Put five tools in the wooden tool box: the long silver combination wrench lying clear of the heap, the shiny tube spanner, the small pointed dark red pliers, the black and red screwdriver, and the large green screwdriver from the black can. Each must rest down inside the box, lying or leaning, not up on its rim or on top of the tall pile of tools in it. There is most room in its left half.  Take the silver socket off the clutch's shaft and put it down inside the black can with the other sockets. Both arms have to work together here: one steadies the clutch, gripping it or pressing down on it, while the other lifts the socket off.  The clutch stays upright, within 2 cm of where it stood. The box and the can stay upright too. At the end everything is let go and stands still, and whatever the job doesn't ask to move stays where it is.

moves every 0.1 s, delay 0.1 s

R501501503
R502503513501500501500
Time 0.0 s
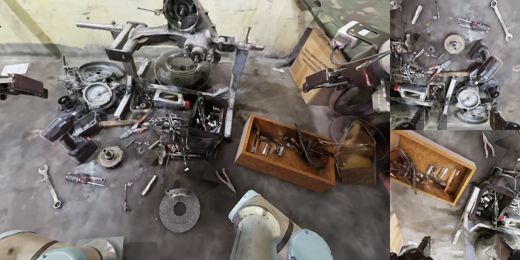C558 R585585339495587549400499492087 L399584327496587549400499494088

R505508528501499503500
R506515547502499505500
R506524566503498507500
R503535584503497509500
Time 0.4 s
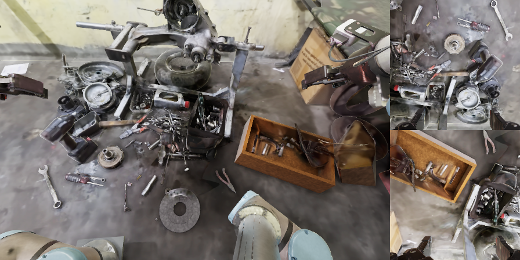C558 R587587346493587550400497492087 L399584327496587549400499494088

R496547598504496511500
R486561610503496512500
R486552586503497510500
R475563590502496511500
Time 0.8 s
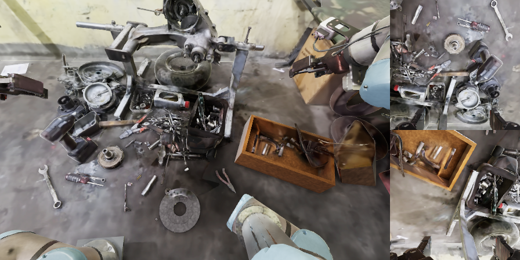C558 R586596367485584552401490489087 L399584327496587549400499494088

R463576592502496512500
R467563573501496510500
R454578577501496512500
R441591575500495513500
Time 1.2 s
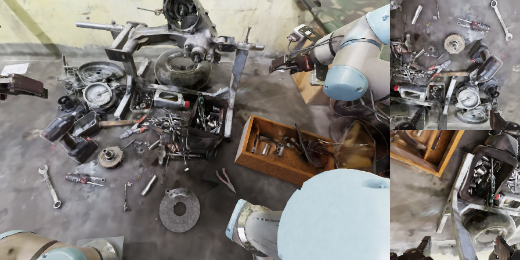C558 R579613390475581553403480485087 L399584327496587549400499494088

R450575559500496510500
R437589557499495512500
R425600551499495512500
R438581538499496510500
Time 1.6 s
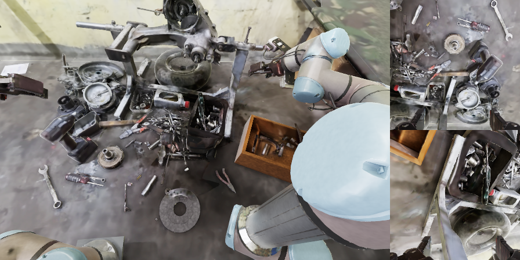C558 R565634406465578551406471481087 L399584327496587549400499494088

R428591533498496511500
R422595524498495511500
R415602517497495512500
R432580510497496509500
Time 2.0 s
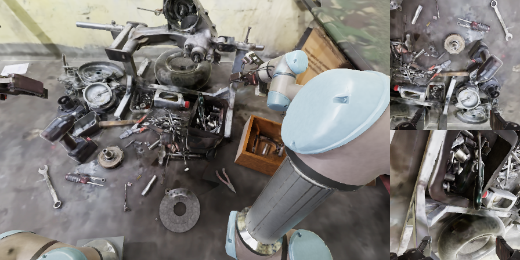C558 R550653413458576549409463479087 L399584327496587549400499494088

R434577503497496509500
R440569497497496508500
R446562495498497507500
R457550494498497506500
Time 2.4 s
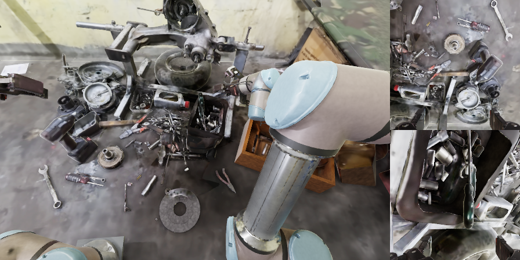C558 R532674415449573546414455476087 L399584327496587549400499494088

R471534495499498504500
R483520496
R491511497
R495506498
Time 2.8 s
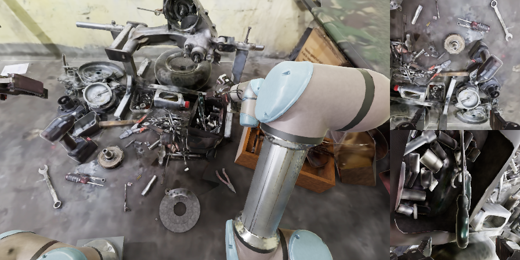C558 R526682414446572544416452475087 L399584327496587549400499494088

R497503499
R498502499
hold
hold
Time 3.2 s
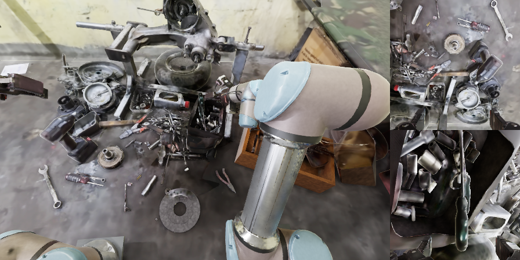C558 R525683414446572544416452475087 L399584327496587549400499494088

hold
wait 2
R499502502499500500460
R497504503499500500460
R496506504499500500460
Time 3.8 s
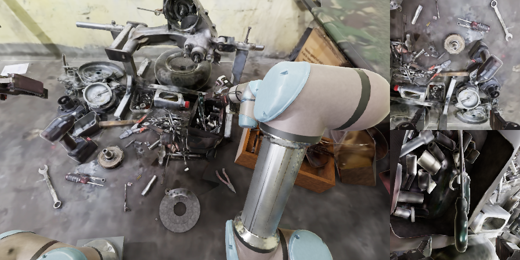C558 R525683413446572544416452475087 L399584327496587549400499494088

R495507505
R495507505500501499466
R495506505500501499482
R496505505500501499493
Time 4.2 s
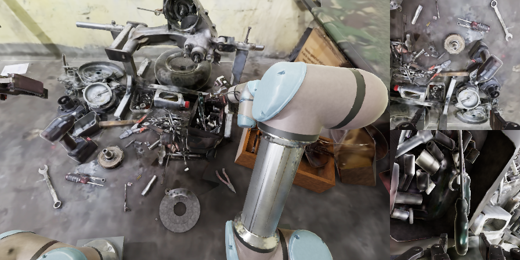C558 R523685414446572544416452476047 L399584327496587549400499494088

R496505504500501500493
R497504504
R497504503
R497504503
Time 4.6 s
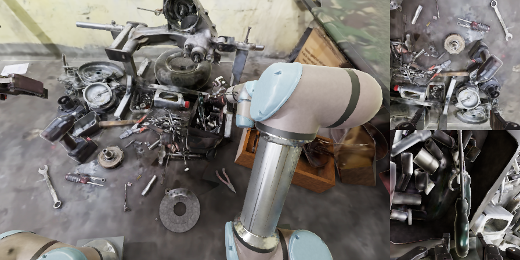C558 R522686415447572544416452477040 L399584327496587549400499494088

R497503503
R498503503
R498503503
R498502503
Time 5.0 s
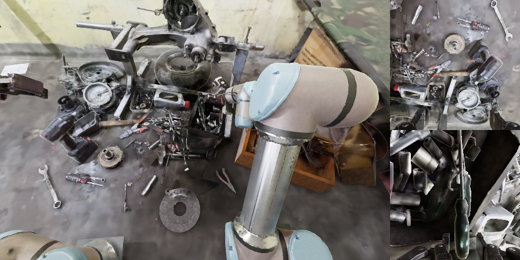C558 R522687415447572544416452477040 L399584327496587549400499494088

R498502503
R498502503
R498502503
R498503503
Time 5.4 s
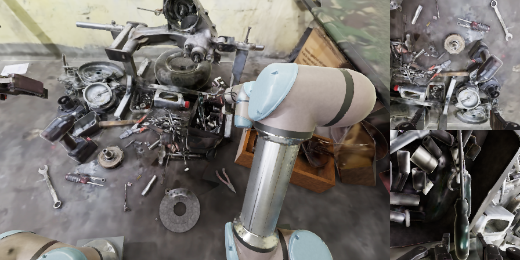C558 R521688416447572544416452477040 L399584327496587549400499494088

R498503503
R498503503
R499502502
R499501502
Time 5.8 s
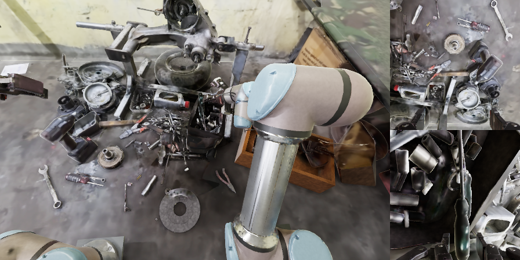C558 R521688416447572544416452477040 L399584327496587549400499494088

hold
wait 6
R497504502
R494508505
R491512508
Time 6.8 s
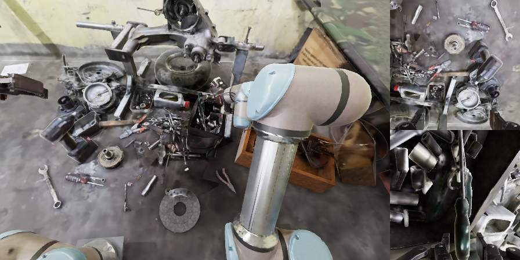C558 R520689417447572544416452477040 L399584327496587549400499494088

R489515510
R488517510
R487518511501500499500
R488517510
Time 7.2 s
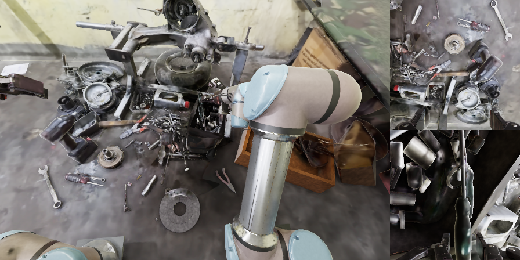C558 R518692419447572544416452477040 L399584327496587549400499494088

R489515509
R491513508
R493509506
R495507504
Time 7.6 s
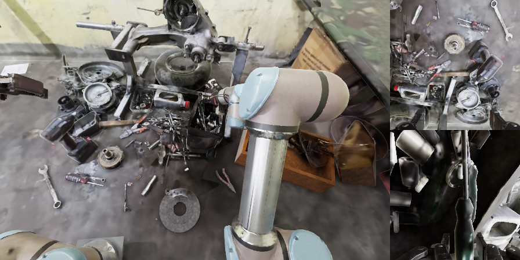C558 R515696422447572545415453476040 L399584327496587549400499494088

R497504502500500500460
R498502501500500500460
R499501500500500500460
hold
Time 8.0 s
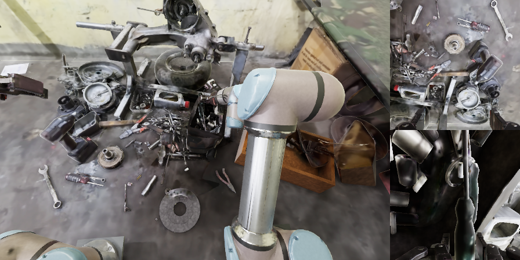C558 R514697422447572545415453476027 L399584327496587549400499494088

R501501500500500500473
R501501500500500500473
R501501500500500500473
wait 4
R501497499502500500490
R501492498505500501490
R500490503505500501490
R500489509504500501490
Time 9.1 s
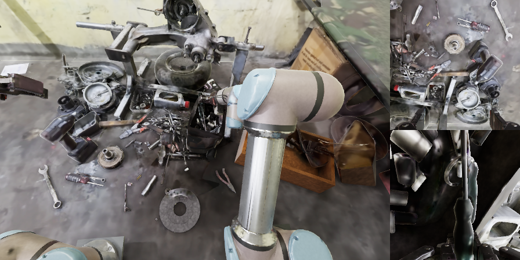C558 R514696422447571546415453475027 L399584327496587549400499494088

R499490512
R499484512
R499479511
R498472514499500500490
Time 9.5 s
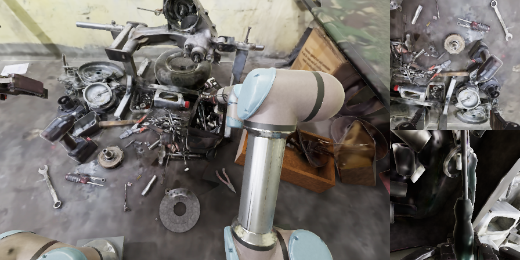C558 R514694425447570548416453474027 L399584327496587549400499494088

R498464519
R501458515495499499490
R504454509492498498490
R517450491491492497490
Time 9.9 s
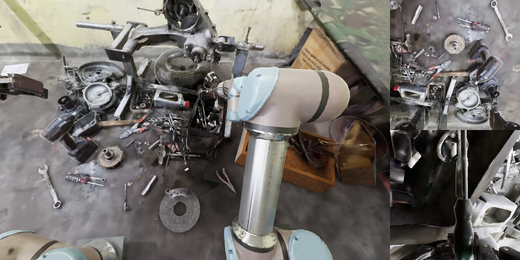C558 R513687428447571546416453475027 L399584327496587549400499494088

R530448474492487496490
R542446460493482495490
R550445450493479495490
R540458458495483496490
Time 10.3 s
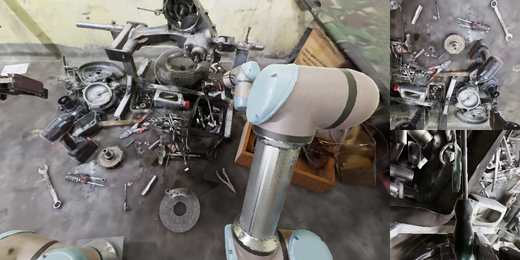C558 R519675424445576536416454470027 L399584327496587549400499494088

R535463462496485497490
R530468466497487497490
R522477475498491498490
R515484483499494499490
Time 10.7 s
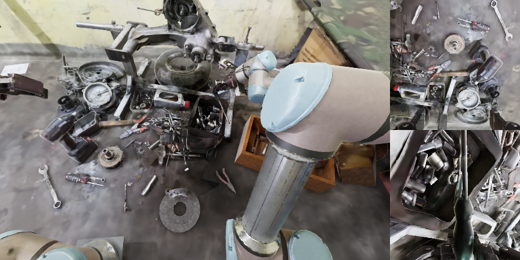C558 R528666414444579525420455461027 L399584327496587549400499494088

R509491490499496499490
R505495494
R503497497
R502497499
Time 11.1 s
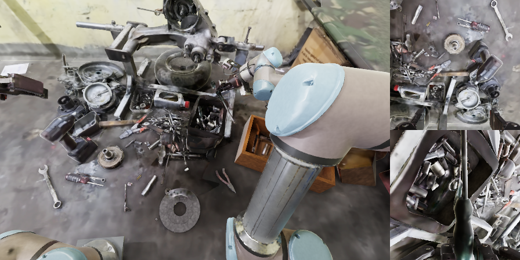C558 R531663411444580522421455458027 L399584327496587549400499494088

R501497500
R501498500
hold
hold
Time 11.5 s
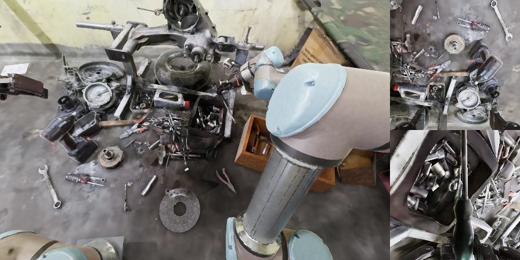C558 R532662411444580522421456458027 L399584327496587549400499494088

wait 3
R502502499
R511506496500499498490
R524512490500496495490
R540519482499493491490
R556524473498489488490
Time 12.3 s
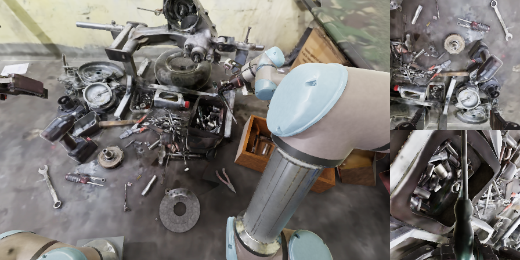C558 R534664410445581522421457457027 L399584327496587549400499494088

R570529462497486486490
R581532451495482484490
R589534439493478484490
R593533428492475485490
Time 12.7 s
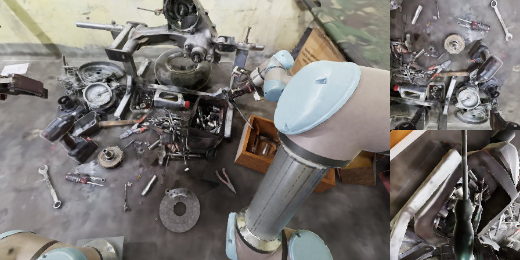C558 R550670402452587514421465449027 L399584327496587549400499494088

R594531418490472487490
R591527410488470490490
R586522404487468493490
R579517401486467496490
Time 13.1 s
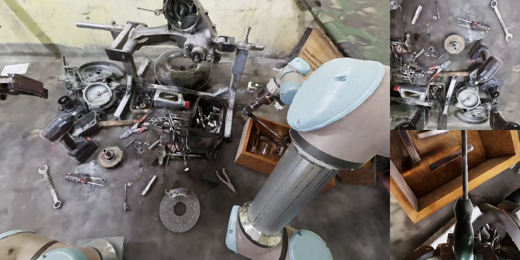C558 R572678384462592498430470435027 L399584327496587549400499494088

R570512402486468499490
R561507405487469502490
R551503413487472504490
R541500423489475506490
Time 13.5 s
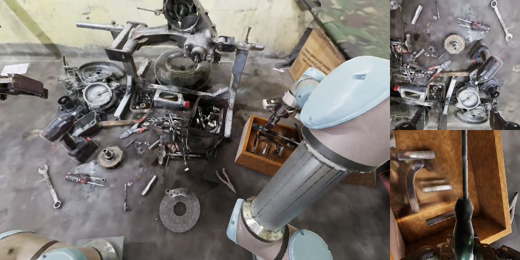C558 R592681358468592476451462422027 L399584327496587549400499494088

R531498437491480506490
R522498453493485505490
R513498469495491503490
R507499482497495502490
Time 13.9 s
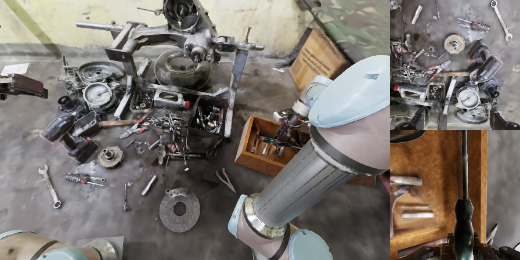C558 R599681345469588465465455418027 L399584327496587549400499494088

R503499490498497501490
R501500495
R500500497
hold
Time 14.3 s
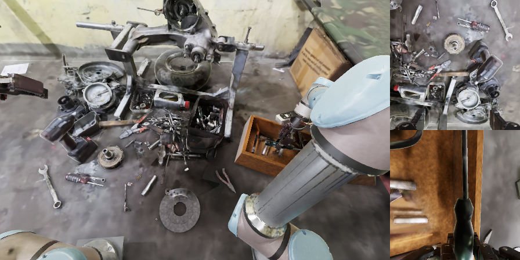C558 R600681342469587462468453418027 L399584327496587549400499494088

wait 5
R500506500
R500512499
R499518498
R499522498
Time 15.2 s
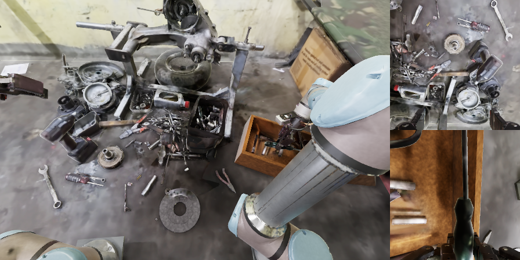C558 R600682341469587462468453418027 L399584327496587549400499494088

R499524497
R499524497
R499525497
R499525497
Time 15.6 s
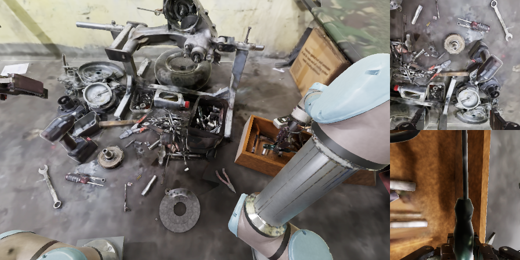C558 R599687341469587462468453418027 L399584327496587549400499494088

R499519498
R499520498
R499520498
R499522497
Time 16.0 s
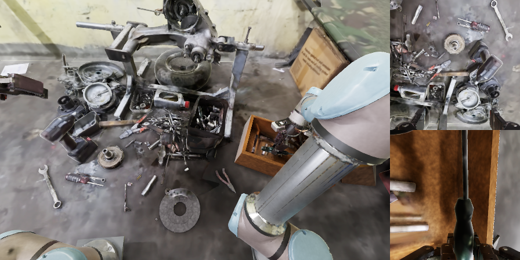C558 R599692340469587462468453418027 L399584327496587549400499494088

R499524497
R499525497
R499525497
R499525497
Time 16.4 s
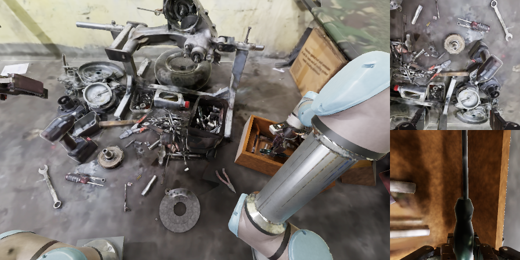C558 R599698339469587462468453418027 L399584327496587549400499494088

R499525497
R499519497
R499519497
R499520497
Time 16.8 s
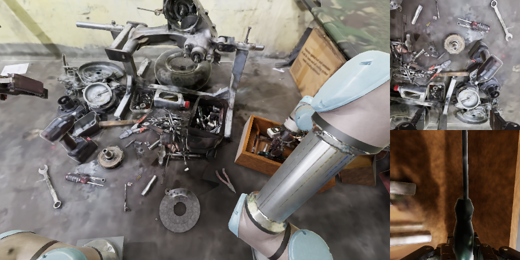C558 R599703339469587462468453418027 L399584327496587549400499494088

R499522497
R499524497
R500522498
R500519498
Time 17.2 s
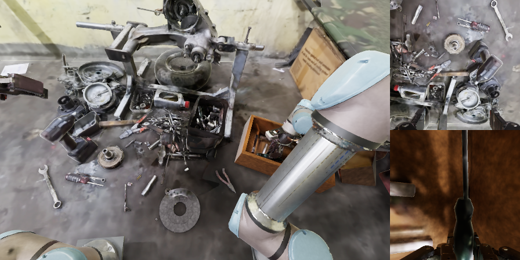C558 R598708338469587462468453418027 L399584327496587549400499494088

R500517498
R500513499
R500509499
R500506499501500501514
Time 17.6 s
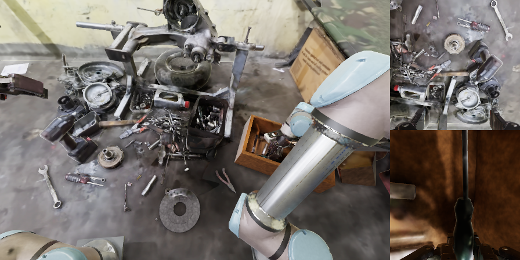C558 R598712338469587462468453418027 L399584327496587549400499494088

R500504499501500501509
R500502500500500501509
R500501500500500501509
R500501500500500500506
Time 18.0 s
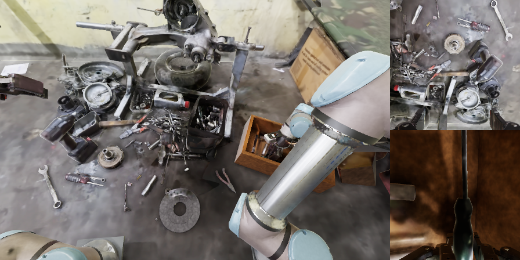C558 R598713337468587462469453418037 L399584327496587549400499494088

hold
hold
hold
hold
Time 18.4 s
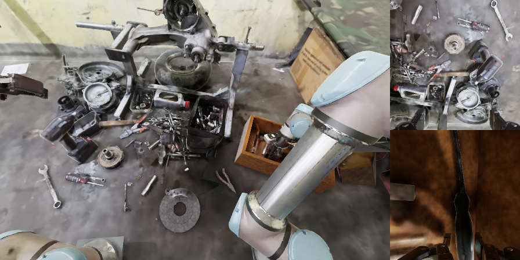C558 R598713337468587462469453418035 L399584327496587549400499494088

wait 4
R501486502
R502473504
R505451507
R508434510
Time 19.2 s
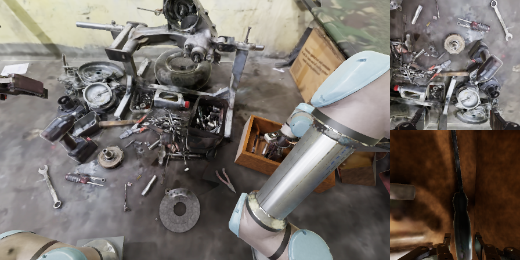C558 R599710338468587462469453418035 L399584327496587549400499494088

R503422509501499500500
R498415508501497500500
R478419501503492500500
R460426495506486501500
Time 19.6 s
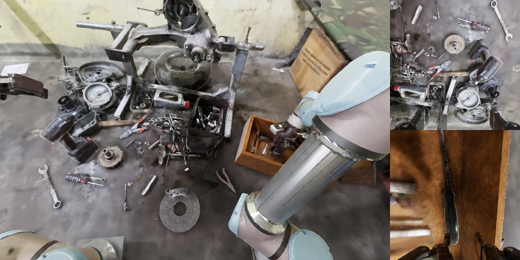C558 R599691340469587462470453417035 L399584327496587549400499494088

R445434489507482501500
R435441485508479501500
R439451485508480501500
R445459486507483500500
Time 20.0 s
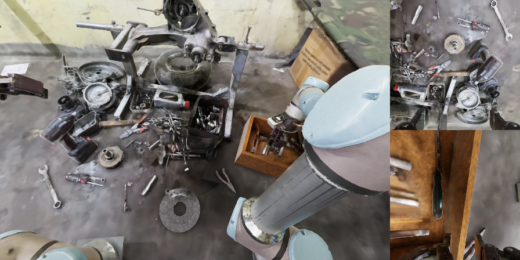C558 R588677338474589463481458411035 L399584327496587549400499494088

R461472490505488500500
R475483493503492500500
R486491496502496500500
R493496498
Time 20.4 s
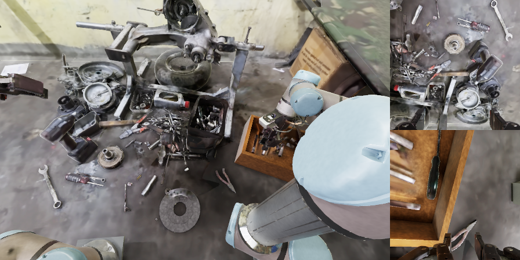C558 R577669336478591465491462408035 L399584327496587549400499494088

R497498499
R498499499
hold
hold
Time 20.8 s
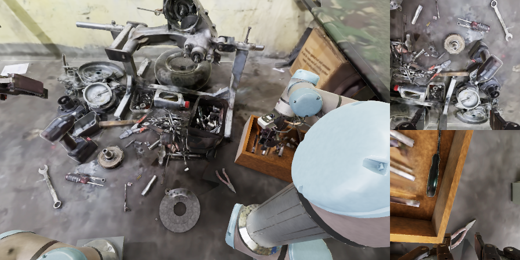C558 R576668335478591465492463408035 L399584327496587549400499494088

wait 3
R498501502500499500500
R489505507501496500500
R475510513502491499500
R457516521504485497500
R436522527506479496500
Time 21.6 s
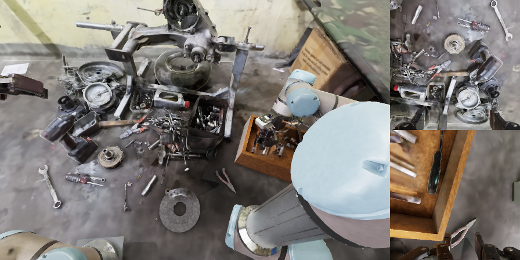C558 R572670337480592465496464407035 L399584327496587549400499494088

R415529530509473495500
R393534529511468495500
R373539523513464496500
R397531515510471497500
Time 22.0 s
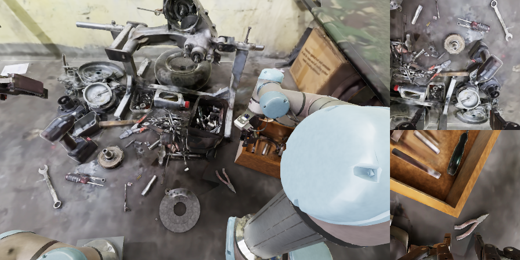C558 R551677344492595469517471406035 L399584327496587549400499494088

R383533505511469498500
R371535493512467499500
R395528491509474499500
R380531479511471500500
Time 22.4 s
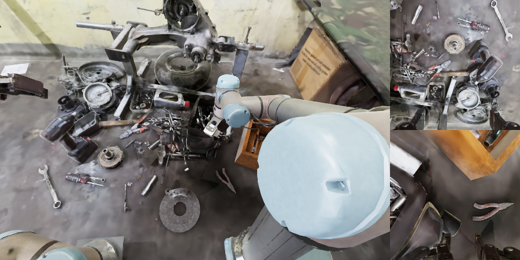C558 R522685345500597477541479411035 L399584327496587549400499494088

R369534464511469501500
R395527468509475502500
R385530454510472503500
R382531441510471504500
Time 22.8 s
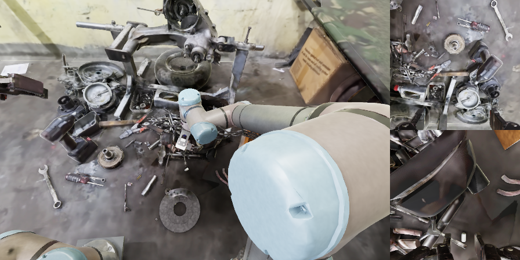C558 R495692338504599486561486422035 L399584327496587549400499494088

R407525450508477503500
R404526439508476503500
R409525433508477504500
R413524429508477504500
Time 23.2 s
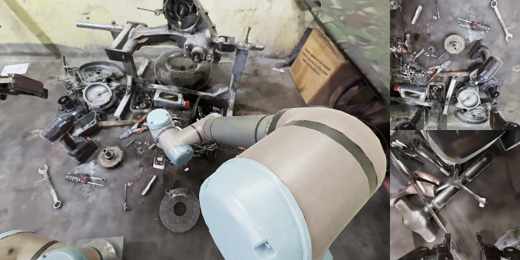C558 R470698325503600494576493436035 L399584327496587549400499494088

R424522432507480504500
R443517445505484503500
R463512463503490502500
R479507478502494501500
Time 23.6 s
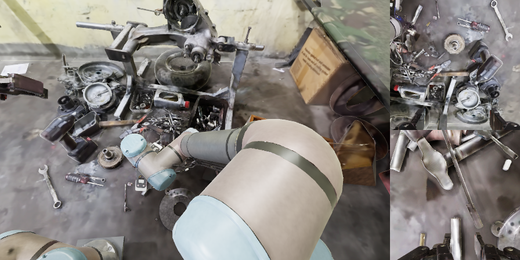C558 R455703311501600499585499448035 L399584327496587549400499494088

R489504489501497501500
R495502495
R497501498
R499501499
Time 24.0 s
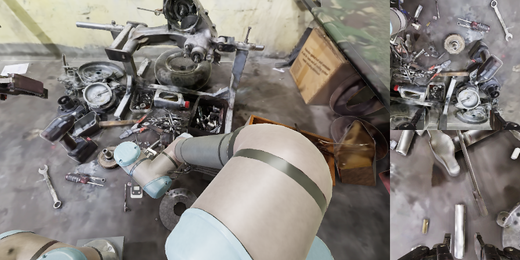C558 R451704307500600500587500451035 L399584327496587549400499494088

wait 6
R500505500
R500509500
R499512500
R499514499
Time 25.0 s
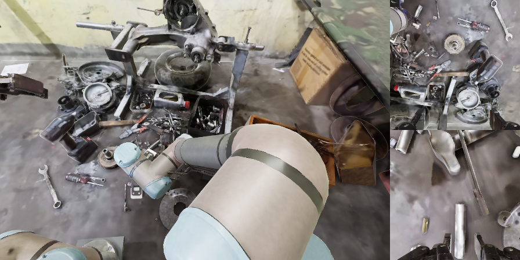C558 R451705307500600500587500451035 L399584327496587549400499494088

R499514499
R499513499
R499512499
R499511499500501500500
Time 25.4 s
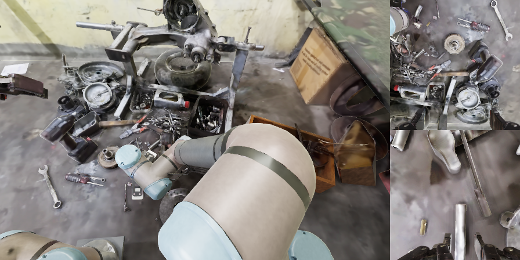C558 R450709307500600500587500451035 L399584327496587549400499494088

R499510499
R499509499
R499508499
R499507499
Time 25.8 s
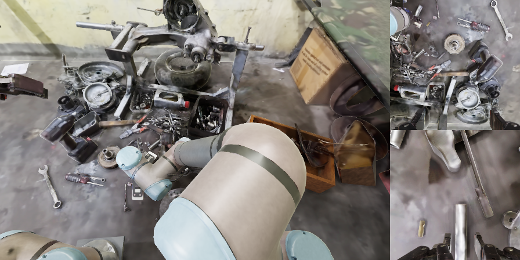C558 R450711307500600500587500450035 L399584327496587549400499494088

R499507499
R499506499
R499505499
R499505500
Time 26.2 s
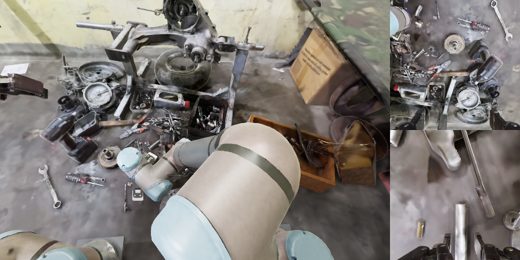C558 R450712306500600500587500450035 L399584327496587549400499494088

R499504500
R499504500
R499504500
R499504500
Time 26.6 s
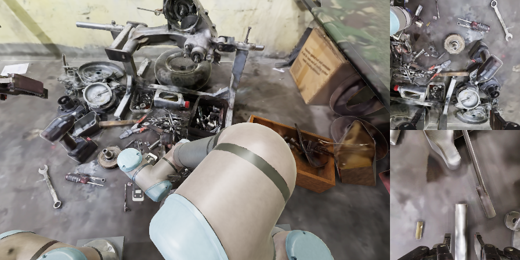C558 R450714306500600500587500450035 L399584327496587549400499494088

R499504500
R499504500
R499504500
R499504500
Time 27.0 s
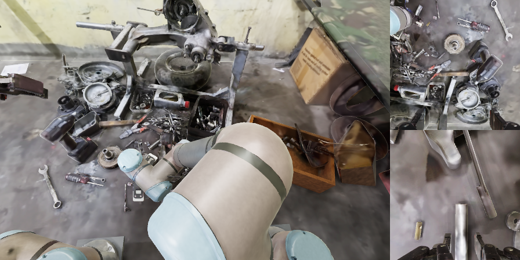C558 R450715306500600500587500450035 L399584327496587549400499494088

R499503500
R499502500
hold
hold
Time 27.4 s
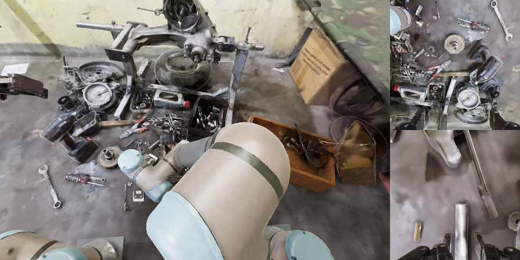C558 R450716306500600500587500450035 L399584327496587549400499494088

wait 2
R499506500
R499512500
R499515500
R500516500500501500500
R500515500
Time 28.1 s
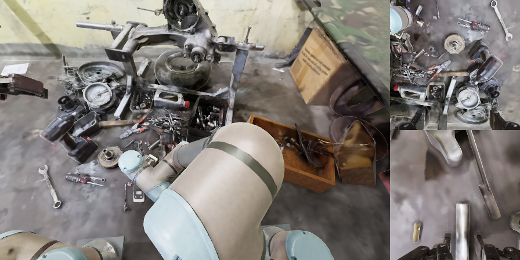C558 R450718306500600500587500450035 L399584327496587549400499494088

R500511500
R500508500
R500505500500500500464
R500503500500500500464
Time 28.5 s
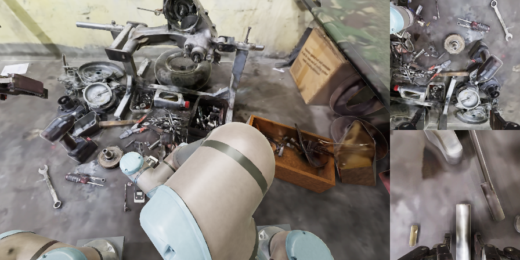C558 R450721306500600500586500450035 L399584327496587549400499494088

R500502500500500500464
hold
R500500500500500500478
R500500500500500500480
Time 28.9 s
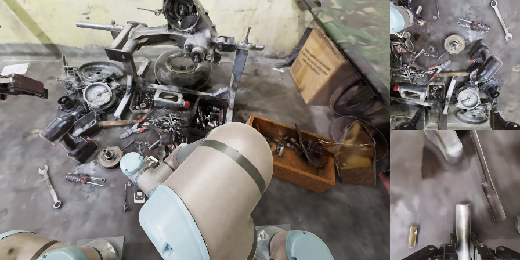C558 R450721306500600500586500450020 L399584327496587549400499494088

R500500500500500500480
R500500500500500500480
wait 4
R500487500
R500474500
R505453501500501499490
R509436502
R527432505499507498490
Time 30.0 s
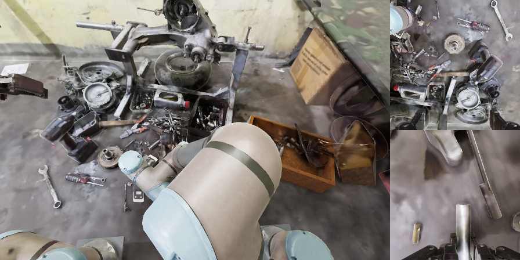C558 R450716306500600500586500449020 L399584327496587549400499494088

R543433509499512497490
R558437512499516497490
R567442513499518496490
R573444514499519496490
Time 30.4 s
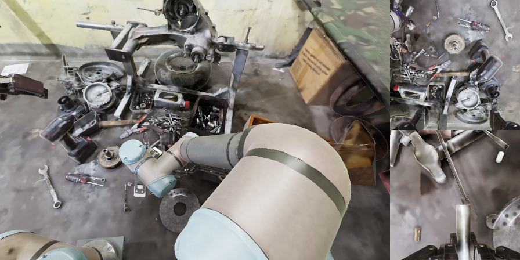C558 R460699308502600499581497441020 L399584327496587549400499494088

R557459510499515497490
R558459510499515497490
R560459511499516496490
R566455512499517496490
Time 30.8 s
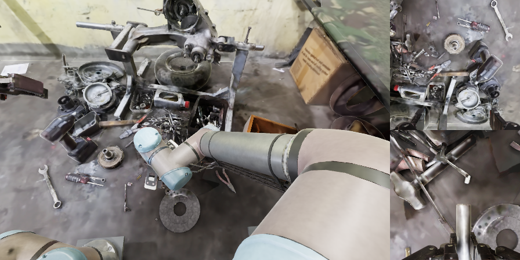C558 R473689311505600498573495432020 L399584327496587549400499494088

R571452513499518496490
R573451513499519496490
R565456511499517496490
R557462509500515496490
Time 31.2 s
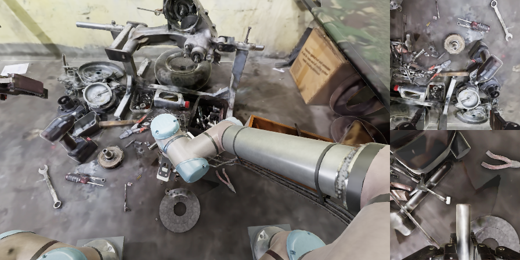C558 R491677315508600496561492421020 L399584327496587549400499494088

R540473506500511497490
R526483503500507498490
R515490502500504499490
R508495500
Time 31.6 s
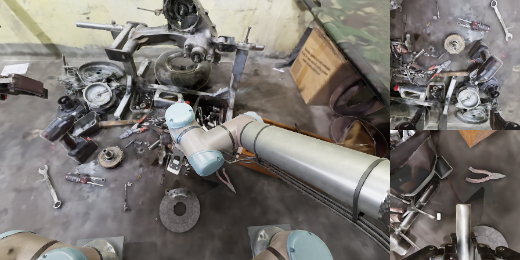C558 R500671316510599495554491416020 L399584327496587549400499494088

R504497500
R503499500
R502499500
hold
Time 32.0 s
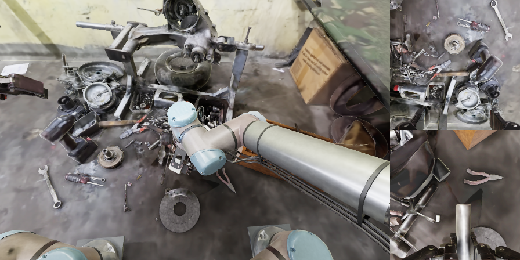C558 R501670316510599495553490416020 L399584327496587549400499494088

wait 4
R503501504
R515503515500504499490
R534506532501509498490
R558509549501516497490
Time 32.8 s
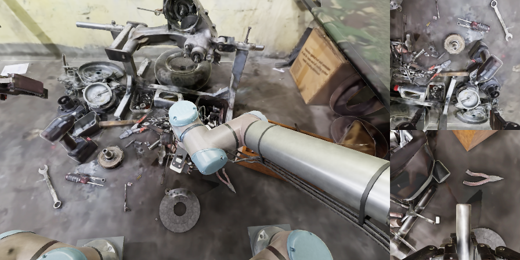C558 R503670317510599495552490415020 L399584327496587549400499494088

R584513564501522495490
R612516573501527494490
R594513558500523495490
R613514556500526495490
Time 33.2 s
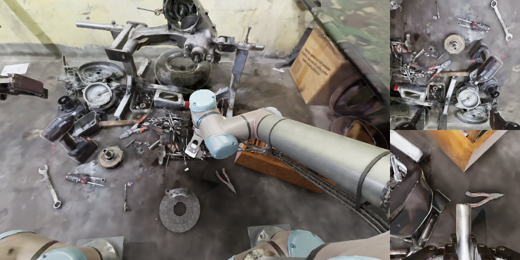C558 R524673334513599494534490407020 L399584327496587549400499494088

R630516550499529494490
R607513537500523495490
R627515531499526494490
R641516520498529494490
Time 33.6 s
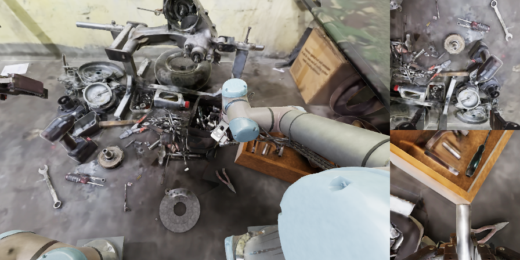C558 R551676345516598490513488402020 L399584327496587549400499494088

R614513513498523495490
R627514503498526495490
R630514492497527495490
R603511490498521496490
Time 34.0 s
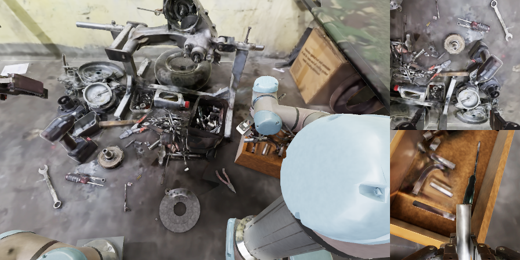C558 R582679348517597485491487401020 L399584327496587549400499494088

R605511482497522496490
R598511477497520496490
R590510474497519497490
R572508477498515497490
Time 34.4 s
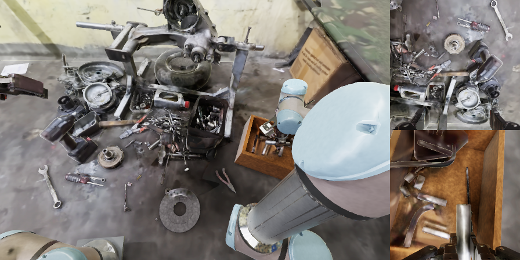C558 R604682345518596481475485404020 L399584327496587549400499494088

R548506483498510498490
R528504489499506499490
R515503494499503500490
R507502497
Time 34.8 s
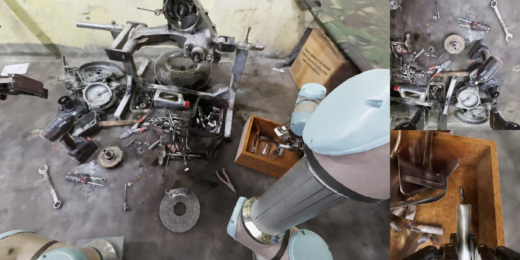C558 R619683340517596477465484408020 L399584327496587549400499494088

R503501499
hold
hold
hold
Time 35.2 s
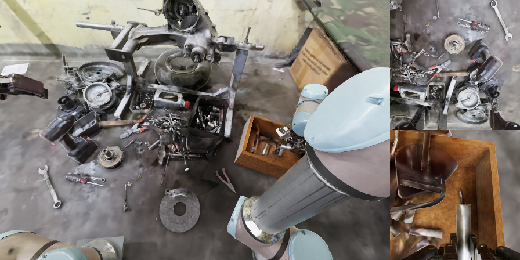C558 R619683339517596477464484408020 L399584327496587549400499494088

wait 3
R501506499
R502512498
R504517498
R504521496
R505523496
R505524496
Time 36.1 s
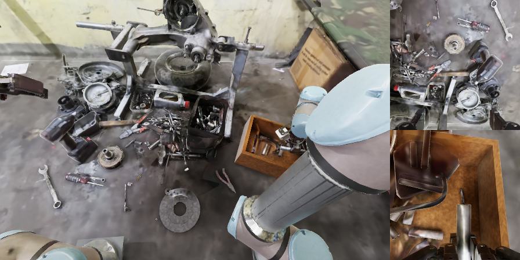C558 R620687339517596477464484408020 L399584327496587549400499494088

R505525496
R505525496
R505525495
R505524495
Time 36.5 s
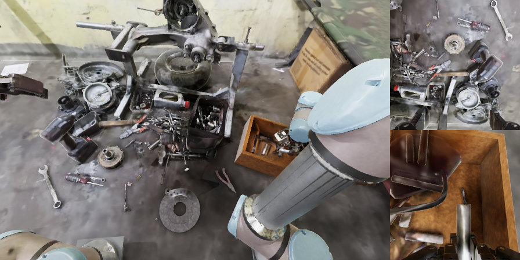C558 R621693339517596477464484408020 L399584327496587549400499494088

R505524495
R506524495
R506524496
R506525496
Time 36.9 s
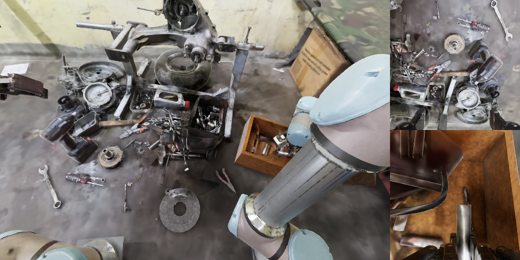C558 R623699338517596477464484408020 L399584327496587549400499494088

R505525496
R505525496
R505524495
R505524495
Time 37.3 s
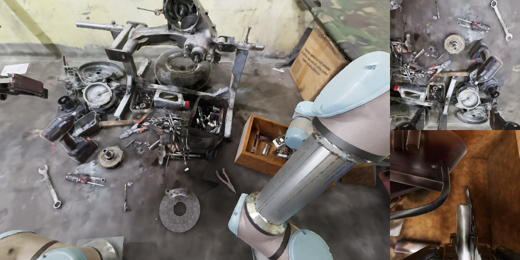C558 R624704337517596477464484408020 L399584327496587549400499494088

R505524495
R505524496
R504521496
R504518496
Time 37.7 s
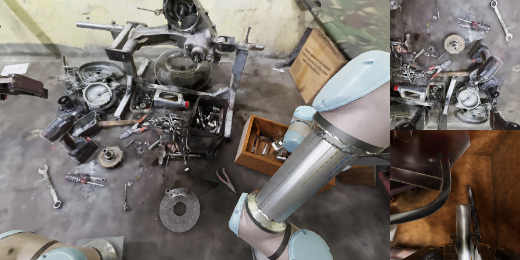C558 R625711336517596477464484408020 L399584327496587549400499494088

R503513497
R502509497
R501506498500501500514
R501503498500501500511
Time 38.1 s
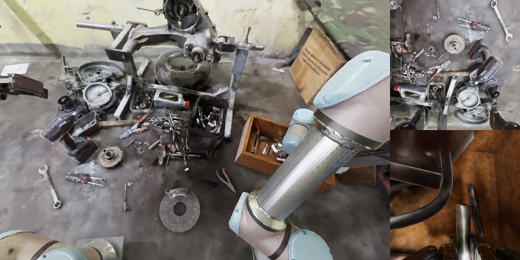C558 R626714336517596477464484408020 L399584327496587549400499494088

R500502499500500500511
R500501499501500500511
R500501499501500500507
hold
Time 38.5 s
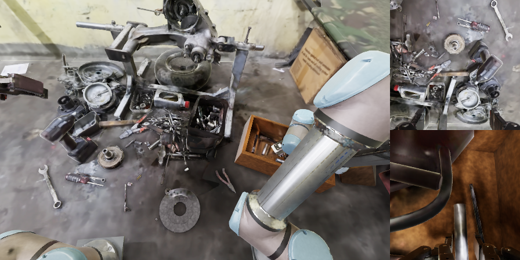C558 R626714336517596477464484408031 L399584327496587549400499494088

hold
hold
hold
hold
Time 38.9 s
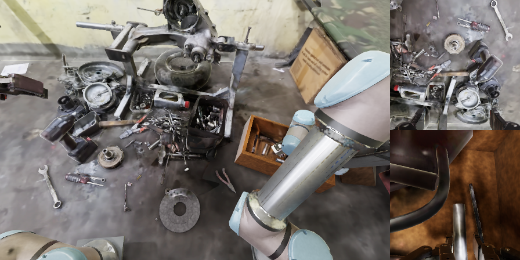C558 R626714335517596478464485408030 L399584327496587549400499494088

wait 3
R499486502
R498472503
R497449505
R496431507
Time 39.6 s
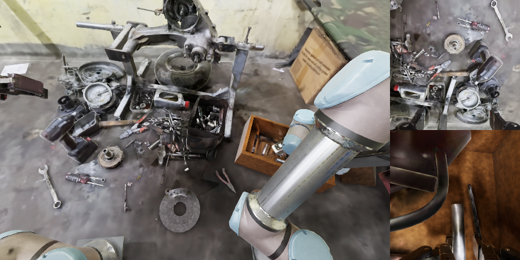C558 R626712335516596477464484408030 L399584327496587549400499494088

R490419503500501499500
R484413499501502500500
R470418487502505500506
R458425475503507501506
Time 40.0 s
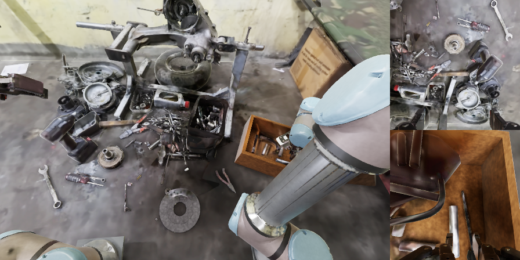C558 R623691336516596477463485408030 L399584327496587549400499494088

R447433466504509501510
R456452470503508501510
R452456467504508501506
R450457464504509501509
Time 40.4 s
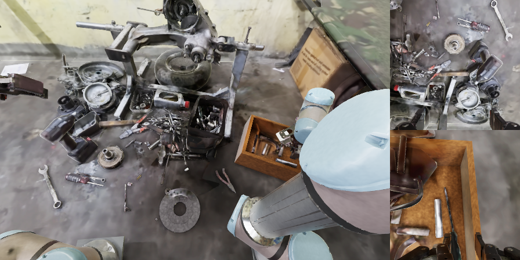C558 R613678330514597479458487410038 L399584327496587549400499494088

R444453460504510501505
R439450456504511501509
R452461466503508501509
R451460465504509501505
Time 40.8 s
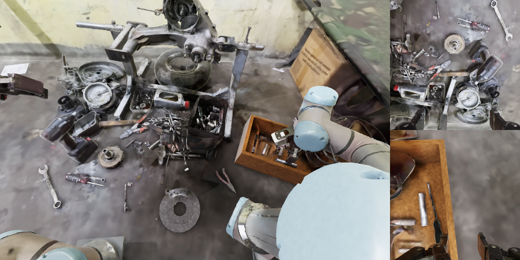C558 R599665320512598481450489414045 L399584327496587549400499494088

R449459463504509501509
R444454460505510501505
R439451456505511502508
R437449455505511502508
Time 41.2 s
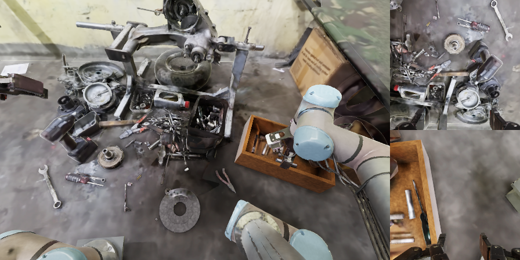C558 R587655311509598484444492418052 L399584327496587549400499494088

R452461465504508501507
R460466471503507501506
R466471475503506501500
R476479482502504500500
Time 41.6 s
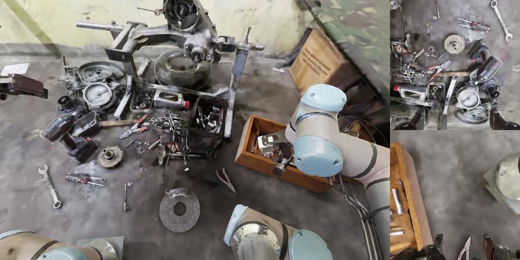C558 R576646303507599486439493421058 L399584327496587549400499494088

R483486488501503500500
R491492493
R495495497
R498497499
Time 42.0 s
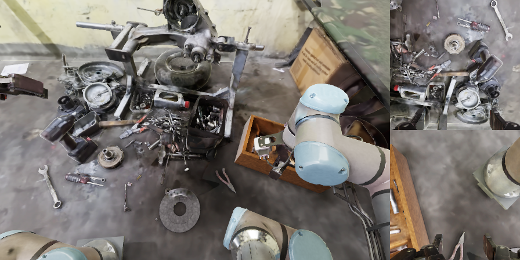C558 R571642300507599487436494423059 L399584327496587549400499494088

R499498500
hold
hold
hold
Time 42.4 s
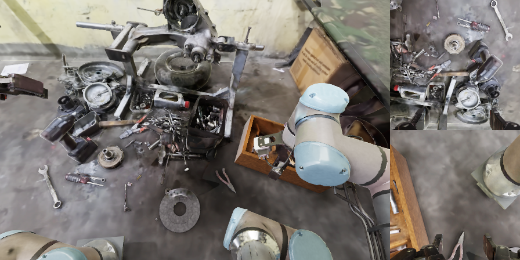C558 R571642300507599487436494423059 L399584327496587549400499494088

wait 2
R500502502
R500506506
R500513513501501500500
R500523521502503500500
R499533528502504500500
R497543534502505500500
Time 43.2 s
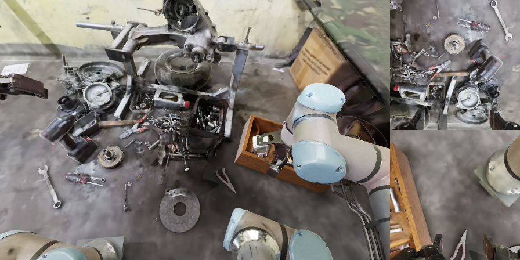C558 R571644303507599488435495424059 L399584327496587549400499494088

R495552538503506500500
R491561540503507501500
R487569540504508501500
R483575537504508501500
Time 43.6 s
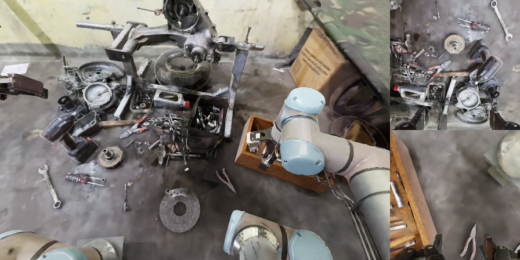C558 R570655312506599490432497427059 L399584327496587549400499494088

R479580532504509501500
R475583526504509501500
R472585519504509501500
R469584511504509501500
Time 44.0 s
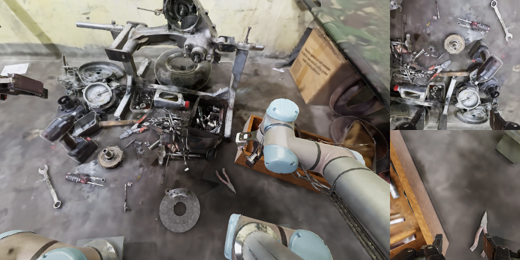C558 R565674321505600493427499432059 L399584327496587549400499494088

R467582503503509502500
R466577495503509502500
R467572488503509502500
R468565483503509502500
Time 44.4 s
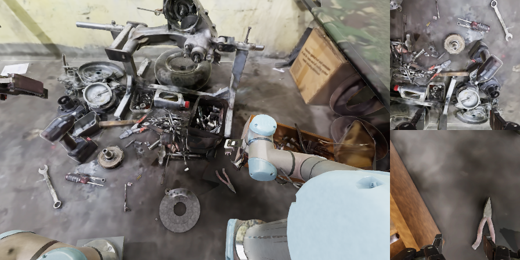C558 R557696323503600497421500438059 L399584327496587549400499494088

R470558479503508502500
R473550477502508502500
R476542477502507502500
R480534478501506502500
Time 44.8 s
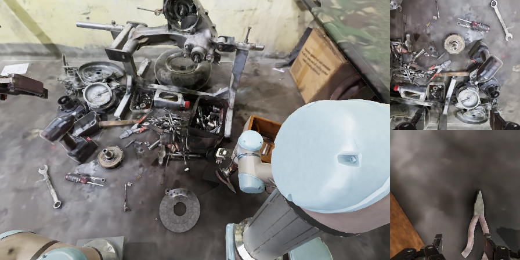C558 R551708319501600499418501443059 L399584327496587549400499494088

R484526481501504501500
R488518485501503501500
R492511489
R496507493
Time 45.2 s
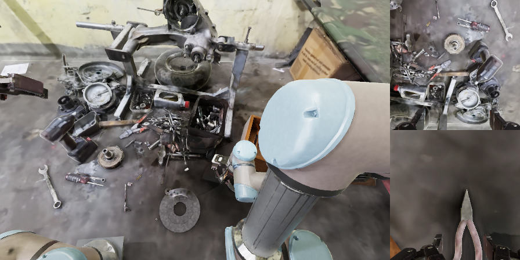C558 R546715314500600500415500447059 L399584327496587549400499494088

R498504495
R499502497
R499501498
R500501498
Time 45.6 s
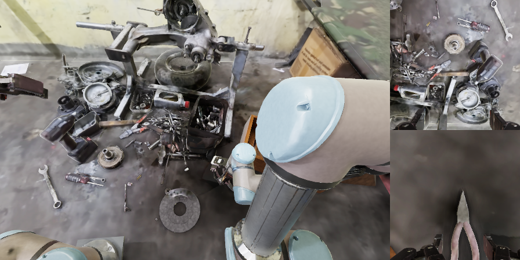C558 R546716314500600501415500447059 L399584327496587549400499494088

hold
R500506498
R500512497
R500515497499501500500
R499516497
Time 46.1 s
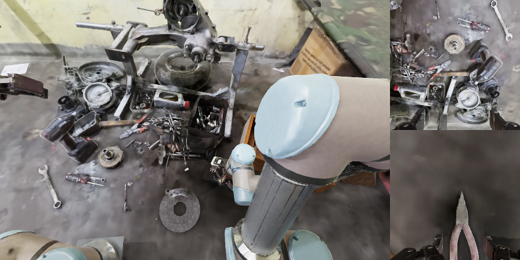C558 R546717313500600500415500447059 L399584327496587549400499494088

R499515498
R499512499
R500509500
R500505501500500500460
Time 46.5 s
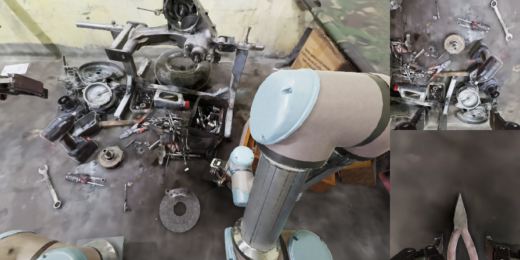C558 R545721312500600499415500448059 L399584327496587549400499494088

R500503501500500500460
R500501501500500500460
hold
R500500501500500500460
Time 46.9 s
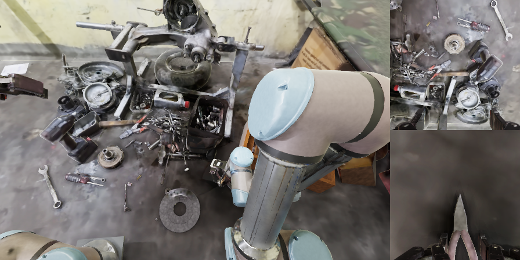C558 R545722312500600499415500448042 L399584327496587549400499494088

R501498501500500500461
R501498501500500500461
R501498501500500500461
R501498501
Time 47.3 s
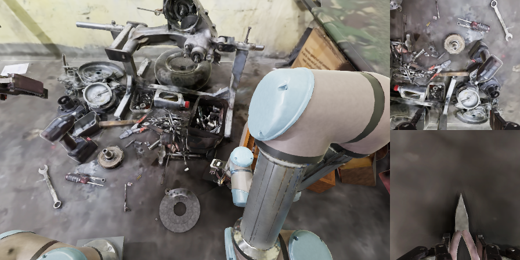C558 R545722312500600499415499448039 L399584327496587549400499494088

hold
hold
hold
R500485500
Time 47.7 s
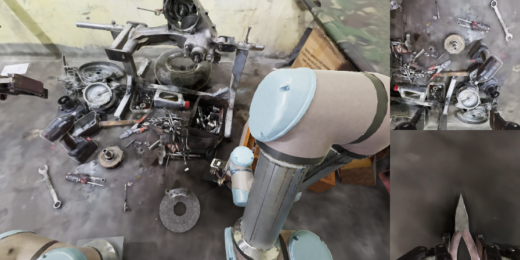C558 R546721312500600499415499448039 L399584327496587549400499494088

R500471500
R503449502500502500490
R507432504500504500490
R519423512500510500490
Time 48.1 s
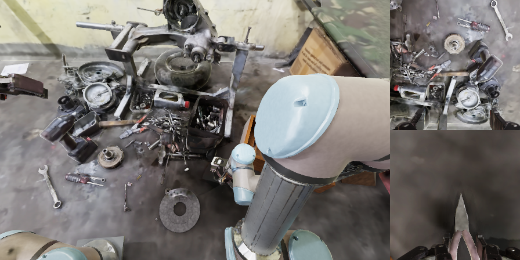C558 R546715313500600499414500448039 L399584327496587549400499494088

R531419519500517500490
R540420525500522500490
R534439520500518500490
R536440521500520500490
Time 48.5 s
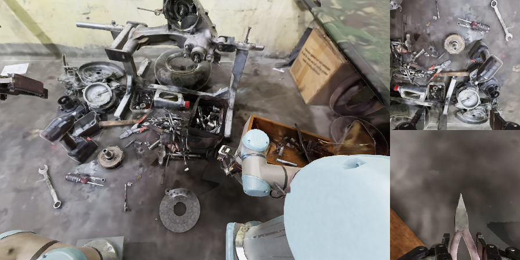C558 R552696317500600499409500458039 L399584327496587549400499494088

R533448519500518500490
R531452519500517500490
R523465514500513500490
R515477510500508500490
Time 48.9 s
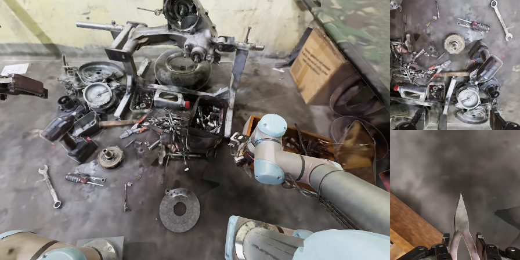C558 R560683322500600499404500473039 L399584327496587549400499494088

R509487506500505500490
R504494503
R502497502
hold
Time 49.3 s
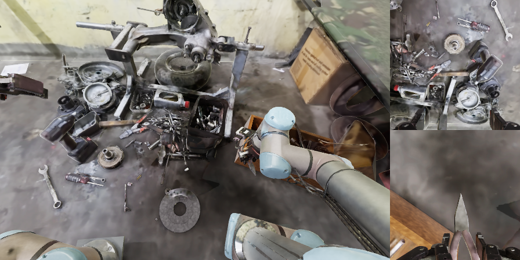C558 R563679323500600499402500478039 L399584327496587549400499494088

hold
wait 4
R508500509500503500490
R532499532500513500490
R568499562500526500490
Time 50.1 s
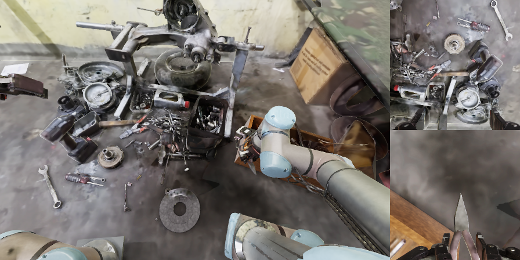C558 R564679324500600499402500479039 L399584327496587549400499494088

R608503585500539500490
R596504573500534500490
R617511574500538499490
R588510551500528499490
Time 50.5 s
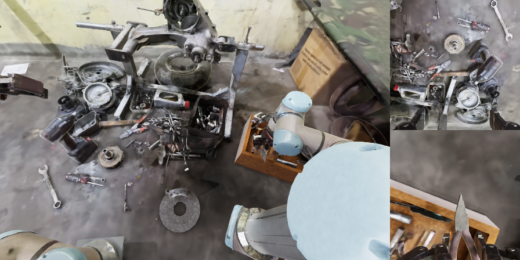C558 R586679343500600499400500508039 L399584327496587549400499494088

R598514548500529499490
R586514537500525500490
R565511526500519500490
R543508516500512500490
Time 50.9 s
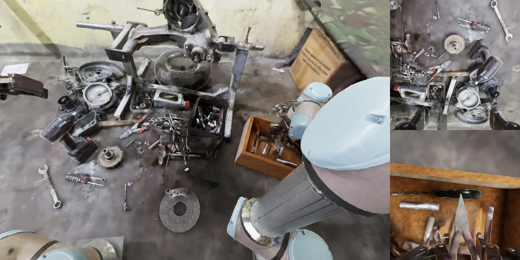C558 R608682354500600499405500531039 L399584327496587549400499494088

R524505508500507500490
R512503504500503500490
R506501502
R503501501
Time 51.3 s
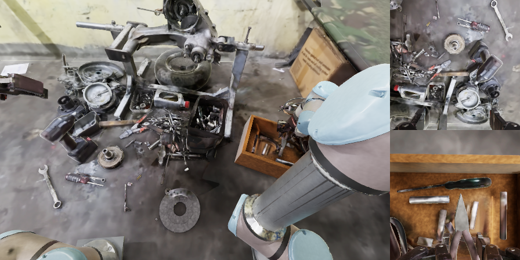C558 R613683356500600500407500536039 L399584327496587549400499494088

hold
hold
hold
hold
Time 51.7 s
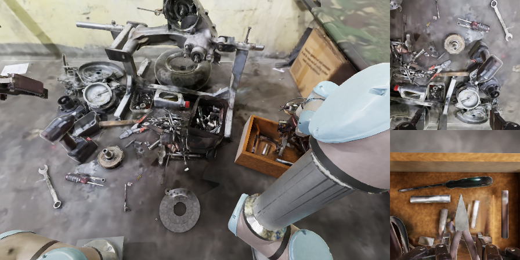C558 R614683356500600500407500536039 L399584327496587549400499494088

hold
R499505499
R499511499
R499517499
R499522499
R499524499
R499525499
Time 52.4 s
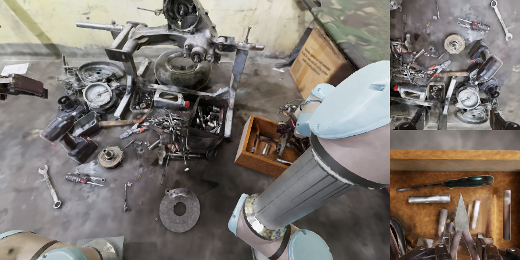C558 R614687356500600500407500536039 L399584327496587549400499494088

R499525499
R499526499
R499520499
R499520499
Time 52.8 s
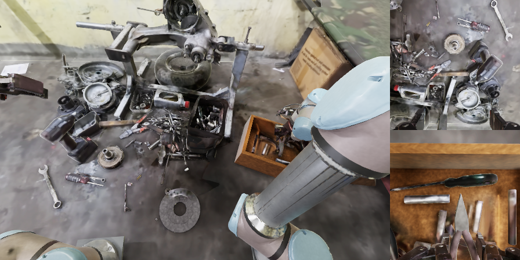C558 R614693356500600500407500536039 L399584327496587549400499494088

R499520499
R499522500
R499523500
R499525500
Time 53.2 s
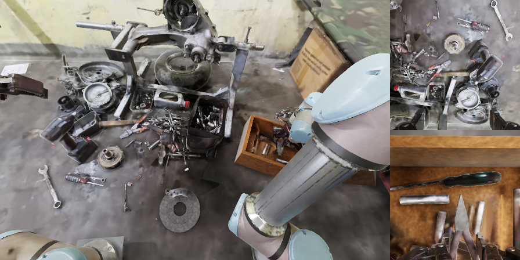C558 R614698356500600500407500536039 L399584327496587549400499494088

R498525499
R498525499
R498525499
R499519499
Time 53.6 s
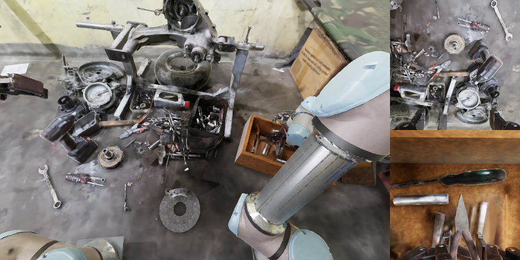C558 R614703356500600500407500536039 L399584327496587549400499494088

R499518499
R499516499
R499515499
R499515499
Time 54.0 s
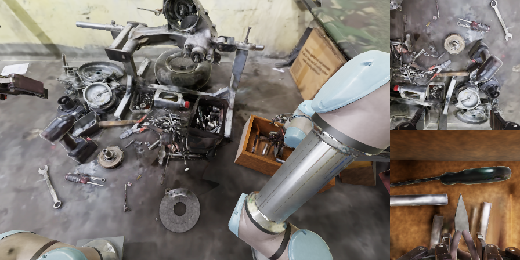C558 R614708356500600500407500536039 L399584327496587549400499494088

R499512499
R499509499
R499506499501500500514
R499504499501500500510
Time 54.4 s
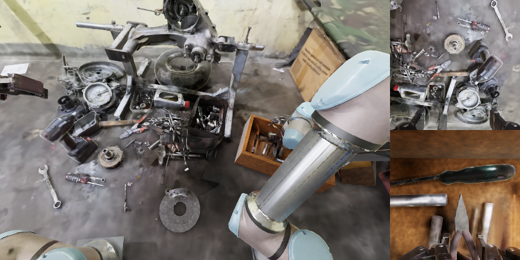C558 R614711356500600500407500536039 L399584327496587549400499494088

R499502499501500500510
R499501499500500500510
R500500500500500500509
hold
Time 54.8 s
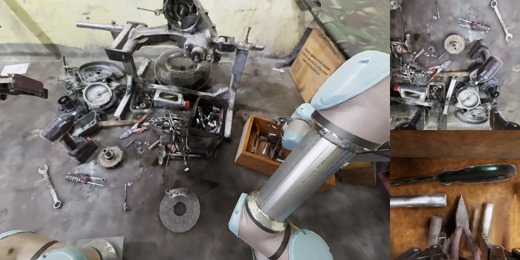C558 R614711356500600501407500536048 L399584327496587549400499494088

hold
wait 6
R500487500
R500473500
R500451500
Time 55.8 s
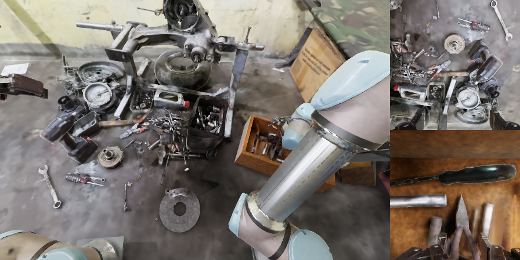C558 R614710356500600500407500536048 L399584327496587549400499494088

R500433500
R489423498500498500500
R479418495500496500500
R460423492500491500500
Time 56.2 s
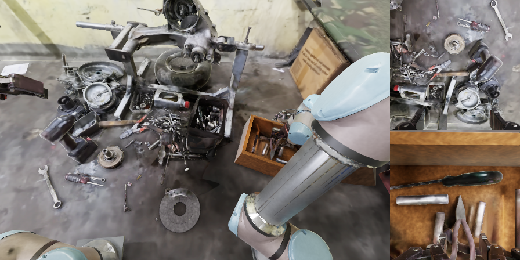C558 R613694356500600500406500535048 L399584327496587549400499494088

R445430489500488500500
R434437487500485500500
R446455489500488500500
R442458487500487500500
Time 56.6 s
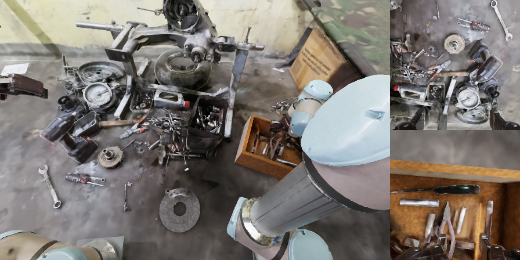C558 R602679354500600500404500528048 L399584327496587549400499494088

R440459487500486500500
R433455486500485500500
R427452485500483500495
R424449484500483500495
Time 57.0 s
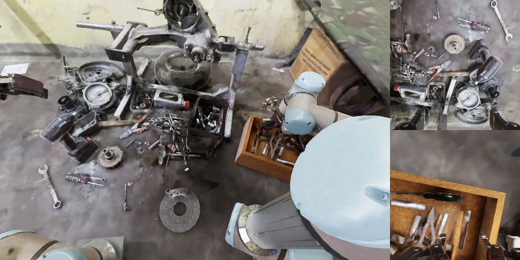C558 R585667351500600500401500515048 L399584327496587549400499494088

R442460488500487500495
R441460488500487500490
R439459488500486500500
R433455487500485500500
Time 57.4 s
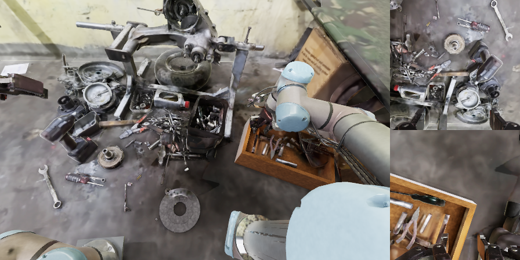C558 R570657348500600500400500502043 L399584327496587549400499494088

R428452486500484500500
R435456487500485500500
R443461488500487500500
R460473491500491500500
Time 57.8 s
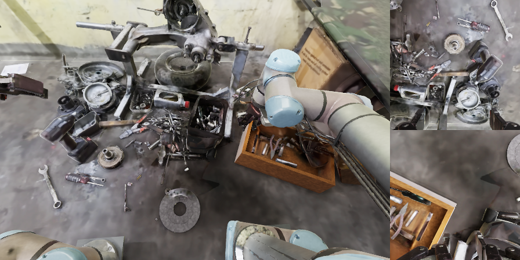C558 R554646345500600500401500490038 L399584327496587549400499494088

R475482494500495500500
R486490497
R493495498
R497498499
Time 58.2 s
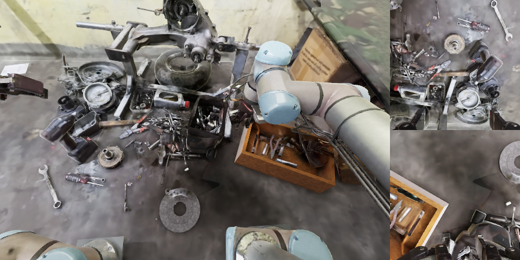C558 R548642344500600500401500485038 L399584327496587549400499494088

hold
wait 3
R497500503500499500500
R489499511500496500500
R474497524500492500500
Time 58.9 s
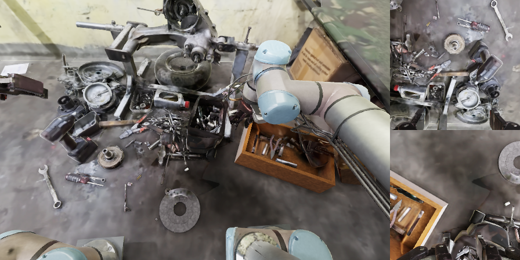C558 R547641344500600500401500485038 L399584327496587549400499494088

R455497538500487500500
R432499552500481500500
R407503562500476500500
R379511566500471500500
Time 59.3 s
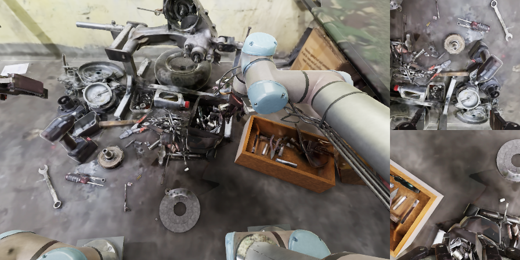C558 R535640354500600500404500473038 L399584327496587549400499494088

R399511552500477500500
R377520548500474500500
R354532540500471500500
R379528529500476500500
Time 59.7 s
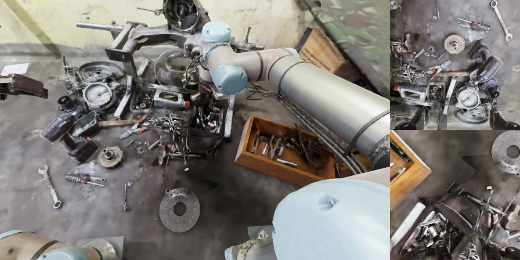C558 R507643367500600500412500453038 L399584327496587549400499494088

R352541520500472500500
R388534511500480500500
R359548499500475500500
R392539495500481500500
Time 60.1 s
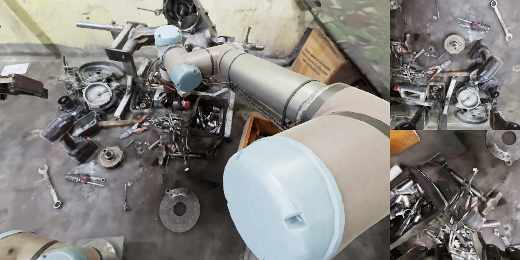C558 R475652373500600500423500436038 L399584327496587549400499494088

R360555480500476500500
R392544481500481500500
R363561462500476500500
R395549467500482500500
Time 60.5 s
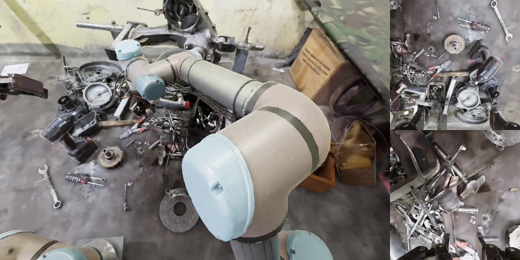C558 R445663369500600500436500423038 L399584327496587549400499494088

R370566445500477500500
R401552454500483500500
R381568432500478499500
R411553445500484499500
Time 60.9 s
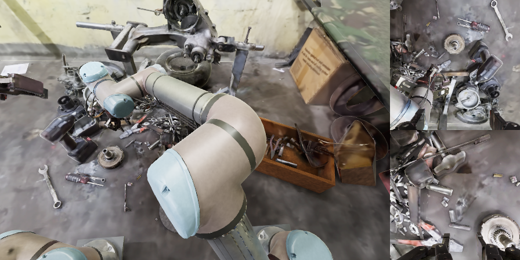C558 R417676358500600500450500414039 L399584327496587549400499494088

R397568424500480499500
R424553440499485499500
R414565421499482500500
R437550439499486500500
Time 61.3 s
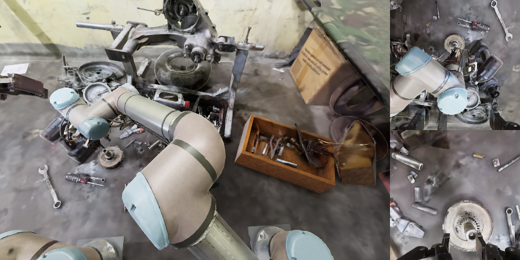C558 R395690342500600500463500407039 L399584327496587549400499494088

R431558424500484500500
R433560419500484500500
R439559419500485500500
R452550431500487500500
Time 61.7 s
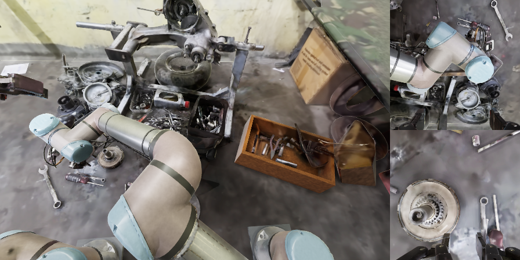C558 R378703324500600500475500403039 L399584327496587549400499494088

R468535452500491500500
R482522471500495500500
R491513485
R496508493
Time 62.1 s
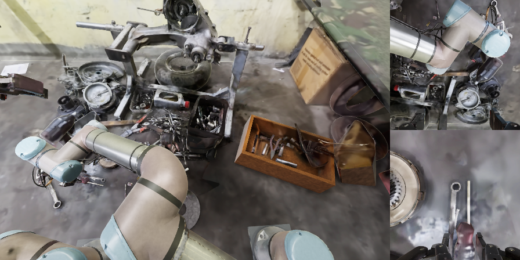C558 R370711313500600500482500402039 L399584327496587549400499494088

R499505497
R500504499
R500503500
R500502500
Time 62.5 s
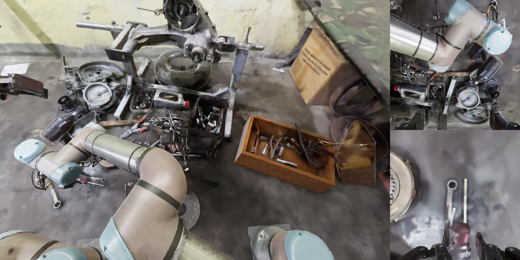C558 R370712312500600500483500402039 L399584327496587549400499494088

hold
hold
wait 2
R500505500500500500505
R500511500500500499505
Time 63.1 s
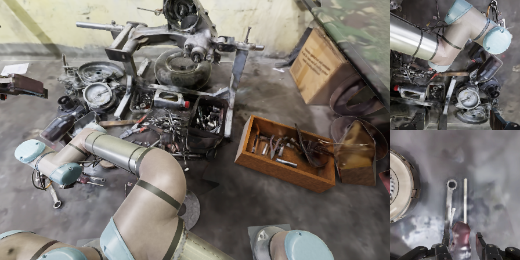C558 R370712312500600500483500402039 L399584327496587549400499494088

R499517500500500499505
R499521500500500499505
R499522500
R499520500
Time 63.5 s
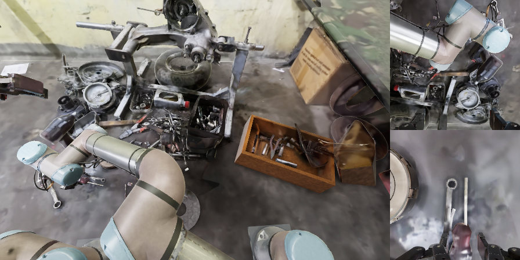C558 R370716312501600500483500402044 L399584327496587549400499494088

R499517500
R499513500
R499509500
R499505500500500500460
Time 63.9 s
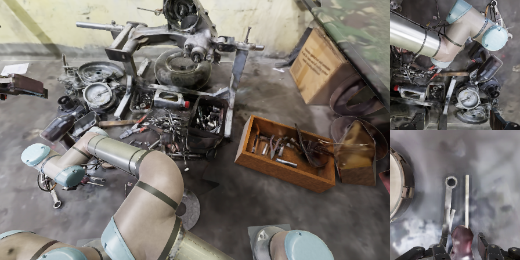C558 R370720312501600500483500402044 L399584327496587549400499494088

R499503500500500500460
R499501500500500500460
hold
R500501500500500500465
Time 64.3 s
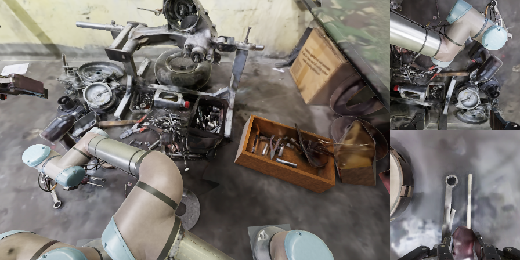C558 R369721312501600500482500402035 L399584327496587549400499494088

R500501500500500500465
R501501500500500500465
R501501500
R501501500
R501501500
R501500500
R500487500
R500473500
R505452502
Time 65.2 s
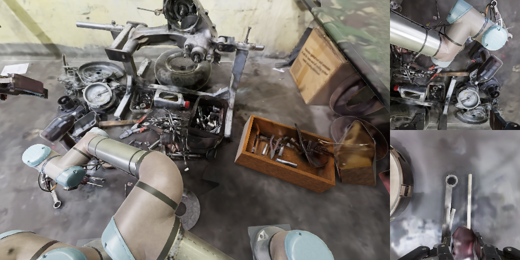C558 R370720312501600500482500402035 L399584327496587549400499494088

R509432506
R525427515
R540429524500501501490
R552434531
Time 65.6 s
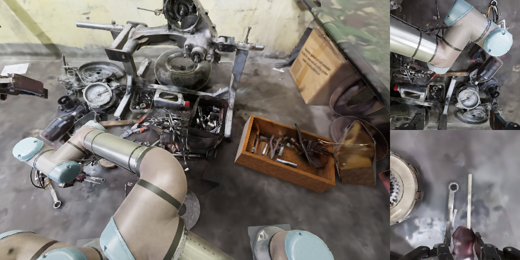C558 R373706314501600500482500402035 L399584327496587549400499494088

R544451526
R548454528500502501490
R543461525
R541464525
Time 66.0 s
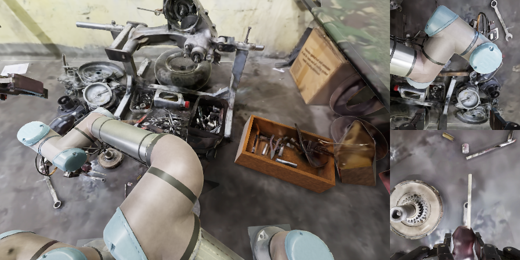C558 R385694321501600500481500402035 L399584327496587549400499494088

R531473519
R520481513
R512488507
R506492504
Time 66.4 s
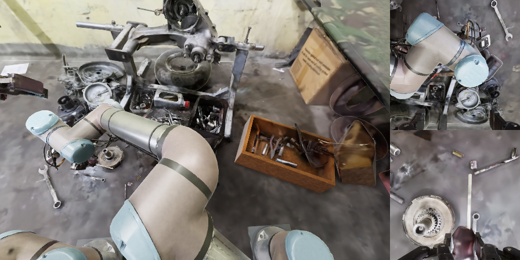C558 R391689324501600500480500402035 L399584327496587549400499494088

R503494502
R501495502
R500496502
R500497501
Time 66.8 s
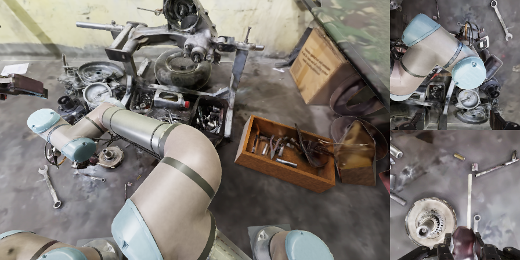C558 R392687325500600500480500402035 L399584327496587549400499494088

hold
hold
hold
hold
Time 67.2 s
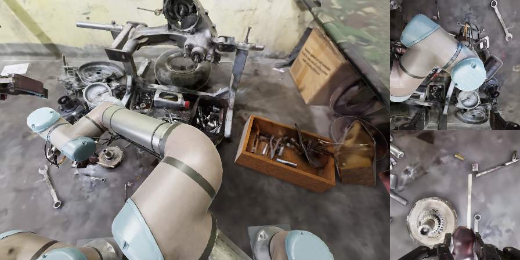C558 R392687325500600500480500402035 L399584327496587549400499494088

hold
R503501505
R514500519
R531499540500501500490
R553496566
R579493590500502500490
R568494576
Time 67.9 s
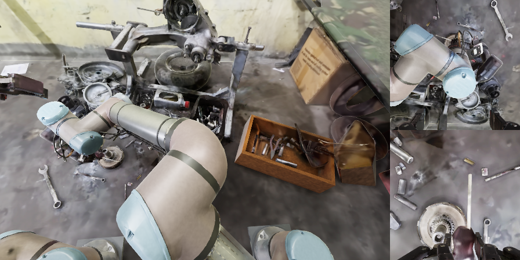C558 R401686336500600500480500402035 L399584327496587549400499494088

R590493589500503500490
R614493600500503500490
R596494581
R624493591500503500490
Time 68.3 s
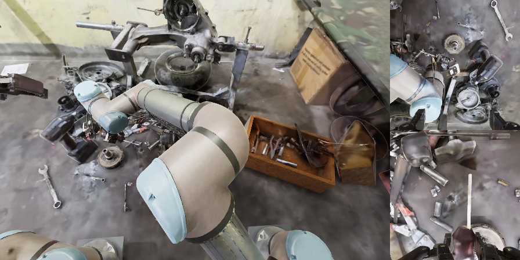C558 R420685355500600500478500402035 L399584327496587549400499494088

R594495565
R626494574
R598495554
R633495562500503500490
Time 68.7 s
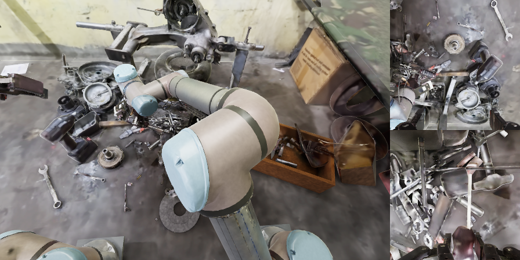C558 R450683376500600500476500403035 L399584327496587549400499494088

R604496545
R640495548500503500490
R609496534
R644496533500503500490
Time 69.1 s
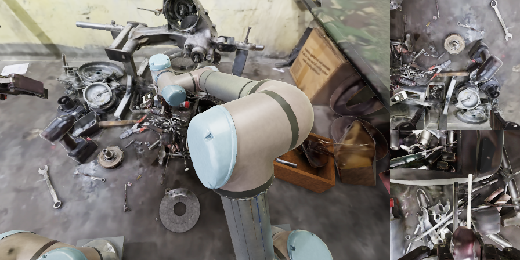C558 R479682388500600500474499404035 L399584327496587549400499494088

R612497523
R645497518500503500490
R611498511
R641499502500503500490
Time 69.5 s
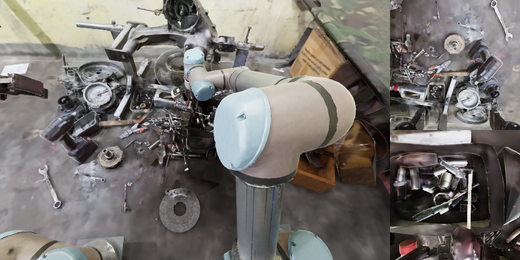C558 R510681394500600500472499404035 L399584327496587549400499494088

R608499498
R634500488500503500490
R602500488
R624500476500503500490
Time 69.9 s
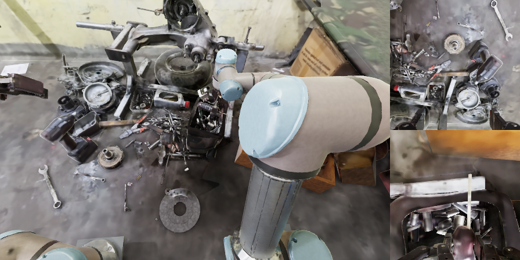C558 R535681394500600500470499405035 L399584327496587549400499494088

R637501462
R612501466
R618502454500503499490
R615503446500503499490
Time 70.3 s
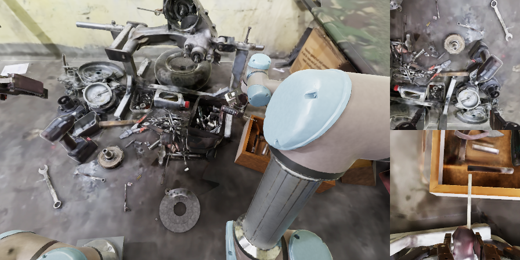C558 R568681386499600500468499405035 L399584327496587549400499494088

R614504438500503499490
R587504449
R576504448500502500490
R564504451
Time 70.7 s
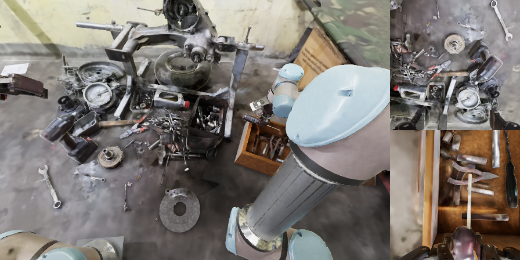C558 R591682374500600500466500406035 L399584327496587549400499494088

R554503455500502500490
R541503464
R527502475
R515501485
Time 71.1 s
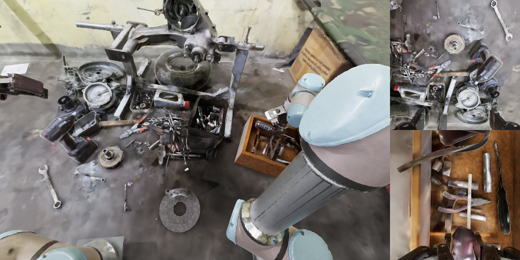C558 R605683363500600500464500407035 L399584327496587549400499494088

R508501492
R504501496
R502500498
hold
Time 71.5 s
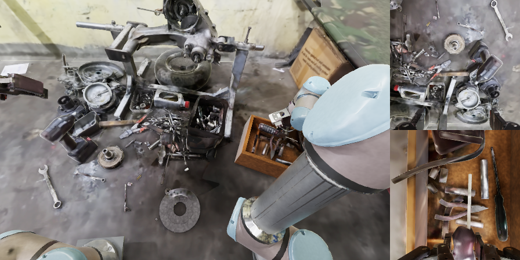C558 R607683361500600500464500407035 L399584327496587549400499494088

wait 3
R500506500
R501512500
R502518500
R502523499
R502525499
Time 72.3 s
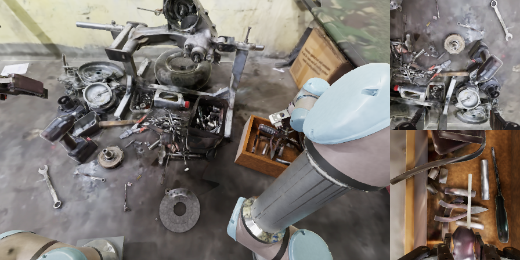C558 R608685361500600500464500407035 L399584327496587549400499494088

R502526499
R503526499
R503526499
R505525498
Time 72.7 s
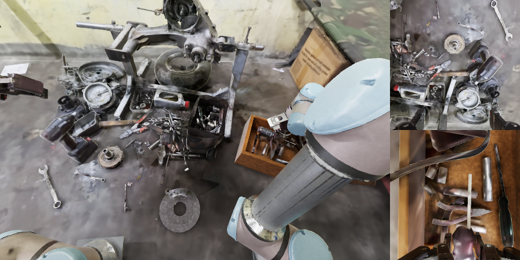C558 R608691361500600500464500407035 L399584327496587549400499494088

R507524497
R509523496
R511523496
R511520496
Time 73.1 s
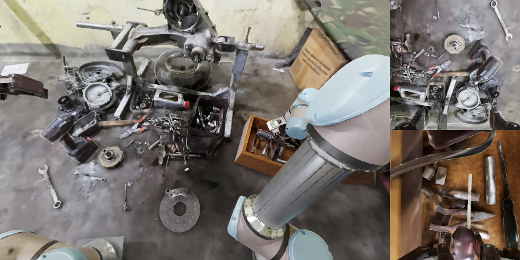C558 R610696360500600500464500407035 L399584327496587549400499494088

R511520496
R511520496
R511521495
R512522495
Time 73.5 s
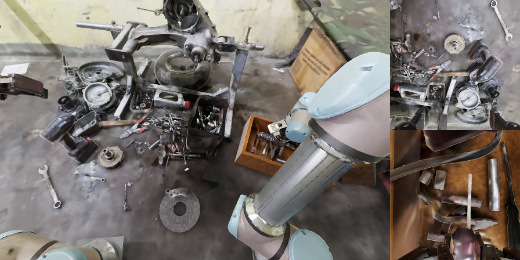C558 R613701359500600500464500407035 L399584327496587549400499494088

R511520495
R508516497
R505513498
R502512499
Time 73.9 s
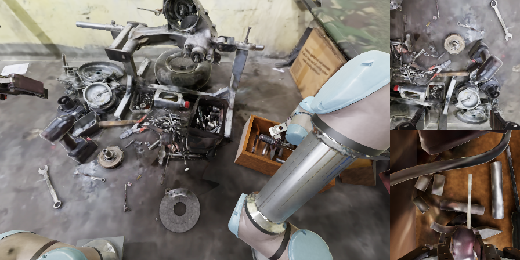C558 R615705358500600500464500407035 L399584327496587549400499494088

R501512499
R500510499
R500508500
R500506500500500500514
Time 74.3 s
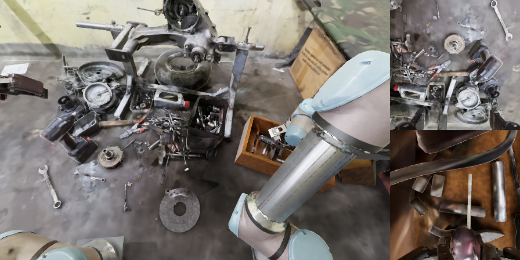C558 R616708358500600500464500407035 L399584327496587549400499494088

R500504500500500500509
R500503500500500500509
R500502500500500501509
R500502500500500501508
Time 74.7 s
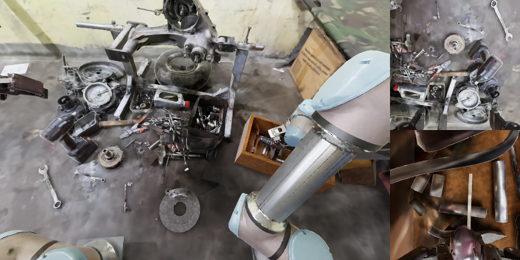C558 R616708358500600500464500407045 L399584327496587549400499494088

hold
hold
hold
hold
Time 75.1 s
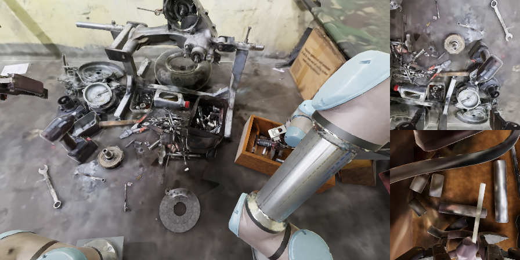C558 R616709358499600500464500407044 L399584327496587549400499494088

hold
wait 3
R500485500
R500471500
R499448500
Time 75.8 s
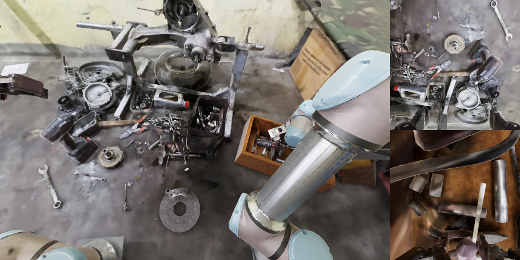C558 R616708358499600500464499407044 L399584327496587549400499494088

R498430500
R483423499500498501500
R468422498500495503500
R459434497500494504506
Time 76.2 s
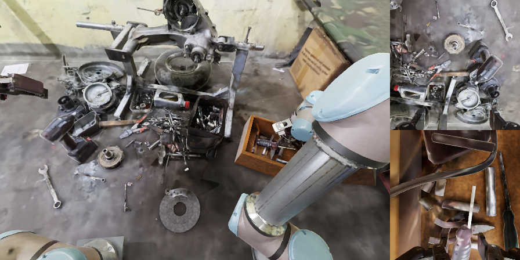C558 R615694358499600500464499407044 L399584327496587549400499494088

R455446497500493504506
R465464498500495503506
R476478498500497502506
R486488499
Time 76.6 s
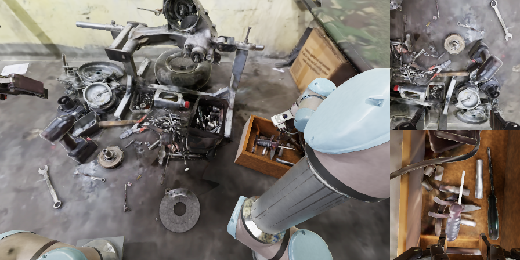C558 R604680357496600499469498405050 L399584327496587549400499494088

R493493500
R496496500
R498498500
hold
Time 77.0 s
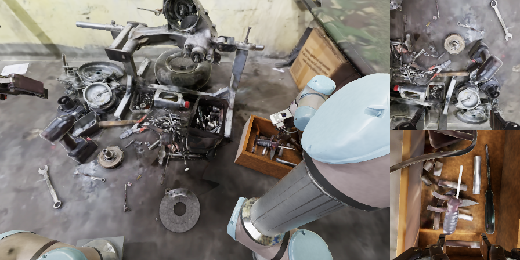C558 R603678357495600499470498405050 L399584327496587549400499494088

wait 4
L500501501
L501504506
L503509512
L504517521500501500500
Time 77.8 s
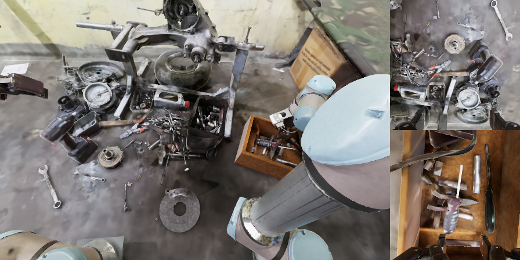C558 R602678357495600500470498405050 L399584328496587549400499494088

L505525529500502499500
L506533537500503499500
L507542544500504499500
L507550549500504499500
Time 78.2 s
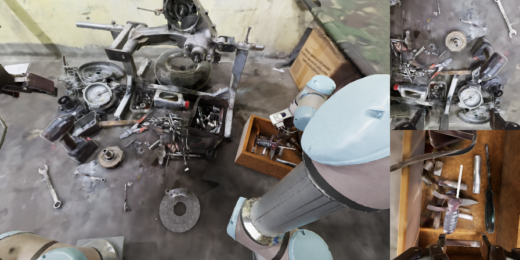C558 R602678357495600500470498405050 L401590336498587549400499496088

L506559553501505499500
L504567555501505498500
L502575554501506498500
L499583552501506498500
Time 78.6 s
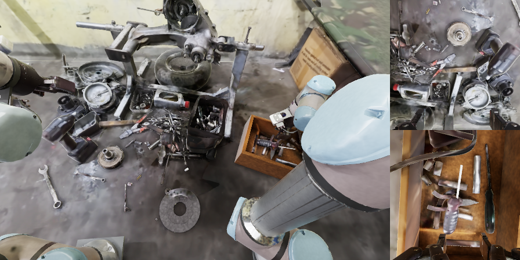C558 R603678357495600499470498405050 L402602347500587549400500500088

L496590548501506498500
L494595542502507498500
L491600535502507499500
L489603527503507499500
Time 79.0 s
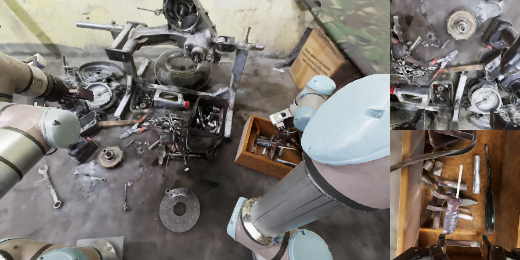C558 R603678357495600499470498405050 L402623359504586550400502505088

L486604517503507499500
L485604508503507499500
L484602498503507499500
L484599488504508499500
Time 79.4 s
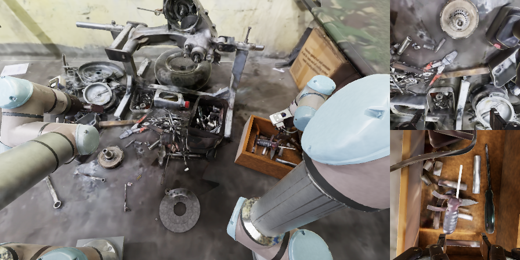C558 R602678357495600499470498405050 L398651365508585552401503511088

L484594479504508499500
L485588471504508499500
L486581464504507499500
L487573458505507499500
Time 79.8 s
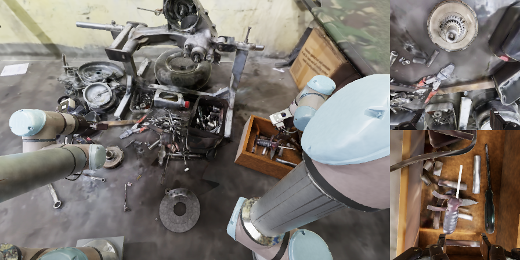C558 R602678357495600499470498405050 L394674360513583554402503518088

L489565454505507499500
L491556451505507500500
L493548449505506500500
L495540449504506500500
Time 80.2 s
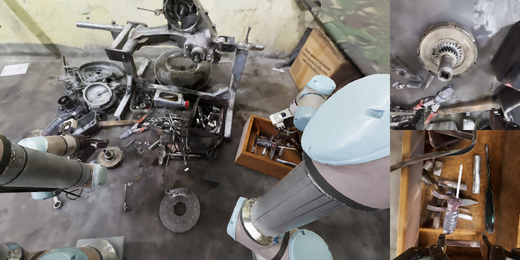C558 R603678357495600499470498405050 L392688351516581556403503523088

L497532450504506500500
L499526452504505500500
L500520456504505500500
L501515460504504500500
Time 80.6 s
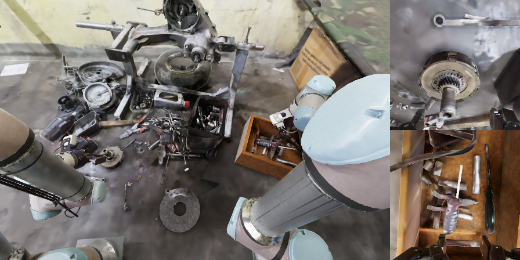C558 R603678357495600499470498405050 L391697338519579559404502528088

L501510465503504501500
L501507470503503501500
L501505477502502501500
L501503483
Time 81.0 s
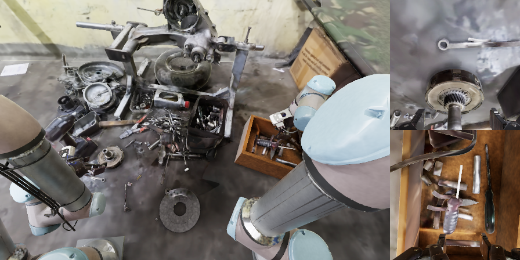C558 R603678357495600499470498405050 L391700330520577560405500531088

L501502489
L501501494
L501500496
L500500498
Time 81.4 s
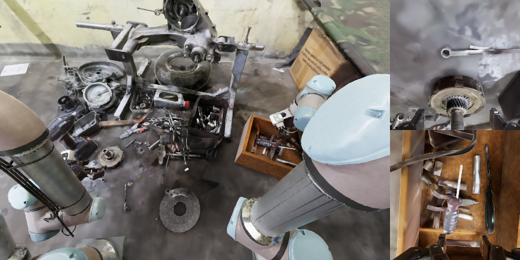C558 R603678357495600499470498405050 L391700327520577561405500532088

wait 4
R495500505500499500500
R482500518501496502500
R459500536503492504500
R429502556504488507500
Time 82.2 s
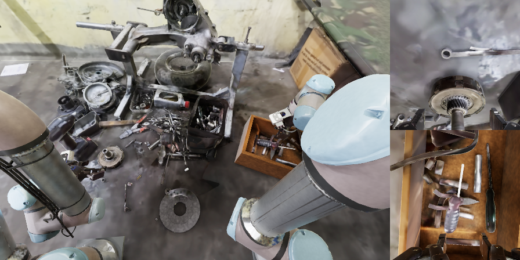C558 R600678360495600500472499404050 L391700327520577561405500532088

R394504573505483510500
R407504561504486508500
R377505566504482511500
R405505547503487508500
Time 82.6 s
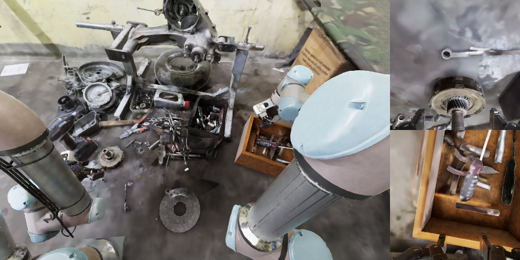C558 R579678376488599503484501401050 L391700327520577561405500532088

R369507551503483511500
R396506537502487509500
R353508537501482512500
R384507526501485509500
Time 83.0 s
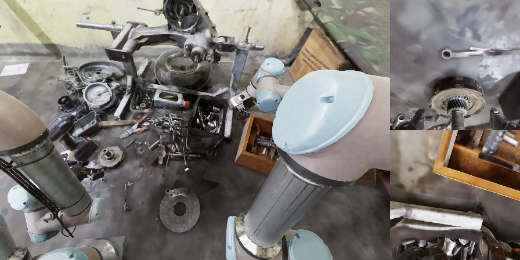C558 R555679386480598504495503400050 L391700327520577561405500532088

R338510520500480513500
R373509512500485510500
R329512500498480513500
R367510495498485510500
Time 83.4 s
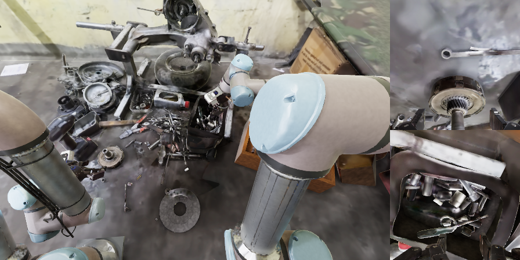C558 R517681393470595501510504401050 L391700327520577561405500532088

R326513478497480512500
R366511478497485509500
R400509480498489507500
R371511462496485509500
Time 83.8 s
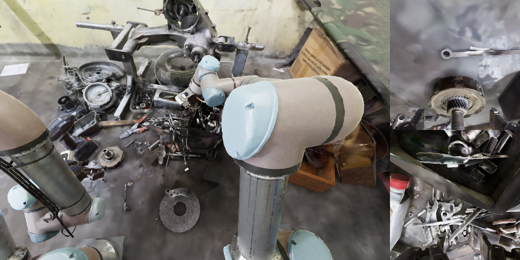C558 R485683390462593495523504403050 L391700327520577561405500532088

R400509468497488507500
R358513444495483509500
R389511452496487507500
R363514430494484509500
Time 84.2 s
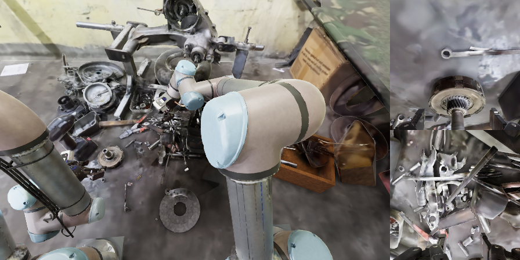C558 R453685380457589487535503406050 L391700327520577561405500532088

R397512443495488507500
R382514425494485507500
R413511441495489505500
R407512430494487505500
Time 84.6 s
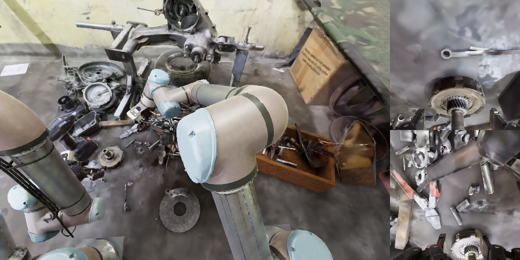C558 R426688365453586478545502411050 L391700327520577561405500532088

R413512429494488505500
R427510437495490504500
R448508453496493503500
R469506470498495502500
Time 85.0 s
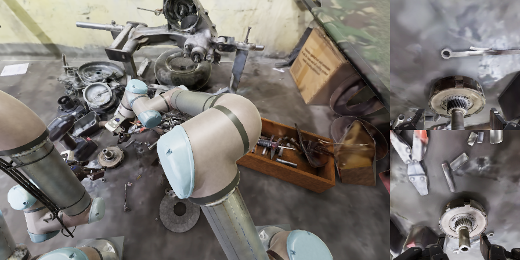C558 R406690350452583470553500415050 L391700327520577561405500532088

R484504483499497501500
R492503491
R496503495
R498502497
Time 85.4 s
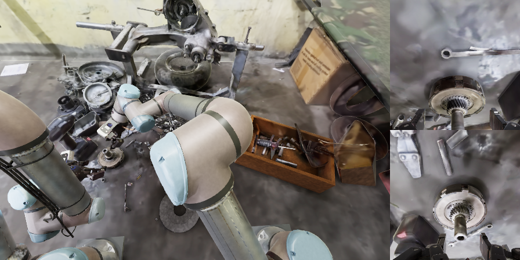C558 R403691346452582469555500416050 L391700327520577561405500532088

R499502499
hold
hold
hold
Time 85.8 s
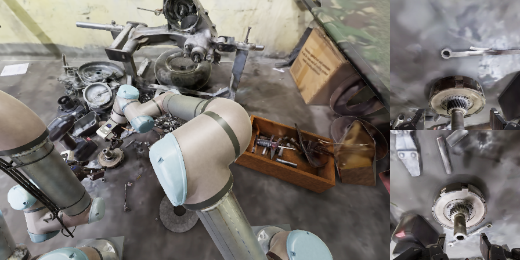C558 R402691346452582468556500417050 L391700327520577561405500532088

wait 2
R498505498 L501505503500500500460
R495509496 L501509506500501499460
R492513495 L502513509500501499460
R490515494 L502515511
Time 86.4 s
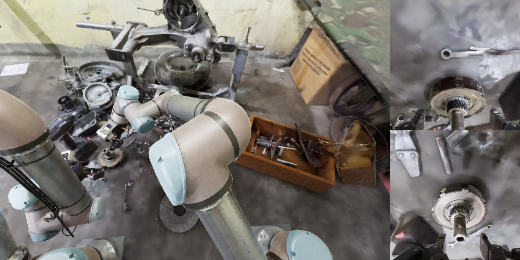C558 R401693345452582468556500417050 L391701328520577561405500532075

R489515494 L502515511500500500460
R490515494 L502515510500500500460
R490514494500501500500 L502514509500500500460
R491513495 L501512508500500500460
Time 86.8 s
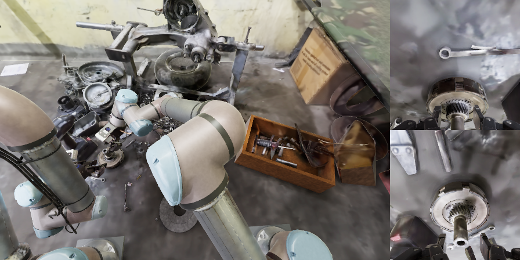C558 R399696344452582468555500417050 L392704330521577561405500532043

R492511495 L501511508500500500461
R493510496 L501510507500500500475
R494509496 L501509507500500500489
R494508497 L501508506500500500493
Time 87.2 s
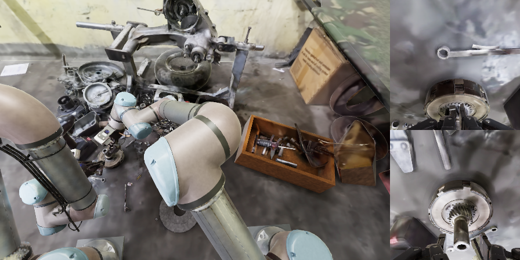C558 R397699343452582469555500416050 L392707332521577560405500532005

R495507497 L501508505
R496506498 L501507504
R496505498 L500507503
R497504499 L500507502
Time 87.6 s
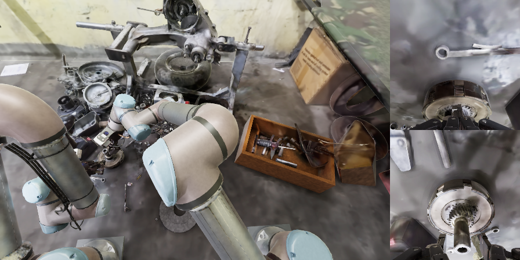C558 R396701342452582469555500416050 L392709333521577560405501532000

R498503499 L500506501
R498502499 L500506501
R498502499 L500505500
R498502499 L500504500
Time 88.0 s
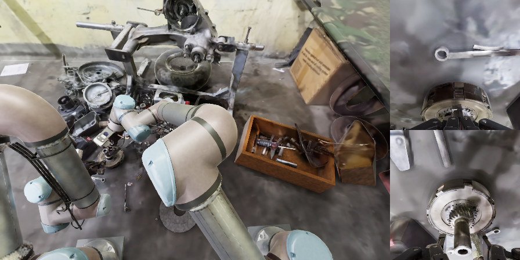C558 R396701342452582469555500416050 L392710333521577560405501532000

R498502499 L500503500
R498502499 L500503500
R498503498 L500503500
R498503498 L500503501
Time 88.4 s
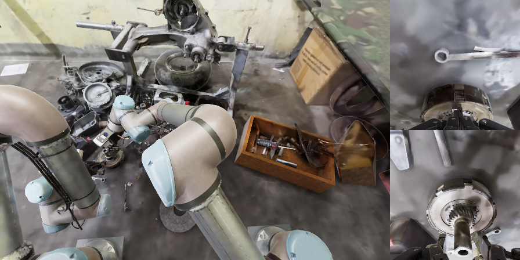C558 R395702342452582469555500416050 L392711333521577560405501532000

R498503499 L500503501
R498502499 L500502501
R498502499 L500502500
L500502500
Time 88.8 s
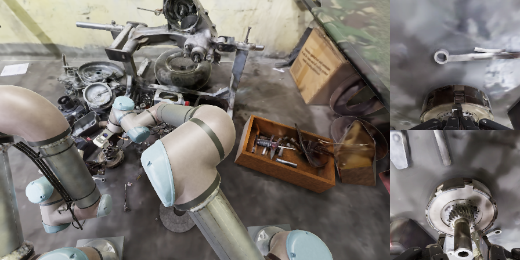C558 R395703341452582469555500416050 L392712333521577560405501532000

L500503500
L500503500
L500502500
hold
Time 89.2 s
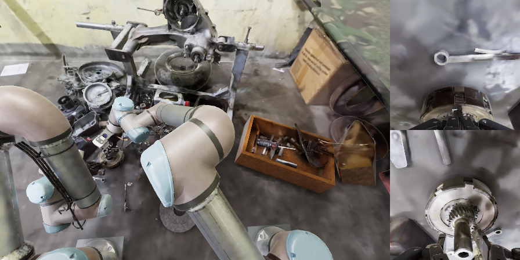C558 R394703341452582469555500416049 L392712333521577561405500532000

hold
hold
hold
R500500500499500500460
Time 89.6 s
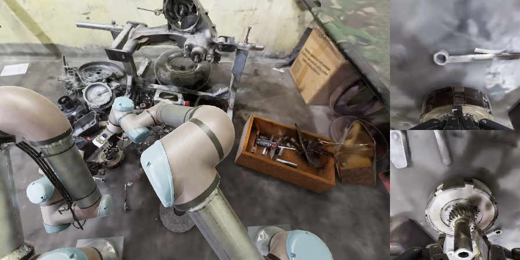C558 R394703341452582469555500416049 L392712333521577561405500532000

R500500500499500500460
R500500500499500500460
hold
R501500501500500500464
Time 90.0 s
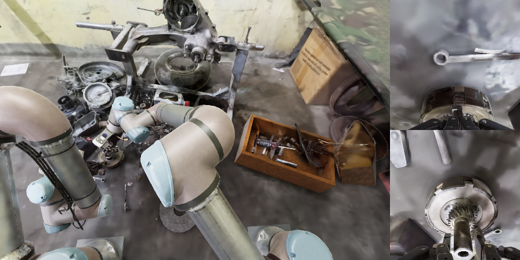C558 R394703341452582468555500416030 L392712333521577561405500532000

R501501501500500500475
R501501501500500500475
R500501500500500500475
R500501500
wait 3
R500494500
R500488500
R500487500
R500481500
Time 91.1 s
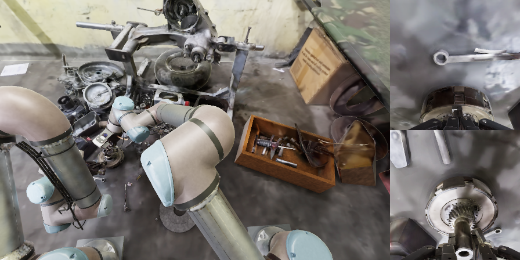C558 R395702341452582468555499416024 L393712333521577561405500532000

R499476500
R499478500
R499477500
R499475500
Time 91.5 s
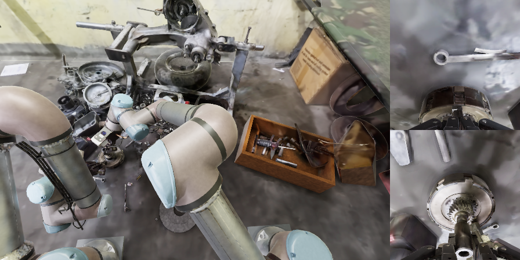C558 R395699341452582468555499416024 L393712333521577561405500532000

R499474500
R499476500
R502475502501501500490
R504476503
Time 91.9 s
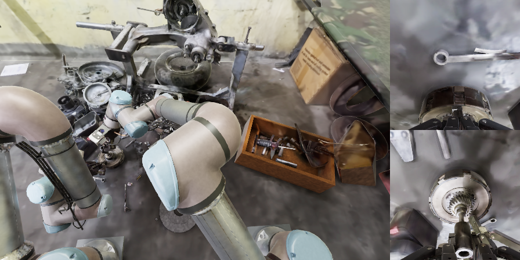C558 R395694341452582468555499416024 L393712333521577561405500532000

R507475504501502499490
R509475504
R510475504501502498490
R510475504
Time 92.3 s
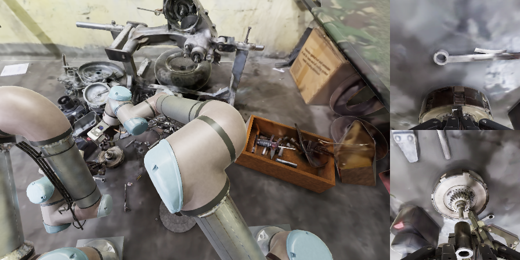C558 R396688342453582469554499416024 L393712333521577561405500532000

R508478504501502499490
R518475508501504497490 L499490497
R528471513502506496490 L498479495
R529473513502507496490 L497473493
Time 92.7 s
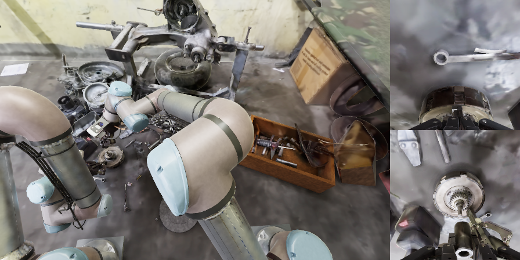C558 R399684344453583470552499415024 L392712333521577561405500532000

R527476512502506496490 L496471492
R522480510502505497490 L496472491
R518483508501504498490 L496474491
R516485507501504498490 L496475491
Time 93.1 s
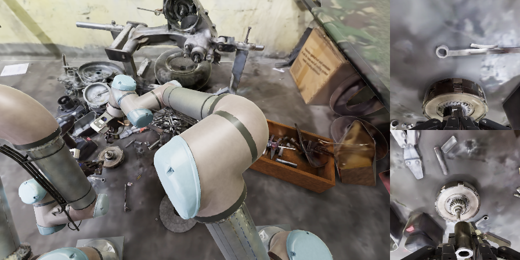C558 R406678347455585474548498412024 L392706332521577560405500532000

R515485507501503498490 L497475492
R514487506501503498490 L497478492
R513487505501503498490 L495480491499498500540
R512488505501503498490 L493482489498497499540
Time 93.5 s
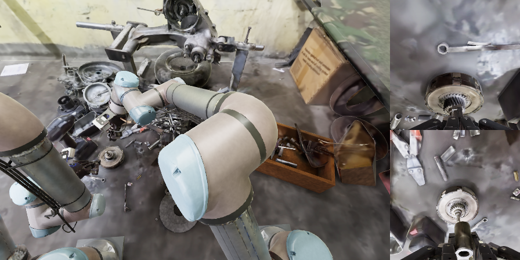C558 R410675349456586476545498411024 L391699330521577560405501532000

R511489504501503499490 L491484488497496499540
R510490504 L490486487497495499540
R509490504501502499490 L491488488497495499538
R508491503 L491489488497496500522
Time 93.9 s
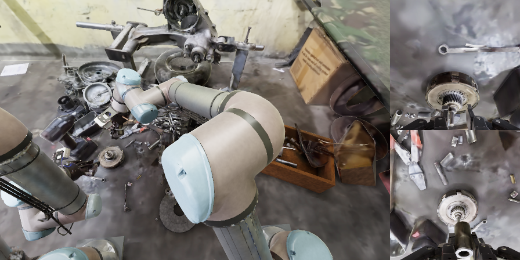C558 R412673350456587477543498410024 L389696327520578559404502529034

R507491503 L492490489497496500510
R507492502500502499490 L493491490498497500510
R506492502 L493492491498497500500
R506493502 L494492492498497500500
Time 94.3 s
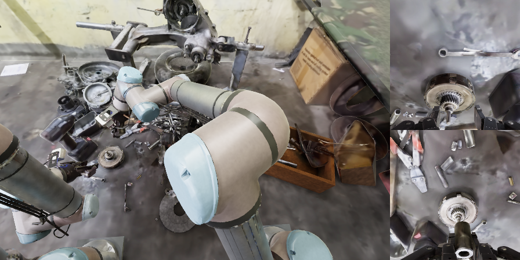C558 R414672351457587478542498409024 L387694325518579558403503526050

R504493502 L495494493
R504494501501501499490 L496494494
R504494501 L496495494499498499500
R504494501 L496495494
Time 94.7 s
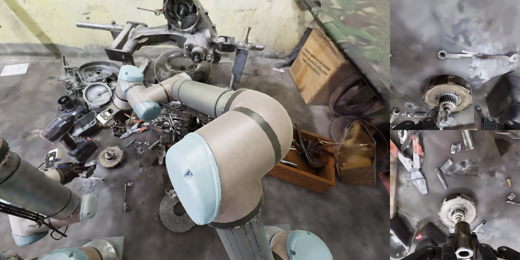C558 R415671351457588478541498409024 L386692323517580557403503524050

R504494501 L496496495
R504494501 L497496495499499499500
R503494501500501500490 L497496495
R503495501 L497496496499499500500
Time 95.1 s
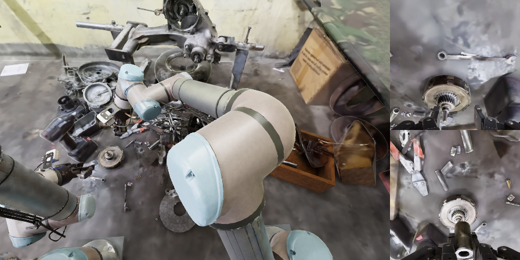C558 R417670352458588479541498409024 L385691322517580557403504523050

R502495501 L498497496
R502495500 L498497496
R502495500500501499490 L498497496499499500500
R502495500 L498497496
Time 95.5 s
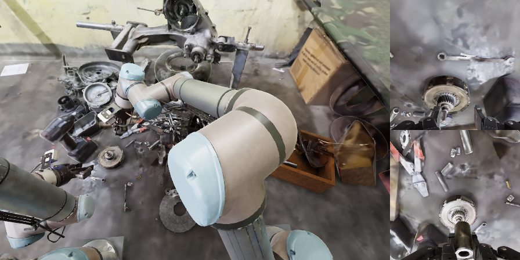C558 R417670352458588479540498409024 L384691321516581557403504522050

R502495500 L497497496
R502495501 L497497496499499500500
R502494501 L497497497
R502494501 L498497497
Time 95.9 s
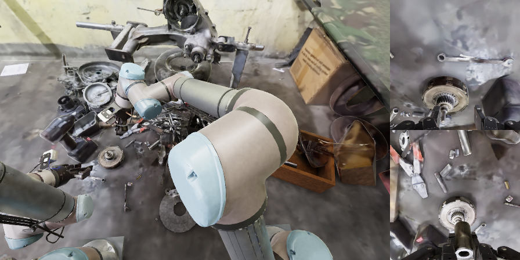C558 R418670352458589479540497408024 L384690321516581556402504521050

R502494501501501500490 L498497497499499500500
R501495501 L498498497
R501496500 L499498497
R500496500 L499499498
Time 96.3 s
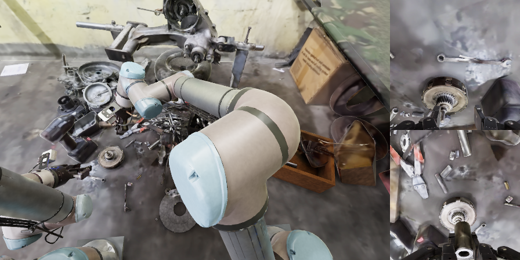C558 R418669353459589480539497408024 L383690320516582556402504521050

R500496500 L499499498
R500497500
R500498500
hold
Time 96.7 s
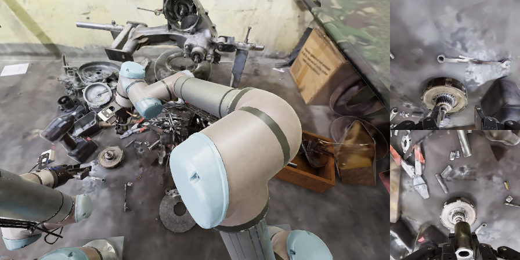C558 R419668353458589480539498408024 L383689320515582556402504521050

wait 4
R512504512501503498490
R548515543504510494490
R602528584508520487490
R596525578507519488490
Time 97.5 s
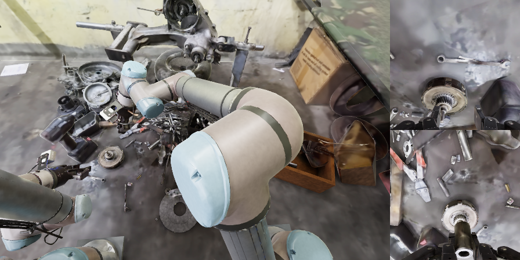C558 R425670358460590484535499406024 L383689320515582556402504521050

R578520561506515490490
R618526578507522486490
R595520560506517489490
R654528583508527482490
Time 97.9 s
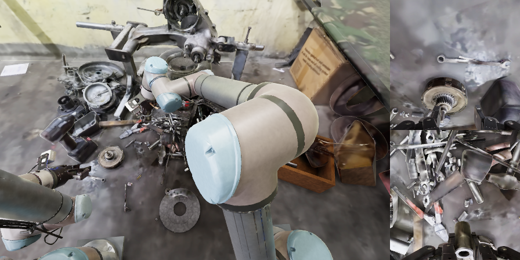C558 R446676375467594494521501402024 L383689320515582556402504521050

R625522564506522485490
R597516547505517489490
R636519551506523484490
R607514537504518488490
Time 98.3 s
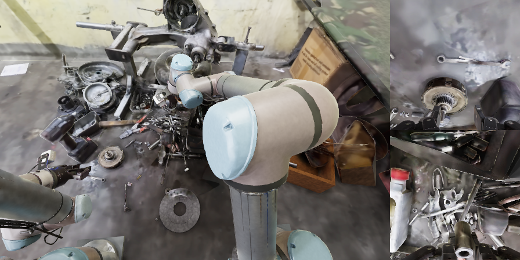C558 R478682392480598505502505400024 L383689320515582556402504521050

R651518542505525483490
R619513530504520486490
R634513526504522485490
R616510518503519487490
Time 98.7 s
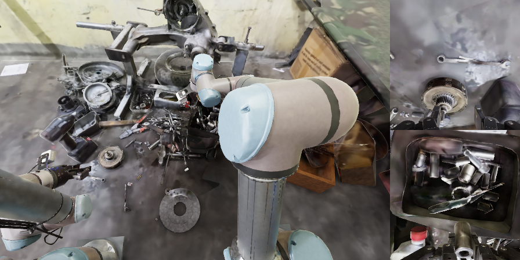C558 R510685401494599511485510402024 L383689320515582556402504521050

R587507512502515490490
R556505507501510493490
R531502503501505496490
R515501501501503498490
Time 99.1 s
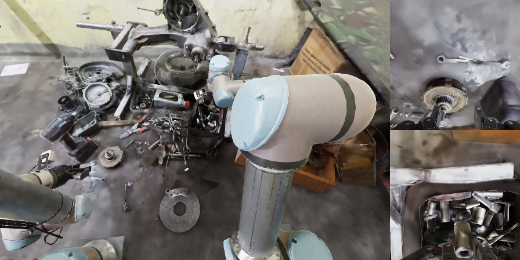C558 R529687404502599513475513404024 L383689320515582556402504521050

R507500501
R503500500
hold
hold
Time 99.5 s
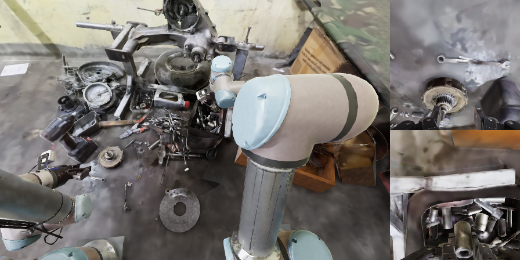C558 R532687404504599514473514405024 L383689320515582556402504521050

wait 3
R499506500
R499512500
R499518500
R499524499
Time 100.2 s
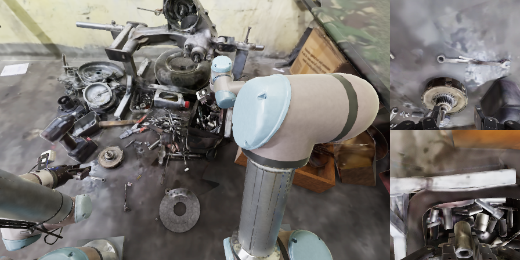C558 R532688404504599514473515405024 L383689320515582556402504521050

R499526499
R499527499
R499527499
R499527499
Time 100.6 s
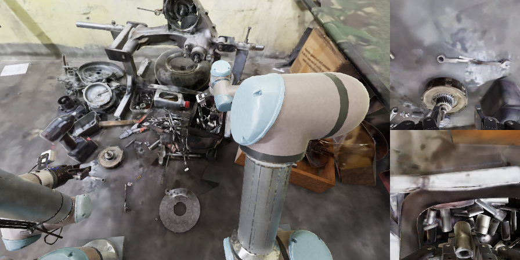C558 R532694404504599514473515405024 L383689320515582556402504521050

R499521499
R499522499
R499522499
R499524499
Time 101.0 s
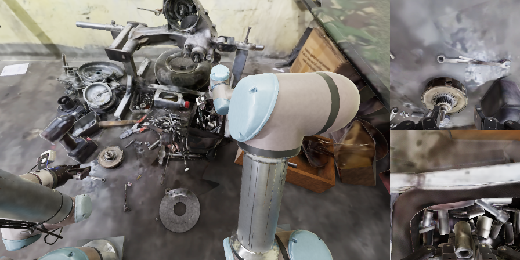C558 R532699404504599514473515405024 L383689320515582556402504521050

R499526499499499500490
R499521499
R499519499
R499516499
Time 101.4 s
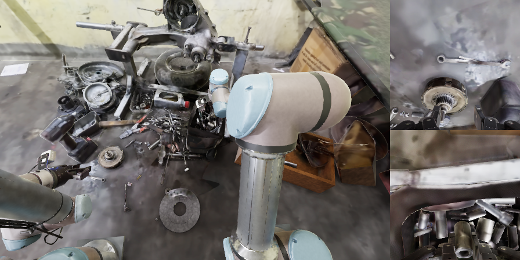C558 R532703404504599514473514405024 L383689320515582556402504521050

R499513499
R499510499
R499507499499500500516
R499505499499500500516
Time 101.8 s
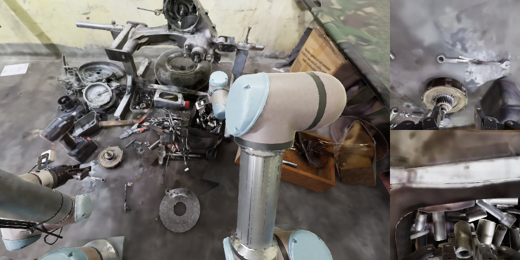C558 R531706404504599514473514405024 L383689320515582556402504521050

R499504499500500500516
R499503500500500500516
R500502500500500500513
hold
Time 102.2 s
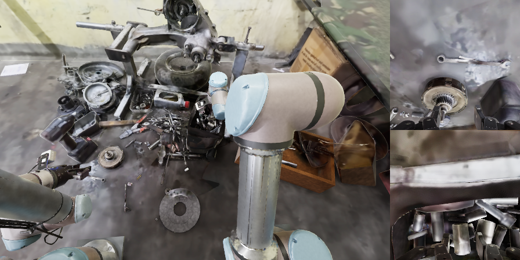C558 R531707404504599513473514405040 L383689320515582556402504521050

hold
hold
hold
hold
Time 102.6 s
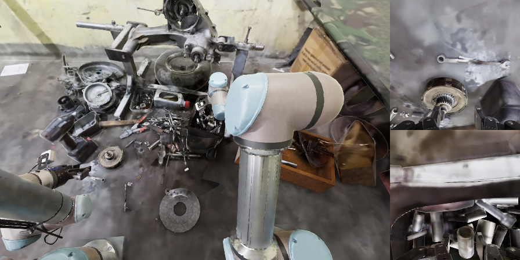C558 R531707404504599513473514405040 L383689320515582556402504521050

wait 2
R500486500
R500472500
R500450498
R500431496
R501420486
R501414476499500501500
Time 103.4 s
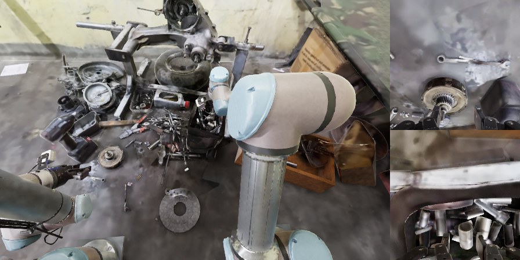C558 R531698403504599513473514405040 L383689320515582556402504521050

R501433478
R502435469
R502435463498500501500
R503430456
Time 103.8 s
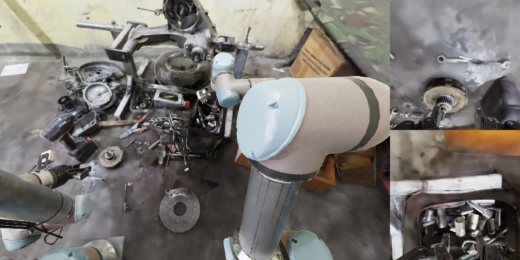C558 R532678397503599512473513404040 L383689320515582556402504521050

R503424451
R502441461
R502439459498500500500
R502437458
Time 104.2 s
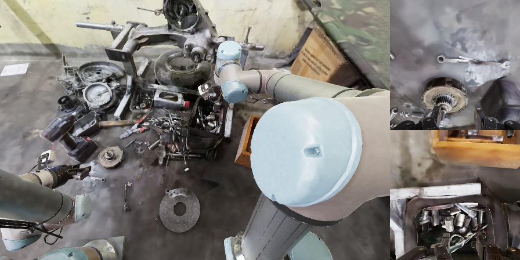C558 R532661387503599511473511404040 L383689320515582556402504521050

R502431454497500500500
R502425450
R502441460
R502439459
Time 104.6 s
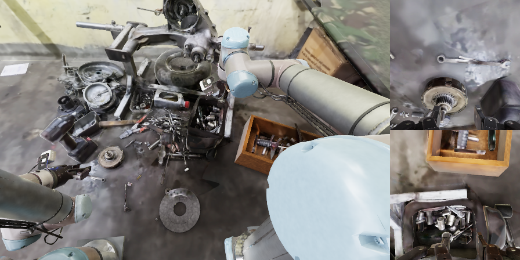C558 R533645376503600509473509404040 L383689320515582556402504521050

R502436458498500501500
R502430454
R502424451
R502440461
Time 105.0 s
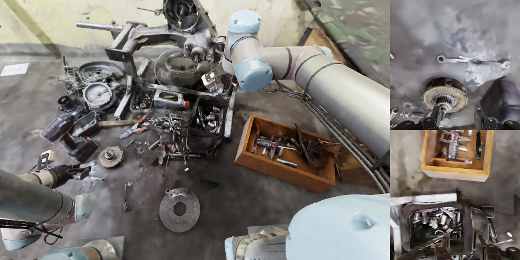C558 R533630366502600507473508404040 L383689320515582556402504521050

R502439460499500501500
R502437458498500501500
R502430454
R503424451
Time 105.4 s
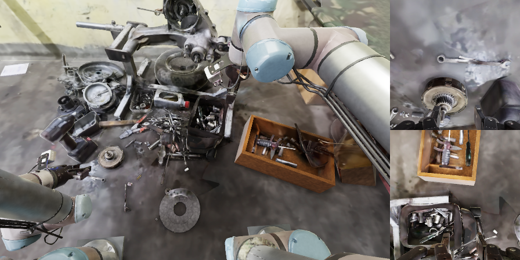C558 R534615357501600506473506404040 L383689320515582556402504521050

R502440461
R502438460498500500500
R502437458
R502430454498500500500
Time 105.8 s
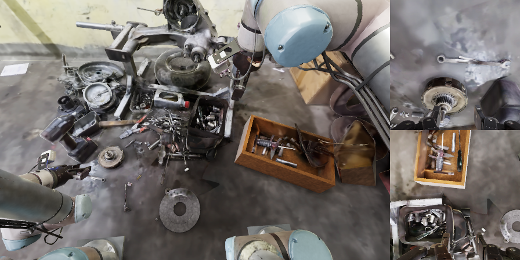C558 R534599347501600505473505404040 L383689320515582556402504521050

R502424450498500501500
R502440460
R502439459
R503437458498500500500
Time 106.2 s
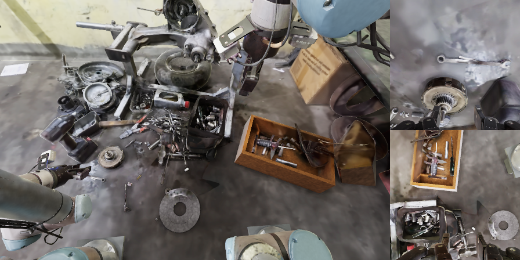C558 R535584337501600504473504404040 L383689320515582556402504521050

R503430454
R503424450498499500500
R502441461
R502440460498500501500
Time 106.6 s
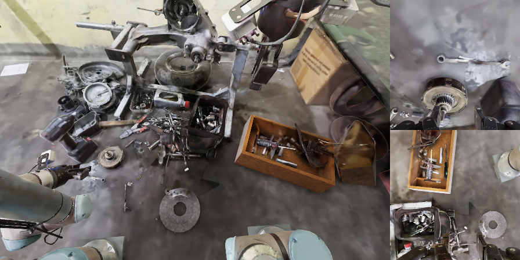C558 R536566326501600502473502404040 L383689320515582556402504521050

R502439459
R502442461
R502447464
R501463474
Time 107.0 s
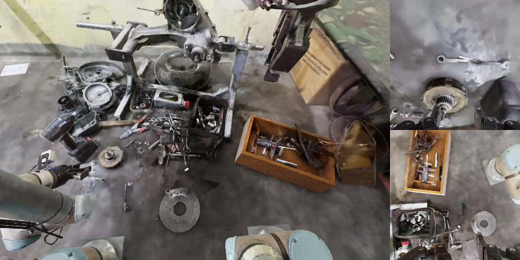C558 R536554318500600501473501404040 L383689320515582556402504521050

R501476483
R500487491
R500494496
R500497498
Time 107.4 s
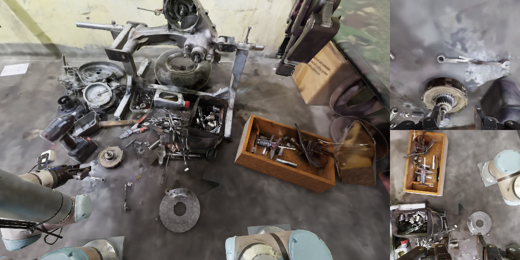C558 R536547313500600501473501404040 L383689320515582556402504521050

hold
hold
hold
hold
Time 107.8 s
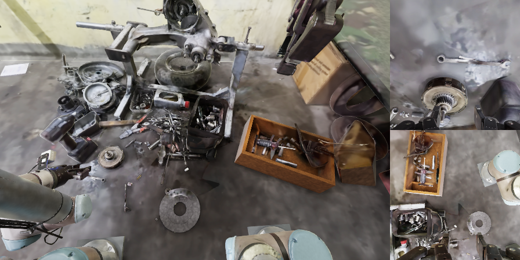C558 R536546312500600501473500404040 L383689320515582556402504521050

hold
L497502501499498500500
L489508503497495499500
L477517505492489498500
L462528507487483497500
L447537507482476496500
L434544505478471495500
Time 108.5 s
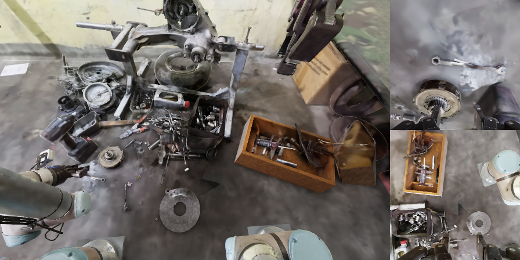C558 R536546312500600500473500404040 L377694321511585551401507510050

L423547501475466494500
L416548495473463494500
L412545488472462494500
L412540481472461495500
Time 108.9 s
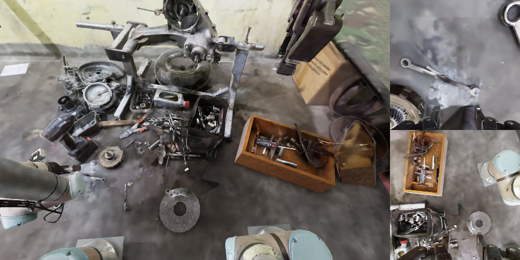C558 R536546312500600500473500404040 L358705321504594534403511480050

L416534475472463496500
L423528471474465496500
L433521470477470497500
L445515472481475498500
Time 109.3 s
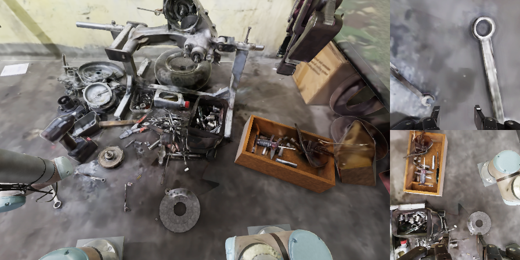C558 R536546312500600500473500404040 L338713316500599512414506450050

L460510478486482498500
L474506485491488499500
L485504491494493499500
L492502495497496500500
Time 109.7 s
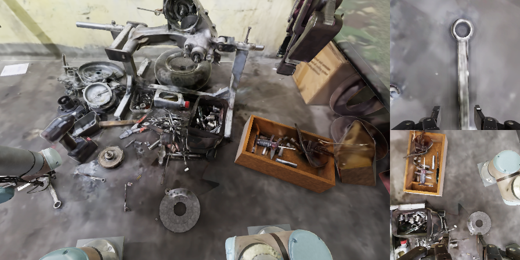C558 R536546312500600500473500404040 L329715311500600501422501437050

L496501497
L498501499
hold
hold
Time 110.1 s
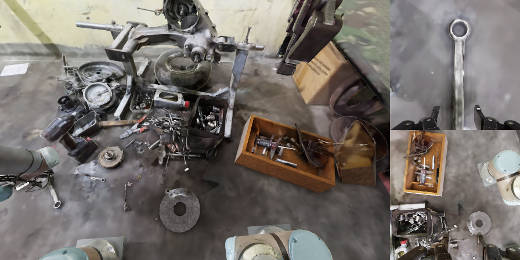C558 R536546312500600500473500404040 L328716310500600500423500436050

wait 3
L499506500
L497511500
L496514501
L496515501
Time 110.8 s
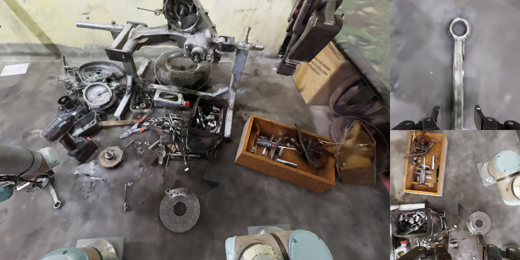C558 R536546312500600500473500404040 L328717310500600500423500436050

L496514501
L497511501
L497508501
L498505501500500499460
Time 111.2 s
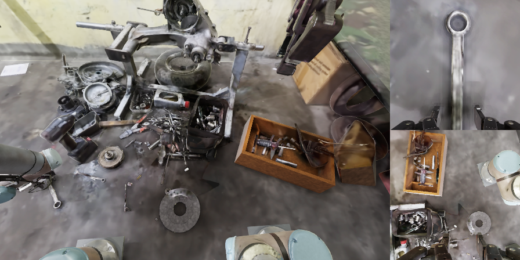C558 R536546312500600500473500404040 L327721310500600500423500436050

L499502501500500499460
L500501501500500499460
hold
L501500500500500500462
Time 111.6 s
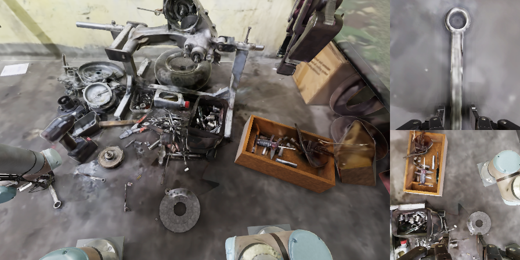C558 R536546312500600500473500404040 L326721311501600500423500436022

L500500500500500500478
L500500500500500500483
L500500500500500500483
L500500500500500500483
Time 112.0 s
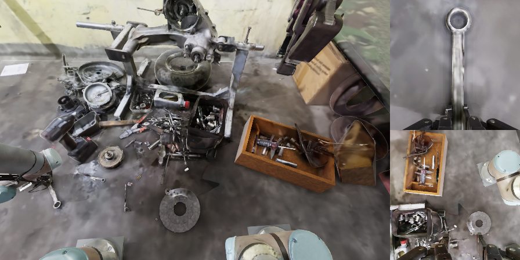C558 R536546312500600500473500404040 L326721310501600499423500436017

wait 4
L500486500
L500472500
L506450497
L511433494
L528429485500499500490
L544431477
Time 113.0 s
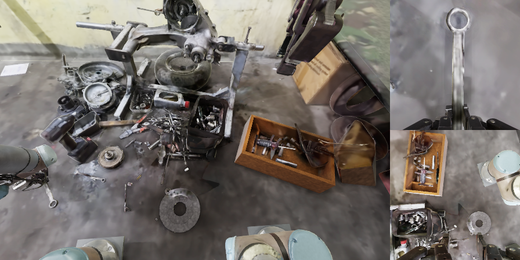C558 R536546312500600500473500404040 L327711310501600499423500436017

L557436469500498500490
L548454474
L552456471500498500490
L555457470500497500490
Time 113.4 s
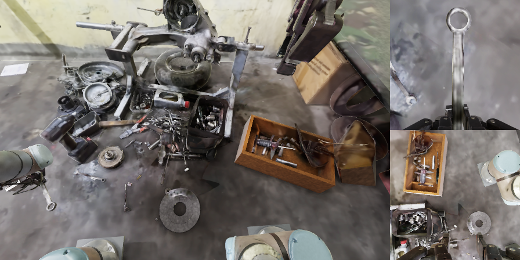C558 R536546312500600500473500404040 L340695303501600499424500435017

L562453467500497500490
L567450464500497500490
L552461471
L554460470
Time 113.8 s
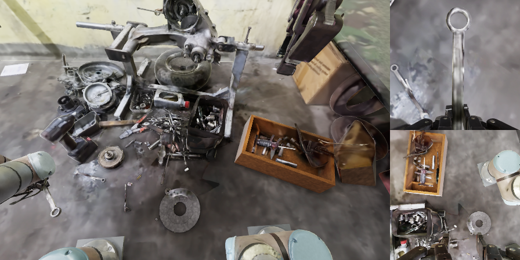C558 R536546312500600500473500404040 L353685297501600499426500433017

L556459468500498500490
L562454466500497500490
L566451463500497500490
L551463471
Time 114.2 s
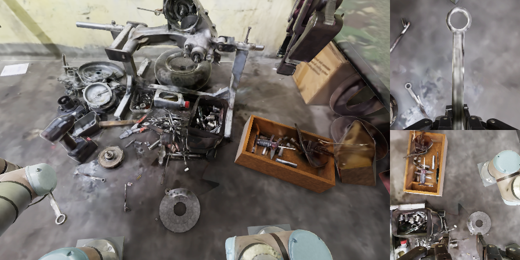C558 R536546312500600500473500404040 L366674290501600499427500432017

L552462470
L545467473500498500490
L543469475
L532477481
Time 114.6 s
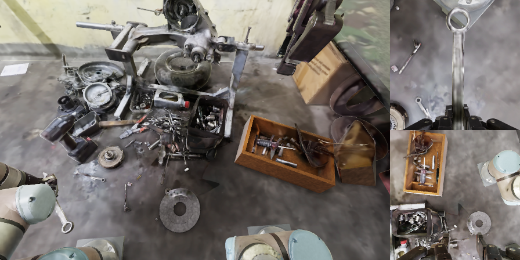C558 R536546312500600500473500404040 L380664282501600499428500430017

L521485487
L511492492
L505496496
L502498499
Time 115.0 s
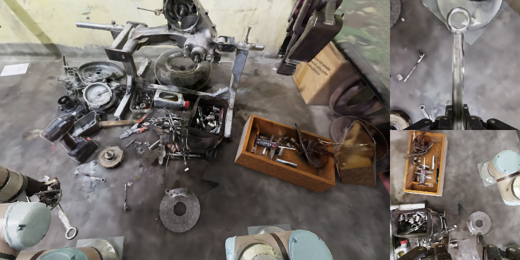C558 R536546312500600500473500404040 L385660279501600499429500430017

hold
hold
hold
hold
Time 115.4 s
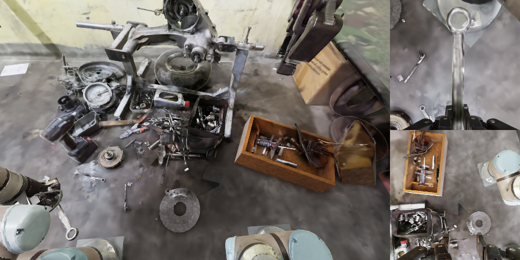C558 R536546312500600500473500404040 L386660278501600499429500430017

hold
L500499503
L502493509
L506485520500499500490
L511475535
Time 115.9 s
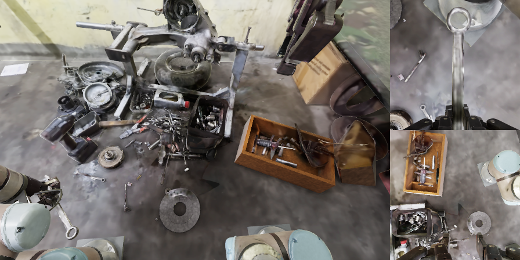C558 R536546312500600500473500404040 L386659280501600500429500430017

L517465551500498500490
L525456567500497500490
L535449583500497501490
L547444598500496501490
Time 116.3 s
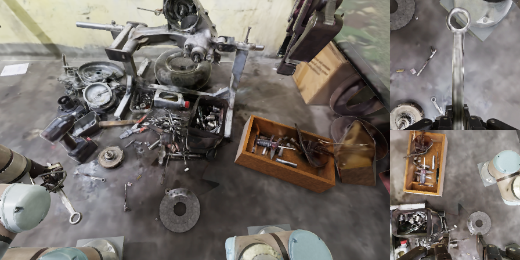C558 R536546312500600500473500404040 L389652291501600500430500429017

L562443612500496501490
L552456589500497500490
L565458597500497500490
L582461604500497500490
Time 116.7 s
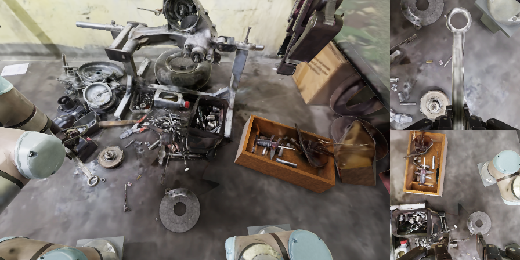C558 R536546312500600500473500404040 L403637317500600500432500426017

L569471583
L590472594500497500490
L611477600500496500490
L594483580500497500490
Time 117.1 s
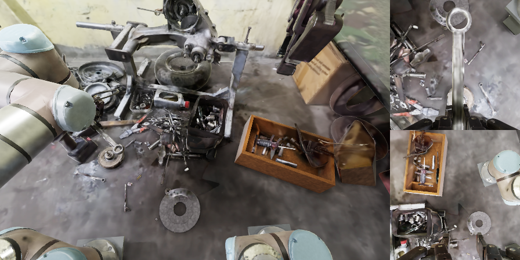C558 R536546312500600500473500404040 L422630340500600500434500425017

L618488587500496500490
L590493561
L618498568500497500490
L591501549
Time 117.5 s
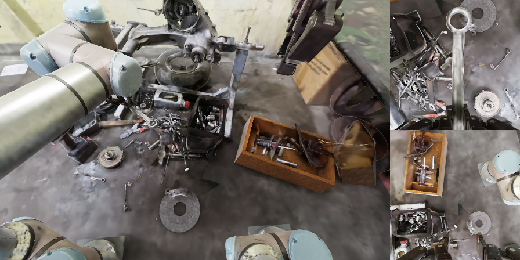C558 R536546312500600500473500404040 L444627358500600500436500423017

L623507555500497500490
L596507540
L629516543499497500490
L601514530
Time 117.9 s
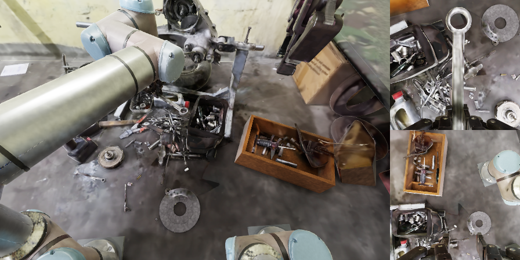C558 R536546312500600500473500404040 L470628371500600501438501422017

L634524530499497501490
L604520520
L635530516500497501490
L604525509
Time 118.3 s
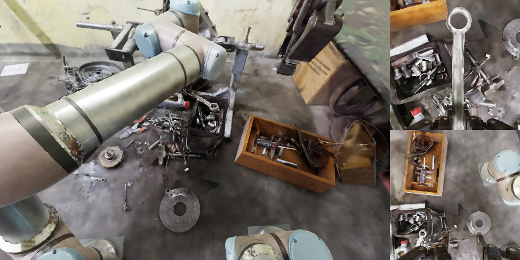C558 R536546312500600500473500404040 L502633379500600500440500420017

L633537502500497500490
L602530499
L629542489500497500490
L598533489
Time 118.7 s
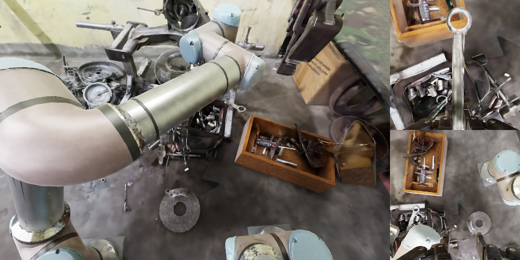C558 R536546312500600500473500404040 L530641381500600500442500419017

L622545477500497500490
L592535480
L613547468500497500490
L625557456500497500490
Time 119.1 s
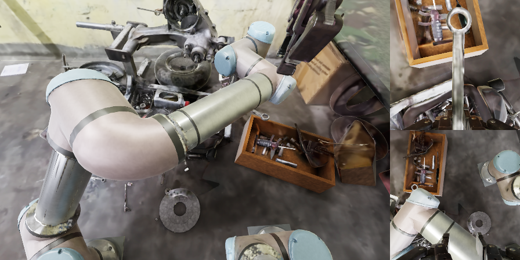C558 R536546312500600500473500404040 L556650376500600500443500418017

L602548461
L608555450500497500490
L606559443500497501490
L582547453
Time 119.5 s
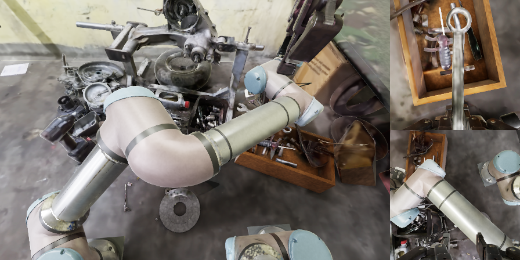C558 R536546312500600500473500404040 L580661368500600500445500416017

L581549447
L574548446500498500490
L569547446
L559542450
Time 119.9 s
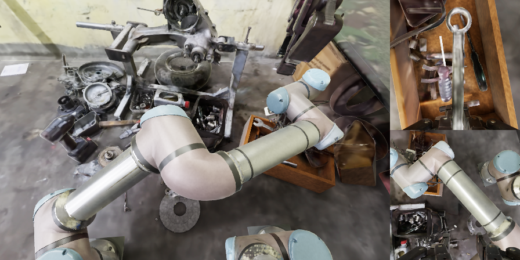C558 R536546312500600500473500404040 L600674355500600500447500415017

L544532461500498500490
L529521473
L517512483
L508506491
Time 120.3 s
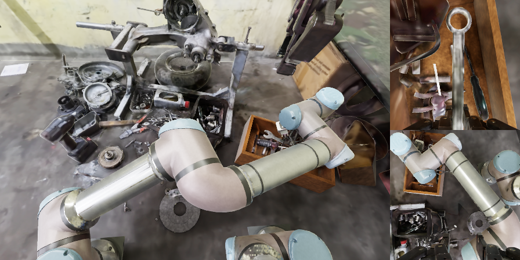C558 R536546312500600500473500404040 L612682346500600500448500415017

L504503495
L502502497
L501501498
hold
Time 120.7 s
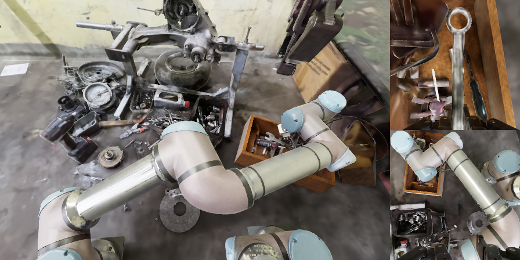C558 R536546312500600500473500404040 L614683344500600500448500414017

hold
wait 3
L499505501
L499511501
L499517500
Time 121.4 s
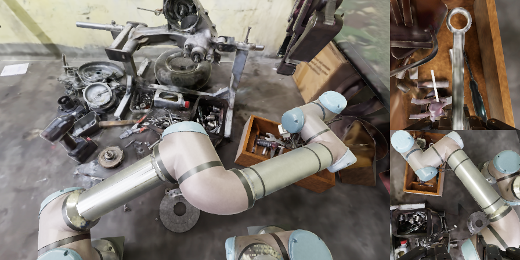C558 R536546312500600500473500404040 L614684344500600500448500414017

L499521500
L499525500
L500526500
L500526501
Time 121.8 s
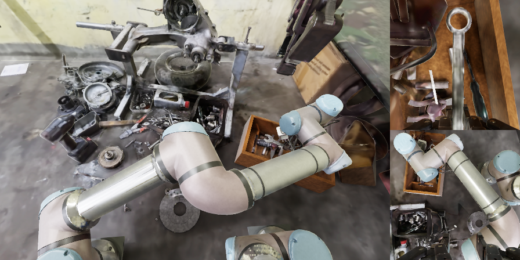C558 R536546312500600500473500404040 L614689344500600500448500414017

L500527501
L500521501
L499521500
L499521500
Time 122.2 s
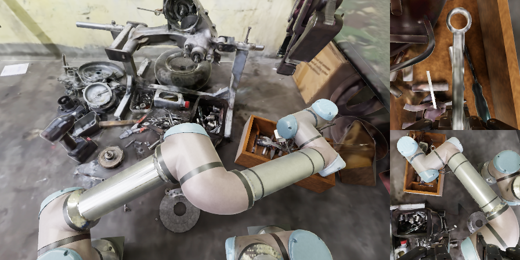C558 R536546312500600500473500404040 L614694344500600500448500414017

L499523500499501500490
L499524500
L500526500
L500526501
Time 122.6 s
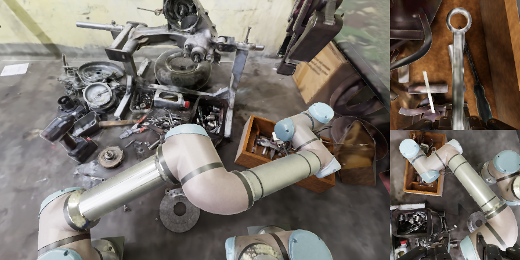C558 R536546312500600500473500404040 L614699344500600500448500415017

L500526500
L499525500
L499522500
L499519500
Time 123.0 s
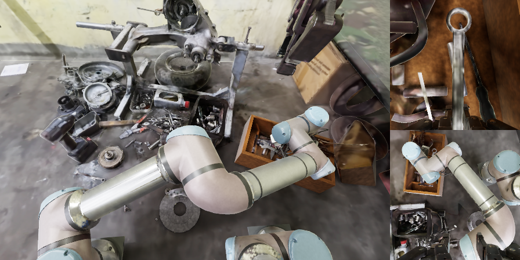C558 R536546312500600500473500404040 L614705344500600500448500415017

L499515500
L499511500
L500507500500500500514
L500505500500500500511
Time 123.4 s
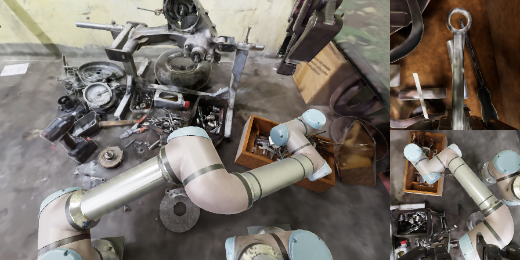C558 R536546312500600500473500404040 L614708344500600500448500415017

L500503500500500500511
L500502500500500500511
L499501500500500500509
hold
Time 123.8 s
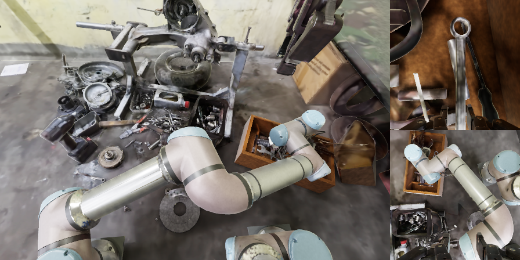C558 R536546312500600500473500404040 L614708344500600500448500415028

hold
hold
hold
L501498501
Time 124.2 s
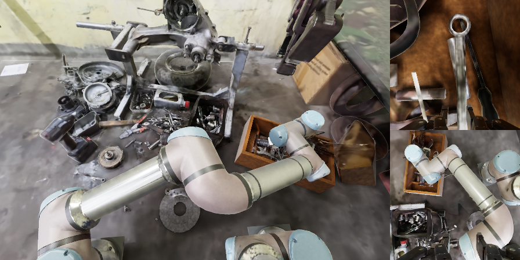C558 R536546312500600500473500404040 L613709344500600500448500415028

L501498501
L501498501
L501486501
L501475500
L501456500
L500441500
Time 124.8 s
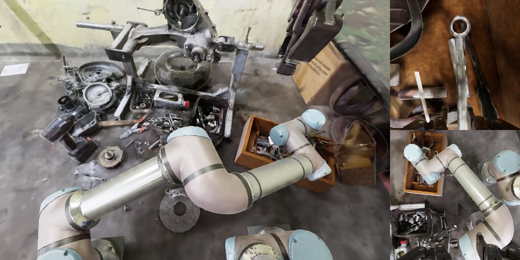C558 R536546312500600500473500404040 L613707344500600500448500415028

L494431497
L489425494
L478427488
L469431483
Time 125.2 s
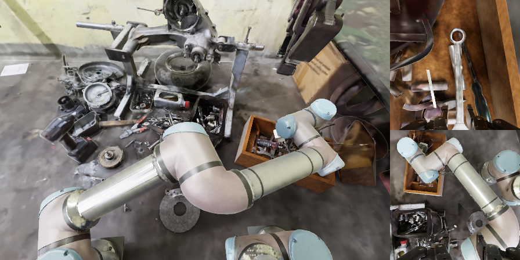C558 R536546312500600500473500404040 L613691344500600500448500415028

L467442482
L469452482
L478468487
L486481491
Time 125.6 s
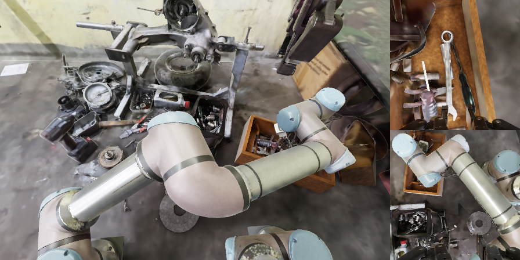C558 R536546312500600500473500404040 L605676340500600500448500415028

L492490494
L496496496
L498499497
hold
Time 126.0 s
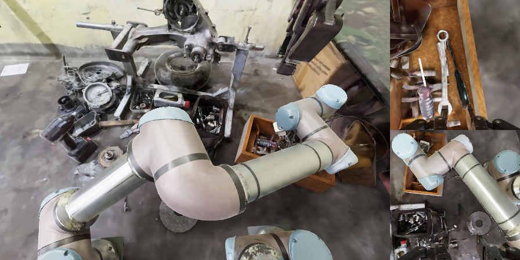C558 R536546312500600500473500404040 L602672338500600500448500415028

hold
hold
hold
hold
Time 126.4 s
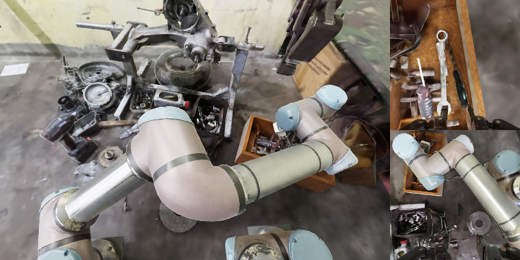C558 R536546312500600500473500404040 L602672338500600500448500415028

hold
hold
hold
hold
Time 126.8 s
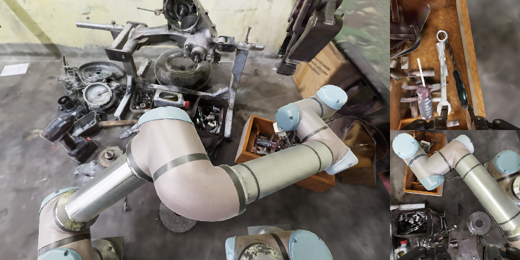C558 R536546312500600500473500404040 L602672338500600500448500415028

hold
hold
hold
hold
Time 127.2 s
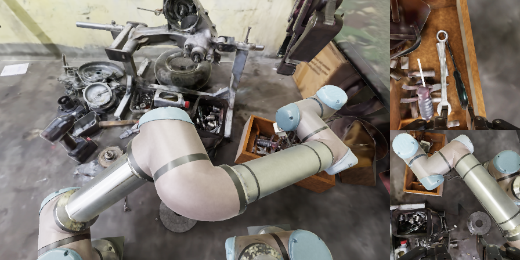C558 R536546312500600500473500404040 L603672338500600500448500415028

hold
hold
hold
hold
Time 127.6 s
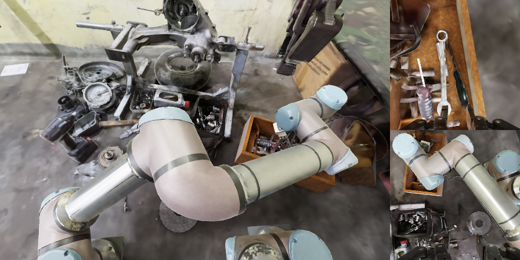C558 R536546312500600500473500404040 L603672338500600500448500415028

done
